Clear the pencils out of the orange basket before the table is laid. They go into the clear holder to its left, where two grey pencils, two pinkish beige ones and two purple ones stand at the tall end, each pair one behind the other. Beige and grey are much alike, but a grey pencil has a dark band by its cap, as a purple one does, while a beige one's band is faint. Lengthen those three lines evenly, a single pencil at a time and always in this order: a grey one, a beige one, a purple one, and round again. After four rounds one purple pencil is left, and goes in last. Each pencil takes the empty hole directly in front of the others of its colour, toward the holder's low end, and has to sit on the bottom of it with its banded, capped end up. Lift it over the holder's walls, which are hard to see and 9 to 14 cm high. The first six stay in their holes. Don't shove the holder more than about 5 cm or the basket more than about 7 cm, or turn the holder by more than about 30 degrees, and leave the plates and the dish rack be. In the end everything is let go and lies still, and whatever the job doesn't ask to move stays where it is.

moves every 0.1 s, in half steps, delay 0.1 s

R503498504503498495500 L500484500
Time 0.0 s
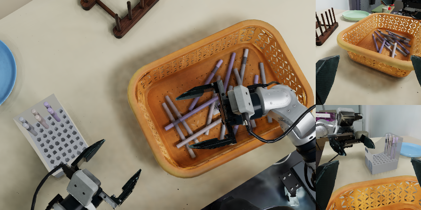C577 R509734300403496478478499597086e583746276 L482744287566516573575496434085e474743210

R505498507505498487500 L500470500
R510496512508496475500 L501440498
R513494514510496467500 L500420500
R512494513509496473500 L503430499
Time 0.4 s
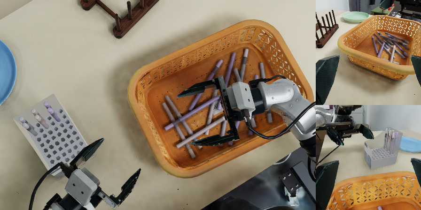C577 R510733302403509476476497597086e584742280 L482736287566517573575496434085e472740210

R513496514509494469500 L494432499497498501500
R516496517510494463500 L484428501495494502500
R521496524514496455500 L458436503485484508500
R521500524512496454500 L439458505477476511500
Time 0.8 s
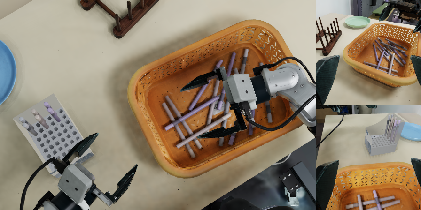C577 R513731305409531473470494595086e586733288 L480725287563521574577496436085e467733212

R522500527512496454500 L420474506470470514500
R524502528513496453500 L415480508469468516500
R525510531513498453500 L413490507468468515500
R525516531513498453500 L409500507465466516500
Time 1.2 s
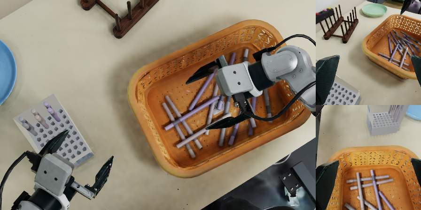C577 R516730308422556473464494593086e584722294 L467719289547540579587495450085e462721215

R525520531512500454500 L405510505465466516500
R525518531513500457500 L412518505468468515500
R520514526509502469500e493452510 L430522500474476511500
R517510524509502473500e495454506 L442520499479478510500
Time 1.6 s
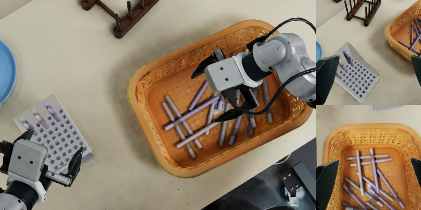C577 R519733312439576477460496592086e581713298 L454720290531557576594496465085e460712219

R515508519506500479500 L447514498481480511500
R510506516506500480500 L454508499484482510500
R511502517506502485500 L458506499486486509500
R507498517506502488500 L465506498490488506500
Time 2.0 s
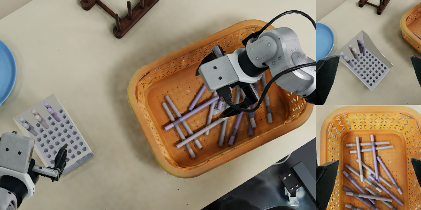C577 R521734313450584478458499591086e580707298 L447722290521565573596498474085e460709222

R506496514505502491500e498472499 L474504498494492504500
R505496516506500488500e496466500 L479500501495492504500
R510500516506500483500 L479498501495492504500
R511506519508500480500 L479496502495492506500
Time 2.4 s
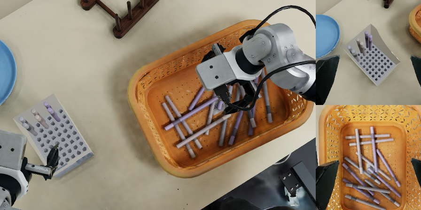C577 R523735315457588480457499590086e578703299 L444723290517568571597499477085e460708223

R510502516508500484500 L480498499495494504500
R509498518508502488500 L487498500
R505494516506502492500e495472497 L491498500
R502492514505502496500e495474497 L493494501
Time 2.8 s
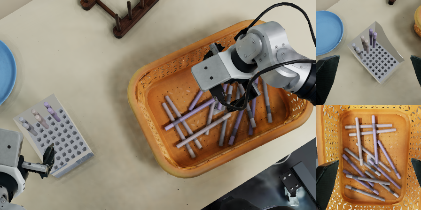C577 R524736316467593483455501589086e576700299 L442724290515571569598499479085e460707224

R500494509 L495492502
R500498509 L496492500
R498492508 L497494501
R497490510503504504500 L497496501
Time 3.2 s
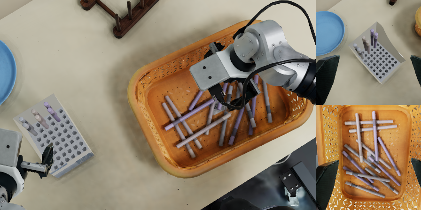C577 R525736317469593482455502589086e576698299 L442723290514570570598500479085e460707224

R496490507
R497492505
R499496502
hold
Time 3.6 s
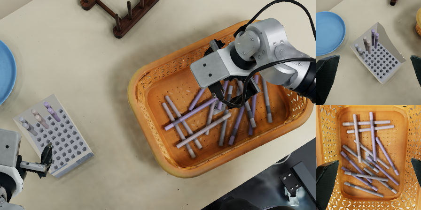C577 R524735318467593483456501590086e576698299 L441723290514570570598501480085e460707224

hold
hold
hold
R504502502503492499460
R507506504505486498460
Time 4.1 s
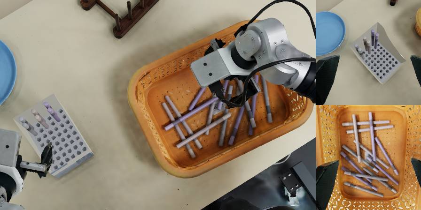C577 R525735318467593484456500590072e576698299 L441723290514570570598501480085e460707225

R513514505509472496460
R521522506510464494465
R525526508513456493477
R527524509513452493491e506492496
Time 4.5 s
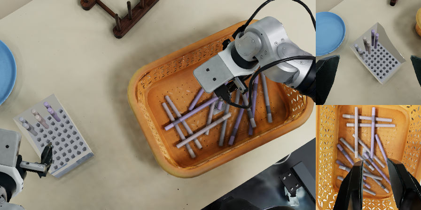C577 R527737319471594484439496579019e577698299 L441723290514570570598501480085e460707225

R527524509514452491500e504490497
R529526506511452492500
R525530504511452492500
R528528507514454491500
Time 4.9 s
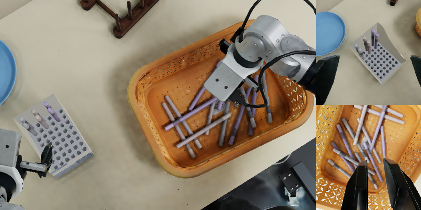C577 R531741320479597484419492559018e578698299 L441723290514570570598501480085e460707225

R528526507514454491500
R526526507512452490500
R528526507511452492500e493494501
R526526507511452492500e493490501
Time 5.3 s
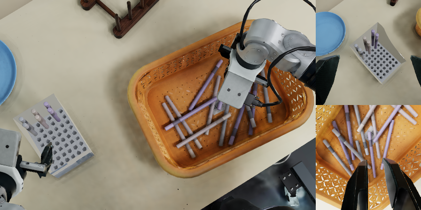C577 R535744322488599488406492534018e578699299 L441723290514570570598501480085e460707225

R529528506511452492500
R527528505509454491500
R526526507512452490500
R526526507512452490500
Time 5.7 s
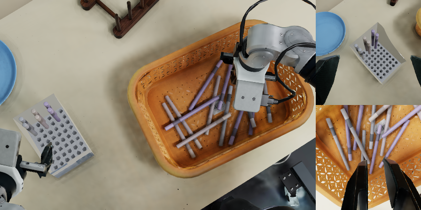C577 R539748323494600493400494506018e577699299 L441723290514570570598501480085e460707225

R528528507512452490500
R526528507511454492500
R522530505510464494500
R516532504507474495500
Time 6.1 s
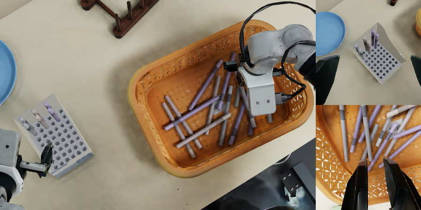C577 R542752325499600500402499479018e576700299 L441723290514570570598501480085e460707225

R511528501505482496500
R505524498501490498500
R502522496
R502522496
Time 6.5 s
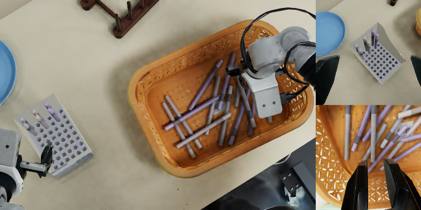C577 R544756326499600503404500473018e577702299 L441723290514570570598501480085e460707225

R502522496
R502520496
R502516496
R499512497
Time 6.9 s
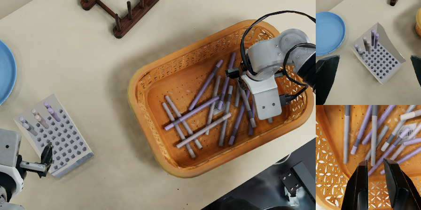C577 R544758325499600503404500472018e577703299 L441723290514570570598501480085e460707225

R499510497
R500508496
R504506497
R504506497
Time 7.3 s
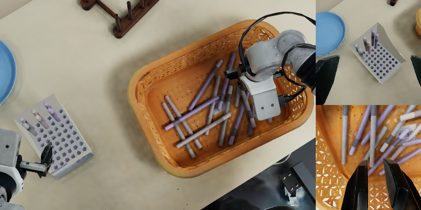C577 R543759325499600502404500472018e576703299 L441723290514570570598501480085e460707225

R504506497
R504504497
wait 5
R500504500
R499506502
R499512502
R496514503
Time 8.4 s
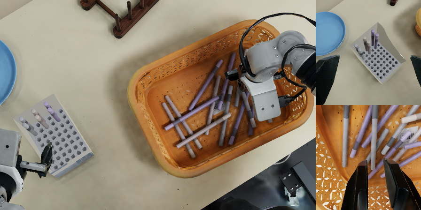C577 R544760325500600501404500472018e576704299 L441723290514570570598501480085e460707225

R498514504
R497512505
R497514505
R495512504
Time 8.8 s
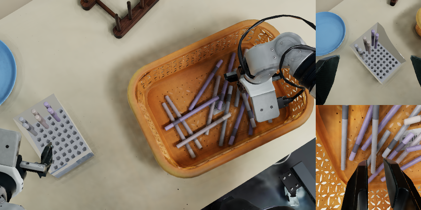C577 R544763325500600501404501472018e576705299 L441723290514570570598501480085e460707225

R495514504
R497514505
R497514505
R497512505
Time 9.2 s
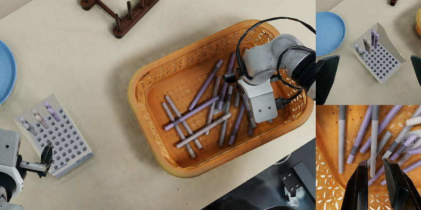C577 R544766325500600501404501472018e575707300 L441723290514570570598501480085e460707225

R495514504500500500500
R498514504
R498514504
R501514503
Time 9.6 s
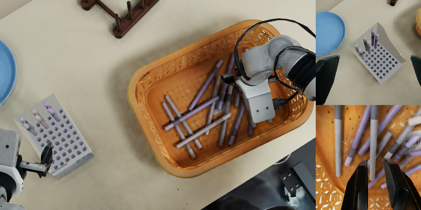C577 R543768326500600501404500472018e574708300 L441723290514570570598501480085e460707225

R498514504
R498514504
R498514504
R499512502
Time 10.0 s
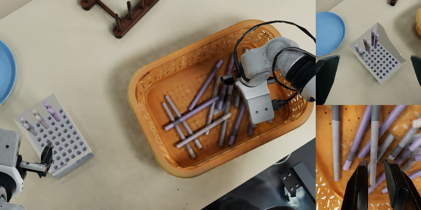C577 R543771326500600501404500472018e573709300 L441723290514570570598501480085e460707225

R499514502
R498514504
R498512504
R500508504
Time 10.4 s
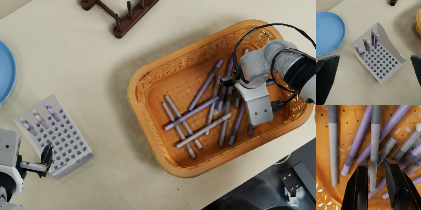C577 R543773326500600501404500472018e573711300 L441723290514570570598501480085e460707225

R501506503
R499504502
hold
hold
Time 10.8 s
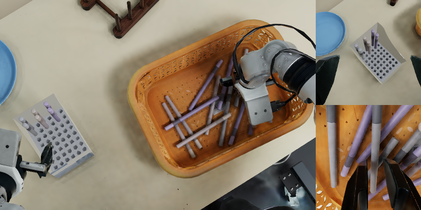C577 R543774326500600501404500472018e572711300 L441723290514570570598501480085e460707225

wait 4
R500502500501500498488 L500500500500500500460
R500502500501500498488 L501500498500500500460
R504502500501500498494 L500500500500500500460
R506502501 L501500498500500500475
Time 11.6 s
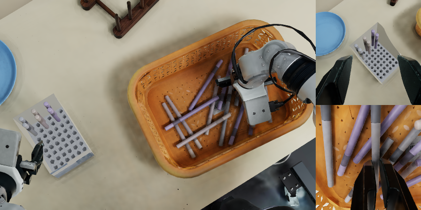C577 R542774326499600501404499472007e572711300 L442722291514570570598501480041e460707224

R506502501 L501502498500498500487
R506502501
R505502498
R505502498
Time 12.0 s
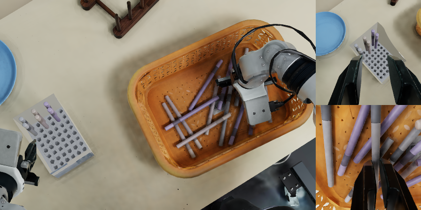C577 R542774326499600501404499472007e572711300 L442723290513570570598501480028e460707224

R504502500
R504486500 L504498500505502496500
R503468499498502499500 L513492500508502493500
R491440495495508506500 L523486503514504491500
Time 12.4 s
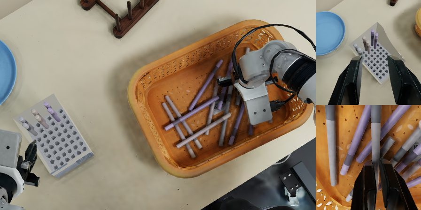C577 R545773326503600502404503473007e573710300 L442723290515569571598499480028e460708224

R471418492490512515500 L529480504517504489500
R467414490489514517500 L531478505520504488500
R464416486486518518500 L532474503520506488500
R464414486486522520500 L534472504522506489500
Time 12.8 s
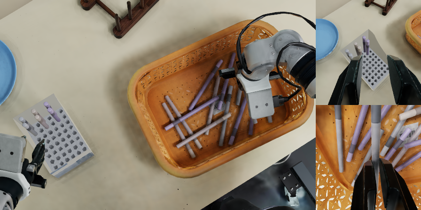C577 R542760325497600497402497481007e574705300 L447721290521561577597494478028e460710221

R460412486485524521500 L534474504522506489500
R452416484482528527500 L540472505523506485500
R444422482481532528500 L545468505527508482500
R436442481480536530500 L549468505531508480500
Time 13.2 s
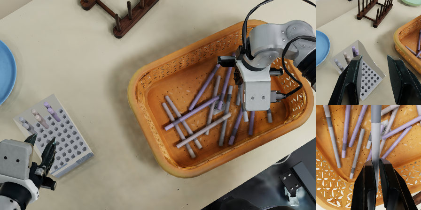C577 R537748324486598489401486499007e575701299 L453717291528549583596489474028e461715219

R430456480479536532500 L550472503531508480500
R429466481479536532500 L551482501531508482500
R428468483479538532500 L549492500531506482500
R430468482479538532500 L549498500531506484500
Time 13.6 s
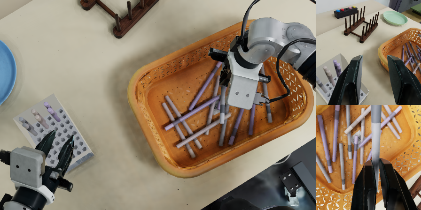C577 R527743321469594483406473523007e576700299 L462716292537530588593481468028e463725219

R430468482479538532500 L548498502531506484500
R430468482479536532500 L548502502531506484500
R429468481479536532500 L551506501529508483500
R430466482479538532500 L551506501531508484500
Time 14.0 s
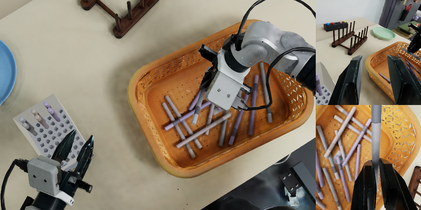C577 R518742318454587481417465544007e577700299 L468718292541513590590477463028e468736219

R432464483480538530500 L551506501531508484500
R432464483480538530500 L547506504527506487500
R432464483480538530500 L544506507521506490500
R434466484480536530500 L536504514513504496500
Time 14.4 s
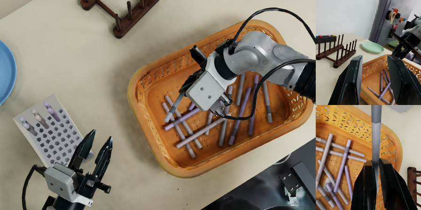C577 R507739315436575485438461568007e577700299 L477719293545491589585474455028e476746219

R440466485482530527500 L528502516505504498500
R451468486486524522500 L520502514
R459470488490520520500 L515502510
R464472491491516518500 L512504508
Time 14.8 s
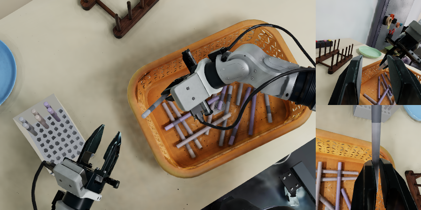C577 R500737313426567490455462581007e576701299 L479719295545488589585475454028e478748220

R467472490492514516500 L511504505
R471472492494512515500 L511502505
R472474493495510513500 L511502505
R479476494496506512500 L511502505
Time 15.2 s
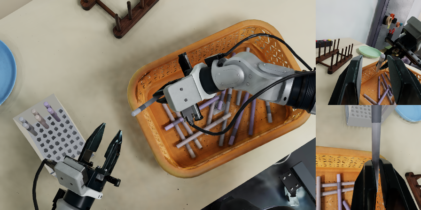C577 R496736312423563494464464586007e576702299 L479719295545488589585475454028e478748220

R477474493496506512500 L510504503
R476474494497508514500 L510504503
R479476494498506513500 L510504503
R485476494500502509500 L510504503
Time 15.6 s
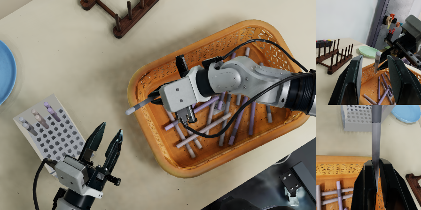C577 R494736312420560496469465588007e575702299 L480719296545488588585475453028e479748220

R488476496501500507500 L506502501
R490476497501500507500 L504500500
R488476496503500508500
R488476496503498508500
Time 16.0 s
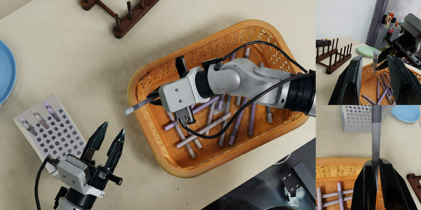C577 R494735312420560496470465589007e575702300 L481719296546488588584475453028e479748221

R492482498502498505500
R496488500
R496492498
R497496501
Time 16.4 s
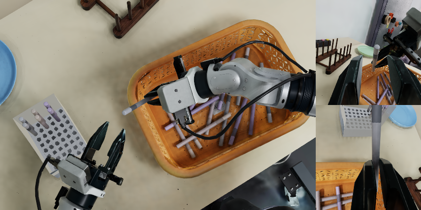C577 R493733311419558495469464588007e575702300 L481719296546488588584475453028e479748221

hold
hold
hold
hold
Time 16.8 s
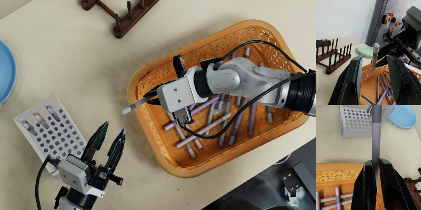C577 R492733311419558495469464588007e574702300 L481719296546488588584475453028e479748221

L505498507
L509498514502498501500
L519496530504498502500
L525494540
L526494538504500502500
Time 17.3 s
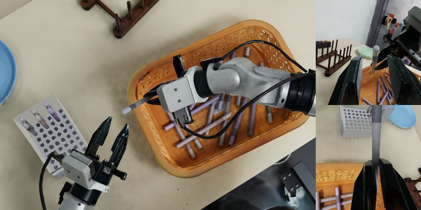C577 R492733311419558495469464588007e574702300 L484718300545487588585476453028e480748223

L518500531
L509502518
L504500509
L501500503501500503472
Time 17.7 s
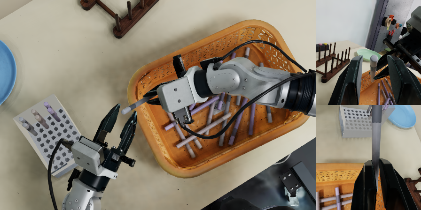C577 R492733311419558495469464588007e574702300 L486718304545487588585477453028e481748227

L501498503502500501472
L502498501502500501485
L502500501500500500493
L502500501500500500493
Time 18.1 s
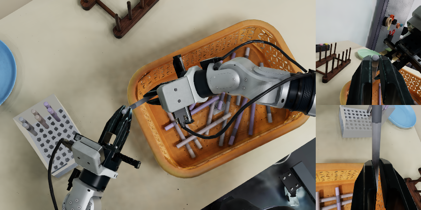C577 R492733311419558495469464588007e575702300 L486718304545487588585477453008e481749227

L502500501500500500493
R507496499500500500511
R513492500500500500511
R530488499500500496508 L492496498496500507493
R540488496499498493500 L479492496492496512493
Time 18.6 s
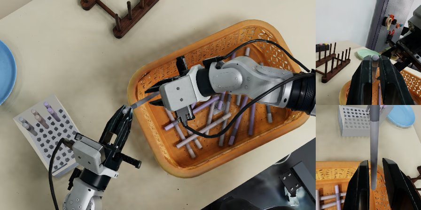C577 R495732312419558496470464588017e576701299 L486718304545487588585478453008e479747227

R553512493498496479500 L459486492484492523493
R556536486497494467500 L447484489476490528493
R559556485496494455500 L438480486472490533493
R565566488497496449500 L436484485470488532493
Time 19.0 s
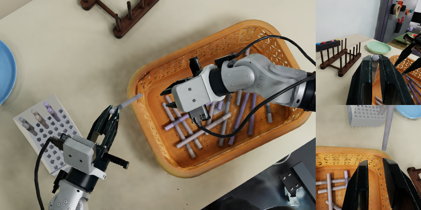C577 R503734310429570493462470587017e579698298 L478714303541506591591490460008e471739227

R566568489497496449500 L434486484471488530493
R566570489498494447500 L435488487470488532493
R566570489497494449500 L430492487470486532493
R568568490498494447500 L426496487469484534493
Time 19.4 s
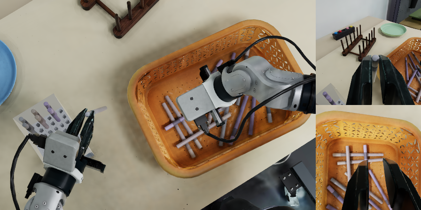C577 R512743308449585489452482586017e578696298 L469711300533526591594502465008e464727226

R565566491498496452500 L424500486470484532493
R558564492498496456500 L422498485471484535493
R538562492498498470500 L429514489476486528493
R521558495500500482500 L435528491481488524493
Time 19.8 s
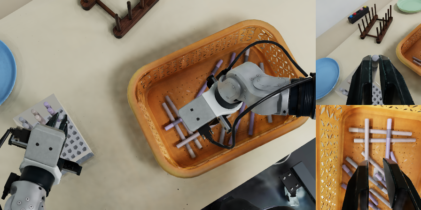C577 R522754305475596486445498584017e575697299 L456710298517549586594519470008e460715223

R509544500500502491500 L451554495489492512493
R505532503501502494500 L459560497496494507493
R503518504 L473544500
R505512503 L476526503505496503493
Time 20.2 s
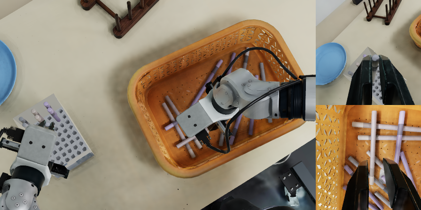C577 R522760305478597486445500584017e573699299 L451722297514556582593521470007e460715221

R505508503 L476524503505496503493
R507508504 L477530502504496500493
R507508504 L479522501506496501493
R508508502 L480510499505496503493
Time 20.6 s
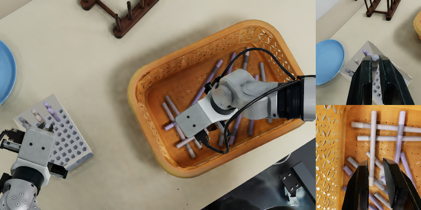C577 R522760305478597486445500584017e572699299 L450729298514555582593521470007e461719220

R505504503 L482504500505496503493
R504502502 L482504500504494502493
L483508498504494500493
L481506497504494502493
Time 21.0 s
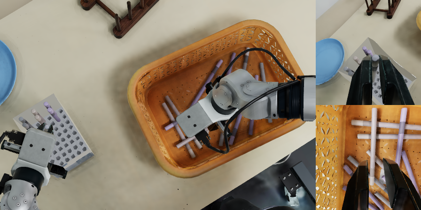C577 R523761305479597486445500584017e572699299 L449732298513555582593522470007e461721220

L483506498
L482504500
L483502498
L483496498
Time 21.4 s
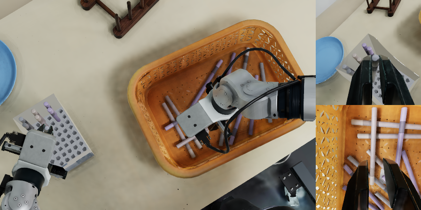C577 R523761305479597486446500584017e572699299 L448734299513554583593522471007e462722219

L486494497
L488494496
L488492496
L488492496
L490492497
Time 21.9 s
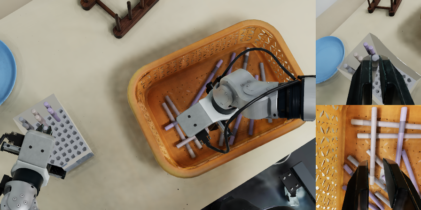C577 R523761305479597486446500584017e572699299 L447734299512554583593523471007e462722219

L492496498
L495498497
hold
hold
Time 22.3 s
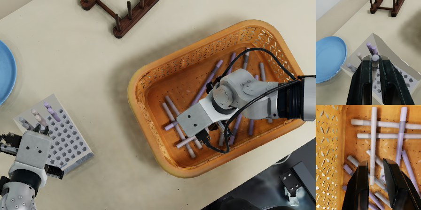C577 R523761305479597486446500584017e572699299 L446733298511554584593523473007e462722219

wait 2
R498504499 L499502502
R498506499 L497506501
R496512498 L495510502
R495514497 L495514502
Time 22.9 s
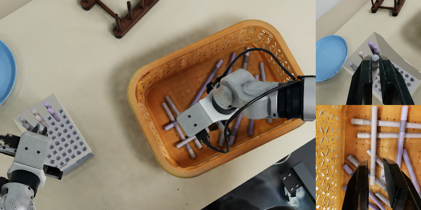C577 R523762305479597486446500584017e572700300 L445733298510554584593523473007e462722219

R495514497 L495516502
R495514497 L497516501
R493516496 L499516502
R493514496 L500514500
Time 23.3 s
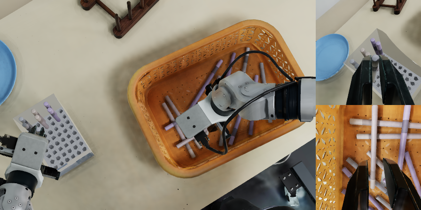C577 R523765305479597486446501584017e572701300 L444735298510553584594524474007e462723219

R493514496 L504512502
R493514496502500501500 L506508501
R493514496 L509508500
R495514497 L509506500
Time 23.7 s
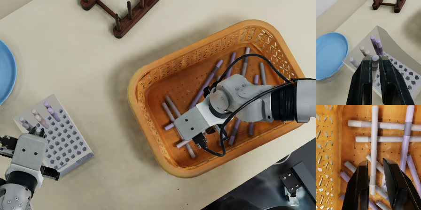C577 R522767304479597487446500584017e571703300 L444737298510554584593524473007e462724219

R495514497 L511506501
R495514497 L511506501
R493514496 L508506502499504497493
R494516495 L504506500498504495493
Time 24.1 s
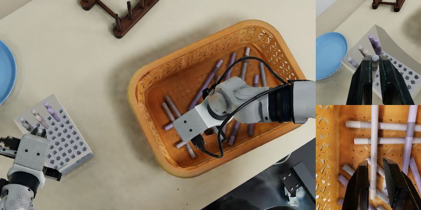C577 R521770304479597487447500585017e570705300 L445737298510554584593524473007e462724219

R494514495 L504508502498502495494
R493514496 L503510504499502493493
R491514495 L500510504499502493494
R493514496 L497508505499502493493
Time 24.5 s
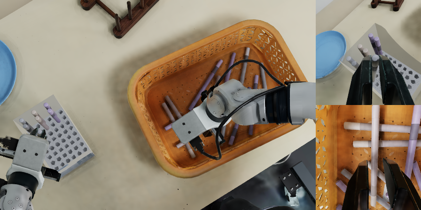C577 R521772304479597487447500585017e569706300 L444739298512554583594521473007e462724219

R493514496 L495508504499504493493
R493514496 L495510506498504490493
R494512495 L495510504498502490493
R495508497 L494510504498502490493
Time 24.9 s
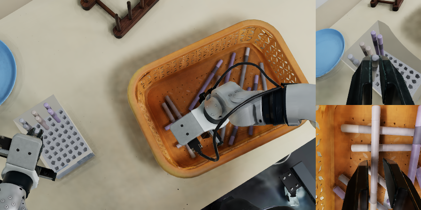C577 R520775304479597487447500585017e568708300 L442740298515554583595516473007e462724221

R495506497 L494508504499502488493
R495504497 L491508504499502488494
R496502495 L491508504499502488493
R497502496 L491506504501504489493
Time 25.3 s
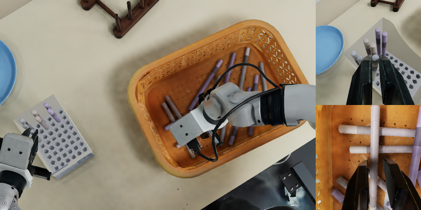C577 R520775304479597487447500585017e568708300 L440741298518553583596509473007e462724223

R497500496 L492506503501504489493
R497500496 L495506502500502491493
L496504503499502493494
L501504503
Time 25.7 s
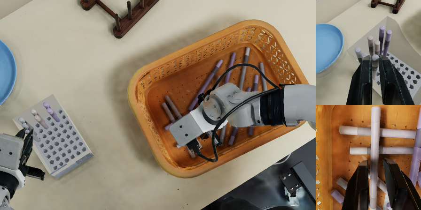C577 R520776303479597487447500585017e568708300 L438742298521552583596504473007e462723226

L503502504
L507502504
L507500504
L509500505
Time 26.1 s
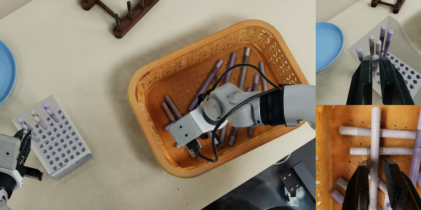C577 R520776303479597487446500584017e567708300 L437742298522552583596503473007e462723226

L507500504
L505500503
L503500504
L503498504
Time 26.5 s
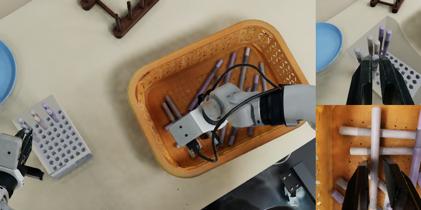C577 R520776303479597487446500584017e567708300 L438742299522552582596503472007e462723226

hold
hold
hold
R500500500500500500488 L502500501500500500522
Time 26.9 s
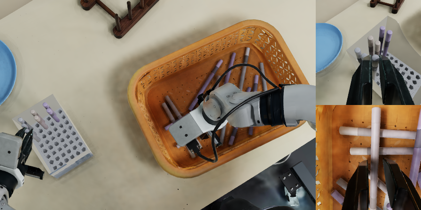C577 R520776303479597487446500584017e567708300 L438742299522552582596503472007e462723227

R500500500500500500488 L502500501500500500522
R500500500500500500495 L500500500500500500516
hold
hold
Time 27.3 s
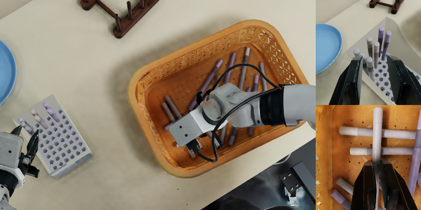C577 R520776303479597487446500584007e568708300 L438742299523552582596503472027e462723227

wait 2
R502484501 L500490500
R502468501 L501480498
R503444499504488500500 L505470498499502497500
R499428497509480500500 L512466499499504493500
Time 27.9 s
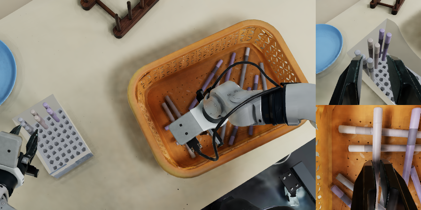C577 R519771304479597489445498583007e568705300 L438740299523552582596503472027e462722227

R499446497507482499500 L512476499499504493500
R497448496510476498500 L519484498499504488500
R495440497514468498500 L525486499500506487500
R489422499521460499500 L531482500500508482500
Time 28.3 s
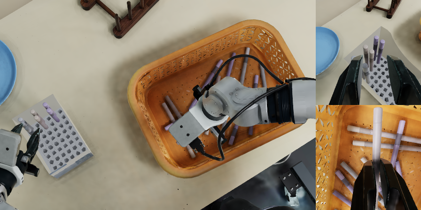C577 R518759304480598493433491573007e569698299 L441737299528552581595497469027e462720227

R490424497521458499500 L531480500500508482500
R490438497521458499500 L533482501498508481500
R489450499521458499500 L534482499498508481500
R487470503521458498500 L536482500499510479500
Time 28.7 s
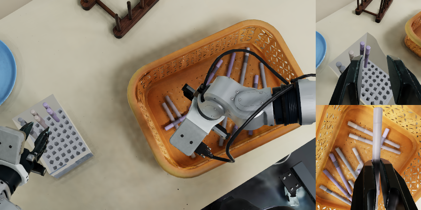C577 R515746303480598500416483552007e568690298 L446734299536549579593487465027e462720228

R485482503523458498500 L536484500499510479500
R482492504523458498500 L535484502499510479500
R481492506522458500500 L535486502499508479500
R482492504522458500500 L535482502499510479500
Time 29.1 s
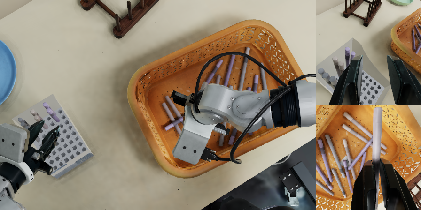C577 R512744303480598508406478526007e567688297 L452732299545546577589476461027e462719229

R483490507522458500500 L536480500499510479500
R481490506522458500500 L533476501499510479500
R481490506522458500500 L531480500498508479500
R478490507524458501500e495506502 L533478501499510479500
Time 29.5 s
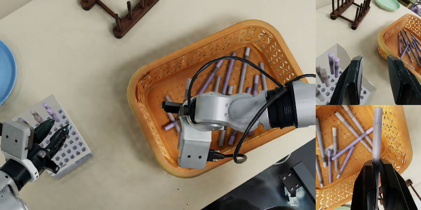C577 R508742303477596515403477497007e565687297 L457728300554540574584467457027e462718230

R478490507524458501500e495506502 L532480499498508479500
R478488507524458501500 L531480500498510481500
R478488507522458500500 L531478500498510481500
R477488506521458502500 L533478501499510479500e498486504
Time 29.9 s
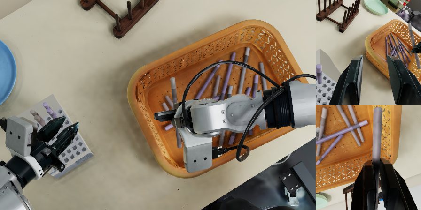C577 R505741304472594521407479469007e564687297 L462725300562535570578458453027e462717232

R479488505521458502500 L532480499498508479500e497486501
R481488506523460503500 L531478500498508479500
R481490506524460501500 L531478500498510479500
R479490505522458500500 L530478499499510479500
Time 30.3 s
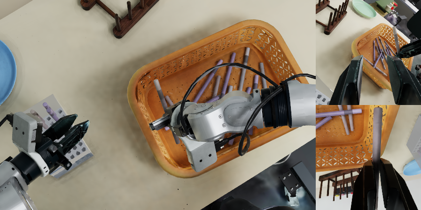C577 R501739304465590525419484444007e563686296 L467722300568529567570449450027e462716233

R478490507522458500500 L531480500498510479500
R480490508522458500500 L530480502498508481500
R480490508522460500500 L530478502500508482500
R487492507515474501500 L520484501500504487500
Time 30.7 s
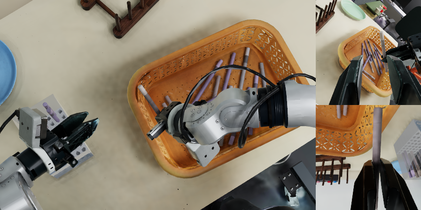C577 R498737304458587526437493423007e561685296 L472719300574523563562441449027e462715234

R487492507515476501500 L518490505502504492500
R487492504514476503500 L516494508
R486490506515476501500 L518494509
R486490506515474501500 L516496508
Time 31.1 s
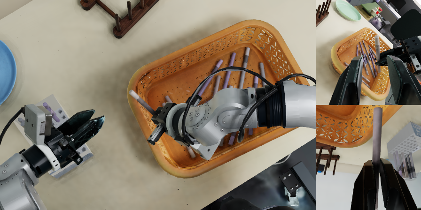C577 R496737304454585527450500413007e560685295 L474719301575521562560439448027e463716235

R484488505515472501500 L512496506
R486490506514476503500 L511496505e498494499
R487492507513480502500e498508504 L505498503e497492496
R488492505510484503500 L504498500
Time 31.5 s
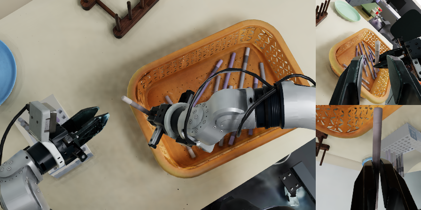C577 R493735304450582526464507407007e560685295 L476719302576521562560439448027e463716236

R491494504506490501500 L502496501
R495494506 L502494501
R497498505 L502496501
R497496505 L500496500
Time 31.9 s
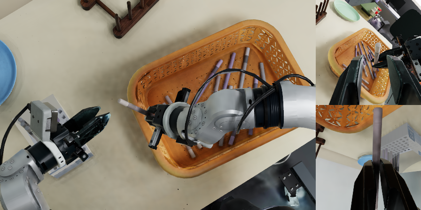C577 R493735304449582525469510405007e559685295 L476719302576520562559439447027e463716235

R498496504
R498496504
R498498504
hold
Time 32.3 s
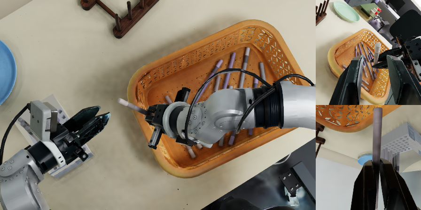C577 R492735304448582525469510405007e559685295 L476718302576520562559439447027e463716235

hold
hold
hold
L509500505
L515502510
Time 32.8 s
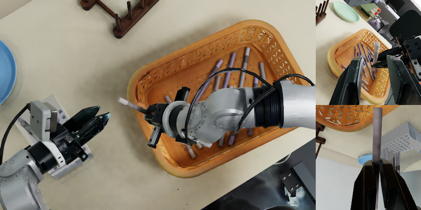C577 R492735304448582526468510406007e559685295 L476718302576520562559439447027e463716236

L532504521
L542508528
L541508525501500498500
L532506521
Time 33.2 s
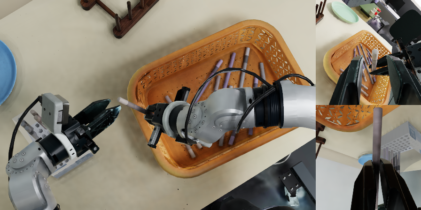C577 R492735304448582526468510406007e559685295 L482719307576519562559440447027e464718238

L519504512
L509502505
L504502500500500500473
L504504500500500500473
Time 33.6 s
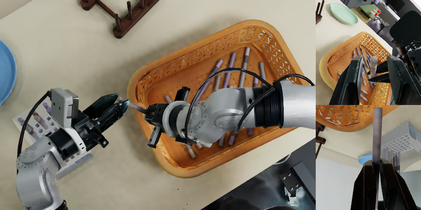C577 R492735304448582526468510406007e559685295 L484719308576519563559440447015e465719239

L503504499500500500485
L503502499501502498493
L503502499498502499493
L503502499498502499494
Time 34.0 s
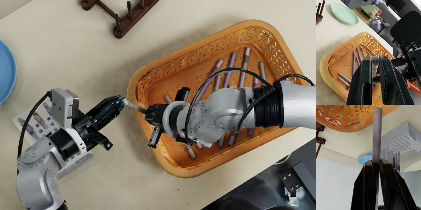C577 R492735304448582525469509406007e560685295 L484719308575519563560440447007e465719239

R504492497500500500511 L503502499
R508486497499500502511
R517476493497504501508 L487498495503496508493
R524474488496506498500 L469492491506490514494
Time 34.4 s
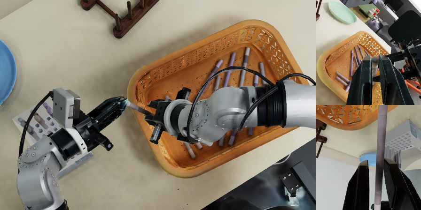C577 R493733305447581526467509406017e561684295 L485719307576519562559439446008e464719238

R525486490490516497500 L445484481511484523493
R523502498486524497500 L427482476510478530493
R513510496485522499500 L440482481510482525493
R513516500484526496500 L441482479511484526493
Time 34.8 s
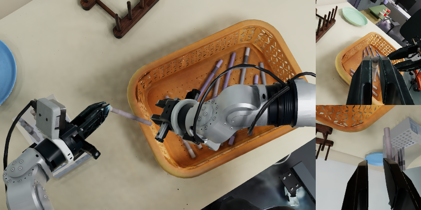C577 R497730305450582527456503410018e563683295 L475716304567526570572452450008e462716233

R515518501481530497500 L434482475512482529493
R513516500483526498500 L435482478511482526493
R513516502483528498500 L435482478511482526493
R514518503481530497500 L430482475512480529493
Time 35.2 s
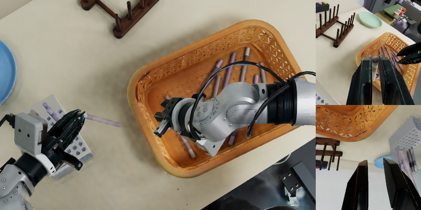C577 R498732306455585528442496418018e564684295 L465713300557530577581465453008e461714227

R513518502483526498500 L433486477510482528493
R514516503483528498500 L433486477512482529493
R515516506483532498500 L426488473512480529493
R513516502483528498500 L430490475511480526493
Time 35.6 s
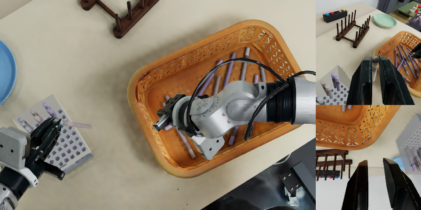C577 R500735307460587527429489431018e564685296 L454712296543533584590482461008e460712222

R515518501480530499500 L431492476511482526493
R517518502479536498500 L425498475511480531493
R518520505477542497500 L438526484510482525493
R517522502476542499500 L461546498507488517493
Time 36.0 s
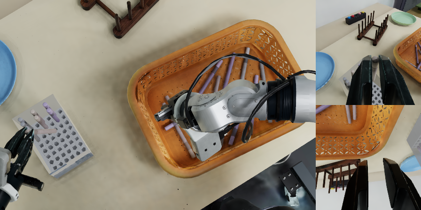C577 R503737309466590526416483449018e565687297 L443713292530534589595497469008e460714218

R517522502476540499500e504520509 L483562511506494510493
R516520504476540499500 L491566518505496507493
R509510500482526500500 L492548512504496506493
R510506503484528501500 L493544510502496505493
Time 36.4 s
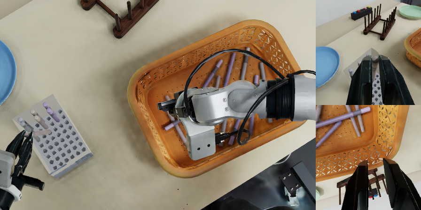C577 R506741310472593522407479470018e565690297 L443724294529533590595499470008e461719217

R513512502482534500500 L490552511500496504493
R516516504478542500500 L493550510
R514518503476542499500 L489532503
R514518503475542501500 L488514496
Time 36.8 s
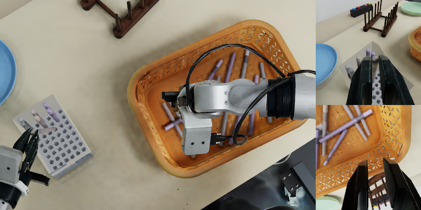C577 R508743311476595518403477492018e566691298 L443732296528533590595500470008e462723219

R513516505475542501500 L490506497
R514516503475542501500 L491504495
R515516506476542499500 L491504495
R515516506476542499500 L493502496
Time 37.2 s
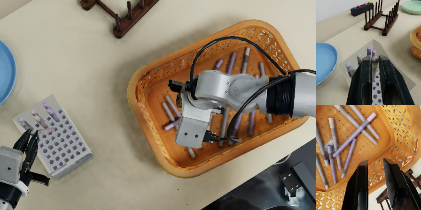C577 R511747313480597509405478524018e566694299 L443733296528533590595501470008e462724219

R513516505475542501500 L492500498
R513516502477542502500 L493500496
R513514502477542502500 L495498497
R513514505477542502500 L496498498
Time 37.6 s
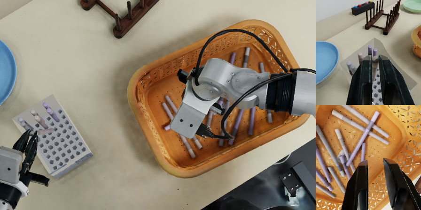C577 R514750314481598501415483550018e567696299 L442733296527533590596501471008e462724218

R512514506475542501500
R512514504475542501500
R512514504477542502500
R509516500478540500500
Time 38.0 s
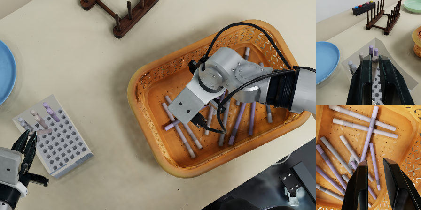C577 R517753316480598493432492573018e567698300 L442733296526533591596502471008e462724218

R507518504479538501500
R502520501486526502500e498526504
R496520495492512503500e498524504
R491516495497504501500
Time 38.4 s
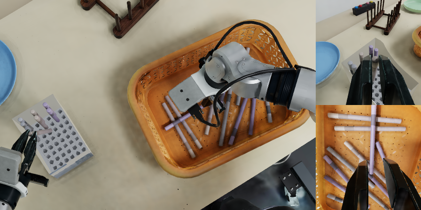C577 R519757316478597487446500584018e568701300 L442733296526533590596502471008e462724218

R490512497
R492510498
R493510496
R493512496
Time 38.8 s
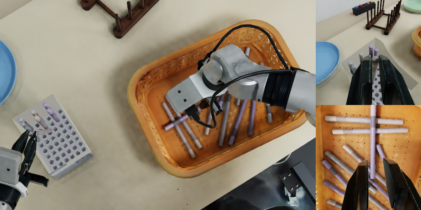C577 R518759316479597487448500585018e567704300 L442733296526533590596502471008e462724218

R494514495
R494510495
R494504495
R496500495
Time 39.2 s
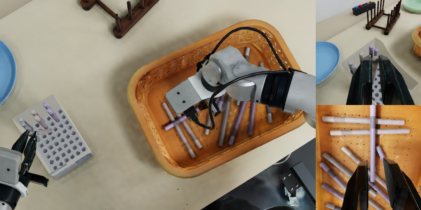C577 R518761316478597487448500585018e566705300 L442733296526533590596502471008e462724218

R497500496
R496500495
R497500496
hold
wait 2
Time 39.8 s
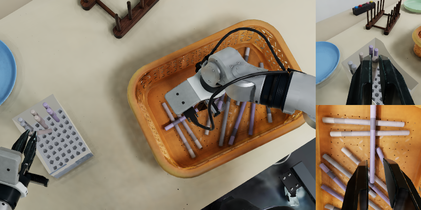C577 R517761315478597487447500585018e566705300 L442733296526533590596502471008e462724218

hold
R500502500 L500502500
R498506499 L499506502
R496512498 L499510502498500504493
R496516498 L499514502
R496516498 L501516503496502503493
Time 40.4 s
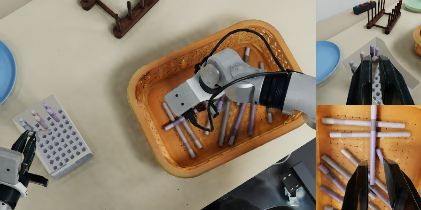C577 R517762315478597486446500584018e566705300 L441734296526535590596503472008e462724218

R497514501 L500514500
R496516498 L500512500
R498516499 L502508501499500502493
R498516499 L501508498
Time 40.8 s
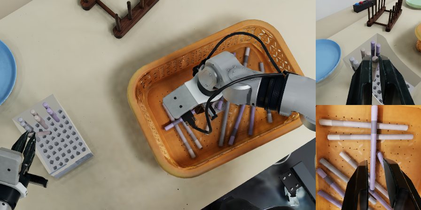C577 R516765314478597486446500584018e565707300 L441735296526535590596503471008e462724218

R497516501 L500508496
R496516498 L498506495
R496516498 L500502496
R496516498 L500502496
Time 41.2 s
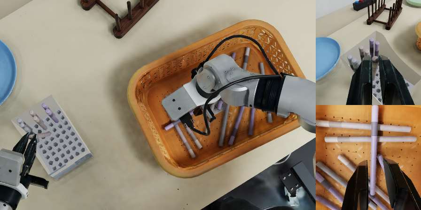C577 R516767314478597487446500584018e564708300 L441736295525536590596503472007e462724218

R496516500 L501504498
R497516501 L501506503497502501494
R498516499 L501508507496502500494
R498516499 L502510510
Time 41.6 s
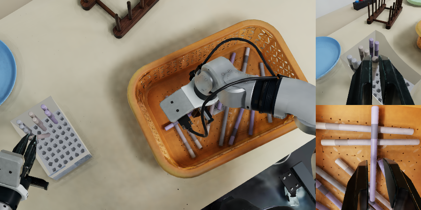C577 R515770314478597487446500584018e563710300 L441737295525537590596504471007e462724218

R496516498 L503514511493500501494
R496518498 L504514513491500500494
R498516499 L504512513493500501494
R498516499 L506514514491500500494
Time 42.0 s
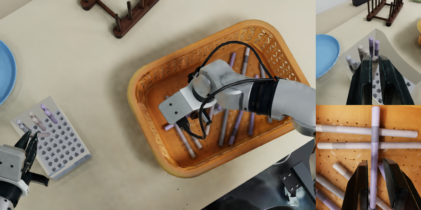C577 R514773313478597487446500584018e563711300 L441738297525541588596503471007e462724220

R498516499 L506514514490500502494
R498514499 L506512514490500502494
R500510500 L509512514490500502494
R500508500 L510510516489500503493
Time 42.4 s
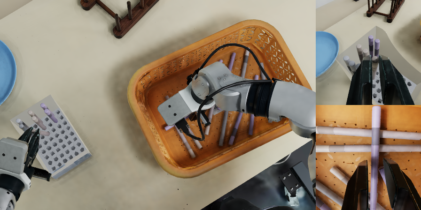C577 R514775313478597487446500584018e562713299 L442740299524545586596503472007e462723222

R500506500 L511510514489502503494
R500504500 L511510514489502503494
L512510515489502503494
L511508514492500503493
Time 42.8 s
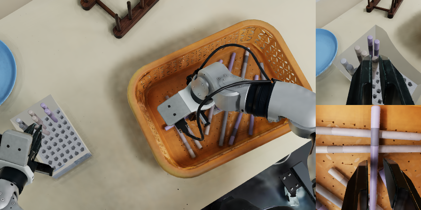C577 R514775313478597487446499584018e562713299 L443741301523551583596504471007e462722224

L508508511495500502494
L509504509495502502493
L507502508
L506502505
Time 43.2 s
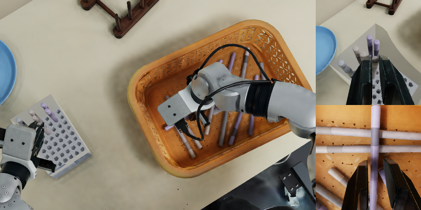C577 R514775313478597487447500585018e562713299 L443742302521554581596504472007e462722226

L504502505
L504500505
L504500505
L504498502
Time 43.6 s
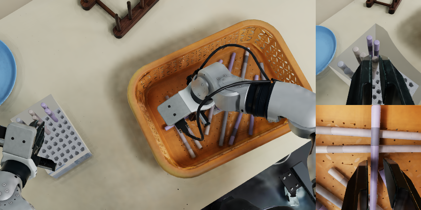C577 R514775313478597487447500585018e562713299 L443742302522555581596504472008e462721226

L504498502
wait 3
R500500500500500500488 L502498501502500501521
R500500500500500500488 L502500501500500500521
R500500500500500500495 L500500500500500500517
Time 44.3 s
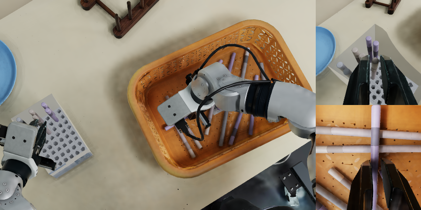C577 R514775313478597487447500585007e562713299 L444742303522555581595505470025e462721226

L496502498
hold
hold
hold
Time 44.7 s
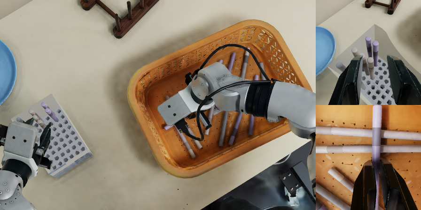C577 R514775313478597487447500585007e562712299 L444742303522555581596504471028e462721226

R500484500 L500490500
R502466501 L500480500
R497438501499500506500 L508474497504500497500
R493422496498500513500 L516472495507502495500
R489414495498500517500 L523470494510504489500
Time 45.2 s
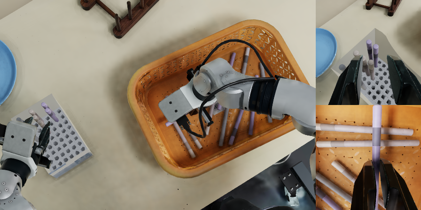C577 R514767314476596488447498585007e564709300 L445739302523553581595504470028e462721226

R485412490497500519500 L529476492514504487500
R480412490496500521500 L535480489514504485500
R479410489495500522500 L539480489517504484500
R484438492496500516500 L528478494514502489500
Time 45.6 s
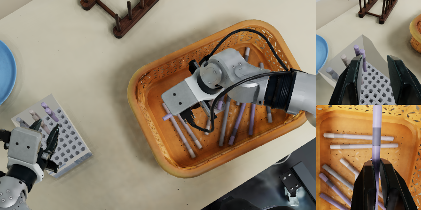C577 R512753314466593487448493585007e568703300 L450736301529546584595498469028e462723222

R480446492496500521500 L535478493516504486500
R473448491498500526500 L546478490521504481500
R469448491496500534500 L557474484526506475500
R464458491497500537500 L561464486529508474500
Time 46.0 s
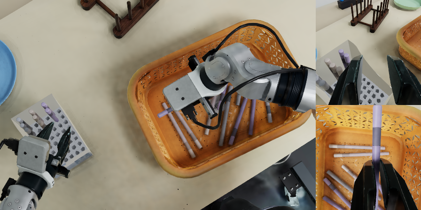C577 R509745312454588485450488586007e571701300 L457735298534535587594491467028e463727217

R464466491497500537500 L558454487531508475500
R463464492498500535500 L556452486528506476500
R463464492498500535500 L556454484528506476500
R463464492497500537500 L554454483528508476500
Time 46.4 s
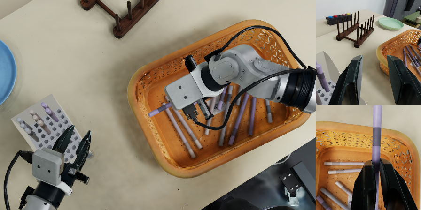C577 R504742311441579484453482586007e573703300 L466730297540518590591485462028e466732213

R463464492499502538500 L554456483528508476500
R463460492499502538500 L554458483526506475500
R476468494500500527500 L536472487517504484500
R478468495500500527500 L531476491514504487500
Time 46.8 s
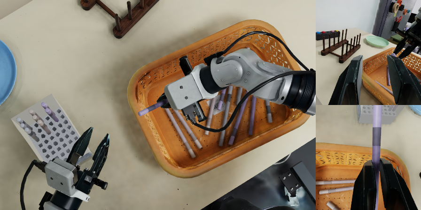C577 R498738310426565484458474587007e575707300 L475722294545496589587478455028e470738210

R474468493499500529500 L530480495514504487500
R479472494499500524500 L527486496511504488500
R476470494499500524500 L519492503505502494500
R477470493499500524500 L513498509
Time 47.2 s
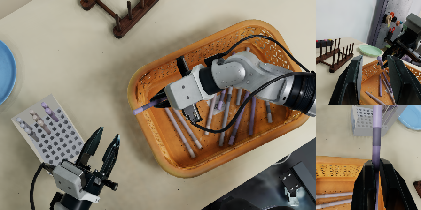C577 R495735310418556484462469587007e576710299 L479719294545488588585477453028e472741211

R479472494499500524500 L514500512
R482472495498500521500e499524497 L512502508
R481474493499498520500e496522498 L509506505
R482472495501500521500 L507506504
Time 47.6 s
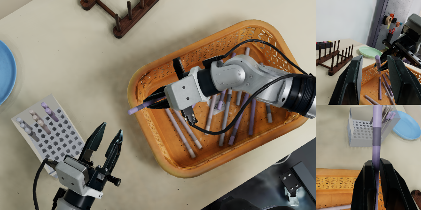C577 R491733309413546483466468588007e576713299 L480719296545488588585477453028e472741212

R485474499502500519500 L507506504
R487478500501500516500 L506504501
R487478498502500514500 L504506500
R493484501502502510500 L503506499
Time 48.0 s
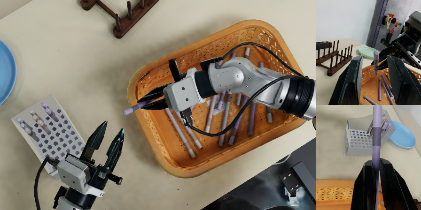C577 R489731308409539483468465588007e575715299 L480719296545488588585477453028e472741212

R497486501501500507500 L503504499
R498488499 L503506499
R499488497 L503506499
R498492499 L503504499
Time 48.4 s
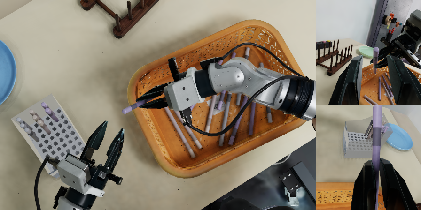C577 R489730309409537483469464588007e575715299 L480719296546488588585476453028e472741212

R498492499
R499492497
R499496497
hold
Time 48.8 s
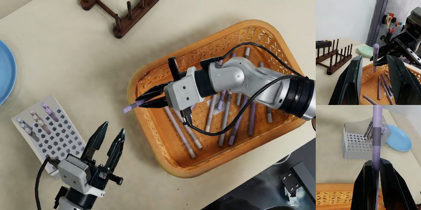C577 R489730308408536483469464588007e575715299 L481719296546488588585476453028e472741212

hold
hold
L505500507
L511498514
L519496530
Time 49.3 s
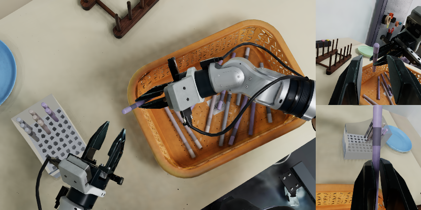C577 R489729308408536483469463588007e575715299 L482719297546488588584476452028e472741214

L525496540
L523498539
L517502533498498499500
L508504520
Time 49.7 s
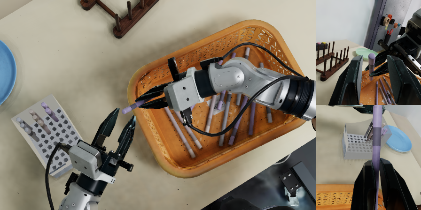C577 R489729308408536483469463588007e575715299 L486718303547487588584475452028e472742218

L502504510
L498500504501498503472
L498498504501498503472
L498498504501498503485
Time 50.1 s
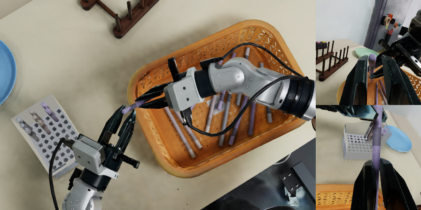C577 R489729308408536483469463588007e575715299 L486719304545487588585475453007e473742220

L502498501502500501494
L502496501502500501494
L502496501502500501494
R508496502500502500511
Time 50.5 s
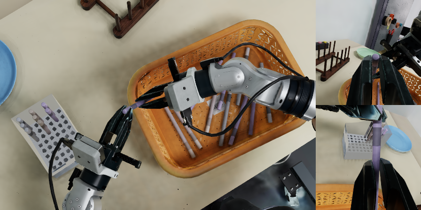C577 R489729308408536483470463588007e575715299 L486719304545487588585475453007e473742220

R514494503500500500511
R531494505500498496508 L486494497495498504494
R543492504501494494500 L470492493494496508494
R548504502507486486500 L444486487486494515494
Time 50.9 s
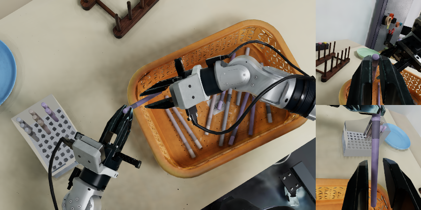C577 R494729310409538484469463588018e578714298 L485718304545490589586478454007e471740220

R546516499510478480500 L428480483482492518494
R532520499509482482500 L438482484486492515494
R534526504511482479500 L437484483486492513494
R539530502513478475500 L430482482486490515494
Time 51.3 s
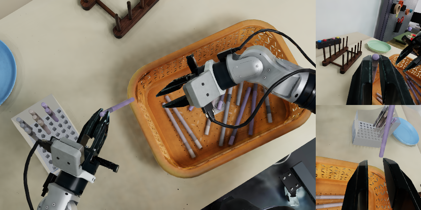C577 R500731309416548476455463581018e580712298 L475715301543503590589484458007e466732218

R534526504512482477500 L433482486486490513494
R538530506512482477500 L431486485486490515494
R540532505514478473500 L421488482482488518494
R535526507512482477500 L429492484485488517494
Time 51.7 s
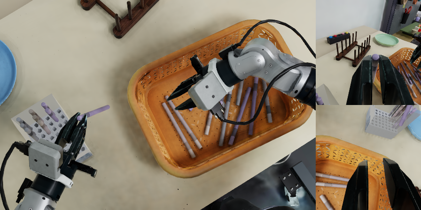C577 R506735309427561470440464571018e580710298 L464711298538515591592491463007e462724217

R538528506512482477500 L428498483484488514494
R541532503513478475500 L421498482482488518494
R536526505511482479500 L426496482485488517494
R539528507513480475500 L435516487486488513494
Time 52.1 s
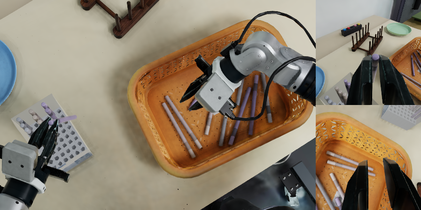C577 R512740310439572467428467561018e579709299 L453709296532526591595498468007e461717217

R546534503515476470500 L440530490486490513494
R552540504517472466500 L454548501492492512494
R554540505517470466500 L471566508496494507494
R536528505512480477500 L487552507
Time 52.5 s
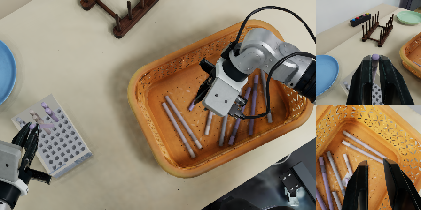C577 R520745310458584466415476546018e578708299 L447718296529533590595501469007e461716218

R538528506513480475500 L490550511
R543530504512478472500 L491556513
R536526505510482476500 L493552510
R538528504513480475500e495480502 L487542507499494502494
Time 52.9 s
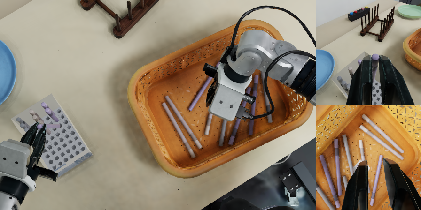C577 R526749311474591469407485534018e577707299 L448728298529533590595501469007e462722218

R543530504514478473500e493476501 L488534505
R538526504509484478500 L491530504
R531532500506488480500 L489516499
R526530502507490486500 L489504499
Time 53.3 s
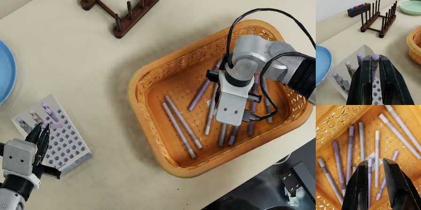C577 R531753311487595472403494523018e576705299 L448732300528533590595501470007e462724219

R522528500507490486500 L487502498
R515526497503494490500e496490500 L490502497
R509524496501498494500e496490500 L490498497
R505522494 L492498498
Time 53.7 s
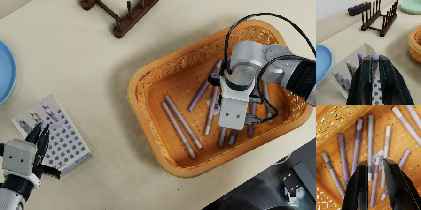C577 R533757312494597476402499518018e575705300 L447733300527534590596501470007e462725219

R505522494 L492498498
R503520495 L492498498
R505518496 L495500497
R504514497
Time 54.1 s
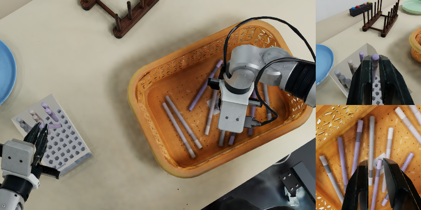C577 R533760311494597476402499518018e575704300 L446733299526534590596501472007e462725219

R504510500
R504506500e496492500
R504504500e496492500
R504504497
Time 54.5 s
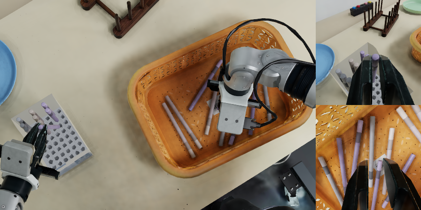C577 R533761311495597476402499518018e575704300 L446733299526534590596501472007e462725218

R503504499
hold
hold
hold
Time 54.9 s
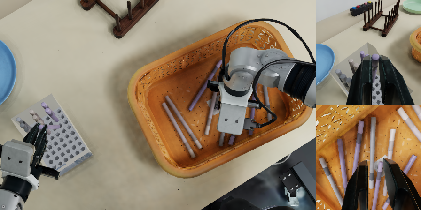C577 R534761310495597475402500518018e575704300 L446733299526534590596502472007e462725218

hold
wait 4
R500502500 L500504500
R499506497 L501506503
R499512497 L501510503
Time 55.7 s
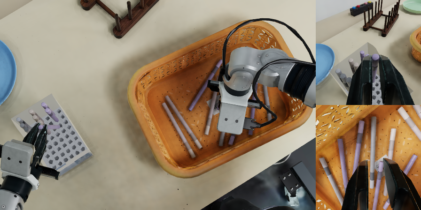C577 R533761311495597475402499518018e574704300 L446733299526534591596502472007e462725218

R500518496 L502516505502500501494
R502518496 L502518505
R503518495 L503518504
R503518495 L502514501
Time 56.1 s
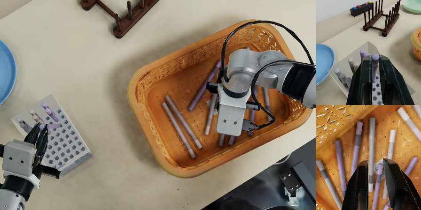C577 R533764310494597475402499518018e574705300 L446735300526533591596503472007e463726218

R505518496 L502514501
R502518496 L503510499
R502520496 L502510496
R502518496 L500506496
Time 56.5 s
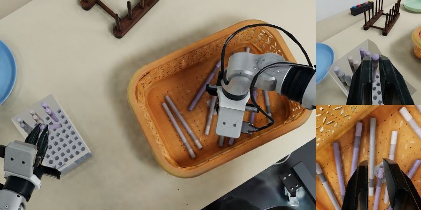C577 R533766309495597475402499518018e574706300 L446736300526532591596503472007e463726218

R504518497 L500508496
R502518496 L498510495
R502518496 L499510493
R502518496 L501514498
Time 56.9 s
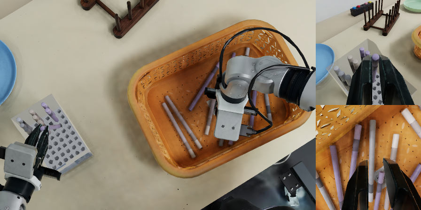C577 R533769309495597475402499518018e573707300 L446736299526532591596504472007e463727218

R505520496 L501516503494500499494
R505520496 L502518505494500499494
R504518497 L504522509491500500494
R502520496 L503526511489500499494
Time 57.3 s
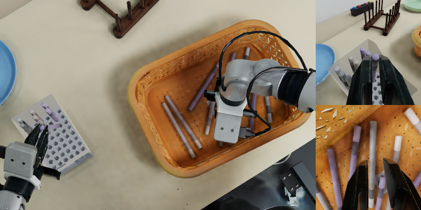C577 R533771308495597475402499518018e573709300 L446736300526532591596505471007e463726219

R502518496 L503528511487500498494
R504518497 L503530511486498497494
R504518497 L506534510483498498494
R504518497 L507536508481498497494
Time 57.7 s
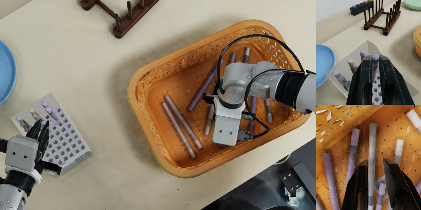C577 R532774307495597475402499518018e573710300 L447736302525535590596505471007e463726221

R505514498 L507538508480500499494
R504510500 L509538509478498500494
R504508500 L510538507478498500494
R504508500 L510540507478498500494
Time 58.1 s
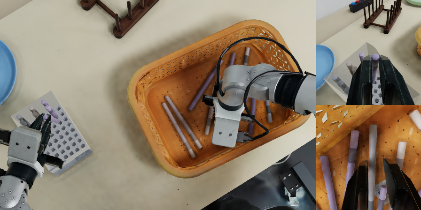C577 R532775307495597475402499518018e572710300 L448736305524540588595507471007e462724224

R505506498 L510542507478498500494
R504506500 L509542505479498498494
R504504500 L506542501481498497494
R504504500 L505544498481498497494
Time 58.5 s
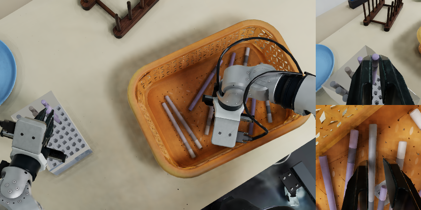C577 R532776307495597475402499518018e572711300 L449736307523545586595508471007e462723226

R500500500 L500500500500500500494
R500500500 L500500500
hold
L500506500
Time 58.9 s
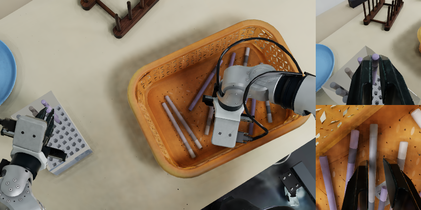C577 R532776307495597475402499518018e572711300 L449736307523545586595508471007e462723226

L502506501
L501498498
L502490496
L497476485503500495494
L491462473511500492494
L491460469517502489494
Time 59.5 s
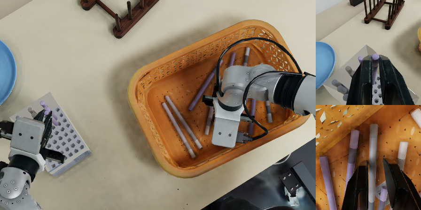C577 R532776307495597475402500518018e572711300 L447734304522545587596506473007e462722224

L495466475520502488494
L497472480519502489494
L501476489513502493494
L504486497508502497494
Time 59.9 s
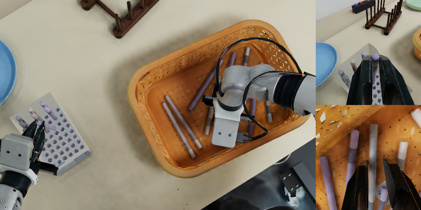C577 R532776307495597475402500518018e572711300 L445731300524536590596502473007e462723220

L504498502504502500494
L503506504
L503510504505502498494
L501510503
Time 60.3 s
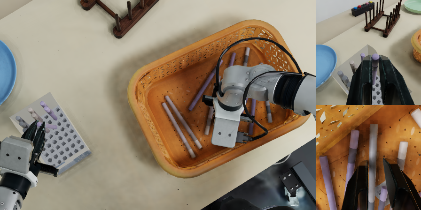C577 R532776307495597475402500518018e572711300 L446732300525534590596502472007e462724220

L501508503
L501504503
L501504503
hold
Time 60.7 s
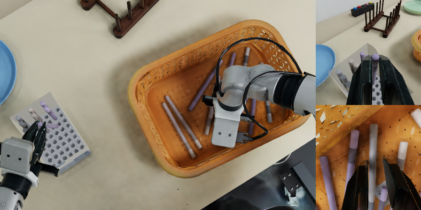C577 R532776307495597475402500518018e572711300 L446733300526533591596502472007e462725220

hold
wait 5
R501500498 L502500501
R503500499 L502504501
R504500497 L502508501504502500494
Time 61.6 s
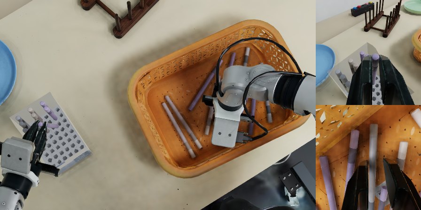C577 R532776307495597475402500518018e572711300 L446734301526533591596502472007e463726220

R504502500 L502514501
R503502499 L500514500504500500494
L499512497
R504502497 L499510497
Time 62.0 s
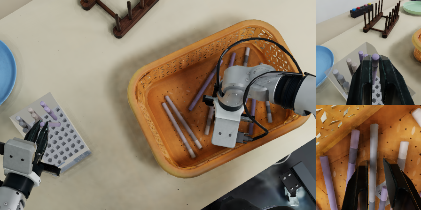C577 R533776307495597476402500518018e572711300 L447736301527531591596502471007e463727220

L496506494
L496506491
L496508491
L497510492
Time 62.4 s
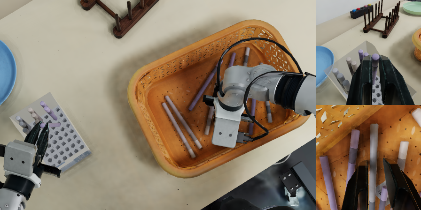C577 R533776307495597476402499518018e573711300 L446736300526530592596503471007e463728219

L499512497
L500516504494500499494
L500516504494500499494
L501518507491500500494
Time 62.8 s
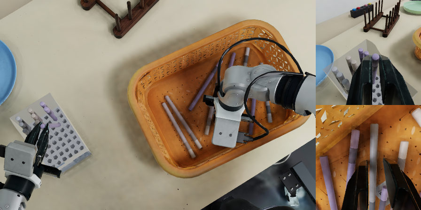C577 R533776307494597476402499519018e573711300 L446738301526531591596503471007e463728220

L501514507491500500494
L502514510490498502494
L503514511490498502494
L505514512487500503494
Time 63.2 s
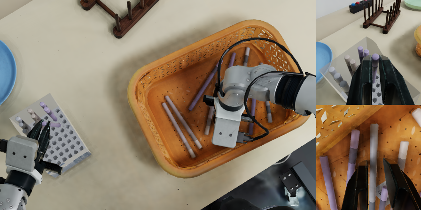C577 R533776307494597476402499519018e573711300 L446740302526535590596502472007e463727222

L505510512490500502494
L505510512487500503494
L506510510487500503494
L506508510487500504494
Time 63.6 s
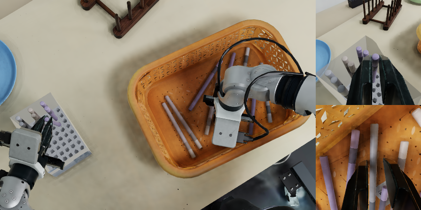C577 R533776307494597476402499519018e573711300 L447740305525541588596503471007e463726224

L506510510487498504494
L507510513487498504494
L507508508492500503494
L504506505
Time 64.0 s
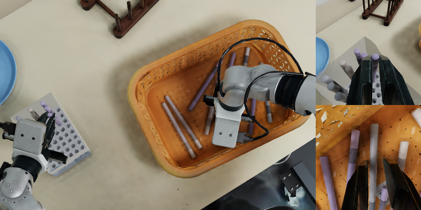C577 R533776307494597476402499519018e573711300 L448741307524547585596503471007e463725226

hold
hold
hold
hold
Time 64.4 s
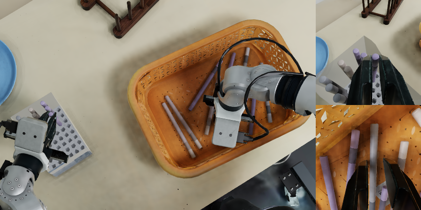C577 R533776307494597476402499519018e573711300 L449742307524548585596503471007e463724227

R500500500501500498488 L500500500497500501522
R500500500501500498488 L500500500498500499522
R502500501499500497494 L500500500498500499516
hold
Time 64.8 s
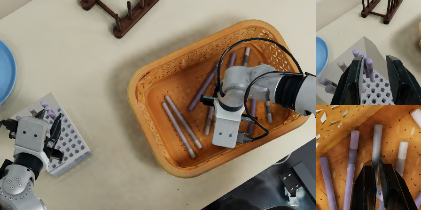C577 R533776307495597476402499518007e573711300 L449742307524548584596503471027e463724227

hold
hold
hold
R499484502 L500490500
R498466504502500501500 L500480500
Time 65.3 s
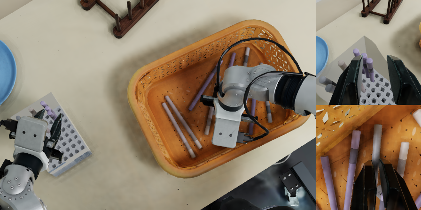C577 R533776307497597475402501518007e573710300 L449741307524548584596503471027e463724227

R490438502506492505500 L505472498499502497500
R479418502511484510500 L511470497499504493500
R475416501512482511500 L514472494498504490500
R472416497512478511500 L519478494498506486500
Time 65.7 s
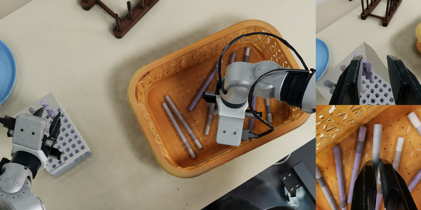C577 R533765308497598480401500511007e575704300 L450737307526549583595500470027e462722228

R471412494513476514500 L524480492498508481500
R470412493515474514500 L526482493499508479500
R465418493519468516500 L530482490498510477500
R459424492523462516500 L532478490498512474500
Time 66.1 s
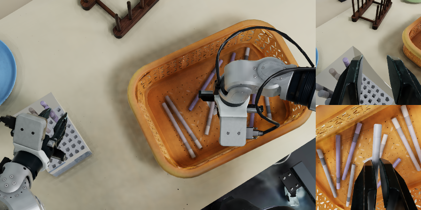C577 R530752307495599488400495497007e575698299 L454735305535547581593490466027e462721228

R455444495525458517500 L537474490497512471500
R453462496526458515500 L535474489495512470500
R452474498526458515500 L533474488495512470500
R447474498527458518500 L532472490496512469500
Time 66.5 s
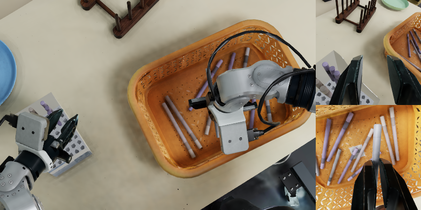C577 R524746306491600500404491472007e573695299 L460730304548542577588475459028e462719229

R449474499527458518500 L531472489496512469500
R448474496527458518500 L532470490496514469500
R448474496527456518500 L532470490495514470500
R448474496528456519500 L532472490493514470500
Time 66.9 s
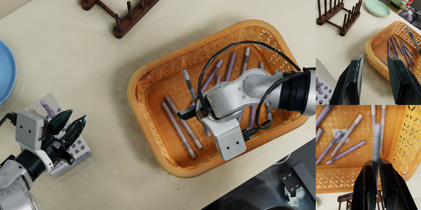C577 R517744305482598511415490448007e570694299 L465725302560535572579460454028e462717231

R450472497528456519500 L534474490493514470500
R450472497527458518500 L534474490494514468500
R448472496527458518500 L533474492495514470500
R448472496528458516500 L533474492495514470500
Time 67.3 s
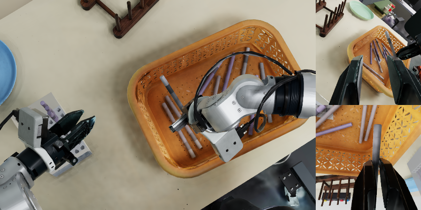C577 R509742305471594519431493428007e567694299 L470720301570526566567446450028e462715233

R448470496528456516500 L531482500498510479500
R451472495526458515500 L527492505498506486500
R463476497518470514500 L520494506499504493500
R470476498516476513500 L513498505
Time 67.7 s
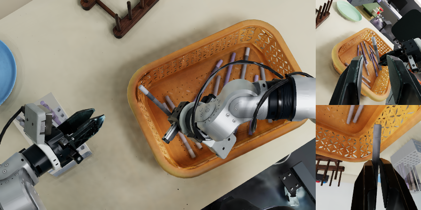C577 R503740304462589523448500415007e565694299 L474718301575521563560439448028e463715235

R471478496514478512500 L511500505
R470480493514478512500 L511500505
R471480494512480511500 L511498505
R479482496507486508500 L510496503
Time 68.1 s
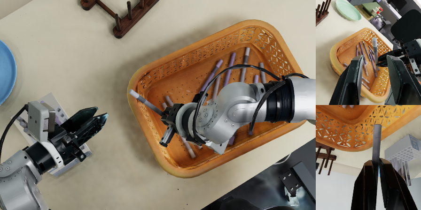C577 R499739304454585526459505409007e564694299 L475719302575521563560439449028e463715236

R480482494508486506500 L508496502
R478482495509484509500 L506496501
R475480496511484510500 L504498500
R481482497507488508500 L504496500
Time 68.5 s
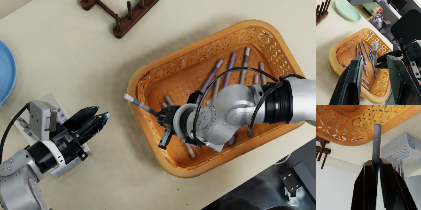C577 R497738304451583526465508407007e563694299 L476719302575521563560439449028e463716236

R487486495504492505500 L504496500
R491486495502496505500 L504498500
R491484495
R491484495
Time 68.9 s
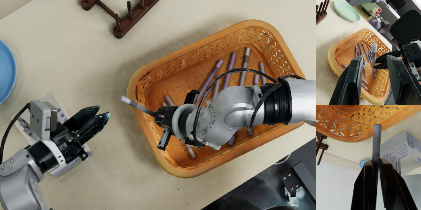C577 R497738304450583526468510406007e563694299 L476718302576520562559439448028e463716236

R490484497
R492488498
R496492500
R497494501
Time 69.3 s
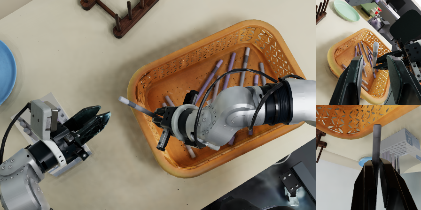C577 R496737303448582525468509406007e563694299 L476718302576520562559439448028e463716236

hold
hold
hold
hold
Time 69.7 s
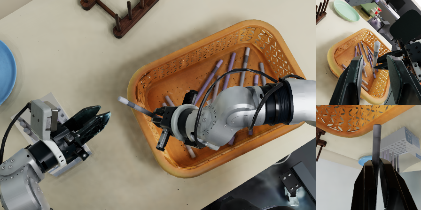C577 R496736303448581525468509406007e563694299 L476718302576520562559439448028e463716236

L506502505
L515502510
L530504520
L540504527502500501500
L538504526
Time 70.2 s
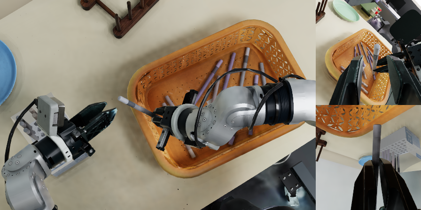C577 R496736304448581526468509406007e563694299 L481719306576520562559438448028e464717238

L528502521
L514500512
L506500505
L502498501502500501473
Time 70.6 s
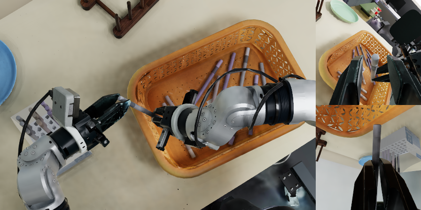C577 R496736304448581526468509406007e563694299 L484720308576520562559439448028e465719240

L500498500502502501473
L500498500502502501485
L500498500502500501493
L500498500501500503493
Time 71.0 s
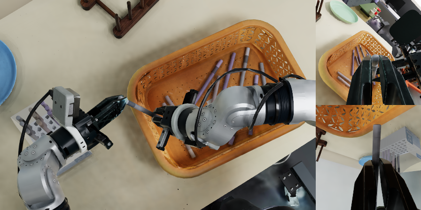C577 R496736304448581526468509406007e563694299 L484720308576520562559439447008e465719240

L500498500501500503493
R504494497500500500511
R507488495500500500511
R519480494498502499508 L490496497501496507493
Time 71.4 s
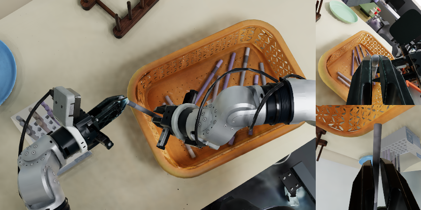C577 R496735304447581526468510406016e564693298 L485719308576520562559440446008e465719240

R527476491495506497500 L483494494502494514493
R531492500491520495500 L468488488503490529493
R532508507487530495500 L457482483506486537493
R534524517483540494500 L449482481505484543493
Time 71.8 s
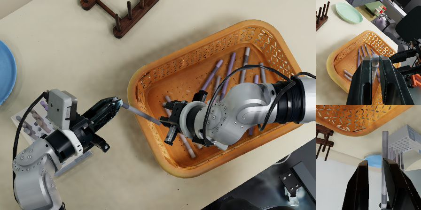C577 R501732305451582529459507409017e567691298 L480717306570528566569450448007e464716237

R536530523481544493500 L450482479504484545493
R536532523481546493500 L449482481506482546493
R536530527480546494500 L447484480504482545493
R536530527480546494500 L445484481506482546493
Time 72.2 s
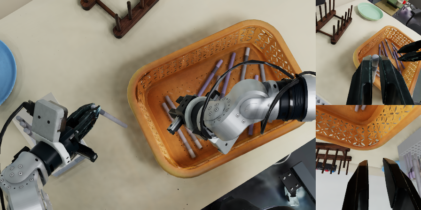C577 R506736309461587532437500423017e569693298 L471713302553542573585472454007e461711231

R534530526481546493500 L443486480506482546493
R534530526481548493500 L443490480506482546493
R536530527481548493500 L441494479506482546493
R536530525480548494500 L438498480507482544494
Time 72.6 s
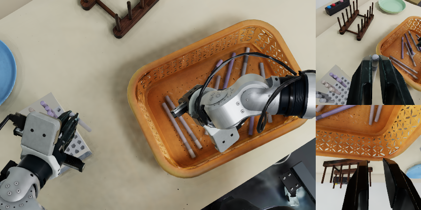C577 R512741314473591532418496443017e570695299 L462710298533551579593498462007e460708225

R538530526481548493500 L437498479507482544494
R536530525481548493500 L445512485507486535493
R536530527483548494500 L452528489506488528493
R535530524483546494500 L463552497505492516494
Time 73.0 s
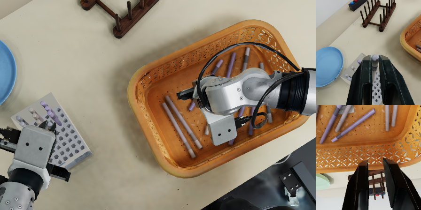C577 R518745319485595529405494468017e571697299 L453714295516555582594518470007e460709220

R533528524483544494500 L470560502504496509494
R522520514487530495500 L479540505504498505494
R522520514487530495500 L478542507505498503494
R526522515485534494500 L475552505505496503494
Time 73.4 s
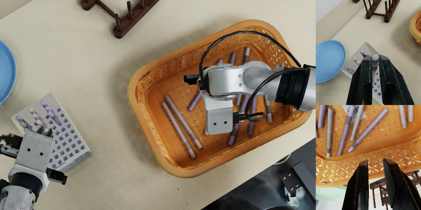C577 R522749323493597524401495489017e571699300 L450723295514555582593521470007e460714217

R522520514487530495500 L479548502
R524522515487532495500 L479530502504496505494
R528524516485536494500 L479524501503496504494
R520520513488528496500 L482522500
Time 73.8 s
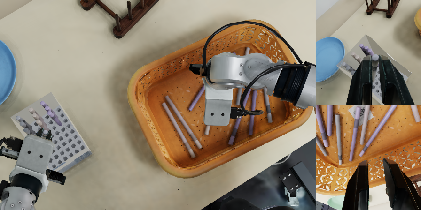C577 R527752326499598518400497510017e570700300 L448731296514554583593522470007e461717216

R515522510490520497500 L487512498
R512526506493514496500 L490504497
R512528506493514496500 L490504497
R508518502496508498500 L490504497
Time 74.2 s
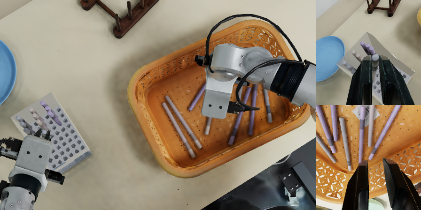C577 R529756328503599514402500520017e569702300 L448732296513554583593522470007e461718216

R504516500 L490504497
R503518499 L492502498
R503522499e493498501 L496500500
R502522501e491498500
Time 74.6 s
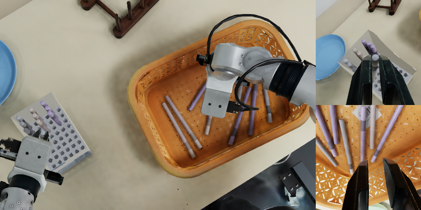C577 R529758329502599513402499522017e568703300 L447732296512554583593523472008e461718216

R504520497
R502514496
R502512496
R502508496
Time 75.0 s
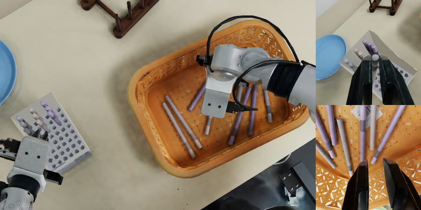C577 R529760329502599514402499522017e568703300 L447732296512554583593523472008e461718216

R502506496
R502506496
R502506496
R502504496
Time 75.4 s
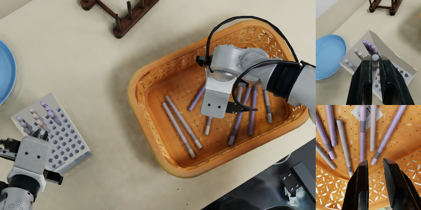C577 R530761329503599513402500522017e568703300 L447732296512554583593523472008e461718216

hold
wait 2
R500504500 L498504499
R500508500 L498506499
R499512502 L496510500
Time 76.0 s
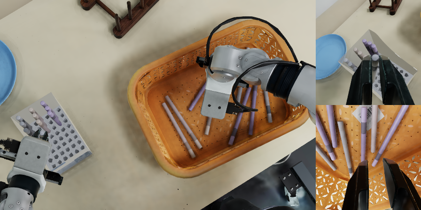C577 R530761329503599512402500522017e568704300 L446733296512555583593522472008e461718216

R500514504 L495512502
R500512504 L495512502
R502514505 L497514501
R502514505 L498514499
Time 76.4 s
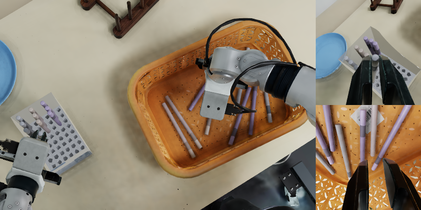C577 R529764329502599512403500522017e567705300 L445735296511554583593523473008e461719216

R502514505 L500514500
R502514505 L502508501
R502516505 L504508500
R502514505 L504506500
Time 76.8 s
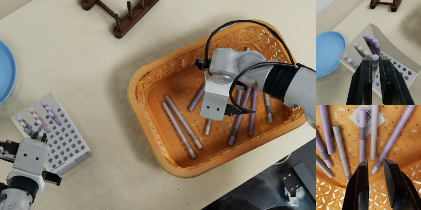C577 R530767329502599512403500522017e566706300 L445737296511554583593523473008e461720215

R502514505 L507504499
R502514505 L509502500
R502514505 L510502498
R502514505 L507502499
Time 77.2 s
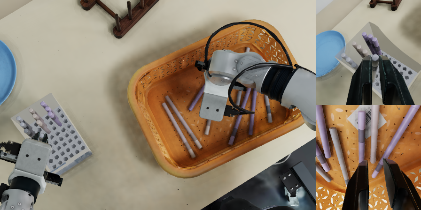C577 R530769329502599512403500522017e566708300 L445738296511554583593523473008e462721215

R502516505 L504504500501502498493
R502514505 L502504501
R504514506 L499506502501502494493
R504514506 L497506501499502493493
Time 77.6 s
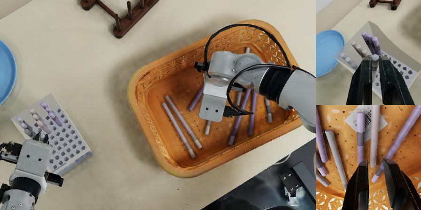C577 R530772330502599512403500522017e565709300 L445738296511554583594522473008e462721215

R504514506 L496506503499502493493
R502514505 L495506504499502493493
R502514505 L494510504499502493493
R502514505 L494508504499502493493
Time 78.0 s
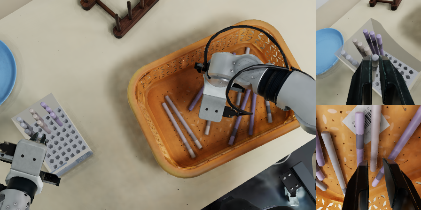C577 R530774330502599512403500522017e564710300 L444740296513554583595518473008e462722216

R504510506 L492506503498502490493
R504506505 L490506502499502488493
R504504505 L490506502499502488493
R503502504 L490504502499502488493
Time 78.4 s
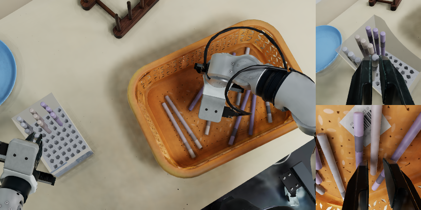C577 R530776330502599512403499522017e564711300 L442741296517553583596511473008e462722219

R503502504 L488502501499502488493
L491504500501502489493
L493504501500502491493
L495502502501502494493
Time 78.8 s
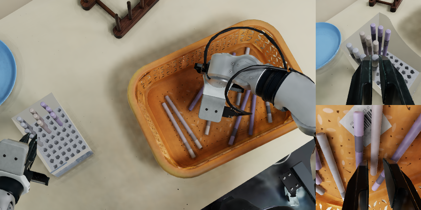C577 R530776331502599512403500522017e564711300 L440742296521552583596505473008e462722221

hold
hold
L504496502
L504496502
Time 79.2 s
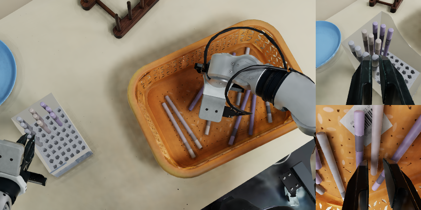C577 R530776331503599513402500522017e564711300 L439742296522551583596503473008e462722222

L504496502
L504496502
hold
hold
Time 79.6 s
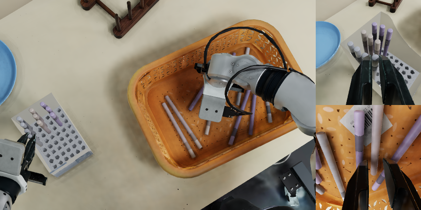C577 R530776331503599513402500522017e563711300 L439742296522551583596503472008e462722222

hold
hold
R500500500499500497488 L498500499500500500521
R500500500499500497488 L498500499500500500521
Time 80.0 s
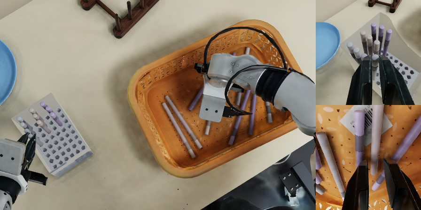C577 R529776331502599513402499522011e563711300 L439742296522551583596504472011e462722222

R503500499499500497495 L498500499500500500516
hold
hold
hold
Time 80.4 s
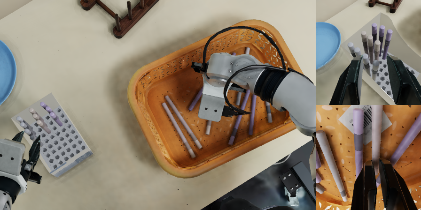C577 R530776331504599513402501522007e563711300 L439742296522551583596504472027e462722222

hold
R499482497 L500490500
R499464497499500502500 L503480499
R488438496497506510500 L510476498502502496500
R479422494494510515500 L522474500505504491500
R474414489493510519500 L527470500510504489500
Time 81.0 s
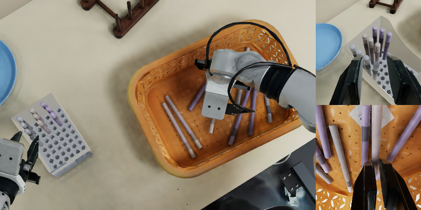C577 R531768331503599512403500525007e566708300 L440738296523551583596504471027e461721221

R478442491495506513500 L519482498506502492500
R478440491494508515500 L526486498510502489500
R473430491493512519500 L535488498512502486500
R469412491490516524500 L544484498515504483500
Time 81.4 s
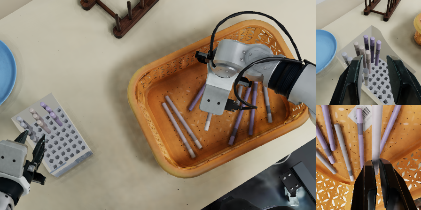C577 R529757330496600508405494531007e568703300 L444737295527546585595499470027e462721219

R475438492493512519500 L531482500513504488500
R471452487489514521500 L540480500516504486500
R463454485488518528500 L553482498519504481500
R453458483485524533500 L567474496524506474500
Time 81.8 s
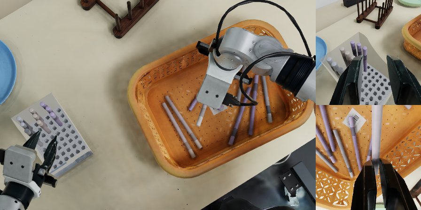C577 R525748328486599503409486540007e570700300 L451735295532537587594494468027e463725215

R449468481486526536500 L567464496526508475500
R446478479486526536500 L564458497528508476500
R447480480484526535500 L563456496526508475500
R447480480484524535500 L564456494526506475500
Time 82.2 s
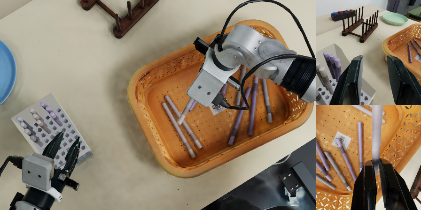C577 R518745324469595498420475555007e572700300 L462730294540519590592486462027e465730211

R449478481484526535500 L562458493526506475500
R449476481486526536500 L563460492524506474500
R449476481486526536500 L560458493524508474500
R450476483484526535500 L556464495523508478500
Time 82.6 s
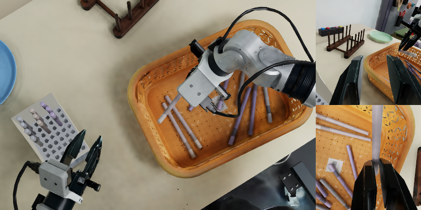C577 R511744321452588496435468569007e574702300 L473724294544500590588479457027e469736209

R450476483484526535500 L550470499519506481500
R463478488492518525500 L532484499511502488500
R464478486493516523500 L521492504505502491500
R465478489493516523500 L513500509
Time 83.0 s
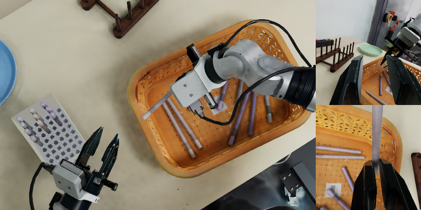C577 R505743319440580497449465578007e575704300 L479719294545490588585477453027e471739210

R467480490491516522500 L512500511
R470480489494512521500 L510504507
R471480490494510520500 L506504505
R473480491495510518500 L505504503
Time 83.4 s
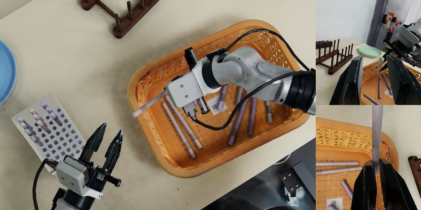C577 R501742317432574499460465584007e575706300 L480719295546489588585477453027e471740211

R475480492495510518500 L505504503
R479482494494508515500 L505506503
R480482492495508513500 L504504502
R479482494498508513500 L504506500
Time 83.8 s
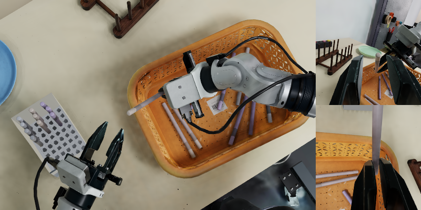C577 R499741316428569500467465588007e575707300 L480719296546489588585477453027e471740212

R485484494499504511500 L503506499
R488486496500502509500 L503504499
R491486500501500507500 L503504499
R491484500 L503504499
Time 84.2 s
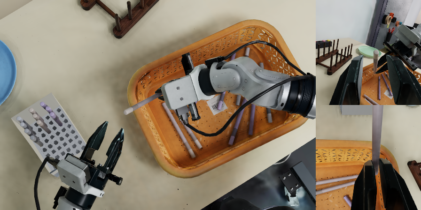C577 R498741315426568501469465589007e575708300 L480719296546489588585476453027e471740212

R493486501
R493486501
R494488499
R496494500
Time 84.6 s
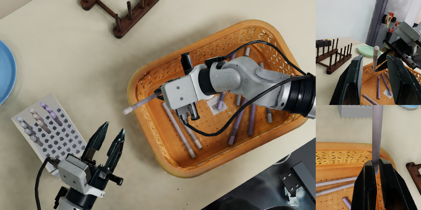C577 R497740316425566501470464588007e575708300 L481719296546489588585475453027e471740211

R498496499
hold
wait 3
L505500507
L511498514
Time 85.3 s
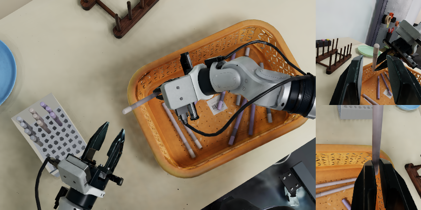C577 R497739315425566501470464588007e575708300 L481720296546489588585475453027e471740213

L520496531501500503500
L527496543
L524500541
L518506534
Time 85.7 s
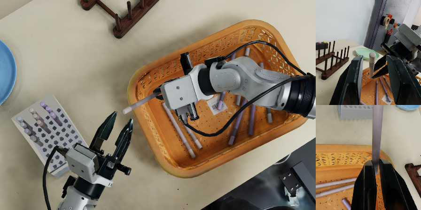C577 R497739315425566501470464588007e575708300 L485718302547487587584475451027e472741217

L508506520
L503502511
L498502504500498504473
L498500504502498505473
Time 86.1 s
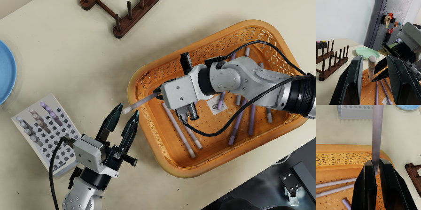C577 R497739315425566501470464588007e575708300 L487719304546488588584475452015e472741220

L499498502503498504486
L499498502501500503493
L500498500501500503493
L500498500501500503493
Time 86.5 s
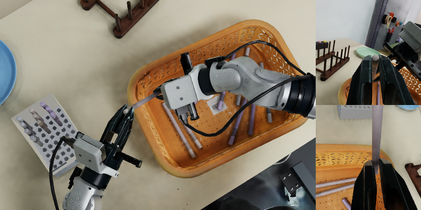C577 R497739315425566501470464588007e575708300 L486719304546489588585476453008e472741220

R504496500500500500511
R511492501500500500511
R524484501502496496508 L485494494497498505493
R536480500502494492500 L470490489494496508493
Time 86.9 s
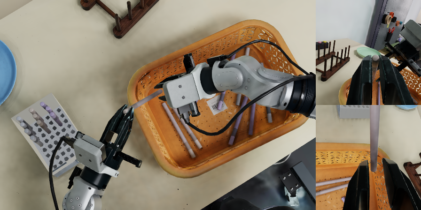C577 R499738316425566502470464588017e577707299 L486719304546490588585478453007e471740219

R539492502506488485500 L445482481489494512493
R536510505508482480500 L432476474486492513493
R530520507509482478500 L436478476486492513494
R533524515510482476500 L434478475487492512493
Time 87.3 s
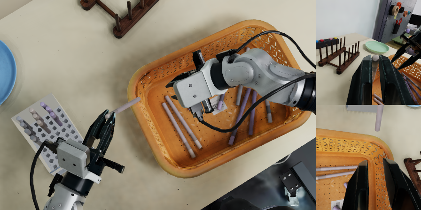C577 R505737316431572498459463584017e579703299 L476716300543502591589484458007e466733216

R535526516514482473500 L430476475486492513494
R532524516513484475500 L431478476486492513493
R535526516511482474500 L430480475486492513493
R537526516512480472500 L422484473486490515493
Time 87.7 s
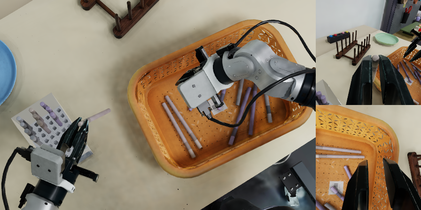C577 R510740318442581496446464576017e578702299 L466712296540513591592489462007e463724214

R533526515511482474500 L423486474487488516494
R533526515511482474500 L423492474487490516494
R535526516512480472500 L422496473486490515494
R533524515513482475500 L423494474487488516494
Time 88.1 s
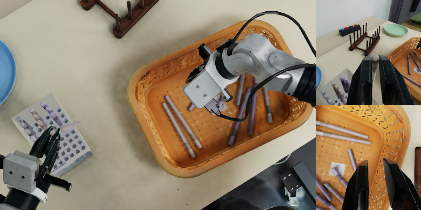C577 R515743321454589496432468567017e577701299 L454710292533524591594497466007e461717213

R537528516513480471500 L430512480486488513494
R543530517515476467500 L435526482486490513494
R547532522516474463500 L453552496491492509494
R550532521517472462500 L472570506495494506494
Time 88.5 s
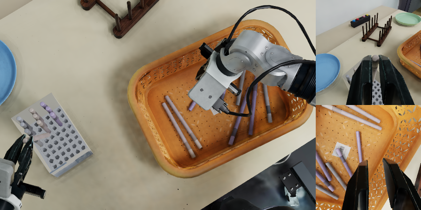C577 R521746324470595499419475554017e575700299 L443713289527533590596502471007e461714213

R535524516512482472500 L489552508
R535522516512482472500 L493550510
R537524515512482472500 L495554513
R533522515511484474500 L496554512
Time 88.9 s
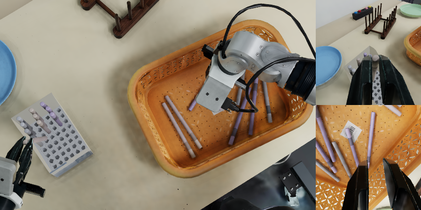C577 R527750326485599504410485541017e574700299 L443725292527534590596501471007e461719214

R537524516512482472500 L495542511
R538524517513480471500 L492538507
R533520515510484476500 L493532505
R526522511508490484500 L491516500
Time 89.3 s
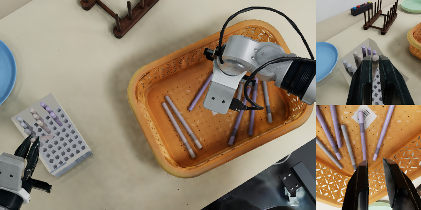C577 R531753328498599510405495530017e572700300 L444732293527534590596502471007e462723214

R518526509505494489500 L492504498
R514528507503496490500 L492502498
R513526505502496492500 L494502499
R511522505501498494500 L494502499
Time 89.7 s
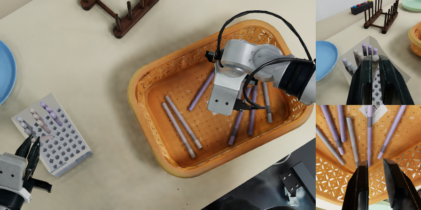C577 R533756329502599512404498526017e572701300 L444732294527534590596503471007e462723215

R511522505 L495500497
R509524505 L495500497
R507524504 L496498498
R507518504 L497498501
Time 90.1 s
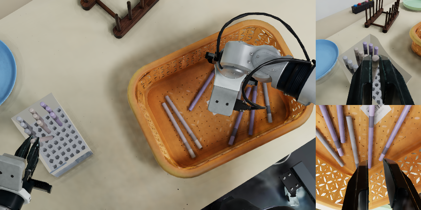C577 R533759330502599513403499526017e571702300 L443733293526534590596502472007e462723214

R508512502
R508508502
R506508501
R507508499
R506508501
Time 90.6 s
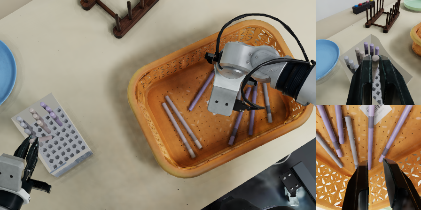C577 R534760330503599513403499526017e571703300 L443733293525534590596502472007e462723214

R506506501
R504504500
hold
hold
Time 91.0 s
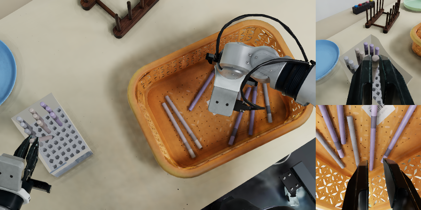C577 R534761330504599512403500526017e571703300 L443733293526534591596502472007e462724215

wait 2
R500502500 L500502500
R499506502 L500506500
R501512503 L501512503
R501514503 L501516503
R501514503 L501518503
R498514504 L500516500
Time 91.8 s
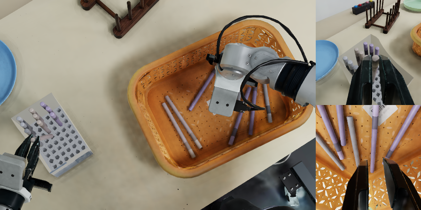C577 R535763330504599512404500526017e571704300 L443734294526533591596503472007e463724215

R498516504 L499518497
R498514504 L499516497497500501493
R501514503 L500512496
R501516503 L499510493
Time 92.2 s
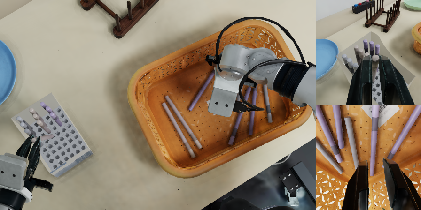C577 R535765331504599512404500526017e570706300 L443736294525534591596503472007e463725215

R501514503 L499508493
R498514504 L499504493
R500514504 L499504493
R500516504500502500500 L499504493
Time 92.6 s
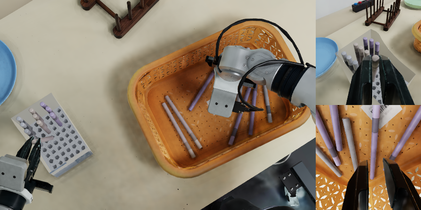C577 R535768331504599512404500526017e570707300 L443737293526534591596503472008e463725215

R501516503 L499508497496500500493
R499516502 L500512500495500502493
R501514503 L501514503493500501493
R500514504 L500516504493500501493
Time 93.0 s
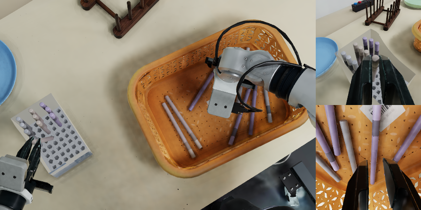C577 R535771331504599512404500527017e569709300 L443737294526535590596503472008e463725215

R500516504 L501518507491500500493
R501516503 L501516507491500500493
R501514503 L502516510488500501493
R501514503 L503516511487500503493
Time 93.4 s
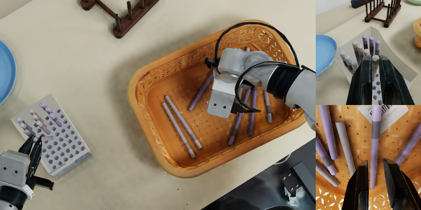C577 R535773332504599512404500527017e568710300 L443739295525538589596503471008e463725217

R499514502 L504516509487500503493
R501510503 L504514509487500503493
R501508503 L508512511487500503493
R501506503 L506512510487500503493
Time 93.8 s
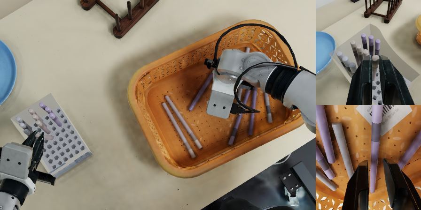C577 R535775332504599513404500527017e567711300 L444740298525544586596503471008e462724219

L508512511487500504493
L510510512487500504493
L509510509487500503493
L506508505490500502493
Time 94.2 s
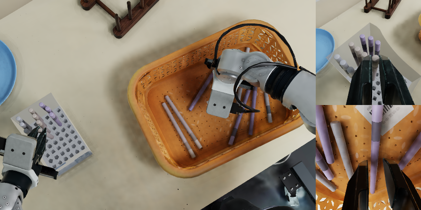C577 R535776332504599513404500527017e567711300 L445741300523550583596503471008e462723221

L505508503493500501493
L504506502
L504504502
L504504500
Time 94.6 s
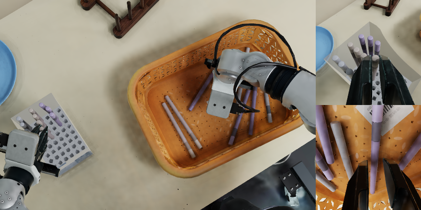C577 R535776332504599512404500527017e567711300 L445741300523552582596503472008e462722222

L503502499
hold
hold
hold
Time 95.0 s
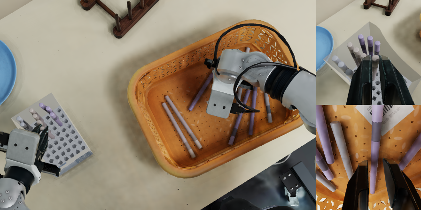C577 R535776332504599513404500527017e567711300 L445741300523553582596503472008e462722223

R501500498500500500488 L500502500499500502521
R501500498500500500488 L500502500500500500521
R501500498501500498495 L500500500500500500517
hold
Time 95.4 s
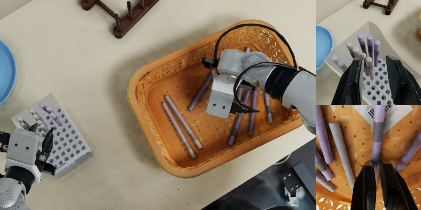C577 R535776333503599513404500527007e567711300 L445742300523553582596503471027e462722223

hold
hold
hold
R499482497 L500490500
R499464497499500502500 L500480500
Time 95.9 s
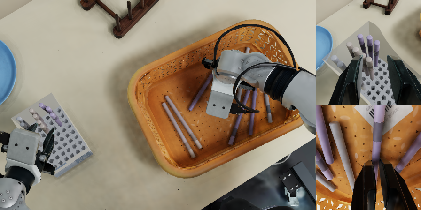C577 R535775332505599513404501527007e567710300 L445742300523553582596503472028e462722222

R489440495496506507500 L508472497504500497500
R478424491494510515500 L515468497507502495500
R472414488493512519500 L521466498511504492500
R469414486492512520500 L527474496513504488500
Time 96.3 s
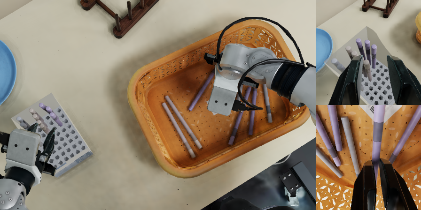C577 R535764332501599511405498531007e570706300 L447738299524551583596502471028e462722221

R467414485491514522500 L532478494514504487500
R465414484490514524500 L537480494516504486500
R474438489493510519500 L526480498514502489500
R463446485491514522500 L534478495516504486500
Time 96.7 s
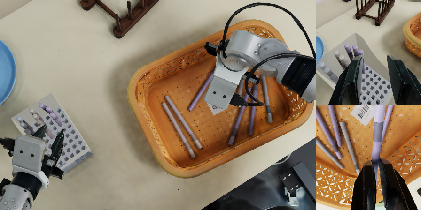C577 R531751330492599507408490539007e572700300 L452736298529544585595497469028e462724218

R454446481489518526500 L546476494521506481500
R443448475486524531500 L556470491525508477500
R440458472485524533500 L556462491528508476500
R439466471485524533500 L554456492530508477500
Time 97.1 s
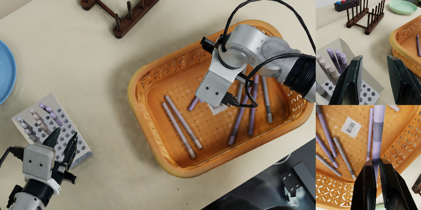C577 R524745326480598501415482550007e573699299 L460734296536530588593489466028e464728214

R437466474486524536500 L554454492527508478500
R439466475486524536500 L552454491527506478500
R438466473486524536500 L553456489527506478500
R438468473487526534500 L551458488528508476500
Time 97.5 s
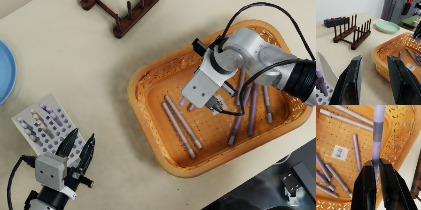C577 R514741321462592498428472563007e573699299 L469728295542512590590482461028e467733211

R439468473487526534500 L551458488525508477500
R440468472485524533500 L548462489523508478500
R439466471485524533500 L547466491522506480500
R439464471487524534500 L538476501514504485500
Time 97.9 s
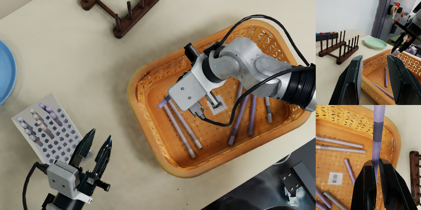C577 R505737317446584498444466575007e572700300 L477722293545493589586477455028e471738210

R446466474488522532500 L527484509508504493500
R460472482492516525500 L517492511
R464474486492512520500 L514498507
R468476488493512519500 L511502505
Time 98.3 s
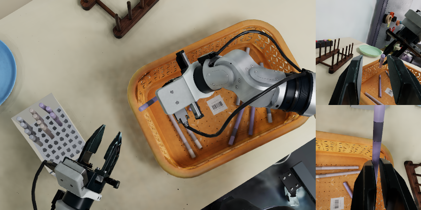C577 R498734313435576499457464583007e571702300 L479719295546489588585477453028e472740211

R471478487494510517500 L509502505
R476478490496510516500 L509502505
R478480491497508514500 L509502505
R483482494499504511500 L507504504
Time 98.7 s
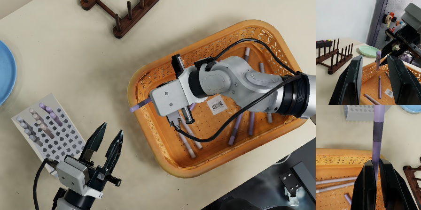C577 R494733311430572501464464586007e570703300 L480719296546489588585477453028e472740211

R483482494497504510500 L506504501
R483482494497506510500 L504504500
R480482492496506512500 L504504500
R485484494499504511500 L504504500
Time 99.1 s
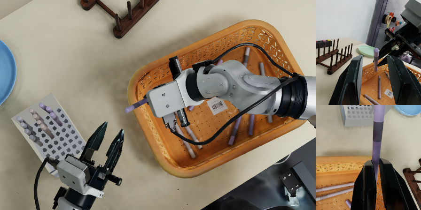C577 R492732310428569502468465588007e569704300 L480719296546489588585476453028e472740212

R490486497500502509500 L504502500
R494486499501502507500
R496486500
R496488500
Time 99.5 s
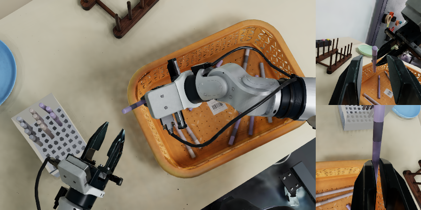C577 R491732310427568502470465588007e568705300 L481720296546489588585476453028e472740212

R496488500
R496492503
R497494501
hold
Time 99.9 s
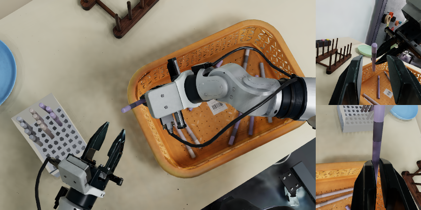C577 R491730310426567502470464588007e568705300 L481719296546489588585476452028e472740212

hold
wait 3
L503500508
L508500515
L517496533499500497500
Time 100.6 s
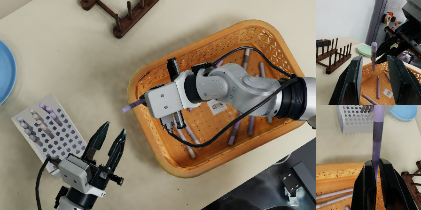C577 R491730310425567502471464588007e568705300 L482719297547488588584476452028e472741213

L520498544
L518500543
L516504535
L507506522
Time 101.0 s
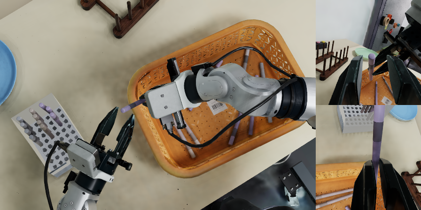C577 R491730310425567502470464588007e568705300 L485718303547488587583474452028e472741219

L503504511
L498502504499498502472
L498498504500498500472
L499498502502498501485
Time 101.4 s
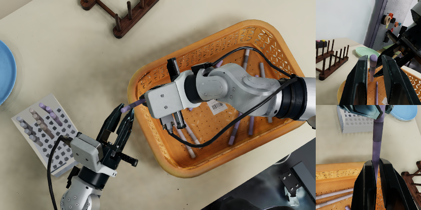C577 R491730310425567502470464588007e568705300 L485719304546489588584473453008e472741220

L502498501502500501493
L500498500502500501493
L500498500502500501493
R505494498500498500511
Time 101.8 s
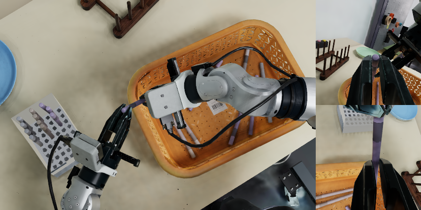C577 R491730310425567503471464588007e569704300 L486719305546488588584473453007e472742220

R512490499500498500511
R529486501502498496508 L487494495497498505493
R541484503504496493500 L473490491493496510493
R551500510509488482500 L450484483487494516493
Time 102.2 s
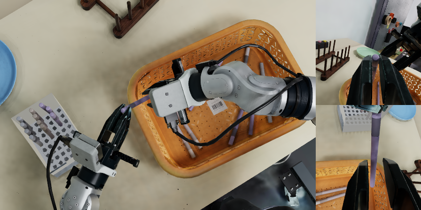C577 R495727311426567503469463587017e571703300 L484718304545491589586477454007e470739220

R553518516513482475500 L435478478484492519493
R539524516511486479500 L444482482486492513494
R543530522513486475500 L442480482486492513494
R548534525515482472500 L437480479485492517494
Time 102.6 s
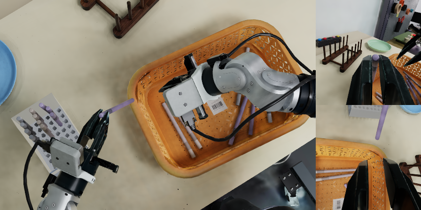C577 R501729312434575499456462581017e575700299 L475715301542503591589482459007e465732217

R544530525513486475500 L440482481487492516494
R545534525513484475500 L438484480487492516494
R550534526515482472500 L429486477484488519494
R544528525515486476500 L433488481486488518494
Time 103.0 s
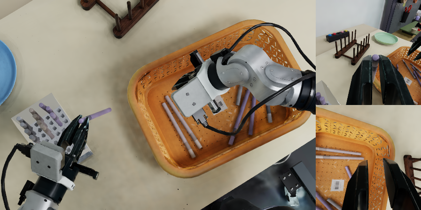C577 R509734315446584499441463572017e576699299 L465711297538516591593491463007e462724215

R544530525515486476500 L434496480486488515494
R550534526516484472500 L426496478484488519494
R544528525515486476500 L432494479486488518494
R550530526514484473500 L442510486488490514494
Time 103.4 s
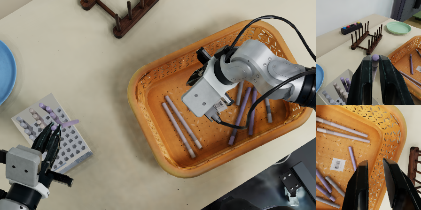C577 R515738319458591502429466562017e578698298 L454710294531527591595498469007e461717214

R555534528515482470500 L447526489489492512494
R564540533520478465500 L458548499492492512494
R566540534521476464500 L474566507496494507494
R548528525514486473500 L489552508
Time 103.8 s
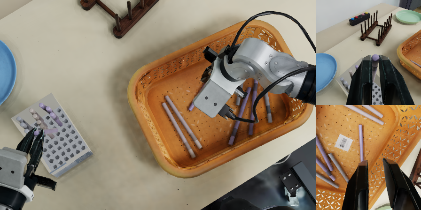C577 R524744323473596508416473548017e578698298 L449718294528533590595501470007e461717214

R548528525514486473500 L492550512
R554532526515484472500 L493558514
R547526522512486477500 L494552512
R551530524514486473500 L489542508
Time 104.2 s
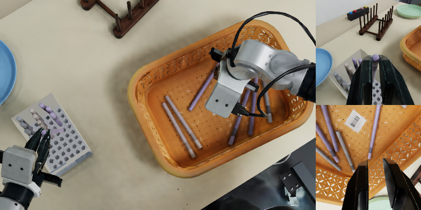C577 R531747326486598514409482536018e579698298 L450728296528533590595501470007e462722215

R556536526515484470500 L490538506
R547530522513488475500 L491530504
R545530521511488479500 L490514502
R542528519510490480500 L489504499
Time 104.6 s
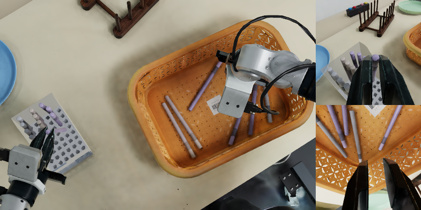C577 R537751330497598521404491525018e580699298 L450733297528533590595502470007e463725215

R544530520510490480500 L490500497
R532530516507494486500 L490500497
R525530513505498491500 L490500497
R517528511501502494500 L492498498
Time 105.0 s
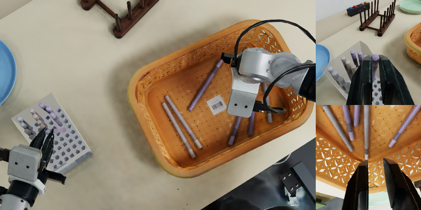C577 R542756332503597526402498519018e580699298 L449733297527533590596502471007e463725215

R513524509501502494500 L494498499
R512522508 L496498498
R514522507
R512522506
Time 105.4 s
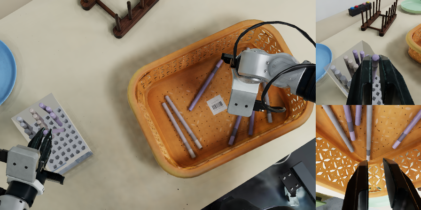C577 R542758333504596526402499519018e579701298 L448733297526533591596502472007e463725215

R511520505
R510516503
R510510503
R510508503
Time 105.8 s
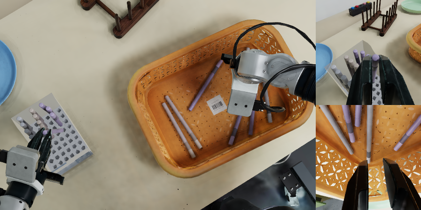C577 R542760334504596526402499519018e579702299 L448733297526533591596502472007e463725215

R510508503
R511508501
R511508501
R508504502
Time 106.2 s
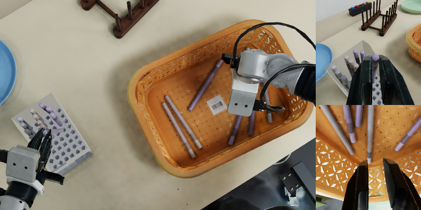C577 R543761334505596526402500519018e579702299 L448733297526533591596502472007e463725215

R506502501
hold
hold
hold
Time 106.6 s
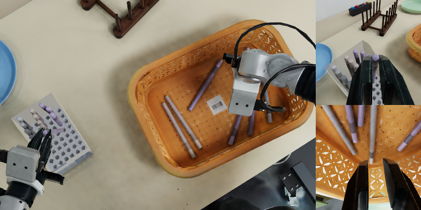C577 R543761334506596526402500520018e579702299 L448733297526533591596502472007e463725215

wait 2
R500504500 L499504502
R499506502 L499508502
R498512504 L501512503
R498514504 L503518504
R500514504 L503520504
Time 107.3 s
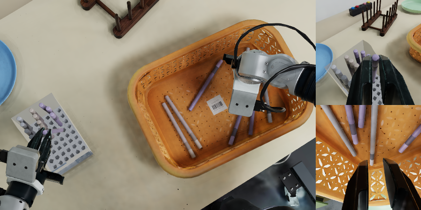C577 R544763334506596526402501520018e579703299 L448734297526533591596503472007e463726215

R500514504 L501518503
R499514506 L502514501
R499514506 L502514501
R499514506 L501512498
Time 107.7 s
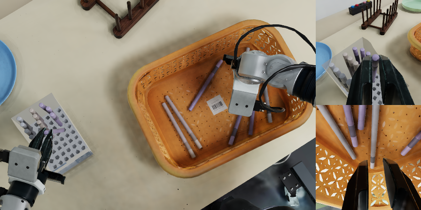C577 R544765335506596526402501520018e578704299 L448736297526533591596503472007e463727215

R500516504 L502510496
R500514504 L500508496
R498514504 L500508496
R498514504 L501510494
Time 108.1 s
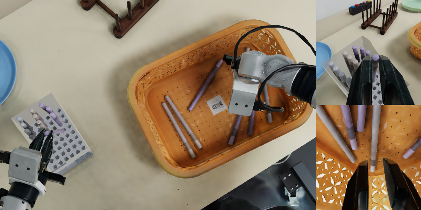C577 R544768336506596526402501520018e577705299 L448736297526533591596503472007e463727215

R498514504 L501510494
R499514506 L501512498496500500494
R499516506 L501516503493500501494
R500514504 L502518505491500500494
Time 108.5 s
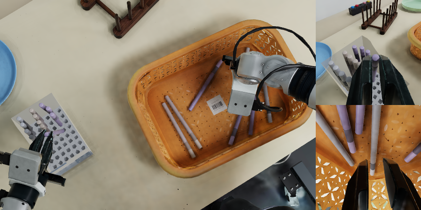C577 R544770336506596526402501520018e577707299 L449736297526533591596504471007e463727215

R500514504 L501522507489500499494
R500514504 L500526509489498499494
R500514504 L502520510491500500493
R500514504 L503518511490500502493
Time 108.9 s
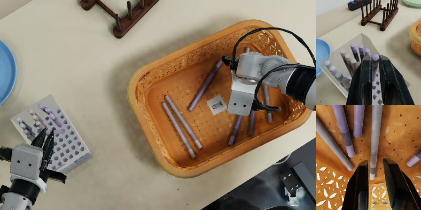C577 R544773337506596526402500520018e576708299 L449739298525537589596503472007e463726217

R500516504 L504516513488500501493
R500514504 L505516512488500501493
R500510504 L507514513487500503493
R500506504 L509512514487500503493
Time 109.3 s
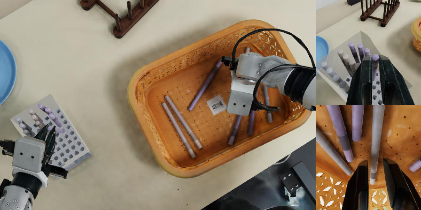C577 R544775338506596526402500520018e575709300 L449740300525543587596503472007e463726219

R499506502 L509510514489500503493
L511510514489500503493
L511510514487500504493
L510508512489500503493
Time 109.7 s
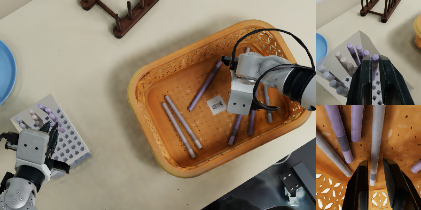C577 R544776338506596526402500520018e574710300 L450741302523549584596503472007e462724222

L509508509492502503493
L508506506
L506504505
L504504502
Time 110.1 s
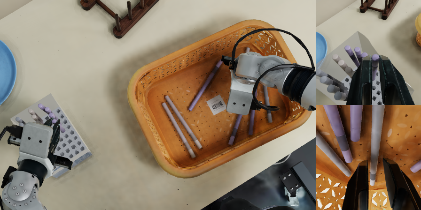C577 R544776338506596526402500520018e574710300 L451742303522552583596504472008e462724223

L504502502
L503502504
L503502504
L504500502
hold
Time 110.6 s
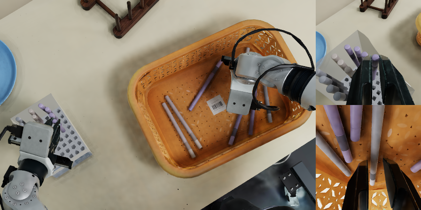C577 R544776338506596526402500520018e574710300 L451742303522552582596503472008e462724223

hold
hold
hold
R500500500500500500488 L502500501500500500521
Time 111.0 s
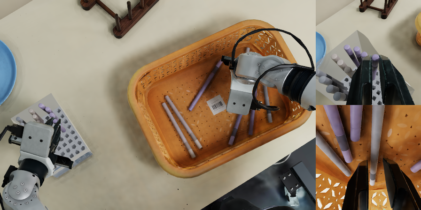C577 R544776338506596526402500520018e574710300 L451742304522552582596504472008e462724223

R500500500500500500488 L500500500500500500521
R503500499499500497495 L500500500500500500517
R504500500
hold
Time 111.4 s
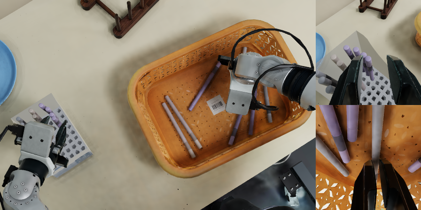C577 R544776338505596527402500520007e574710300 L451742304523552582596504471028e462724224

hold
hold
R501484498500500500500 L500490500
R500466496502498501500 L500480500
R487440491506490505500 L504474497498500495500
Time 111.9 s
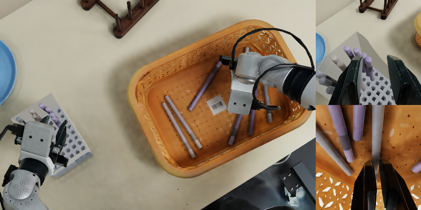C577 R546774338508596526402503520007e575708299 L451741304522552582596504472028e462723224

R472422488511484510500 L508472497498502490500
R466420487511482510500 L513472497499504488500
R464420486512478511500 L516478495498506486500
R462418487515474510500 L517484493497506483500
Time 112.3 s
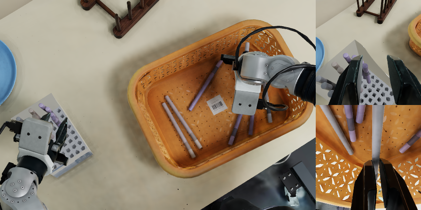C577 R543762336502595532401499511007e580702298 L453736304527552581595499469028e462721225

R462414487517470511500 L521484495498508481500
R453418483520466513500 L523482494498508477500
R447422477524462515500 L529480492498510474500
R456448480517472511500 L521486495498508479500
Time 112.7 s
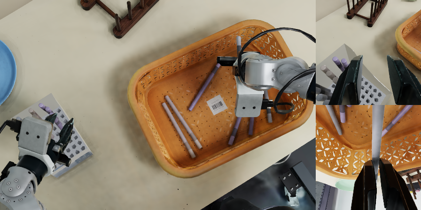C577 R537749333491591541400494493007e583697297 L457734303537549579593487465028e461720226

R451462477519470512500 L522484496498508479500
R443470475522466514500 L527484496497510476500
R431468469528458516500 L532480494497512471500
R428466470528458516500 L530476493496514469500
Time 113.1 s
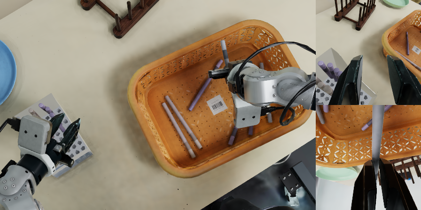C577 R531745329481587546403492476007e584695296 L460731302546545577589477461028e461719227

R429464468527458518500 L530474493496514469500
R427464467527456518500 L530474495496514469500
R428464465528456519500e493512505 L530476493496512469500
R428466465529456517500e489514508 L529474492496512469500
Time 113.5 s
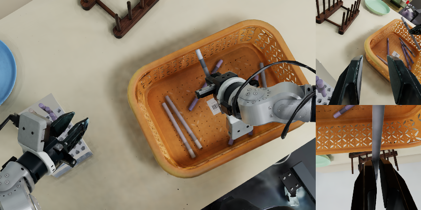C577 R519741323461577551414491449007e583696296 L466725301560536572579460454028e462717230

R427464463528456519500 L530474493496514469500
R427460463529456517500 L530472495496514469500
R431464463528458516500 L530476495495514470500
R431466463528458516500 L528476494495512470500
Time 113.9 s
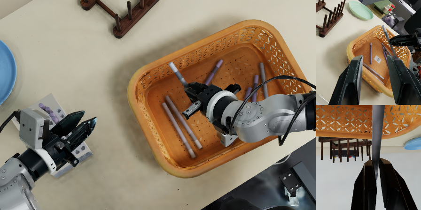C577 R510738318446567551428494431007e581697297 L470721301569527567569448450028e462716232

R431464463527458518500 L527484500496510478500
R435466464525458517500 L526492507497506485500
R455474475518470514500 L519496507499504493500
R462476478515474510500 L512498506
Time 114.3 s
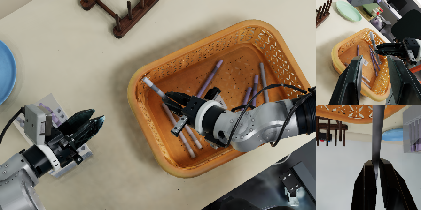C577 R499734311429555544448500415007e577698299 L474719301575520563560439448028e462715235

R464478479513478509500 L511498505
R464478477513478509500 L512498506
R469478482513482509500 L512498504
R477478488510486507500 L508498502
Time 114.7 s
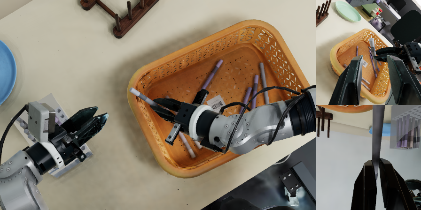C577 R495733308423551539457504410007e575699299 L475719302575520563560439448028e463716235

R479480489509488509500 L506498501
R480482490507488508500 L504502500
R477482488507486508500 L504500500
R477482488507486508500 L504500500
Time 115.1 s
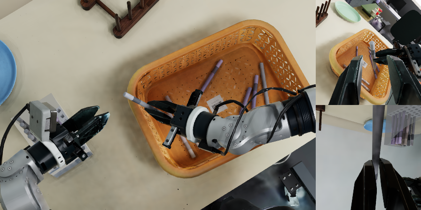C577 R492732307419547536463507407007e574699299 L476718302575520563560439448028e463716235

R479480489507488508500 L504502500
R485482490505492507500
R488482494504494506500
R491484495504496506500
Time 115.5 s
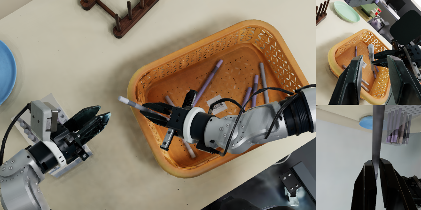C577 R490732306418546534467509406007e573699299 L476718302576520563559439447028e463716235

R491484495502496505500
R492484494502498505500
R492486494
R494486495
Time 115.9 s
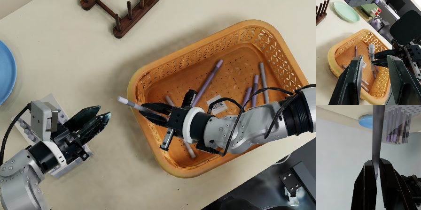C577 R490731306417545533468510406007e573699299 L476719302576520562559439447028e463716235

R496490495
R496494498
hold
hold
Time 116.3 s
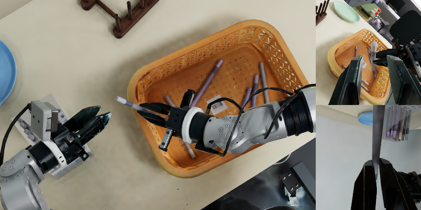C577 R489730305416544533468509406007e573699299 L476719302576520562559439447028e463716236

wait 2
L506500505
L512502511
L525504522504498497500
L532504530507496499500
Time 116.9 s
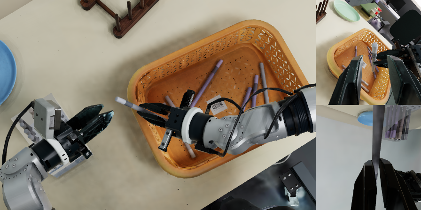C577 R489730305416543533468509406007e573699299 L478720304575520563559439448028e464717237

L531502527507498499500
L523496521507498499500
L512496513
L505496507
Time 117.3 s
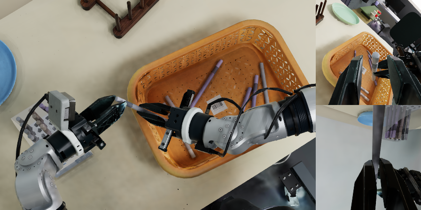C577 R489730305416543533468509406007e573699299 L483721308575517564559439447028e465720238

L499494502502498501472
L499496502502500501472
L500496500502500501485
L500496500502500501493
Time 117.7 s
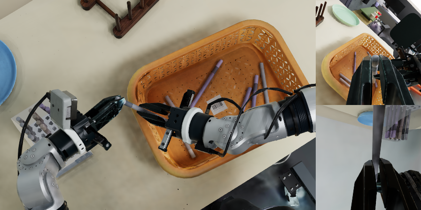C577 R489730305416543533468509406007e573699299 L483721308575517564559440447008e465721239

L500496500502500501493
L500498500502500501493
R508496497500500500511
R514494494500500500511
R527492491497502496508 L491496495501496507493
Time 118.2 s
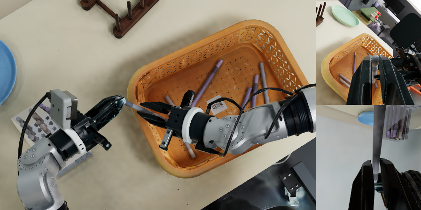C577 R490729305416543533468510406016e574698299 L483720308575517564559440446008e465721238

R537492490494504495500 L484494492500494513493
R539508495485510486500 L471488483502490528493
R534526499475516478500 L462484478501486537493
R529540504470522471500 L456478475504484545493
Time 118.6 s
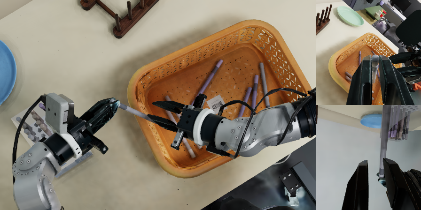C577 R496729304420550534464506407018e577696298 L479718306569525568569450448007e463718235

R531546509468526470500 L455478477504484545493
R530548511466526469500 L454478476503482547493
R532550512466526469500 L452478475503482547493
R532548512467528467500 L450482474501482546493
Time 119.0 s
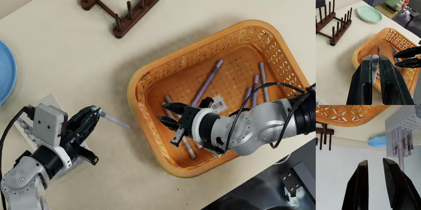C577 R500735305435568534451496413018e575694298 L472713301553540575584472454007e461713229

R533548510467528467500 L448486474501482546493
R531548509467528467500 L447492473503482547494
R533546510466528469500 L444492474505482547493
R533544510466528469500 L442494473504482545494
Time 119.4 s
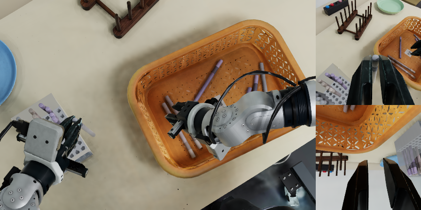C577 R504743307453584529437491423018e571694299 L463711296534551579592497462007e460709223

R532544512466528469500 L441492474506480546494
R531544509466526469500 L447510480506484537494
R533542510466526469500 L454526485505488530494
R531540509469526473500 L462546496505492516494
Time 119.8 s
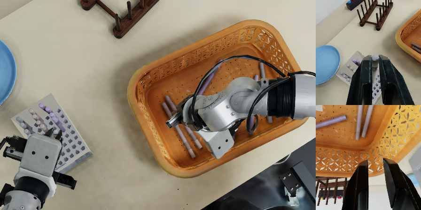C577 R509750309472594518425490435018e566695299 L456714292517555582593517469007e460709216

R528538507473522477500 L468550501506494510494
R521530506481516484500 L475538505506496505494
R513526505488510489500 L478532504506496505494
R507526504492506494500 L478530504504496505494
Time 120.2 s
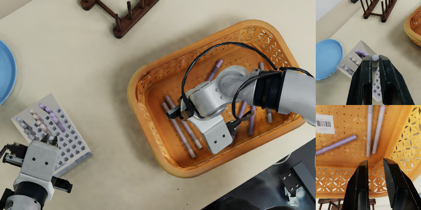C577 R511755310483598509418491443018e562697299 L453722292515554583593521470007e461713213

R505526503496504495500 L479534502501494503494
R504522502 L479526502503494504493
R504518502 L479526501501494503493
R504512502 L483518498
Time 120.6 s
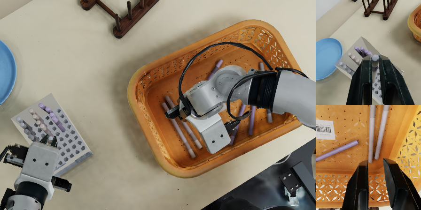C577 R512758310485599508418492444018e561699299 L452728293514554583593521470008e461716212

R504510505 L483512498
R504510502 L483516498
R504512502 L482518500
R504512502 L482520500
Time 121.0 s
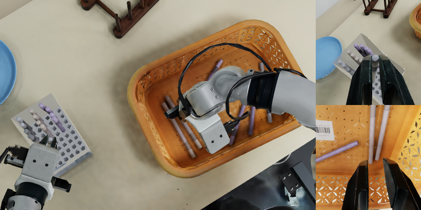C577 R511759310485599508417492444018e560699299 L451730293514553584593522471008e461718212

R504512502 L483520498
R504510502 L486514497
R504508502 L486508497
R504506502 L486504497
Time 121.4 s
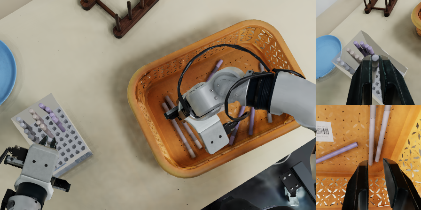C577 R511760310485599508417492444018e560700299 L450732293514553584593522471008e462719212

R505504503 L487504495
R506504501 L488504496
R506504501 L490502497
R504504500 L492500498
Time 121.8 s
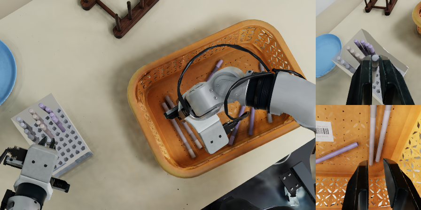C577 R512761310485599508417492444018e560700299 L450733293513554583593522471008e462719212

L494500499
L496500500
L496502498
hold
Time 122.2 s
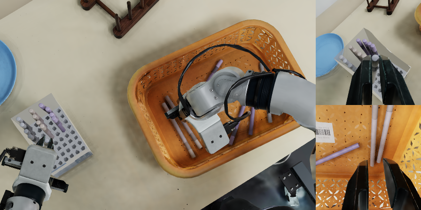C577 R512761310486599508417492445018e560700299 L449733293512554584594522473008e462719212

hold
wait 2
R500502500 L499502502
R500506500 L499504502
R498512499 L496510503
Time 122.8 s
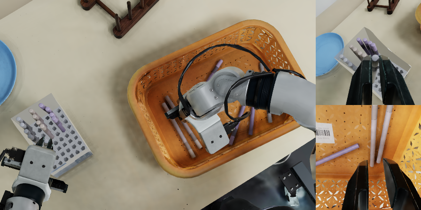C577 R512761310486599507417492445018e560701299 L448733293511554584594523473008e462719212

R497516501 L496516503
R496514503 L495518502
R496514503 L497518501500502500493
R496516503 L498516499
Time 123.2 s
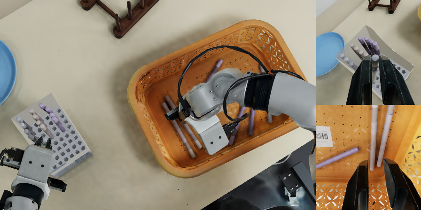C577 R512764310486599507417492445018e559702299 L447735293511553584593523473008e462720212

R496516503501500498500 L500516500
R496514503 L503512499
R496514503 L504510500
R499514502 L505508498
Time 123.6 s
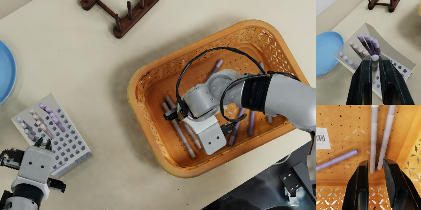C577 R511766310486599507416492446018e558703299 L447737293512553584593523472008e462721212

R497516501 L507506499
R497516501 L509506500
R496516503 L509502500
R498516504 L504504500
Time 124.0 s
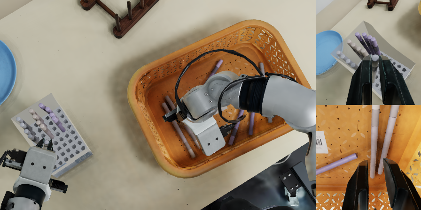C577 R511769310486599506417492446018e558705299 L448737293511553584593524472008e462721211

R496516503 L503506499
R496514503 L502508501500502496493
R496514503 L499510502499502493493
R496516503 L495512502497502492493
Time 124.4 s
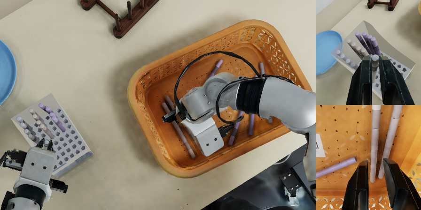C577 R511772310486599506416492446018e557707299 L447738293512553584594522473008e462722211

R496516503 L495512502497502492493
R496514503 L495512502497502492493
R496514503 L492514503498502490493
R496514503 L492512503498500490493
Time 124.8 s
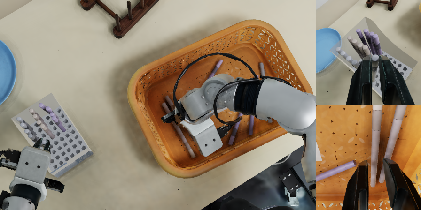C577 R510774311486599506417492446018e556708299 L446739293515553583594518472008e462722213

R498510504 L490510502497500487493
R499508502 L490508502497502487493
R500506500 L490508502499502488493
R498504499 L489510499499502488493
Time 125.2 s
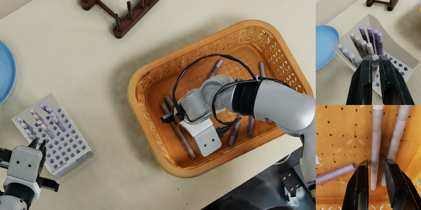C577 R510775311486599506416492446018e555709298 L444740293518553583595512472008e462722215

L489508499500502487493
L491506500499502488493
L496506500497502492493
L497504501498502495493
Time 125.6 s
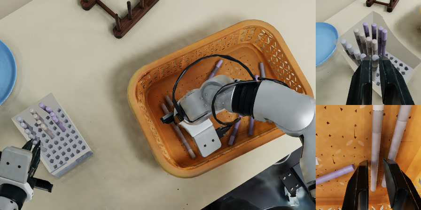C577 R510776311486599506417492446018e555709298 L442741293522551583596505472008e462723217

L500504500
L502504501
L504502502
L504502502
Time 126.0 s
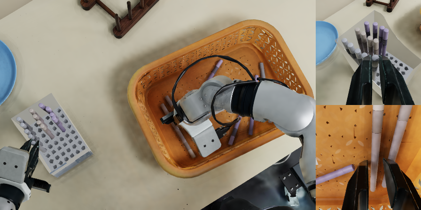C577 R510776311486599507417492445018e555709298 L441742293523551583596504472008e462723218

L504502502
L504500502
hold
hold
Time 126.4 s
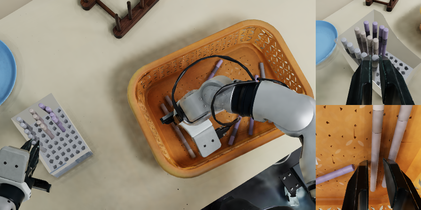C577 R510776311486599507417492445018e555709298 L441742293523551583596504472008e462723218

hold
hold
R500500500500500500488 L502500501500500500521
R500500500500500500488 L500500500500500500521
R502500501500500500495 L500500500500500500516
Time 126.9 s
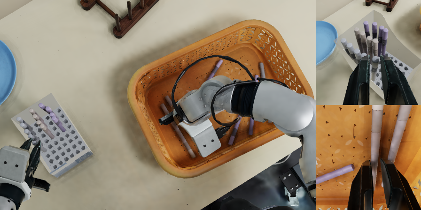C577 R510776311486599507417492445007e555709298 L442742293523551583596504471025e462723218

hold
hold
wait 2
R502484501 L500490500
R503466499497502501500 L501480498
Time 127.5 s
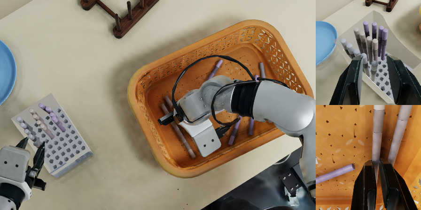C577 R510775311486599508417493445007e556708298 L442742294523551583596504471027e462722218

R497440496493508505500 L508474497504500497500
R491424491486516509500 L516468499505502494500
R489428490486516509500 L518470500508502493500
R486426488484520510500 L523478498509502491500
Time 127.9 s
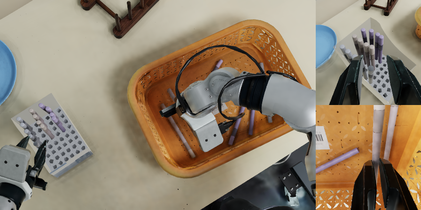C577 R510764312484599505413489453007e558703299 L444738293525550583596502471027e462722217

R485422490482524513500 L530482499513502488500
R484426492482524513500 L530484499513502488500
R482428491480530517500 L536480500516504486500
R478426491477534518500 L543480500517506484500
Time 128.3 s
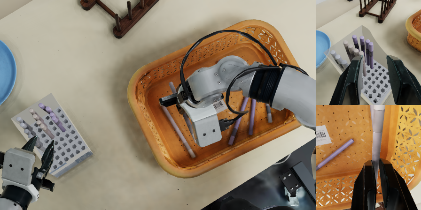C577 R509753311479598499408480466007e561699299 L448736293529543586595498469027e462724214

R476438494475540519500 L549480500519506481500
R473456491474540520500 L549476500521506481500
R476472494474540520500 L547474500521504481500
R476476494475540519500 L547472500520504483500
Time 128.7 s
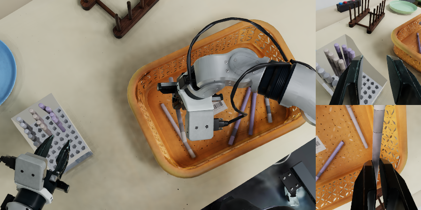C577 R506745311469595493406468492007e564697299 L457734293535530589594491466027e464728212

R473478495475540519500 L546468499520506483500
R473476495474540520500 L546468499519506481500
R475478496474542520500 L544470498519506481500
R475476496476542521500 L544470498519504481500
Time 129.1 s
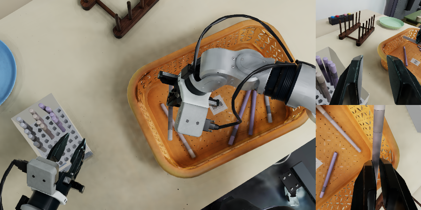C577 R503742311457590489411460520007e566697299 L464729293541516590591485462027e467732210

R475476496477540519500 L545470496518504482500
R477476497477540519500 L545470496518506482500
R476478499474540520500e513514502 L545470496518506482500
R476476499474542520500e513514502 L545472496518506482500
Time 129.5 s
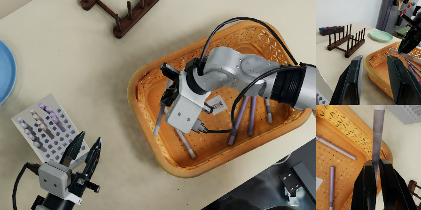C577 R500739311446584489423456546007e569697299 L472725293544502590588480458027e469736209

R474474498476540521500 L542474497518506482500
R476472499479538519500 L538476499514504485500
R485480499484526514500 L527484500510502489500
R485480499484526514500 L522492505504502493500
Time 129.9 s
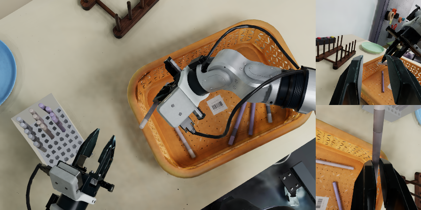C577 R497737311437577492439457566007e570699300 L478720293545490589586477454027e472740210

R484480501484528514500 L518496509503502495500
R485482499485526512500 L517498511
R487482500485526512500 L513500509
R485482499484526514500 L512502508
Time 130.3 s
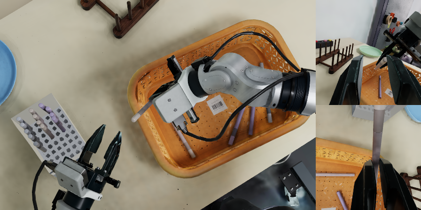C577 R495735311431573496453459578007e571699300 L480719295545488588585476453027e472741211

R485482499486526515500 L510502507
R487482500487522512500 L507504504
R487482498487520512500 L504504502
R489486499492514507500 L504504500
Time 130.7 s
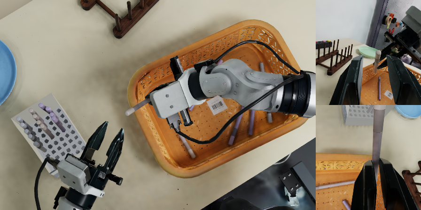C577 R493733311427568501467463587007e571700300 L480719296545488588585476453027e472741212

R493490496495506506500 L504504500
R495492497 L503504499
R495492497 L503504499
R496492500 L503504499
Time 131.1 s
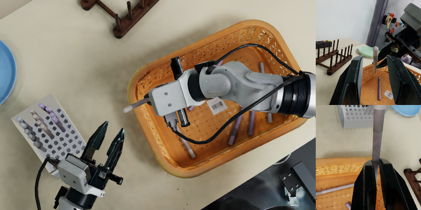C577 R493733311426568502470465589007e571700300 L480719296545488588585476453027e472741212

R496492500
R496492498
R498496499
hold
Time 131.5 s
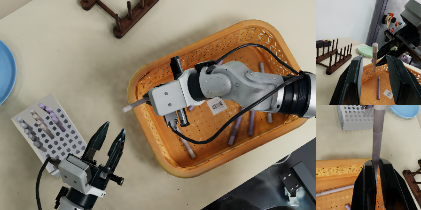C577 R492732311425566501470465589007e571701300 L481719296546488588585476453027e472741212

hold
hold
L504498509
L510498516
L519496532498502499500
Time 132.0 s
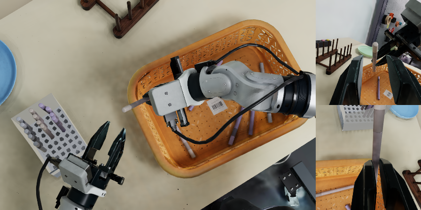C577 R492732311425566501470465589007e571701300 L482719297546488588584476452027e472741214

L523496543
L521498542495500497500
L518502534
L511504519
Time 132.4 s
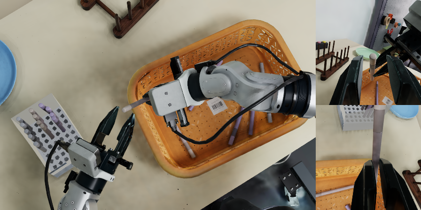C577 R492732311425566501470465589007e571701300 L486718304546488588584474452027e472742219

L504502509
L498500504499500502473
L498498504500500500473
L499498502500500500486
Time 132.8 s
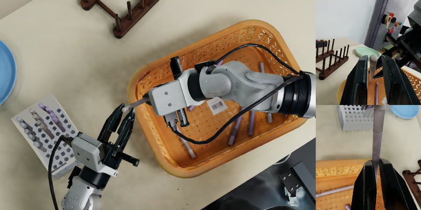C577 R492732311425566501470465589007e571701300 L486719305546489588584473453007e472742221

L502498501502500501494
L502498501502500501494
L502498501502500501494
R504494500501500498511
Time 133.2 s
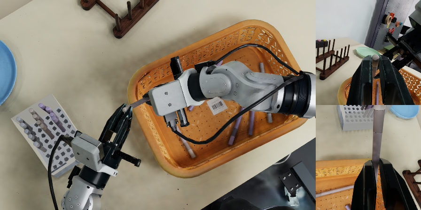C577 R492732311425566502470465589007e571700300 L486719305546489588584473453007e472742221

R512490499500500500511
R530484499502496496508 L486494493497500505494
R542482501503492495500 L471488487495498509494
R551498501504482488500 L447482477488494514494
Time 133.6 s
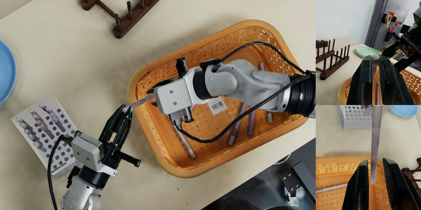C577 R497730311426567501469465588017e574699299 L484718304546492589585476454007e471740220

R553516502506474485500 L434478471486492515494
R546522503506476485500 L439478471487492516494
R547528508506476483500 L437478470488492514494
R554532509506474480500 L431476467487492516494
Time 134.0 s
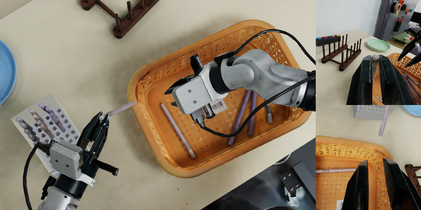C577 R504731311431572493455465582018e579698298 L475716300543503590589482459007e466733217

R550532512506476480500 L434478471488492514494
R551532510506474480500 L432480470487492516494
R555534510506472479500 L426484469486490518494
R553530511507476481500 L428486470488488519494
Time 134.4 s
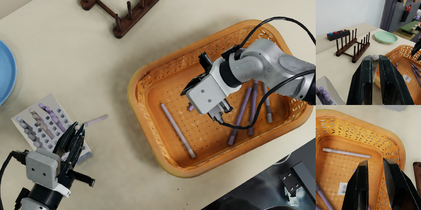C577 R513736312442580484437469571018e581699298 L463712294538517591592489463007e463724213

R553530511507474481500 L428488470489488517494
R557532511506472480500 L422488467488490519494
R553530511506476480500 L426488469488490519494
R562534511506472479500 L432508474487490516494
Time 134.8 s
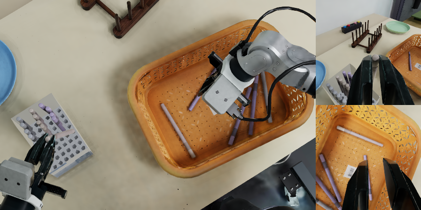C577 R521740314452585479425473560018e582700297 L453710289533525591594496467007e462717211

R571538511507468474500 L439524478488490514494
R578542515507464472500 L456548493492492512494
R578542515507462472500 L475564505496494507494
R554532509506474480500 L489552508
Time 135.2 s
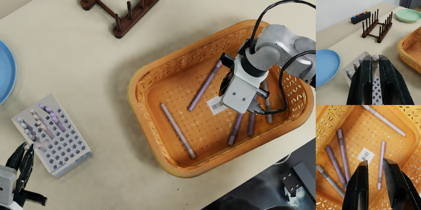C577 R533747316471592475410483541018e582701298 L445717288528533590595501470007e462716210

R554530508506474480500 L493552510
R559532508506472480500 L495554511
R552528509503476481500 L495552509
R546528506504478484500 L495538506
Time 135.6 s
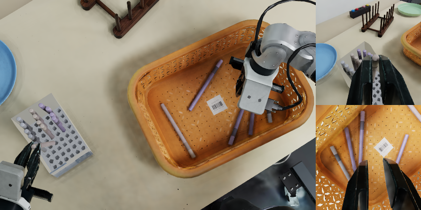C577 R542751317485595475404491525018e582703298 L446727290528533590595501470007e462722211

R543530504504482484500e492494503 L493530505
R543530504504482484500e493492501 L491530504
R532522503502490487500 L490520502
R521524499497496492500 L490510497
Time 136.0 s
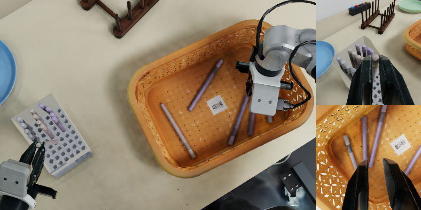C577 R547755318494597476401498514018e581703298 L446732291528533590595502470007e463724211

R511524497 L490502497
R511524497500500496500 L491502495
R509522496 L490500497
R509520496e496494500 L492498498
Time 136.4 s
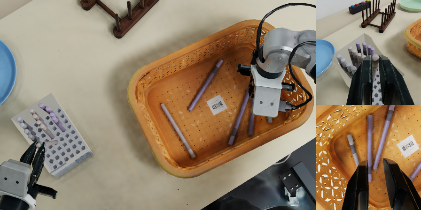C577 R548758318495597476401498513018e581703298 L446733291527534590596502471007e463725212

R509522496e493494501 L492498498
R509522496 L496498498
R505518494 L496498498
R505510496
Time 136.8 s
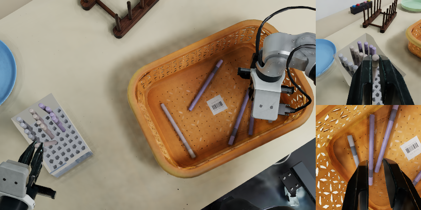C577 R548761317495597476401498513018e580703298 L445733291526534591596502472007e463725211

R506508496
R506506496
R507506499
R507506499
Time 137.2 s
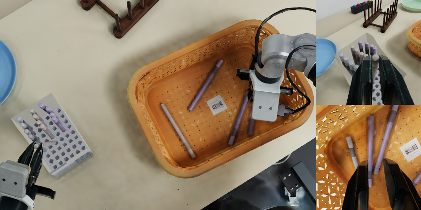C577 R548761317496597476401499513018e580703298 L445733291526534591596502472007e463725211

R506504501
hold
hold
hold
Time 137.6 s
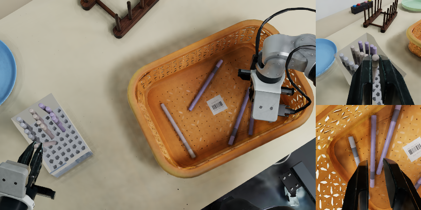C577 R549762317497597476401500514018e580703298 L445733291526534591596502472007e463725211

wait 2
R499502497 L500504500
R497506496 L502506501
R498512495 L501512503
R500516496 L501520503
R500514496 L501520503
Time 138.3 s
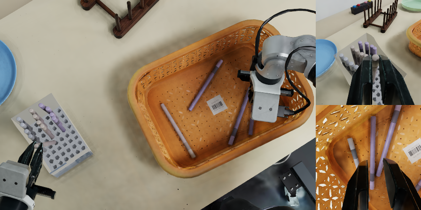C577 R549763316496597475401500514018e580703298 L445733291526533591596503472007e463725211

R499514497501498498500 L500520500
R497516496 L501518498
R500516496 L501516498
R501516498 L501512498
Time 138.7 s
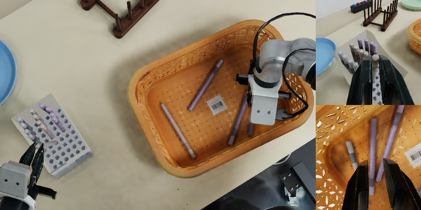C577 R549766315497597475401500513018e580704298 L445735291526533591596503472007e464726211

R500516496 L500510496
R501514498 L498510495
R500514496 L500506496
R500516496 L500508496
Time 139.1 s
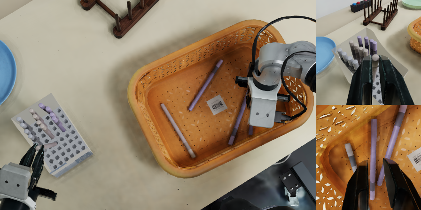C577 R549768315497597475401500513018e580705298 L445736290526533591596503472007e464726211

R500516496 L500508496
R499516497 L502512501497500501494
R499516497 L503514504496500500494
R499514497 L504518506494500499494
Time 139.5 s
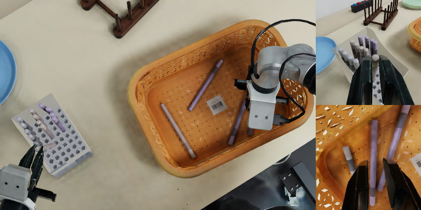C577 R548771314497597475401500513018e580706299 L445736290525533591596504472007e464726211

R501514498 L504522509492500498494
R500516496 L503524511489500499494
R500516496 L502526510487500498494
R500516496 L502522510488498501494
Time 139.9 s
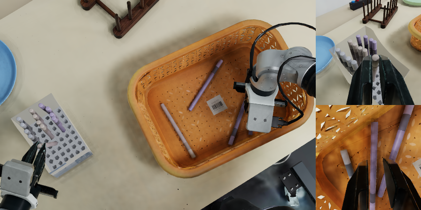C577 R548773314497597476401500514018e580708299 L445738292526537589596504471007e463726212

R499516497 L503520513488498501494
R501514498 L505518512488498501494
R501510498 L507514513488500501494
R502506501 L507514513487500503494
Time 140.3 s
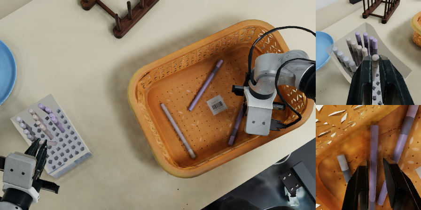C577 R548776313497597475401500513018e579709299 L446740294525542587596503472007e463725215

R502506501 L509512514487500503494
R502504501 L509512514487500504494
R502504501 L509512514487500504494
L508510511489500503494
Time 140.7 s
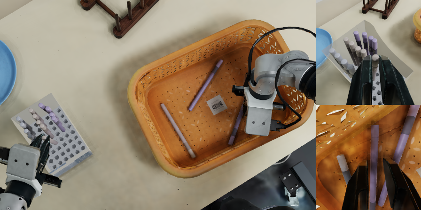C577 R548776313497597475401500513018e579709299 L447741296524548584596504471007e462724217

L506510505490500502494
L504508505493500501494
L504506502
L504504502
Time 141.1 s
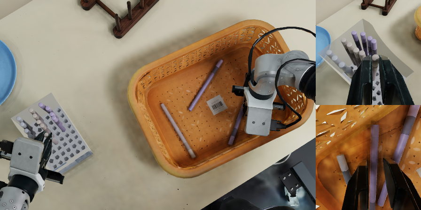C577 R548776313497597476401500513018e579709299 L447741297523552583596504471007e462724218

L502504501
L502504501
hold
hold
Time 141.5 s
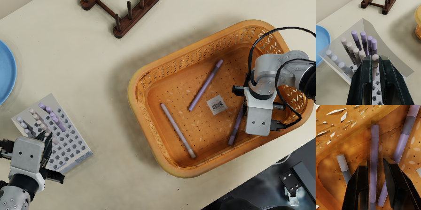C577 R548776313497597476401500513018e579709299 L447742297523552582596504471007e462723219

hold
hold
R501502498498500499488 L502500501501500498522
R501502498498500499488 L502500501501500498522
R504504500499500497495 L500500500502500501516
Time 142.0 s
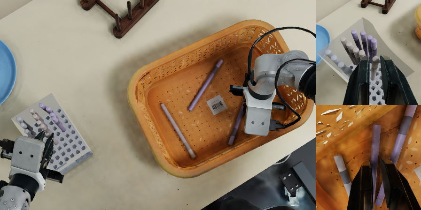C577 R547776313495597476401498513007e579709299 L447742297523552582596503471026e462724219

R507504499
R507504499
R507504499
R507502499
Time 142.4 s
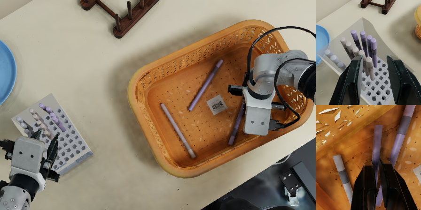C577 R547776313495597476401498513007e579709299 L447742297523552582596504471027e462724219

R507486499 L500490500
R506468501501498498500 L500480500
R494442499505492503500 L504472500498502495500
R476422499509484509500 L511468501498504490500
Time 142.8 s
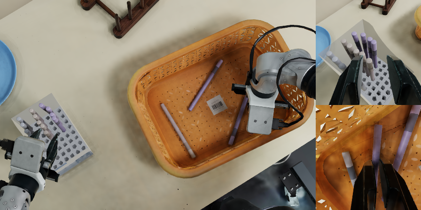C577 R549772313498597477401501512007e580706298 L447740297522552582596504471027e462723219

R473418495510482507500 L515472501497504487500
R471418492511478510500 L519482498497504485500
R467418490512474511500 L523486498497506480500
R465416489516472513500 L529486501498510479500
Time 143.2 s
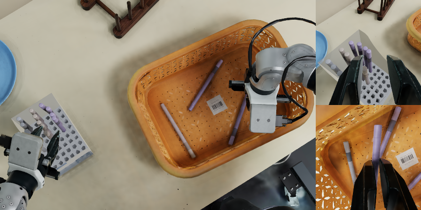C577 R545758313497599484400497500007e582699297 L450735297529551581595496468027e461721221

R457422487518466514500 L532484503498512474500
R451428486521462515500 L538484504497512471500
R441448488524458515500 L541482503494512468500
R438466489526458515500 L541480503494514468500
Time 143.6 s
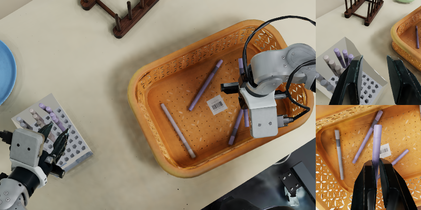C577 R538747311493600494403492479007e582694297 L456732298541546578591482462027e461720223

R436478490526458515500 L539478502494514468500
R436478490528458516500 L538478501494514468500
R433478490528458516500 L538474501494514468500
R435478491528458516500 L537474503495514466500
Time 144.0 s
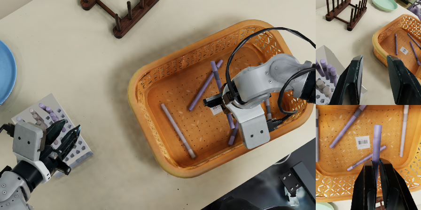C577 R528745309486599506411490456007e578693297 L462727299555540574583466456027e461718227

R435478491528458516500 L535474502495514466500
R435476491528458516500 L536474500494514468500
R433474490528456516500 L536472500494514468500
R433474490529456517500 L538470501494516468500
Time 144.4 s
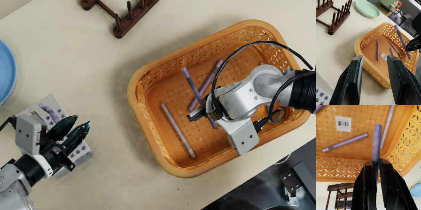C577 R518743308476596515425492434007e573693298 L468722299567530568572451451027e462716231

R436474490529458517500 L536474505495514470500
R436474490528458516500 L533478506496512473500
R437474490528458516500e471510503 L529488508497508483500
R443474493524462515500e474510502 L527494509498506490500
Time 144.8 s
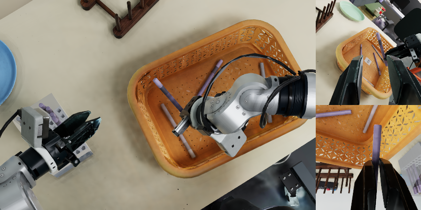C577 R507741305464591522445498417007e568693299 L473719301575521563561440448027e462716234

R454476497520474514500 L520496510
R462478499516478513500 L515496506
R468480497514480512500 L512496504
R470484493512480508500 L510494503
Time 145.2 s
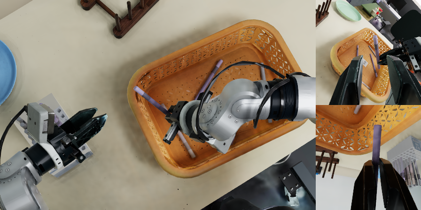C577 R501739305456586524457503410007e565695299 L475719302575520563560439448027e463716235

R473484495510484507500 L510496503
R476484494510486507500 L510498503
R482484500508490506500 L508496502
R481484497508490506500 L508496502
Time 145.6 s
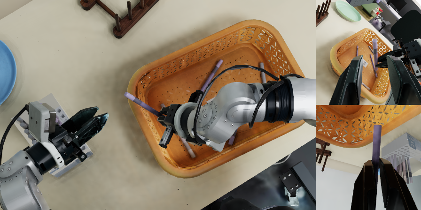C577 R498738304452584525464506407007e563695299 L475719302575520563560439448027e463716236

R480484494508488506500 L506496501
R481484497508490506500 L506496501
R487484498506494505500 L504498500
R490484497504496505500
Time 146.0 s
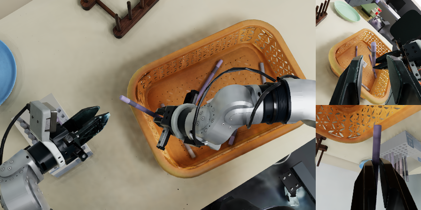C577 R496738304450583525468509406007e562695299 L476719302576520562559439447027e463716236

R492486498
R492486498
R492486498
R495488497
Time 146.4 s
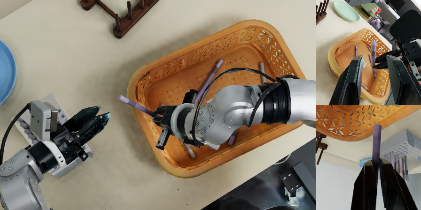C577 R496737304449582525468509406007e562695299 L476719302576520562559439447027e463716236

R496494498
hold
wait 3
L508500506
L514500512
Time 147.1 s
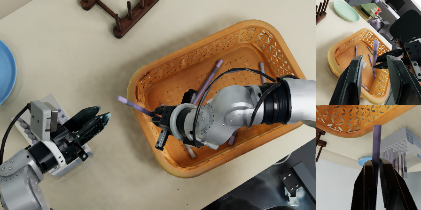C577 R495737304448582525469509406007e562695299 L476719302576520562559439447027e463717236

L528502524
L536502530
L537502528
L527500523
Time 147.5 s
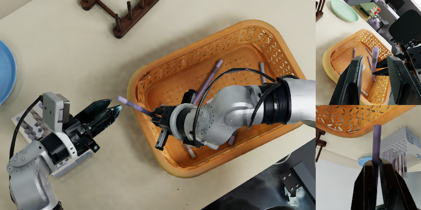C577 R495737304448582525469509405007e562695299 L482720307576520561558438447027e465718239

L513498514
L505498507
L499496502502498501473
L500496500502498501473
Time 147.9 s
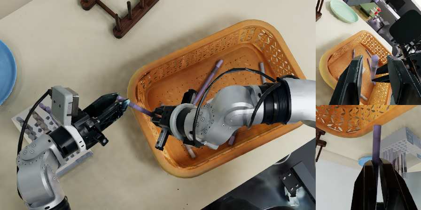C577 R495737304448582525469509405007e562695299 L484720309576520562559439448015e465719241

L500498500502500501485
L501498498503500499493
L500500500503500499493
L500498500502500501493
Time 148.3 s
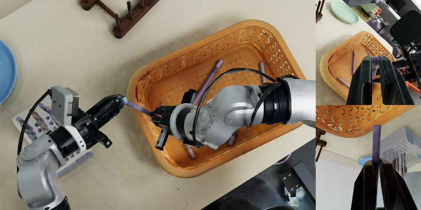C577 R495737304448582526469510406007e562695299 L484720309576519562559439447008e465719240

R504494497500500500511
R509488496500500500511
R522478496498504499508 L489496495502496505493
R535474498497508496500 L480492487505492512493
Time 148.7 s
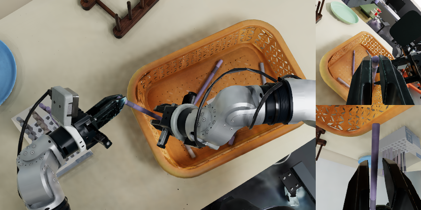C577 R496735303448581526469510406017e564694299 L484719308576520563560440447008e465719239

R550492508492522494500 L456484475509484522493
R561512518488532489500 L443478466511480531493
R567528527484540487500 L432472461515476537493
R571534532483544485500 L432472461514476539493
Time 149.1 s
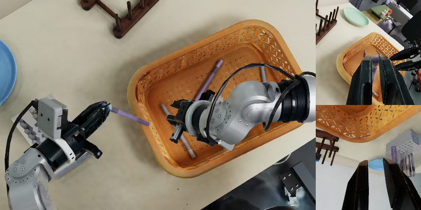C577 R506734306456585530454507411017e569692298 L475716303564527572574454451008e462718233

R573536533483546485500 L430472462516476540493
R573536533484546483500 L427474463516474540493
R574538531484546483500 L423482461516474540493
R574538531483546485500 L422482460518472540493
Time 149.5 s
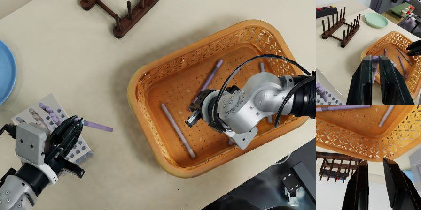C577 R516739312470590532436506424017e574693298 L465712297550532580586473457008e461716224

R575536534485548486500 L423488463518474540493
R574536536485546486500 L428490465517476538493
R574536536485546486500 L447514482512482529493
R576536536483548485500 L463538497510486521493
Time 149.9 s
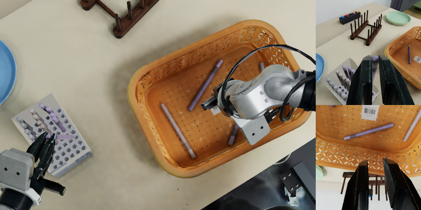C577 R530745318488595530417506445017e579695297 L453713290531534589595497468008e461718215

R575534534485548486500 L481560511505492512493
R573532533485546486500 L486572515503494508493
R553524523490532488500 L487552512502494505493
R552524522490532488500 L490556511500494504493
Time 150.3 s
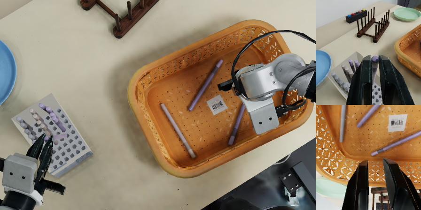C577 R541750324501597524406510467017e581696297 L452723293529532590595501469007e463724213

R556526522488534487500 L491556509498494504493
R551524519489530490500 L492554507496496503493
R542524515491524491500 L489534503497496505493
R535526511492518494500 L487524500495496504493
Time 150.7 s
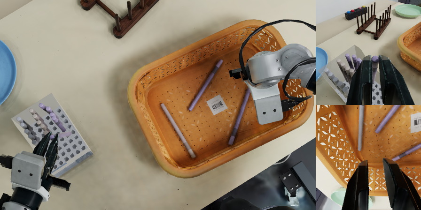C577 R548753327510598519403513481017e581698297 L452730294528531591595502470007e464728214

R532526512494518495500 L487520498496496503493
R523520507496512495500 L488518496496496503494
R515520506497508496500 L490512497
R512520504 L490510497496496503494
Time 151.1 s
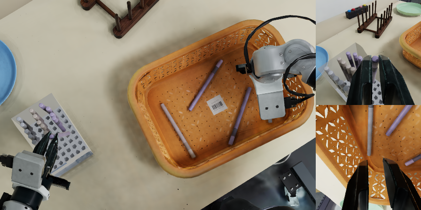C577 R552756329513598515402515488017e581699298 L452731295528532591595502470007e464729214

R510522503 L491510495
R510522503 L491510495
R510520503 L491508495
R510516503 L492504498
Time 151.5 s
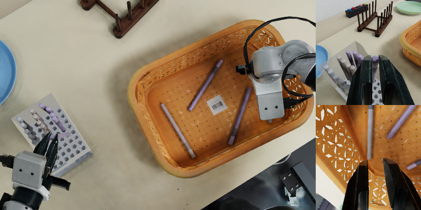C577 R552759329513598515402515488017e581700298 L452732295527533590595502470007e464729214

R510514503 L494502499
R509510500 L495502497
R509508500
R507506499
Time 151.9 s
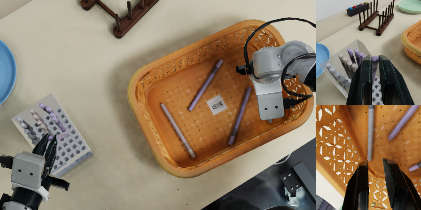C577 R552760330513598515402515488017e581701298 L451733294526533591596502471007e464729213

R507506499
R507506499
R507506499
R507504499
R504502500
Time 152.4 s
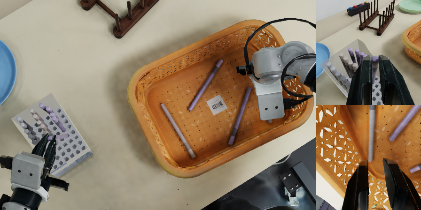C577 R553761329514598515402516489017e581701298 L451732294526533591596503471007e464729213

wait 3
R502502501 L499504502
R502506501 L501508503
R503510504 L501514503
R503514504 L503518504
R501514503 L502518505
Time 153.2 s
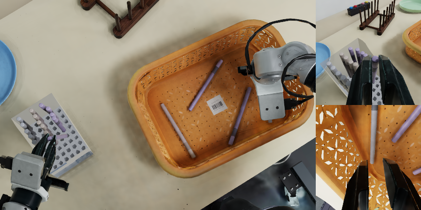C577 R554763330514598515402516490017e581702298 L451734294526533591596503472008e465729213

R501514503 L503514504
R500514504 L502514501
R500514504 L502512501
R501516503 L501510498
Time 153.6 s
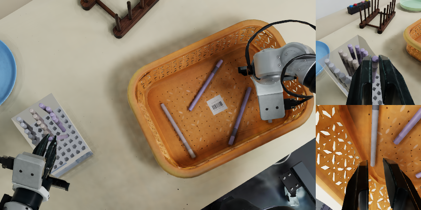C577 R554765330514598515402516490017e580703298 L450735295526533591596503472008e465730213

R501516503 L502508496
R501514503 L503508495
R501514503 L501510494
R503516504 L503510495
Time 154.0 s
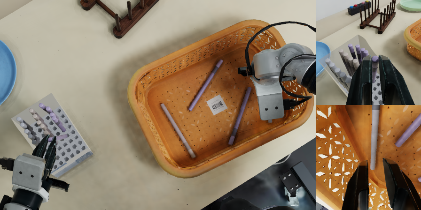C577 R555768331514598515402516489017e580704299 L450735294526532591596504472008e465730213

R501516503 L502510496
R501514503 L502514501495500497493
R502514501 L503518504494500499493
R502514501 L504520506492500498493
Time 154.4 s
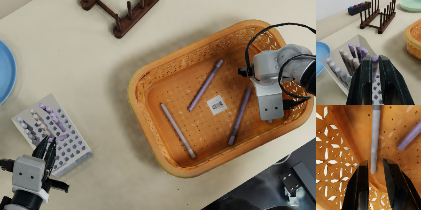C577 R555770331514598515402516489017e579706299 L450735294526532591596504472008e465730213

R501516503 L504524509491500500493
R501516503 L503528511487498498493
R501514503 L504530509487498498493
R500500500 L500500500500500500493
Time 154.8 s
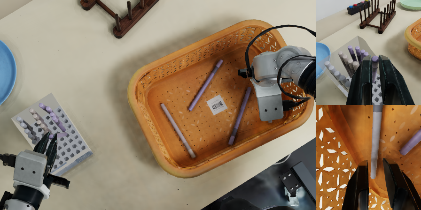C577 R556773332514598515402516489017e579707299 L451736296525534590596505471008e465730214

R500500500 L500500500
hold
hold
hold
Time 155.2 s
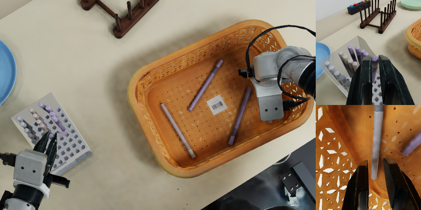C577 R556773332514598515402516489017e579707299 L450736296525534591596505471008e464729214

L500494500
L501486498
L500468491499500497493
L498452486
L503464490501502494493
L506488496501502494493
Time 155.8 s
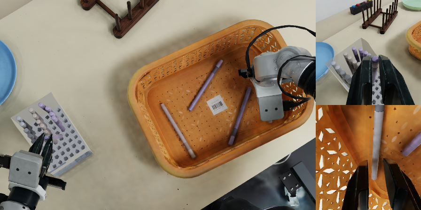C577 R556773332514598515402516489017e579707299 L449731294524535590596505473008e464728214

L506502501
L505506503
L504510505
L503512504
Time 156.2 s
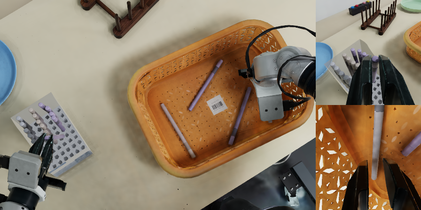C577 R556773332514598515402516489017e579707299 L450731294525534590596503472008e464728214

L502510501
L502504501
hold
hold
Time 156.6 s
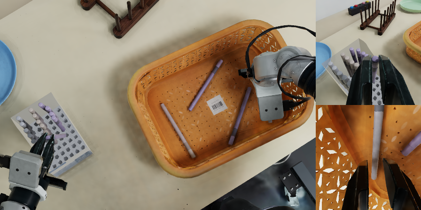C577 R556773332514598515402516489017e579707299 L450733295526534590596502472008e464728214

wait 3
R500504500 L502504501
R500506500 L502506501
R502512501 L501512503
R504514502 L499516502
R505514503 L499516502
R505510503 L498514499
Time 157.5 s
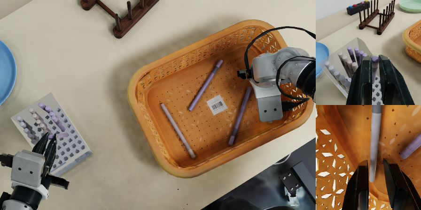C577 R555775332514598515402516488017e578708299 L451734295526534590596502471008e464729214

R504508500 L499514497
R504506500 L498512495
R504504500 L499508493
R504504500 L497506492
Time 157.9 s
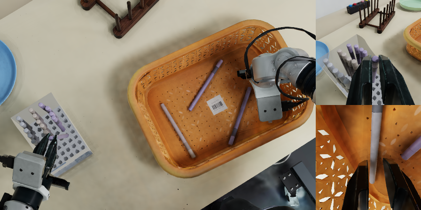C577 R555775332514598515402516488017e578708299 L450736295526534591596503471008e465730214

R504504500 L499506493
R504504500 L500508500
R500502500 L500510504495500502493
L502510505
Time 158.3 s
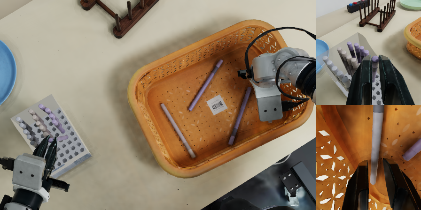C577 R556775332514598515402516489017e578708299 L450737295526534590596503471008e465730214

L501512507493500501493
L500512509493498501493
L502512510493498501493
L503512511492498503493
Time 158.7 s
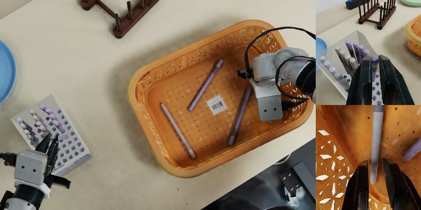C577 R556775332514598515402516489017e578708299 L451739296526538589596502471008e465730215

L503510513490500502493
L503508513490500502493
L503510511489500503493
L505512512487500504493
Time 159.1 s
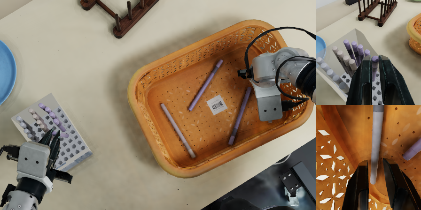C577 R556775332514598515402516489017e578708299 L451740298525542587596502471008e464729218

L505508512488500505493
L506508510487498504493
L504508509487498504493
L505506507489498503493
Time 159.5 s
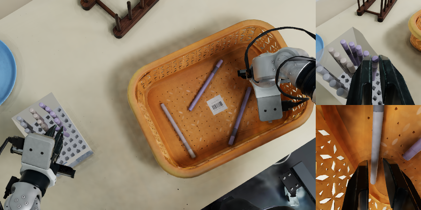C577 R556775332514598515402516489017e578708299 L453741300524549584596503471008e464728220

L503506504494500504493
L501504503
hold
hold
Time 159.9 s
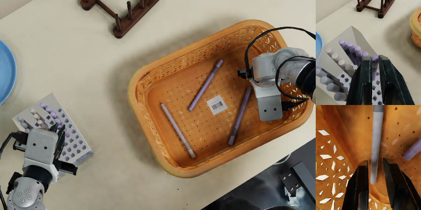C577 R556775332514598515402516489017e578708299 L453742301523551583596503471008e463727221

hold
hold
hold
hold
hold
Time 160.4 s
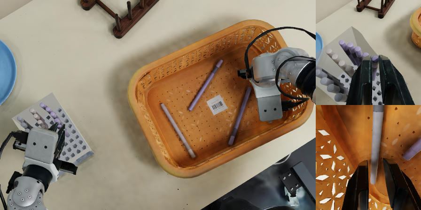C577 R556775332514598515402516489017e578708299 L453742301523552583596503471008e463727222

R501502498500502500488 L500500500498500499521
R501502498500502500488 L500500500498500499521
R501500498498500499495 L500500500500500500516
hold
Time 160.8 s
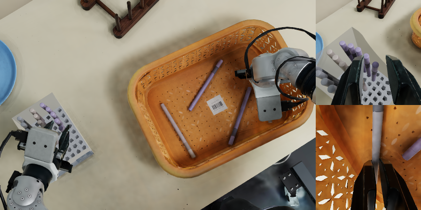C577 R555776332514598515402516490007e578708299 L453742301523552582596503472027e463727222

hold
hold
hold
R499482497 L501490498
R496466495499502502500 L501480498
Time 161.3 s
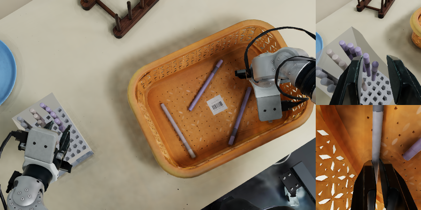C577 R556775332515598514402517490007e578707299 L453742301523552583596504471027e463727222

R485440494498508508500 L506474496502500496500
R474424493495512513500 L511470497505500494500
R471418492494514517500 L517470497507502490500
R467418490490516520500 L519476494510502489500
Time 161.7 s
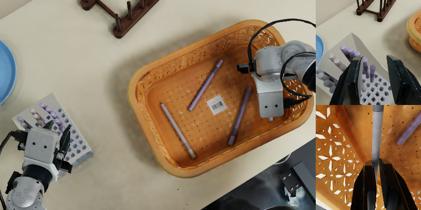C577 R554764331512599512401512496007e580703298 L454737301524549583596502471027e463726221

R463418488489520521500 L522482491511504488500
R461416489488522523500 L527484491514504487500
R471440494494516517500 L522486496510504489500
R462448492492520520500 L528484494514504487500
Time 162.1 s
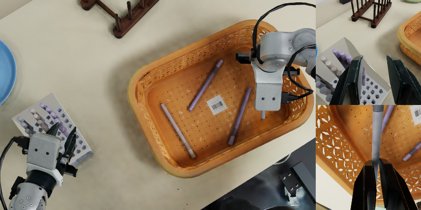C577 R549752329502600504400502506007e581699298 L458736299529543586595498469027e464729219

R450446488489528526500 L533482492518504482500
R432450483485534533500 L541476490523506478500
R426464478483536534500 L541468490524508479500
R422474476484536532500 L539464489524508479500
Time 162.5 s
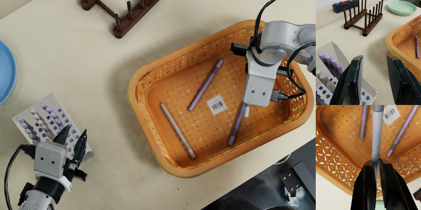C577 R541745327488599497404489524007e581697298 L464733297535531589594491466027e466733216

R420474477485534533500 L539464489523506478500
R419474479484534535500 L539464489523506478500
R419472479484534535500 L539466489523508478500
R418472476484534535500 L538466488523508478500
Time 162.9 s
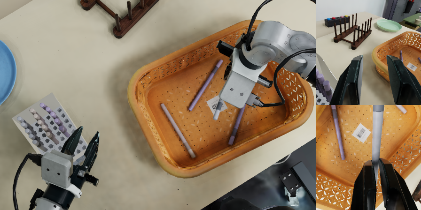C577 R529743323470595492414476545007e580697298 L470728296541514590591484462027e469738214

R420474477484536535500 L538466488523508478500
R421474478484536535500 L538466488523508478500
R421474478485536533500 L539468489521508477500
R423472479485534533500 L535472493516506481500
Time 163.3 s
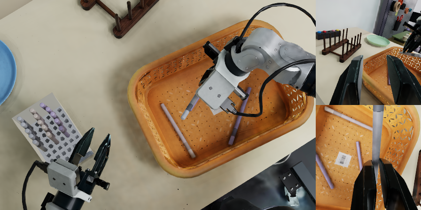C577 R516740319451587492431467565007e579698298 L475723294544497590587478456027e473742213

R423472479484534532500 L531478500513506484500
R448478487490522524500 L521488502507504490500
R454478488492520520500 L519496507503504495500
R456478489494520521500 L517498511
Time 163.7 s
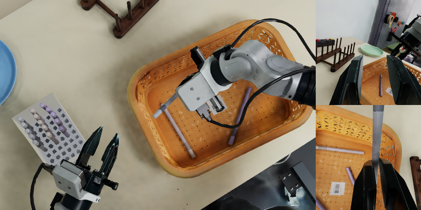C577 R507738316439579494447465577007e577699299 L478720294544489589586476455027e475745214

R453476487492520520500 L516500513
R466480492494514515500 L513502509
R470480493497512514500 L511506505
R474482493498510513500 L509506505
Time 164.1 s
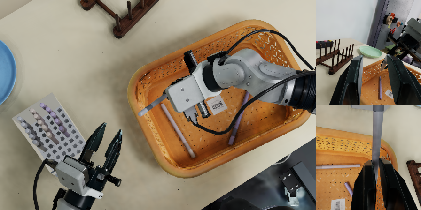C577 R501737314432573498459464584007e575700299 L480719296545488589586476454027e475745215

R472482493498510513500 L508506502
R476482494498508513500 L508504502
R476482494498508513500 L508504502
R478482495499508511500 L507504504
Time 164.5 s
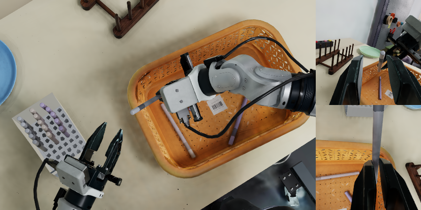C577 R498737313428570500466465587007e574701299 L480719296545489589585476454027e475745216

R479482494500506509500 L507504504
R482484495500506509500 L504502502
R487484498501502507500
R492486498
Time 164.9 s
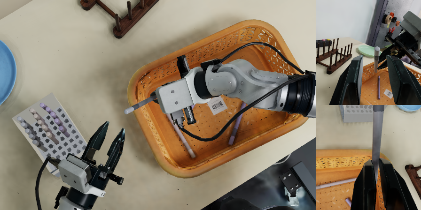C577 R496736313427568502470465589007e573701300 L481720296546489588585475453027e475745216

R494486499
R492486498
R494486499
R494488499
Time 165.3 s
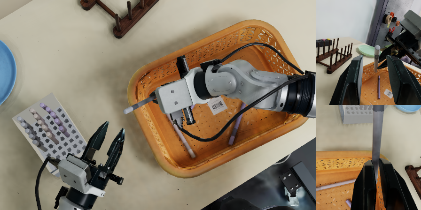C577 R495735312426567501470465589007e573701300 L481720296545489588585475453027e475745216

R497492501
R499494502
hold
hold
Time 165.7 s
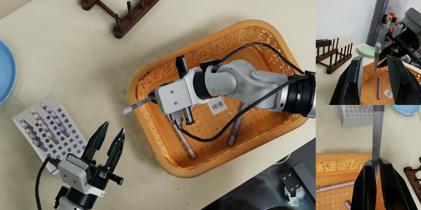C577 R495734312425566502470464588007e573701300 L481720296546489588585475453027e475745216

hold
hold
L505500507
L511498514
L521496529
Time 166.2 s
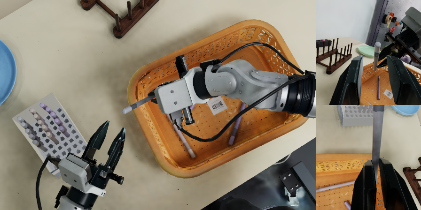C577 R495734312425566502470464588007e573701300 L481719297546488588585475453027e475745217

L527496539
L526498538
L519502532
L511506519
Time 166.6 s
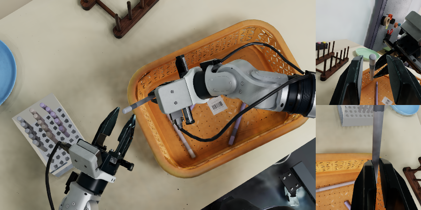C577 R495734312425566502470464588007e573701300 L486717303546488588584475452027e476745222

L504506509
L500504504498498499473
L499502502500498500473
L499502502500500500486
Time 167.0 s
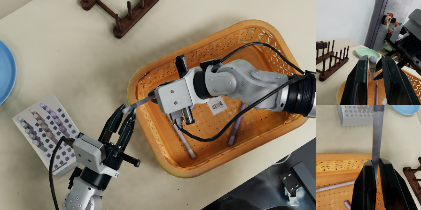C577 R495734312425567502470464588007e573701300 L486718304545489588585474453008e476745223

L500500500500500500493
L500500500500500500493
L500500500500500500493
R504494500500500500511
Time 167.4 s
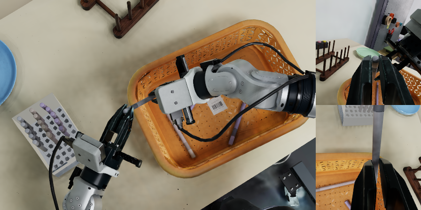C577 R495734312425567502470464588007e574701300 L486718304546488588584474453008e476745224

R509490500500500500511
R521484498501496498508 L493496496496498507493
R530482493502492496500 L484492492494496512493
R529494492508480493500 L466484483485492524493
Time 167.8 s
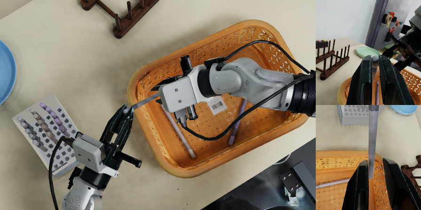C577 R498732313426567502469463588018e575700299 L485718304545493589586477455008e474743223

R521508490514468491500 L456478475480492530493
R515524492518462487500 L448474471476490535493
R517528497521460486500 L446476470474490534493
R517532497521460486500 L443478471474488534493
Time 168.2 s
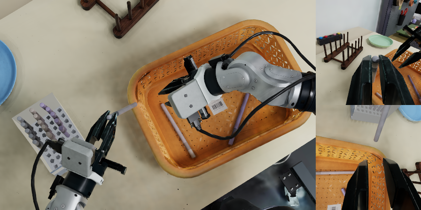C577 R501733311430571494450457575018e577699299 L477714299539514591592491462008e466733221

R515534497521458486500 L441480470474488534493
R515534497520458483500 L439484469474488534493
R515534497520458483500 L437490470474486534493
R518534496520458483500 L431494472474484534493
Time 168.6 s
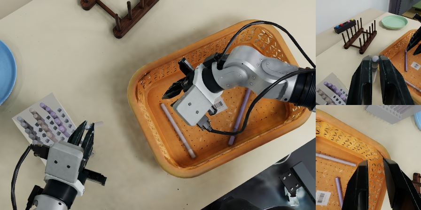C577 R503737311438577487430453554018e575700299 L468710294529536589594507467008e461719218

R518532496521458486500 L431494472474484534493
R518532496521460486500 L436510476477486531493
R518534496520460483500 L440524481481488524493
R520534497520460483500 L454548490490494515493
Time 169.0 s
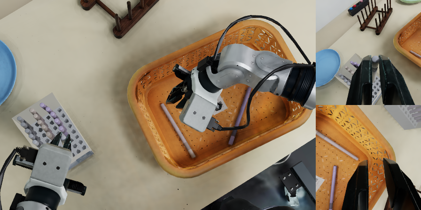C577 R505742310448584483416453528018e572701300 L459712290515553584593520470008e461711214

R519532498520460483500 L461562498498494508493
R513520500513472488500 L474542502503496504493
R513520497513474488500 L477532506509498505493
R514522498514470489500 L472544506506496505493
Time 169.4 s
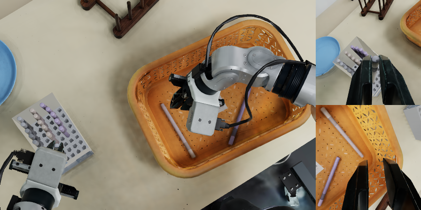C577 R507745310457589483410458506018e569702300 L455723289514556582593521470008e461715211

R513520497512474490500 L474540502505496503493
R513522497513472488500 L476526503506496505493
R514524498516468486500 L476528503504496505493
R517528497519462485500 L479520502504496505493
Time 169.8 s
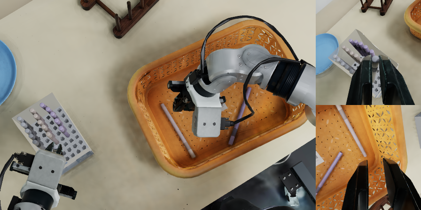C577 R508748309465592484408463486018e566703300 L453732290514555582593521470008e462719210

R519528498522460484500 L484508501503496504493
R519530498521460486500 L487496500
R515530497521462486500 L487496498
R512532499513474488500 L487496498
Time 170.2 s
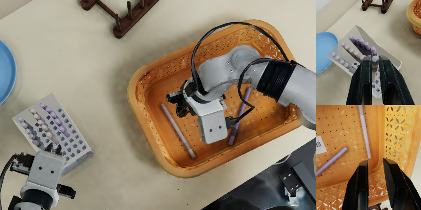C577 R510753309476596489413473460018e563703300 L453733290514555582593521471008e462720209

R505532498508486493500 L489494499
R503528499503494495500 L489492499
R504526497503496495500 L494496499
R502524496 L496498500
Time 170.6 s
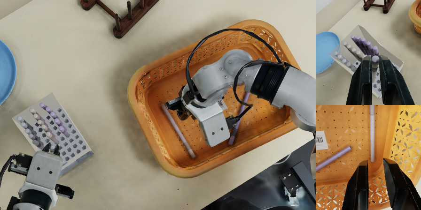C577 R510756308479597491415477452018e561704300 L451733290512554583593522472008e462720209

R504524497
R502524496
R499520497e496520498
R501514498
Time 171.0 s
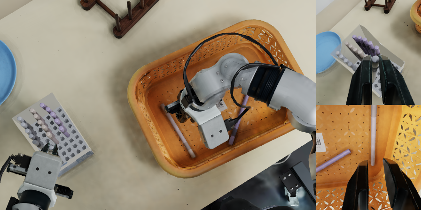C577 R510759308480598491416478451018e560706300 L451733290512554583593522472008e462720209

R500506500
hold
R503506499
R504506497
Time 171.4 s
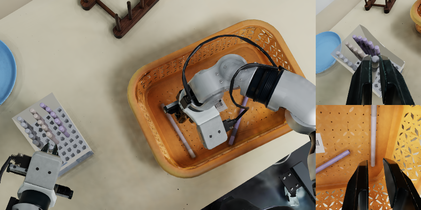C577 R510760308480598492415478451018e560707300 L451733290512554583593522472008e462720209

R504506497
R504504497
R502502496
R502502496
hold
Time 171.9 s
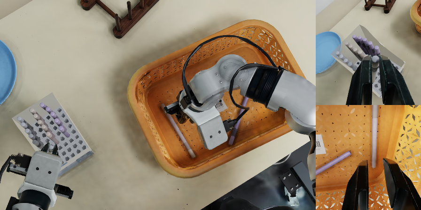C577 R511761308480598491415479452018e560708300 L451733290512554583593522472008e462720209

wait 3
R499502502 L498502499
R496506503501500503500 L497506501
R494512504503500504500 L497510501
R493514505507500504500 L497518501
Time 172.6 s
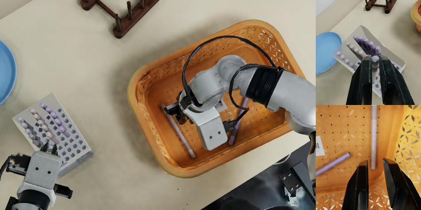C577 R510762308480598491415478452018e560708300 L450733290511554583593523473008e462720209

R491512504507500504500 L497518501
R489510503507498504500 L497518501
R491512504507500504500 L497518501497500501493
R490512502507498504500 L499518502
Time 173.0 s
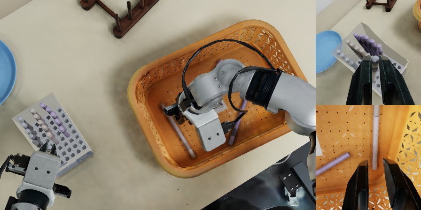C577 R509764309478598495415479451018e560709299 L450735290511554583593524472008e463721209

R489512503506498505500 L502516501
R490512506507500504500 L504510500
R489510503505500503500 L506506501
R489510503505500503500 L509506500
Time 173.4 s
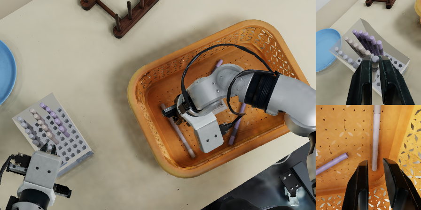C577 R508767309477597498416479451018e560711299 L450737290510555583593524472008e463722209

R490512502504498505500 L510506498
R492514503504498505500 L508508497
R492514503 L505506498
R493514501 L504508500500500496493
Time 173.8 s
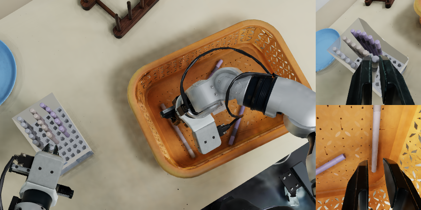C577 R507769309475597499416478450018e560712299 L450737290510555583593524473008e463722209

R493514501 L504508500499502493493
R495514504 L500510500499502493493
R494516504 L497512501498502490493
R496514503 L496512503497502492493
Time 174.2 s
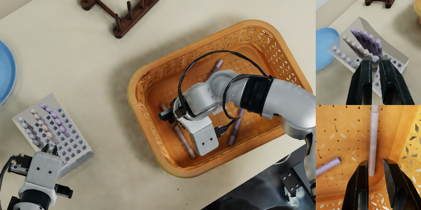C577 R506771309474597499417477449018e559713299 L450738290511555583594522473008e463722209

R496516503 L495512502498500490493
R496516503 L493514501498500490493
R496516503 L493514501498502490493
R496512503 L490510502499502488493
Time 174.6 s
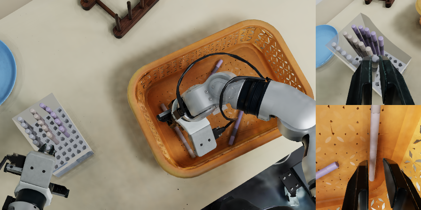C577 R505774309474597499417477449018e558714298 L448740291514555582595517472008e463723211

R496510503 L490510502498502486493
R496510503 L491510500499500488493
R498508504 L491508500499502488493
R499504502 L489508499500502487493
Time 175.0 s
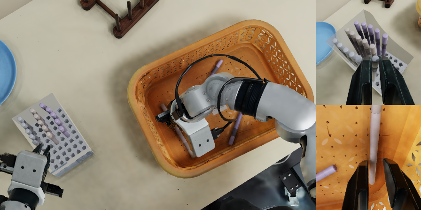C577 R505775309474597499417477449018e557715298 L446741291518554582595511472008e462723213

L489506499500502487493
L492506498499500488493
L496506500500500491493
L498506499498500495493
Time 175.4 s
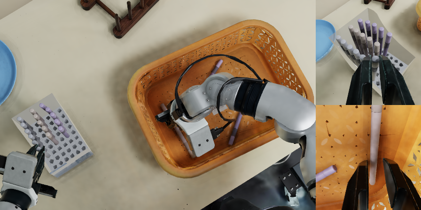C577 R505775309474597499417477450018e557715298 L444741291521553582596505472008e462723214

L502504501
L504502500
hold
L504500500
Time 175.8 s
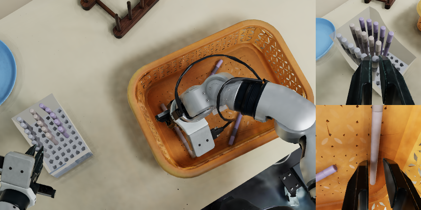C577 R505775309474597500417478449018e557715298 L443742291521553582596504472008e462723214

L504500500
L504500500
hold
hold
hold
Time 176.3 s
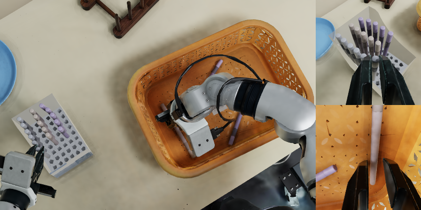C577 R505775309474597500417478449018e557715298 L444742291522553582596504472008e462723214

hold
R500500500502500501488 L500500500500500500521
R500500500502500501488 L500500500500500500521
R500500500500500500495 L500500500500500500516
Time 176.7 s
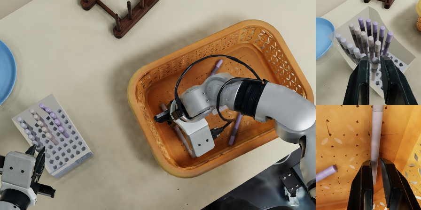C577 R505776309474597500417478449007e557715298 L444742291522553582596504472025e462723214

hold
hold
hold
hold
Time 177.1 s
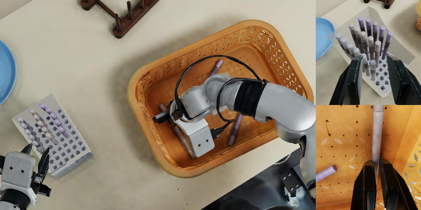C577 R505776310474597500417478449007e557715298 L444742291522553582596504472027e462723214

R502482501 L500492500
R503466499500502500500 L500482500
R501438498494510504500 L509472500505502496500
R494420495489514508500 L517470502508504493500
R491420495488516510500 L519470503509504491500
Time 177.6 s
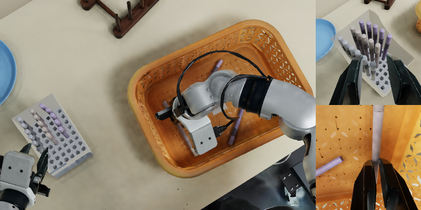C577 R506768310475597500414477454007e559712299 L445739291523552582596503472027e462722214

R488420494486520511500 L524478501510502489500
R486418493483524511500 L530484502512502486500
R487418495482526513500 L534484504514504485500
R484422496479530514500 L539482507518504482500
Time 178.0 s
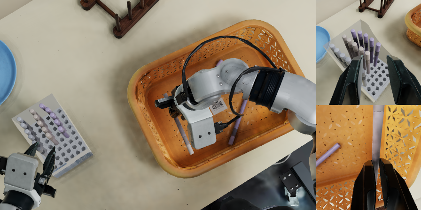C577 R505754310469595496410470468007e562707300 L449736291527546584595499470027e463724212

R484426496477534515500 L545482505521504481500
R483442498474538516500 L549478505522506480500
R483460498474540516500 L549474505523506481500
R482474500474540516500 L547472504523506481500
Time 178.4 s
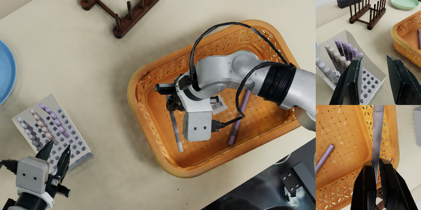C577 R503745310461591490409460493007e565705300 L457734291534534588594492466027e465728210

R484480501474540516500 L548472502523506478500
R483478503475540519500 L546466503522506480500
R483478503475540519500 L546466503522506480500
R483478503476540517500 L546468501522506480500
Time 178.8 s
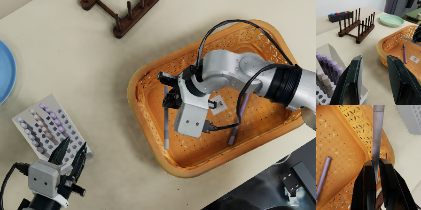C577 R501743311451586488414454521007e568706300 L465729292540518590591486462027e467733209

R483478503476542517500 L546470501523506478500
R485476503476542517500 L545468500522506480500
R485476503476542517500 L545468500522504480500
R485478503476540517500e510518498 L545470500520506479500
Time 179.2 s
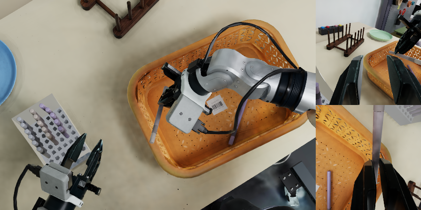C577 R499740311441580489426452548007e570707300 L472725292544503590589480458027e470738210

R487480504478536516500e507518499 L540474500517506480500
R488480505485526512500 L529480501512504486500
R487478504486526513500 L524486506510502489500
R488482505485528512500 L520490508506502492500
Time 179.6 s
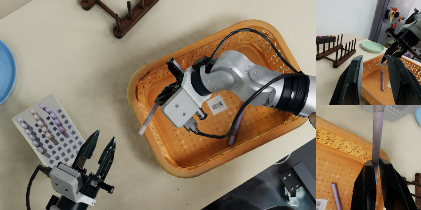C577 R497739312434575492440454565007e572709300 L477721293545492589586477455027e473741211

R489482503485526512500 L520492510505504494500
R489482503485528512500 L519494512503504495500
R489480503482530513500 L516498513
R490484502486524511500 L512500511
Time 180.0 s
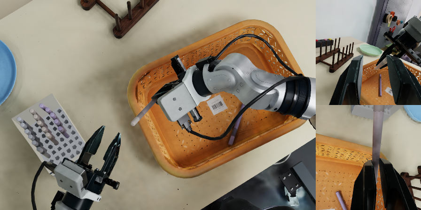C577 R496737312429570496455459579007e572710300 L479720295545489588585477453027e473742212

R489482503486524511500 L510500507
R491484504486526511500 L507502504
R492486503491520509500 L505502503
R496488503495510506500 L505502503
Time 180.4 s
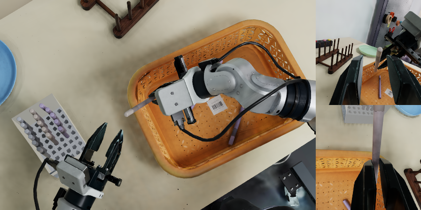C577 R495736312426567500467464587007e572711300 L480719296546489588585477453027e473742213

R496490503 L505502503
R496492503 L506502501
R498494504 L504502500
R499494502
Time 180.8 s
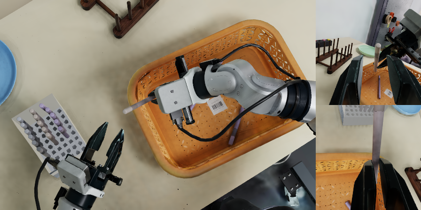C577 R495735312425566500469465589007e571712300 L480720296546489588585476453027e473743213

R499494502
R499496502
hold
hold
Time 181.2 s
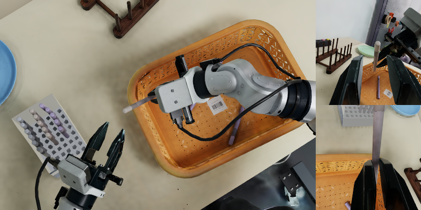C577 R494735312425566500470465589007e571712300 L481720296546489588585475453027e473743214

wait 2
L505500507
L511496514
L520492531
L526492542
L525494540
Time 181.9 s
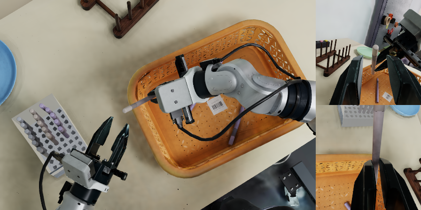C577 R494735313425566501470465589007e571712300 L484718300547487587584475451027e473743217

L518502534495498504500
L508504520497498505500
L501504512
L497502505499498502473
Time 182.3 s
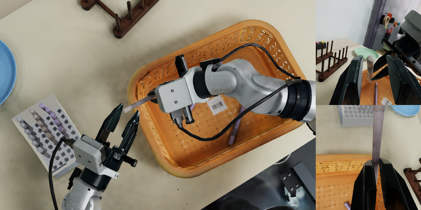C577 R494735313425566501470465589007e571712300 L487718304547489588584475452027e473743221

L498500504499498502473
L498498504501498503486
L499498502501498503494
L499498502502500501494
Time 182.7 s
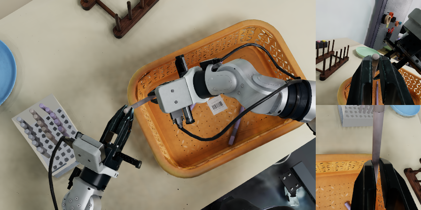C577 R495735312425566500470465589007e571712300 L486718304546489588584475453007e473743221

L499498502502500501494
R505496498500500500511
R512490499500500500511
R528486498502498496508 L486494493496498503494
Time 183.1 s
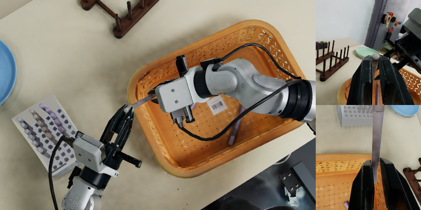C577 R495734313424565502470463588017e573711300 L487718304547489588584476452007e473742221

R541484499501494494500 L472492485494496508494
R552498500503486486500 L449486472488492514494
R552512500504478479500 L438478464486492518494
R542520501506480480500 L443480466486494513494
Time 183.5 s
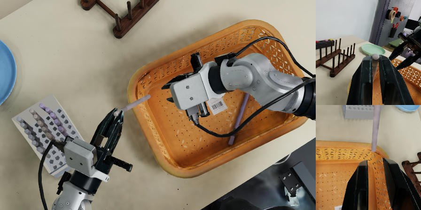C577 R503732313429570498462464585018e578709299 L479716301544498590588482457007e469738219

R546528508505480478500 L439482466486492513494
R551532510506478476500 L435480464486492515494
R548530511506480476500 L439480466487492516494
R548528511507478477500 L437484465486492513494
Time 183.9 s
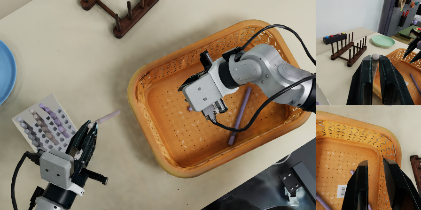C577 R511737315439579492447467578018e581707298 L469713295539511591592488462007e465729214

R553530511507476474500 L431484463486492515494
R548528511506480476500 L431488464487490516494
R551530510506480476500 L426492464487488516494
R554532512507478474500 L425492462486488518494
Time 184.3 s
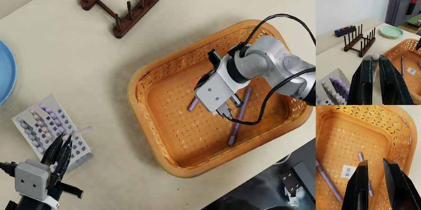C577 R519741316452587489433472569018e582706298 L459711289536521591593493465007e463721210

R550528512507480477500 L429490464486488518494
R556532513507476474500 L437506470488490514494
R567536514507474470500 L440522476488490514494
R575540516508470466500 L457550492492492512494
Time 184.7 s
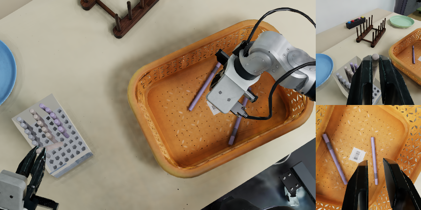C577 R528746318467593487420479557018e583706298 L449712284529531591595500470007e462717208

R578542515509470464500 L476568503496494507494
R555532510506480476500 L490552506
R547528508504484479500e500486500 L494544508
R542528506503486481500e500484500 L494542508
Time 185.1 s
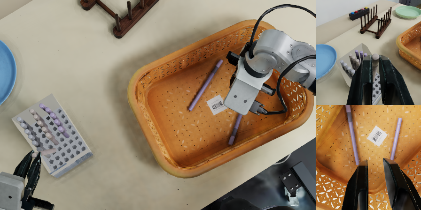C577 R538751321484598489410490543018e583705297 L447721285527532591596501471007e463721208

R542528506501486480500 L495550509
R533526501498490486500 L495534506
R522524505501494489500 L494528504
R513526500499496493500 L492526503
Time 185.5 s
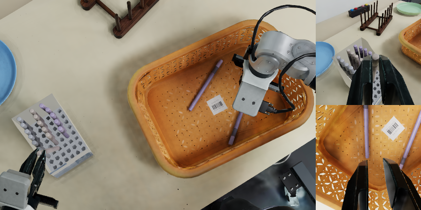C577 R543754321493599490406497535018e583704297 L448728287527532591596502471007e464725208

R512528499498500495500 L492526503
R508524497498500495500e497494501 L493522501
R507518499e496490500 L493516501
R506520496 L492508498
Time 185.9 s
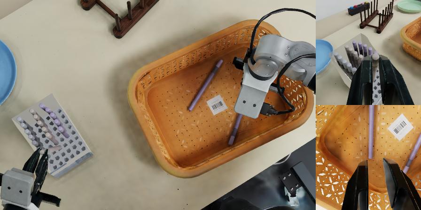C577 R545757322496600492406499533018e583704298 L448732288527533591596502471007e464727208

R505522496 L490504497
R502522496 L493500496
R502518496 L493500496
R504512497 L493500496
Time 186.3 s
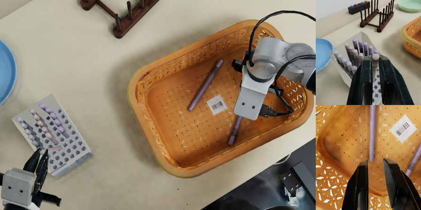C577 R545760321496599491406499533018e583704298 L448733288527533591596502471007e465727208

R504506500 L493500496
R504506497 L493500496
R504506497 L495498497
R504506497 L496498500
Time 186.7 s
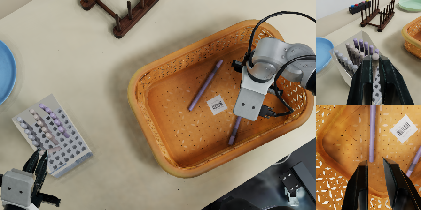C577 R545761321496599491406500534018e582704298 L447733287526533591596502472007e465727208

R503504499
hold
hold
hold
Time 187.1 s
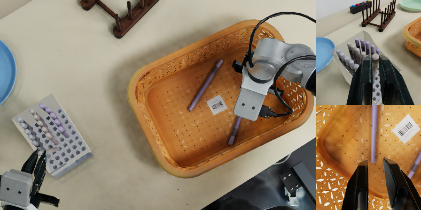C577 R545761321497599490406500534018e582704298 L447733287526533591596502472007e465727208

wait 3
R500504500 L500504500
R500506500 L500506500
R498512499 L502512501
R498514499 L504518502
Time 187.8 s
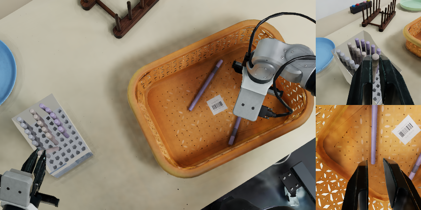C577 R545762321496599489406500535018e582705298 L447733288526533591596503472007e465727208

R500514500 L502520501
R502514501 L500516500
R500516500 L501516498
R499514502 L501516498
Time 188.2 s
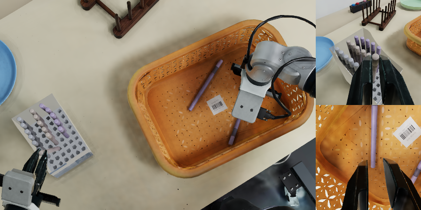C577 R545765320496599489406500535018e582706298 L447735288525533591596503472007e465728208

R499514502 L502512496
R501516503 L500508496
R502514501 L501506494
R502514501 L501508494
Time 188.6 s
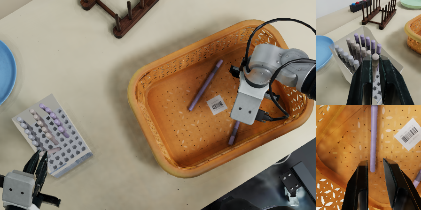C577 R544767320496599489406500535018e581707298 L446736287525533591596503472007e465729208

R502514501 L499508493
R500516500 L501508494
R499516502 L502512496496500498494
R501516503 L502514501494500499494
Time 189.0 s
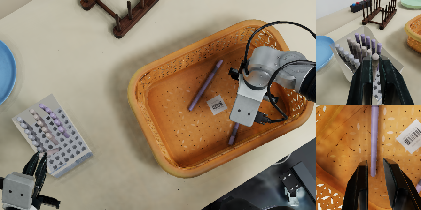C577 R544770320496599489406500535018e581708298 L446736287525532591596504472007e465729208

R501514503 L503516504494500499494
R502514501 L504520506491500500494
R500516500 L504524506489500499494
R502514501 L504528506487500498494
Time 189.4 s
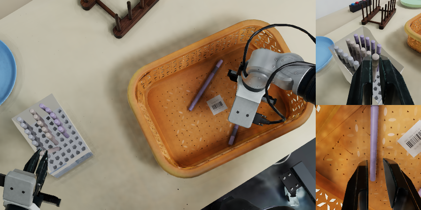C577 R544773320496599489406500535018e580710298 L447736288526534590596505471007e465728209

R502514501 L503530508486498497494
R502514501 L503532508483498498494
R502514501 L502534505483498498494
R502510501 L503536504480496499494
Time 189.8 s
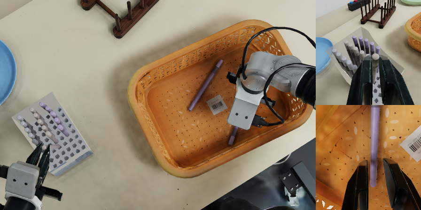C577 R544775319496599489406500535018e580711298 L448736291526537589595506470007e464727211

R502508501 L504538506480496499494
R502506501 L504538505478496500494
R501504503 L504540505478496500494
R501504503 L505542503476494499494
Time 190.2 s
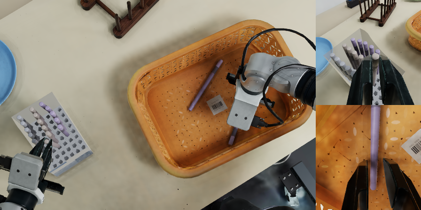C577 R544776319496599489406500535018e580711298 L449736293525542587595507469007e463726213

L504542502478494500494
L502542496479494498494
L501542494481496497494
L499542493484496496494
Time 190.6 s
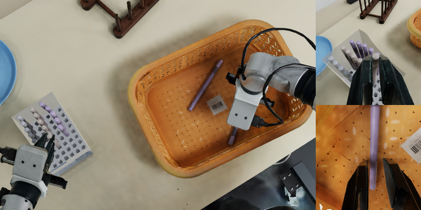C577 R544776320496599489406500535018e580711298 L450736295524545586595508469007e463725215

R500500500 L500500500500500500494
hold
hold
L501506498
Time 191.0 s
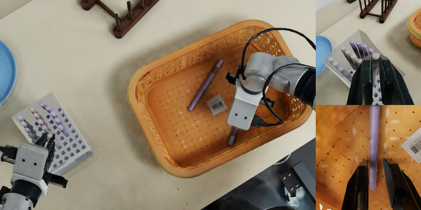C577 R544776320496599489406500535018e580711298 L450736295523546586595508469007e463725215

L501506498
L500508500
L500506500
L501498498
L500490496
L495476484503500495494
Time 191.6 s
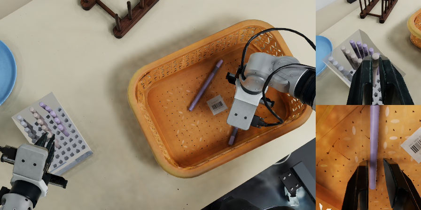C577 R544776320496599490406500535018e580711298 L449736295523547585595508470007e463725215

L492462471509500491494
L490458468517500489494
L490458470521500490494
L493460478522502493494
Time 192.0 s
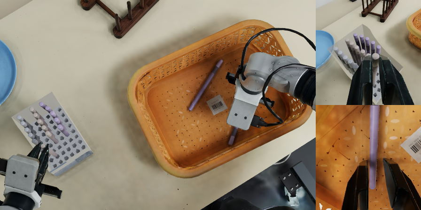C577 R544776320496599490406500535018e580711298 L447734289524543587596503472007e463724211

L496466487518502496494
L498478495513502497494
L501494498510502498494
L502502501508502497494
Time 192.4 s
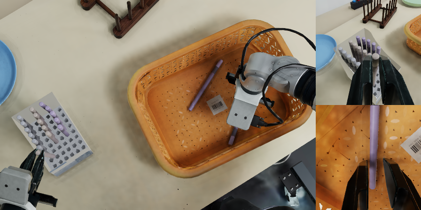C577 R544776320496599490406500535018e580711298 L446732287525538589596502473007e464725209

L502502501507502499494
L501500503506502501494
L500502504
L500500504
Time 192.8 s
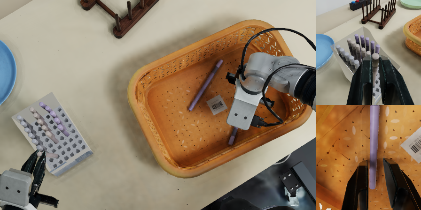C577 R544776320496599490406500535018e580711298 L446734287526535590596501472007e464727209

L501498503
L504492502
L504490502
L504490502
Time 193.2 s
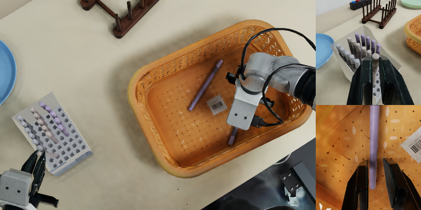C577 R544776320496599490406500535018e580711298 L446735287526535590596501472007e465727209

L503490504
L501490503
L501492503
L500496500
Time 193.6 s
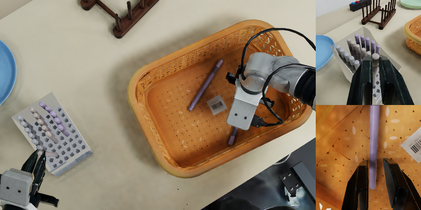C577 R544776320496599490406500535018e580711298 L446734287526535590596502472007e465727209

hold
L500488500
L499482497
L502472496508500497494
L505468494516500495494
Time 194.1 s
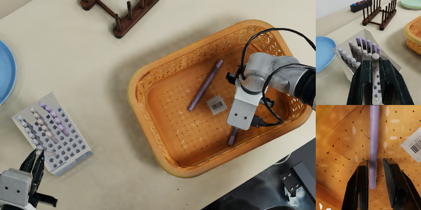C577 R544776320496599490406500535018e580711298 L446731287525534591596503472007e464727209

L504484497515500497494
L504500500510500498494
L503512504
L501518503503500499494
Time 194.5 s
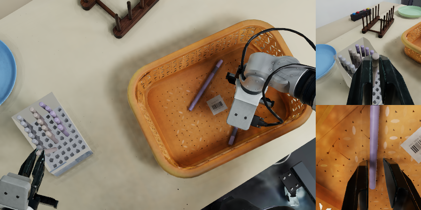C577 R544776320496599490406500535018e580711298 L447730287526527593596504472007e465728208

L501518503
L499520502
L500516500
L500512500
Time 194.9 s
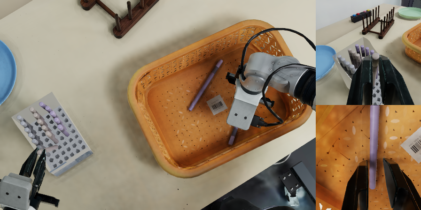C577 R544776320496599490406500535018e580711298 L447731288526525593596504472007e466730208

L500510500
L500510500
L500508500
L500506500
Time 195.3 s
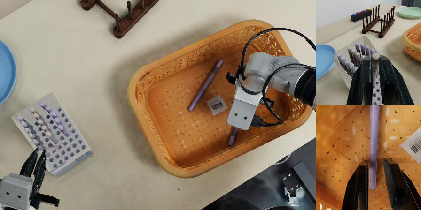C577 R544776320496599490406500535018e580711298 L447732288526526593596504472007e466730208

L500504500
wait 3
R501500498 L500504500
R503502499 L500506500
L499512502
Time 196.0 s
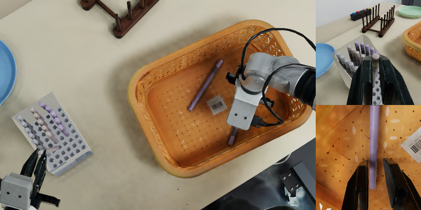C577 R544776320496599490406500535018e580711298 L447733288526526593596503472007e466730208

R503502499 L501514503
R504502500 L501514503498500499494
R504502500 L501512503
R503502499 L499514502
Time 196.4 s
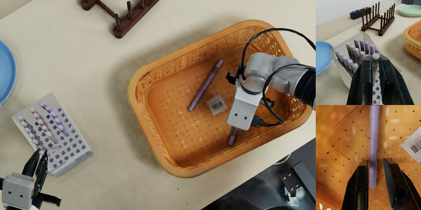C577 R544776320496599490406500535018e580711298 L447735288526527593596503472007e466731209

R503502499 L498510499
L500504496
L499506493
L497506492
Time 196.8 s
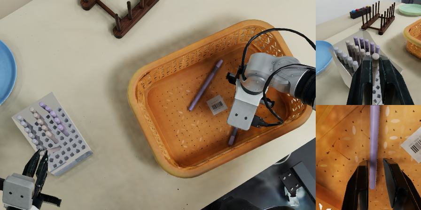C577 R544776320496599490406499534018e580711298 L447736288527526593596504472007e467732209

L499510497
L501514503495498497494
L501518507492498498494
L503522511489498499494
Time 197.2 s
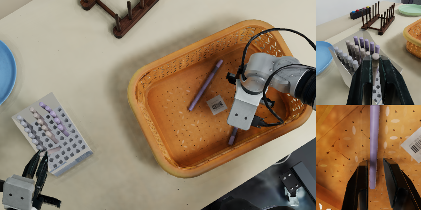C577 R544776320496599490406499534018e580711298 L447736288527526593596504472007e467732209

L502524510488500501494
L503516513490500502494
L503510513490500502494
L503508513490500502494
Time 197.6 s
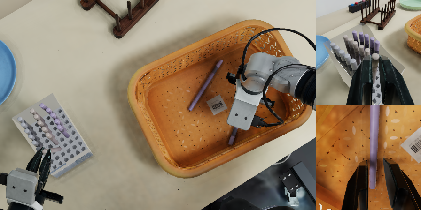C577 R544776320496599490406499534018e580711298 L447740290526532591596502472007e466731210

L504506513489500503494
L506504514488500505494
L505504512488500505494
L507502513488500505494
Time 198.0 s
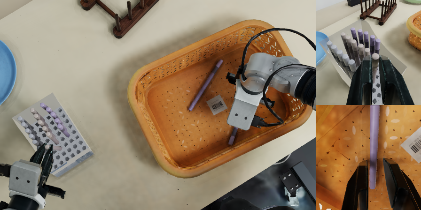C577 R544776320496599490406499534018e580711298 L448741292526537589596502472007e465730212

L507502513488500505494
L505500512490500506494
L505498507493500505494
L504498506
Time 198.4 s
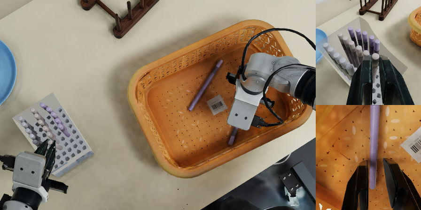C577 R544776320496599490406499534018e580711298 L449742294525544586596502471007e464729214

L503496504
L501496503
L501494503
L499494502
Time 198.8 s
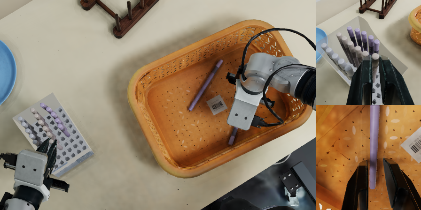C577 R544776320496599490406499534018e580711298 L449742294524545586596503472007e464729214

L499494502
L499494502
hold
hold
hold
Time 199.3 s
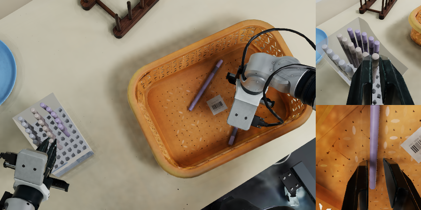C577 R544776320496599490406499534018e580711298 L449742294524545586596503472007e464728214

hold
R503502499498498499488 L500500500500500500522
R503502499498498499488 L500500500500500500522
R504502497498498499494 L500500500500500500516
R504502497
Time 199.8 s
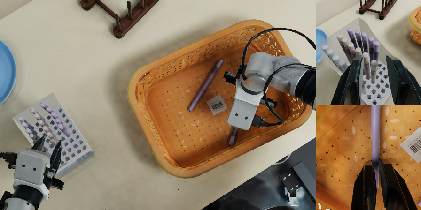C577 R544776320495599490406499534007e580711298 L449742294524545586596503471027e464728214

R504502497
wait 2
R503484499 L500490500
R502466501498502499500 L500480500
R489440499496506507500 L509474500502500496500
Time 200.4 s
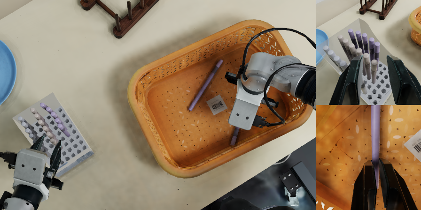C577 R546775320499599489406503534007e581710298 L449740294523546586596504472027e464728214

R471418499496508516500 L516474499505502491500
R465408498496508521500 L521472499507504490500
R462406496494510521500 L524480497508504488500
R458408494492510525500 L530484498512504486500
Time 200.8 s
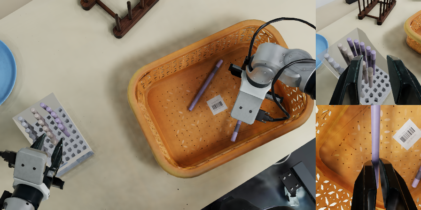C577 R543762319492599487408497540007e583705298 L452736294526542587595502470027e464728214

R456406493492512525500 L535486498513504484500
R466432496496508521500 L527490500509502487500
R456440493494512524500 L532486499512504486500
R447442493492514529500 L539486498516506481500
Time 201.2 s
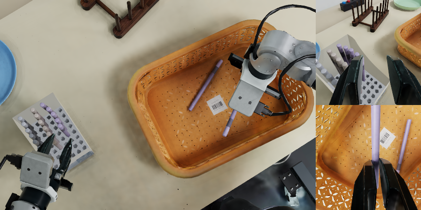C577 R539751318481597483412491546007e584702297 L456734294530535589595497469027e465730212

R434446493489518535500 L549482496519508476500
R429458493488520537500 L550474499521508477500
R425466493490520537500 L548468498521508477500
R426468491490520537500 L547468497521508477500
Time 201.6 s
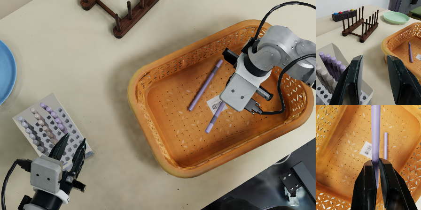C577 R530746317463591480421481558007e584702297 L464731294537520590593489464027e468735211

R426468491490520537500 L547468497519508476500
R426468491488520537500 L547468497519508476500
R426466491488520537500 L547468495519508476500
R427464494490520537500 L546470494519508476500
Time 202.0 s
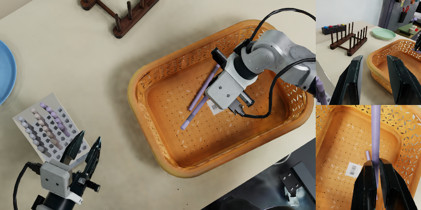C577 R519744316445581480433472569007e583704298 L471725293542505590589482459027e471739211

R429464493491520536500 L545472496518508478500
R428464492491520536500 L544472498516508477500
R429462493490520537500 L536480505511506483500
R434462493491520536500 L528488512505504489500
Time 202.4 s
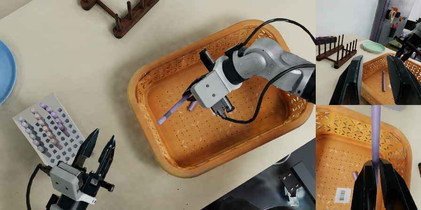C577 R508742314430569483448467579007e581706298 L478720293545491589586477454027e474743212

R450466497493514528500 L519496512503504495500
R457466496495510522500 L516502508500504496500
R461468498496510521500 L512504506
R462470499496510521500 L511504505
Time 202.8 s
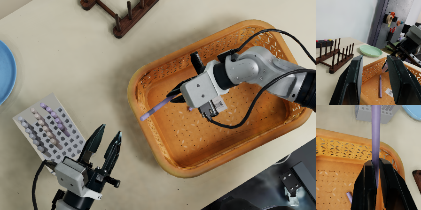C577 R502740314422561486459466584007e580708298 L479719295545489589586477454027e474744214

R466472496497508519500 L511504505
R471472496498506517500 L509504505
R472470497498504517500 L510502503
R472470497498504517500 L508504502
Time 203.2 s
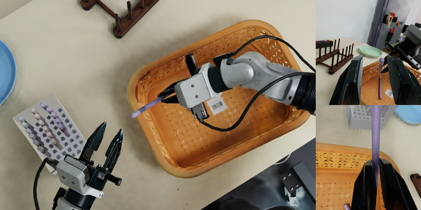C577 R498740313418556488465466587007e579710299 L480719296545489589585477454027e474744215

R472470497500506518500 L506506501
R478472500501506516500 L509504500
R483474498501502512500 L509504500
R487474498500500509500 L506504501
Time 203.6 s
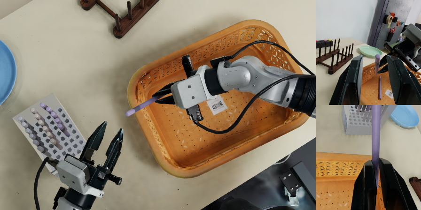C577 R496739313415552490469465589007e579711299 L480719296545489589585476453027e474744215

R489474499501500507500 L504502500
R488474501503500508500
R488474501503498508500
R491480500504498506500
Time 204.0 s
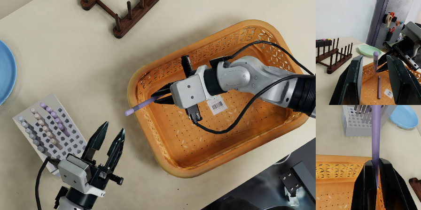C577 R495738313414550491470465589007e578711299 L481720296546489588585476453027e474744215

R496486500
R497494501
hold
hold
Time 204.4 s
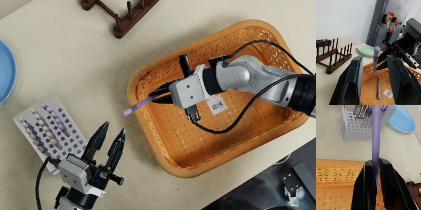C577 R495736313413549490469463588007e578710299 L481719296546489588585475453027e474744215

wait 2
L504500506
L509500514
L521500529503500499500
L526500541
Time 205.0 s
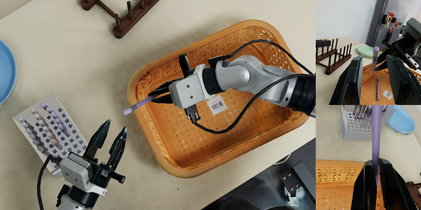C577 R494736313413549490469463588007e578710299 L483719298546488588584474452027e475745217

L523502539504498502500
L518502531
L509504518
L503500511
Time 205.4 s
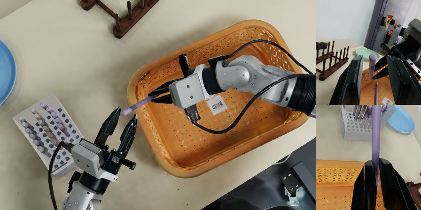C577 R494736313413549490469463588007e578710299 L486719303546486588584475452027e476746221

L500500504501498503473
L500498504501498503473
L500498504501498503485
L501498503501500503493
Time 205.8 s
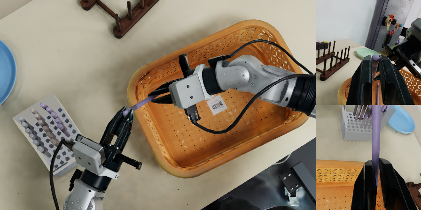C577 R494736313413549490469463588007e578710299 L486719304545487588585475453008e476746221

L502498501501500503493
L502498501502500501493
R509496500500500500511
R515492501500500500511
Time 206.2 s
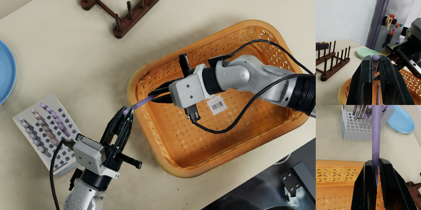C577 R495736313413549491470463588010e579710299 L486719304545487588585476453008e476745222

R528488503500498496508 L488494494497498505493
R538488501499496493500 L475490487493496510493
R537500503505492482500 L454482476486494518493
R531514505509488473500 L440472467484492519493
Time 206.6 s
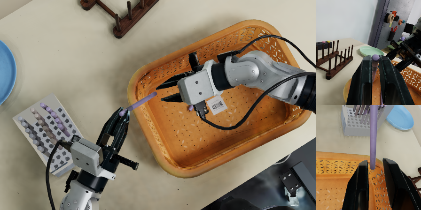C577 R500734314415552490467463587017e581708298 L483718302544493590587480456007e473743220

R521520504508490475500 L453478474486494513493
R524530510508492471500 L448478474486492511494
R524534510509488464500 L441476470484492514493
R520528510508490471500 L447478475486492513494
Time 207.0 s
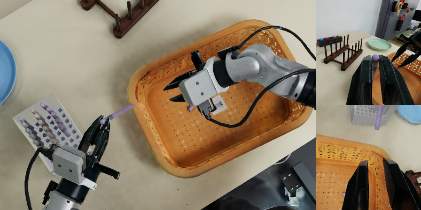C577 R503736314426566487454464581017e579705299 L474714297540507591591487461007e467735217

R523532512509492469500 L445482472486492513493
R528534512511490465500 L438484468485490517493
R521528511508492471500 L442484473487490516493
R525530513509492469500 L438488473486488515493
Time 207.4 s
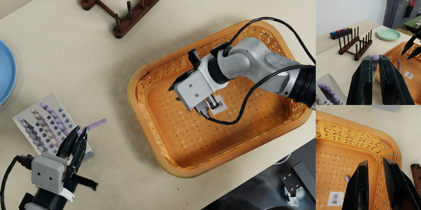C577 R506740316439578487443468575017e575702299 L465711292536519591593493465007e463726214

R527532514511490465500 L431488469485488517493
R521526511510490471500 L438488473487488516494
R525528513509490469500 L447504480491490513494
R528530515511488465500 L452520484491492513494
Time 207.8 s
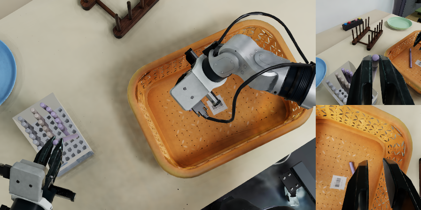C577 R509744317454588488433474570017e571701300 L457711288530529591595499469007e462720211

R530534515515486458500 L462546494493492510494
R536536518516486456500 L477566506497494505494
R528526515511490470500 L489550508
R528524516511492470500 L490548511
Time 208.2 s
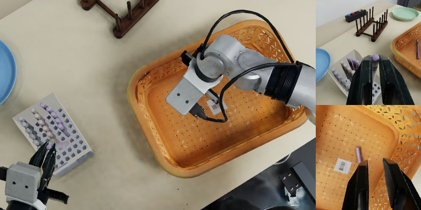C577 R513749319475597493422485561017e565700300 L454720288528533590595501470007e463723210

R527522514511492470500 L492548512
R522522514511492470500 L493552510
R524526515509492473500 L491542509
R522528514508492475500 L492536507
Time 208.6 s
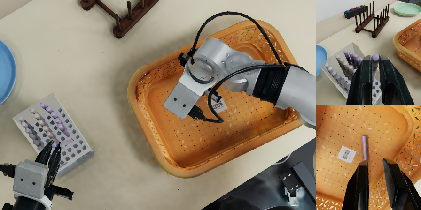C577 R515752320490599497417493555017e561700299 L454728291528533590595502470007e464727210

R522524514509494478500 L490532506
R518524509506498485500 L488520501
R514524507505500491500 L487508498
R511524505 L488504496
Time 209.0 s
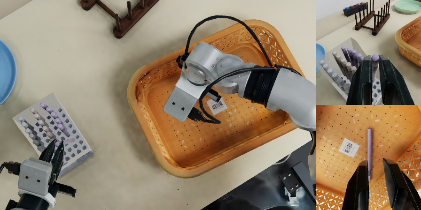C577 R517756321498600500415499552017e559701299 L454732292527533590595502470007e465729210

R508522506 L490502497
R507520504 L490502497
R507520504 L490500497
R509518505 L490500497
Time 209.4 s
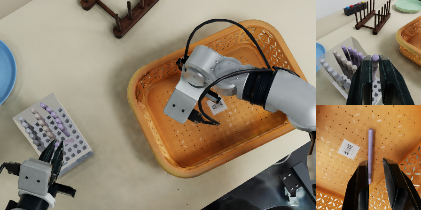C577 R517759321499600501415499552017e558703299 L454733292527533590596502471007e465729210

R507514504 L494498499
R506508505 L496498500
R506506505
R509506505
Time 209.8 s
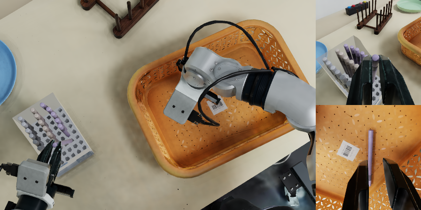C577 R517760321499600501415498552017e558703299 L453733291526533591596502472007e465729210

R510506503
R510506503e496494498
R507502504e496492498
hold
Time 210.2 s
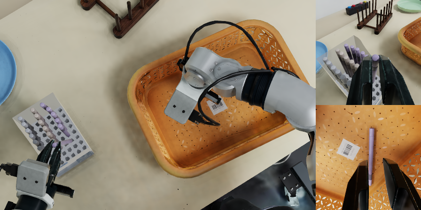C577 R518761322500600501415499552017e558703299 L453733291526533591596502472007e465729210

hold
hold
hold
R499502502 L500502500
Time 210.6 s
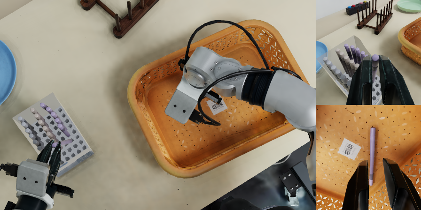C577 R518761322500600501415500553017e558703299 L453733291526533591596502472007e465729210

R499506502 L502506501
R499512502 L502512501
R499516497 L504518502
R501518498 L504520502496500498494
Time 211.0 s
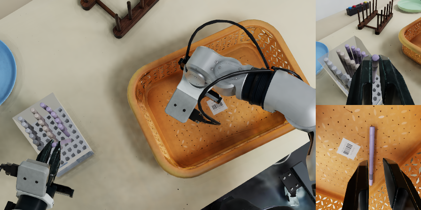C577 R518762322500600501415499553017e558703299 L453734292526533591596503472007e465730210

R500518500 L502518501
R500520500 L503518499
R500518500 L503516499
R502518501 L504512497
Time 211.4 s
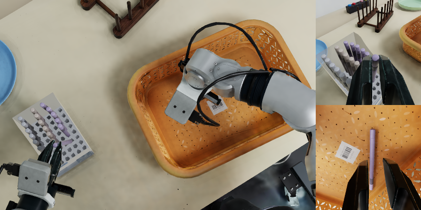C577 R518765322500600501415499553017e557705299 L453736292525534591596503472008e466730210

R500518500 L502510496
R500518500 L501508494
R500518500 L501506494
R502518501 L501508494
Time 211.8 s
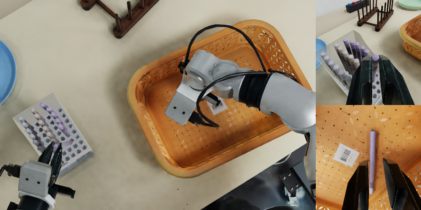C577 R518767322500600501415499553017e557706299 L453736291525534591596503472008e466731209

R502518501 L503508495
R500518500 L503510499496500500493
R500518500 L503514504
R500518500 L504516505494502499493
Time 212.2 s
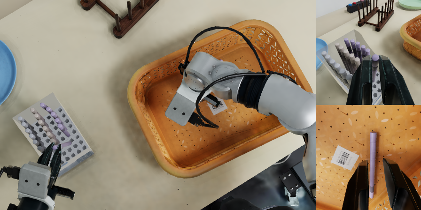C577 R518770322500600501415499553017e557708299 L453736291525534591596504472008e466731209

R502518501 L505520507492502498493
R501518498 L504524509489500499493
R501518498 L504526509489500499493
R501518498 L503528508485498499493
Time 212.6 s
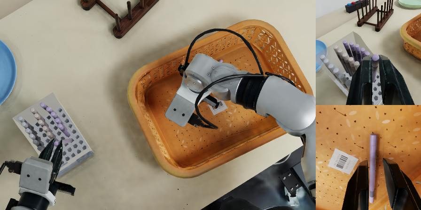C577 R518773322499600501415499553017e556709298 L453736293526535590596505471008e465730211

R500518500 L503530508483498498493
R500518500 L504532506483498498493
R500514500 L504536506480498499493
R502510501 L505536507479498501493
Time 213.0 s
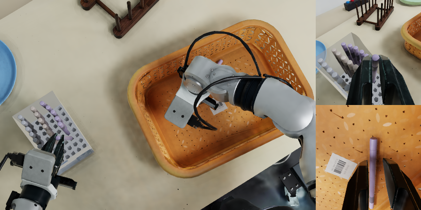C577 R518775322499600501415499553017e555711298 L454736296526539589595506470007e464729214

R503508499 L504538506478496500494
R503506499 L503538504478496500494
R501506498 L503540504475494501494
R501504498 L502540501478494500494
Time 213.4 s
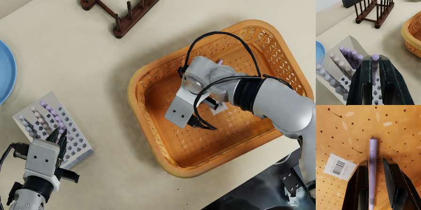C577 R518775323499600501415499553017e555711298 L455736298524544586595507470007e463727217

R501504498 L500540496480496499494
L499540493481496497494
L497540492483496498494
L498540490484496496494
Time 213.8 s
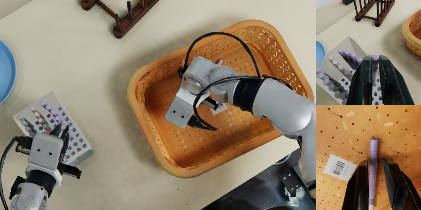C577 R518776322500600501415499553017e555711298 L456736300524547585595508469007e463726218

L497540489487496495494
L500500500500500500494
hold
L498504499
L499506497
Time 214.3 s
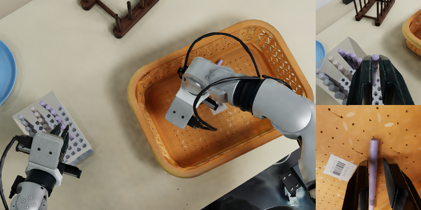C577 R518776322500600501415499553017e555711298 L456736300524547585595508469007e463726219

L499506497
L499500497
L500492496
L497478483503498495494
L494464472511500492494
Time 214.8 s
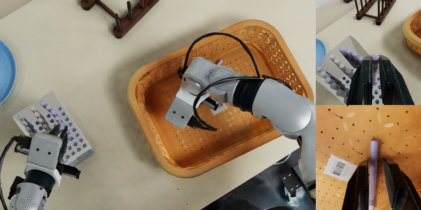C577 R518776322500600501415499553017e555711298 L454735298522548585595508471007e463726217

L494462468517500489494
L494466472520502488494
L497472476517502489494
L498478486513502493494
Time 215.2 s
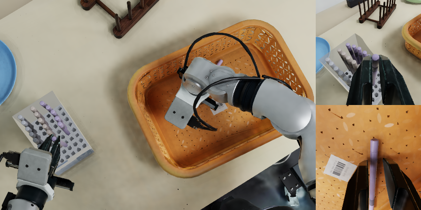C577 R518776322500600501415499553017e555711298 L452731293524540589596504473007e464727213

L501492494509502496494
L504502497506502496494
L504512500505502496494
L503514499
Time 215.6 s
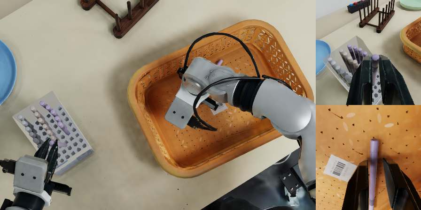C577 R518776322500600501415499553017e555711298 L452731292524536590596503473007e464728211

L502514501
L502516501
L504510502
L504508502
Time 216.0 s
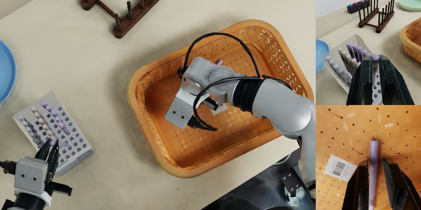C577 R518776322500600501415499553017e555711298 L452733292525535590596502473007e465729211

L504504502
L504504500
L504502500
hold
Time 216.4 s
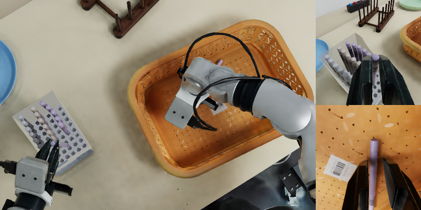C577 R518776322500600501415499553017e555711298 L452734292525535590596502472007e465729211

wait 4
L498492499503500499494
L499484497
L500476496510500498493
L503474495514500498493
L503486499513500497493
L504498502508500497493
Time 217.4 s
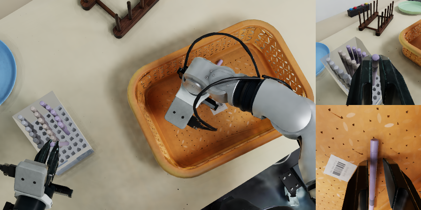C577 R518776322500600501415499553017e555711298 L453731291525530592596503472007e465730210

L503508504
L500514504
L498510504
L496510503
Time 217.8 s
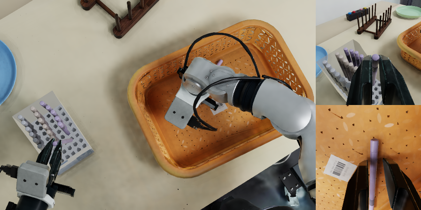C577 R518776322500600501415499553017e555711298 L453732292527528592596502472007e466732210

L497508501
L497506501
L497504501
L497502501
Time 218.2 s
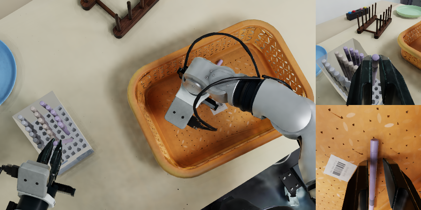C577 R518776322500600501415499553017e555711298 L453733292526528592596502472007e466732210

L498502499
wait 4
L499504502
R503500499 L499506502
L501512503502500501493
L501516503
L501516503
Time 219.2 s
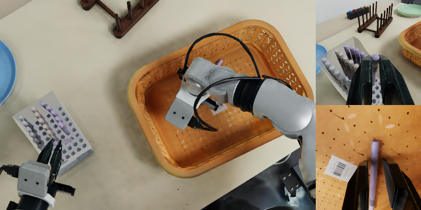C577 R518776322500600501415499552017e555711298 L453735292526528593596503472007e467733210

L499514502
L500514500
L499512497
L501508494
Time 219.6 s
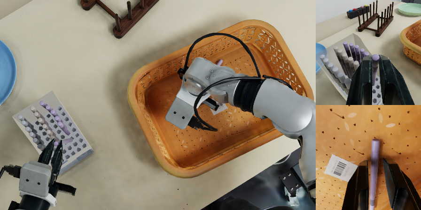C577 R518776322500600501415499552017e555711298 L453736293526527593596504472007e467734210

L499508493
L500510491
L499514497496500500493
L500518504494500499493
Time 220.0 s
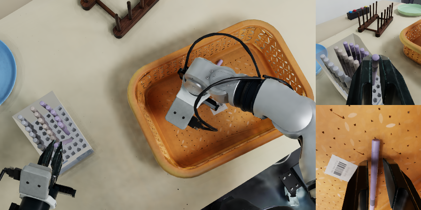C577 R518776322500600501415499552017e555711298 L453736292526526593596504472007e468734210

L502522510489500499493
L502526510487500498493
L501526507487500498493
L501514512490500502493
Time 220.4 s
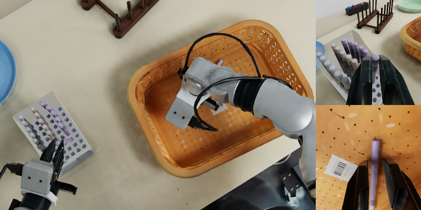C577 R519776322500600501415499552017e555711298 L453739294526531591596503472008e467734211

L503512513490500502493
L503512513490500502493
L503510513487498503493
L504510513485498503493
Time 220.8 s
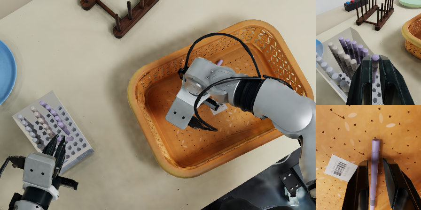C577 R519776322500600501415499552017e555711298 L454740296526536590596503471007e466733214

L503510511487498504493
L505508512487500504494
L507506513486500506494
L506504510488500505494
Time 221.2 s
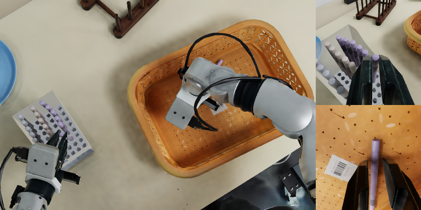C577 R519776322500600501415499552017e555711298 L455741298524543587596503472007e465731216

L504504505492500503494
L501502503
hold
hold
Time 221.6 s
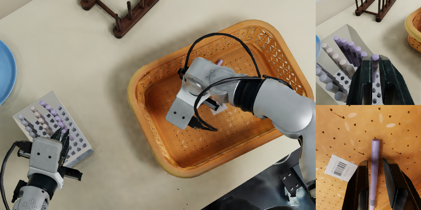C577 R519776322500600501415499552017e555711298 L455742299523546586596503472007e465730218

hold
hold
R500500500499500497488 L500498500499500502522
R500500500499500497488 L502498501499500502522
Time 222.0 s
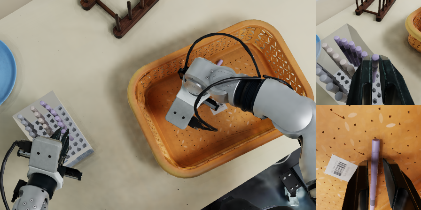C577 R518776322500600501415499552011e555711298 L455742299523547585596503472011e464730218

R500500500501500498495 L502498501500500500516
hold
hold
hold
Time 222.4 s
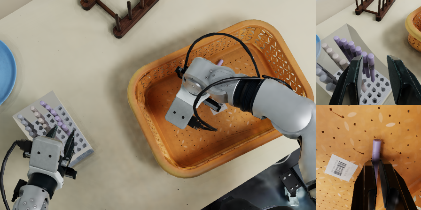C577 R519776322501600501415500553007e555711298 L455742299523547585596504472028e464730218

hold
R500484500 L500490500
R500468500 L502480501
R499440497502496501500 L504472500499502497500
R497424496503494504500 L507470499499504493500
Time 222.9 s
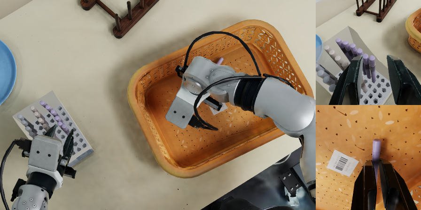C577 R519771323502600503414500551007e556708299 L455739299523547585596504472028e464729218

R493430492501492503500 L508476497497504492500
R490432488505484503500 L512482499497506487500
R488426487511476505500 L514488498497506485500
R489434490512476506500 L514492498497506485500
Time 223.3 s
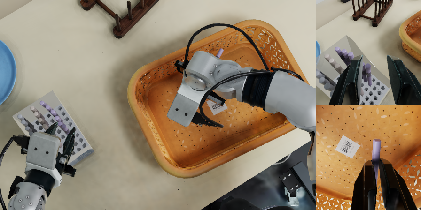C577 R518758322499600507410496544007e559700299 L457735299528546584595499469028e463727220

R488436487513472505500 L514494498495506484500
R487428486515468506500 L516492499496508482500
R489436490513472505500 L514494498497506485500
R487450486515468506500 L516494499496508482500
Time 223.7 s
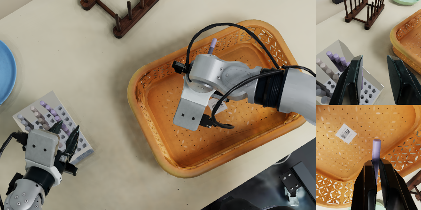C577 R517746320495599515404491528007e563693298 L459733299535545582593490465028e463725222

R482458486517464506500 L521490499495510479500
R480466486522458509500 L522486500494510477500
R477482484523458507500 L523490498494510477500
R476492481523456507500 L521486499494510477500
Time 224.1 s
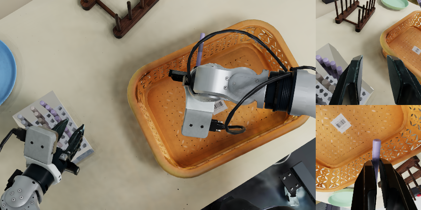C577 R515741318489596525401487505007e565690297 L462731300544542579590480461028e462724224

R476494481523456507500 L521486499495512475500
R479494485525456508500 L521484499493512474500
R477494484525458508500 L521486499493512474500
R477494484525456508500 L521484499492510476500
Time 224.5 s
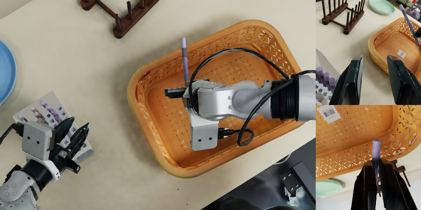C577 R511741315478592533404485477007e567689297 L465727300555537575583467456028e462722227

R478494482523456507500 L521484499494510477500
R478494482523456507500 L521482499495512475500
R478494482523458507500 L521482499495512475500
R478492482525458508500 L519482498495512475500
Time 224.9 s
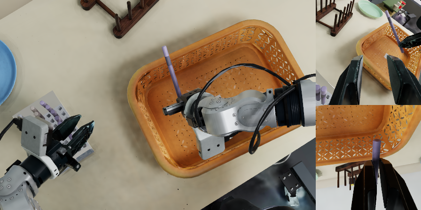C577 R508741312466586538413487452007e569688297 L468723300563531571576456452028e462719230

R477492484525456508500 L521484499492512476500
R478494482525456508500 L521484499492512476500
R478494482523456507500 L521484499492512476500
R478494482523456507500 L520486501495510479500
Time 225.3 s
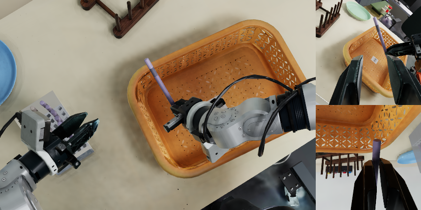C577 R504740309452578539429492430007e571689297 L471720300571525566566445449028e462717233

R480496483523456507500e512514504 L522488505496508482500
R481496484523460507500e511516505 L522496509497506487500
R481494484520464508500 L520500510497504492500
R480490486517470506500 L515502510
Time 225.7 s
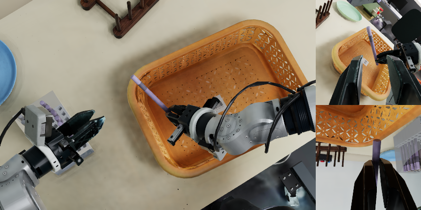C577 R501740306441572536448500414007e572690297 L474719301575521563560440448028e463717235

R484494487515472506500 L512498506
R485496486515472506500 L511496505
R487496486513474505500 L509496505
R491498491510482503500 L507498504
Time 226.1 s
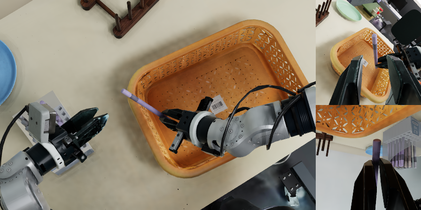C577 R499739304433567532463507407007e572690297 L475719302575521563560439448028e463717236

R494498495507486504500 L506498501
R495498497503492504500 L506498501
L506498501
L506500501
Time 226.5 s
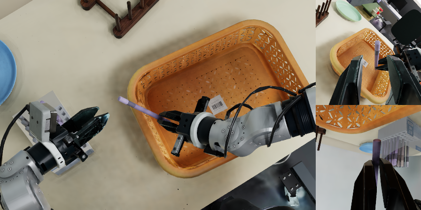C577 R498739303431566530468509406007e573690297 L476719302575521563560439448028e463717236

L504500500
hold
hold
R497496501
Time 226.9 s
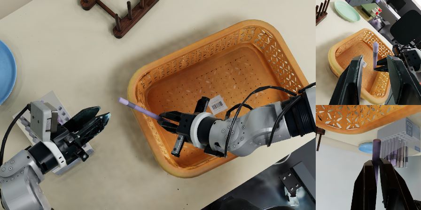C577 R498739303431566530468509406007e573691298 L476719302575520563560439448028e463717236

hold
hold
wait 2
L506502505
L514502512
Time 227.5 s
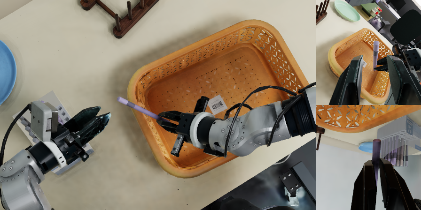C577 R498739303430565530468509406007e573691298 L476719302575520562560439448028e464718237

L529504522
L537502528501500498500
L536502527
L527500523499498497500
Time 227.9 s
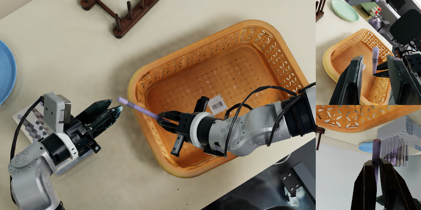C577 R498739303430565530468509406007e573691298 L483720307576520562559438448028e465720239

L513498514
L506496505
L500494500502500501473
L500494500503500499473
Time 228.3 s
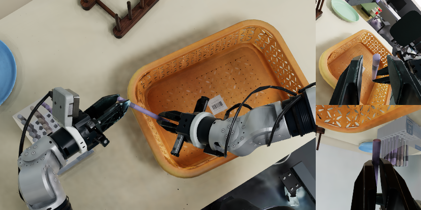C577 R498739303430565530468509406007e573691298 L484721308576520562559437449016e466721241

L500494500502500501485
L500494500502500501493
L500496500502500501493
L500496500502500501493
R506496496501500498511 L500496500
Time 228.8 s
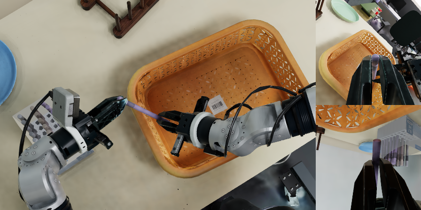C577 R498739303430565530468509406007e573690297 L484721308575520562559438449008e466721241

R512490495501500498511
R528480490500500500508 L490494493504496506493
R539474489 L480490486505492512493
R558474496 L463484472509486522493
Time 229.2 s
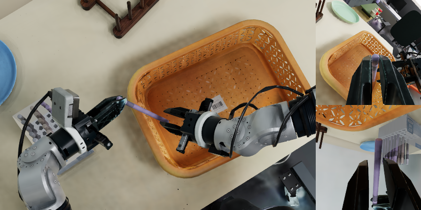C577 R502735303430564531466509406017e578689296 L483719307574521564562441448008e465720239

R568480499 L450482461511480531493
R576484505 L442476455515478537493
R575486507500494496500 L443472453517478538493
R548494502500494496500 L464480470510486525493
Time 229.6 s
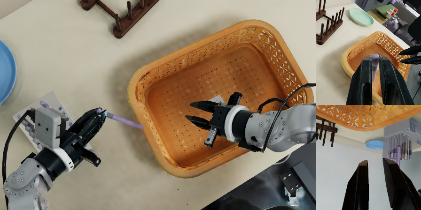C577 R515731306430564532465509407017e591688290 L473715300560530575578459453008e462720231

R538500499500494496540 L464482470510484525493
R537498499499494497540 L453484465512482529493
R532498503501498498540 L434484453515476537493
R515502497499496497535 L434482453518476539493
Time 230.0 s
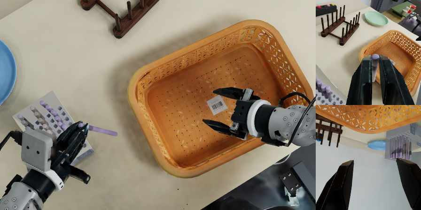C577 R522729307430564532466509406062e597688285 L466712293547533582588476459008e461719222

R501506494499496497523 L435486456518476539493
R500504496499498497509 L435490456518476539493
L450514474514482530493
R501504498 L464536491510486521493
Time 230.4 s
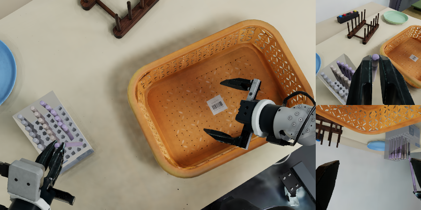C577 R522729306430565530468509406085e599688284 L457712286530534589595497469008e462721213

L480556508505492512493
L486564511501494507493
L489558512500494504493
L491554509498494504493
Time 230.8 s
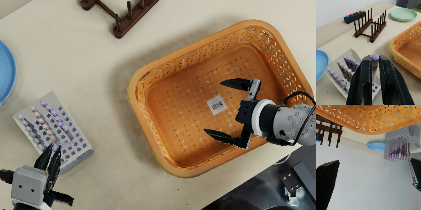C577 R522730306430565530468509406085e599688284 L456721288528531591595502470008e464727211

L490548506496496503493
L491542504495496504493e507508490
L489538503496496503493
L490534502495496502493
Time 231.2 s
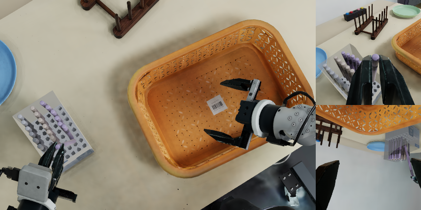C577 R522730306430565530468509406085e599688284 L456727289527532591595503470008e465730210

L493528501
L491526500
L491526500
L489528499
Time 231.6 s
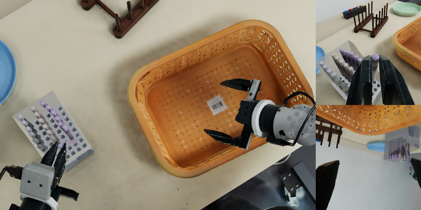C577 R523730306430565530468509406085e599688284 L456729290528532591595503470008e466731210

L489526499
L490520497
L491516495
L491514495
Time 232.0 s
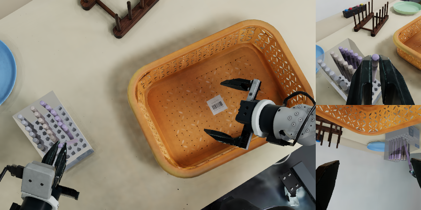C577 R523730306430565530468509406085e599688284 L456731291528532591595503470008e466732210

L491512495
L491512495
L493510496
L495506497
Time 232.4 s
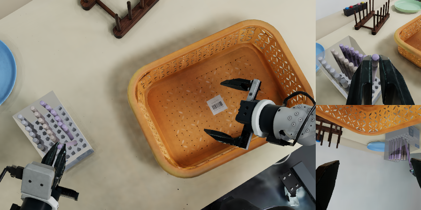C577 R523730306430565530468509406085e599688284 L455732290526533590596503471008e466732210

hold
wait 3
L500502500
L500506500
L502512501
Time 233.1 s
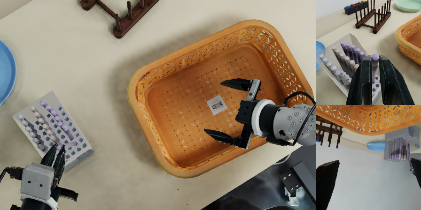C577 R523730306430565530468509406085e599688284 L455733290526534591596503472008e467732210

L502516501
L503516499
L503514499
L504514497
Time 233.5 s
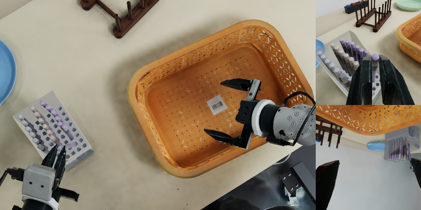C577 R523730306430565530468509406085e599688284 L455735290526533591596503472008e467733209

L503510495
L502508492
L500506491
L499506493
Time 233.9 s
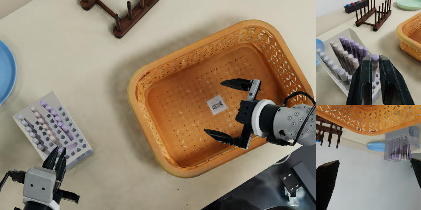C577 R523730306430565530468509406085e599688284 L455736289525533591596503472008e468734208

L502510501496500500493
L501514507493500501493
L502514505493500501493
L501514507493500501493
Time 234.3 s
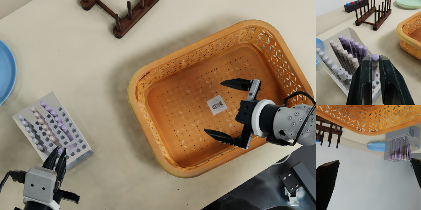C577 R523730306430565530468509406085e599688284 L455738289525535590596503472008e468734209

L502512510493500501493
L503514511493500501493
L503512511490500502493
L503510513490500502493
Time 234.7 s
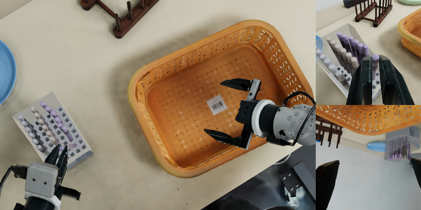C577 R523730306430565530468509406085e599688284 L455739291525538589596503472008e467734210

L503510513490500502493
L504510513489500503493
L506508514487500504493
L505506512487500504493
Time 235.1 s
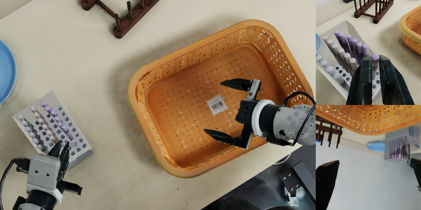C577 R523730306430565530468509406085e599688284 L456741293524543587596502472008e466732213

L505508512487500504493
L505508512486500506493
L506506510488500505493
L504506506491500504493
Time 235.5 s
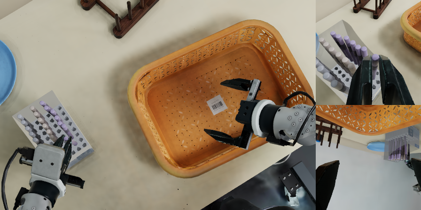C577 R523730306430565530468509406085e599688284 L457741296523550584596503472008e465731216

L503504504494500504493
hold
hold
hold
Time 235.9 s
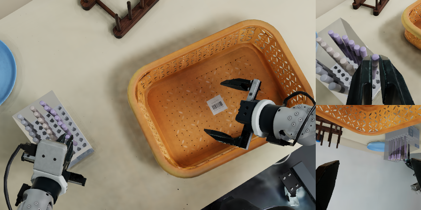C577 R523730306430565530468509406085e599688284 L457742296522552583596503472008e464730217

hold
hold
hold
hold
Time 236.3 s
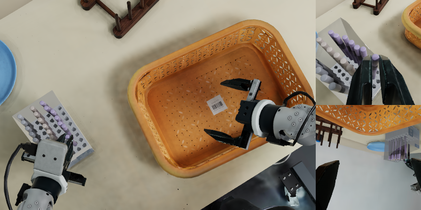C577 R523730306430565530468509406085e599688284 L457742296522552582596504472008e464730217

hold
L500500500500500500521
L500500500500500500521
L500500500501500498517
hold
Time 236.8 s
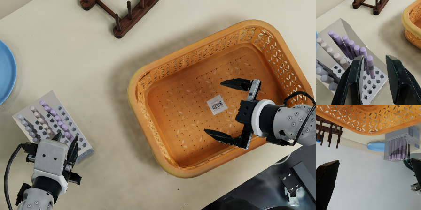C577 R523730306430565530468509406085e599688284 L457742296522552582596504472027e464730217

hold
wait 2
L500490500
L500480500
L497458485
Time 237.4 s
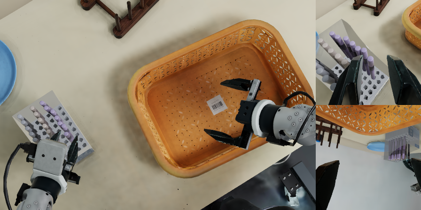C577 R523730306430565530468509406085e599688284 L456741296522552583596504472028e464728216

L495442470
L492430451500502500540
L490428441501502498540
L492440446501502498540
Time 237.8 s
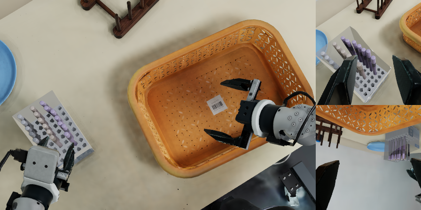C577 R523730306430565530468509406085e599688284 L454731290521553582596505472051e463724214

L496452460502502496525
L498474477502500496513
L499488488
hold
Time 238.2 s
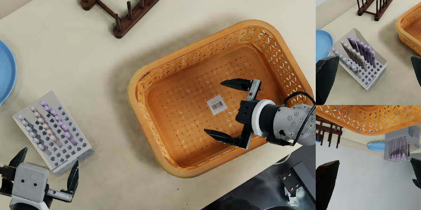C577 R523730306430565530468509406085e599688284 L453724284521552583596505472085e462720210

hold
hold
hold
hold
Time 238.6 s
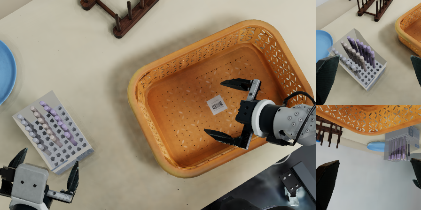C577 R523730306430565530468509406085e599688284 L453724284522552583596504472085e462720209

hold
hold
hold
hold
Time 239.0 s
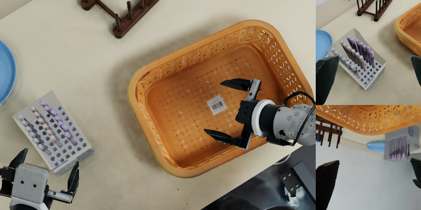C577 R523730306430565530468509406085e599688284 L453724284522552583596504472085e462720209

hold
hold
hold
hold
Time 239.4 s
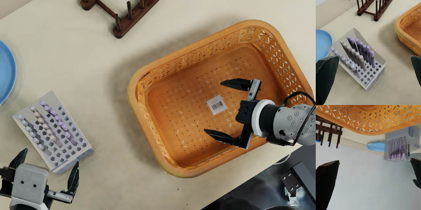C577 R523730306430565530468509406085e599688284 L453724284522552583596504472085e462720209

done
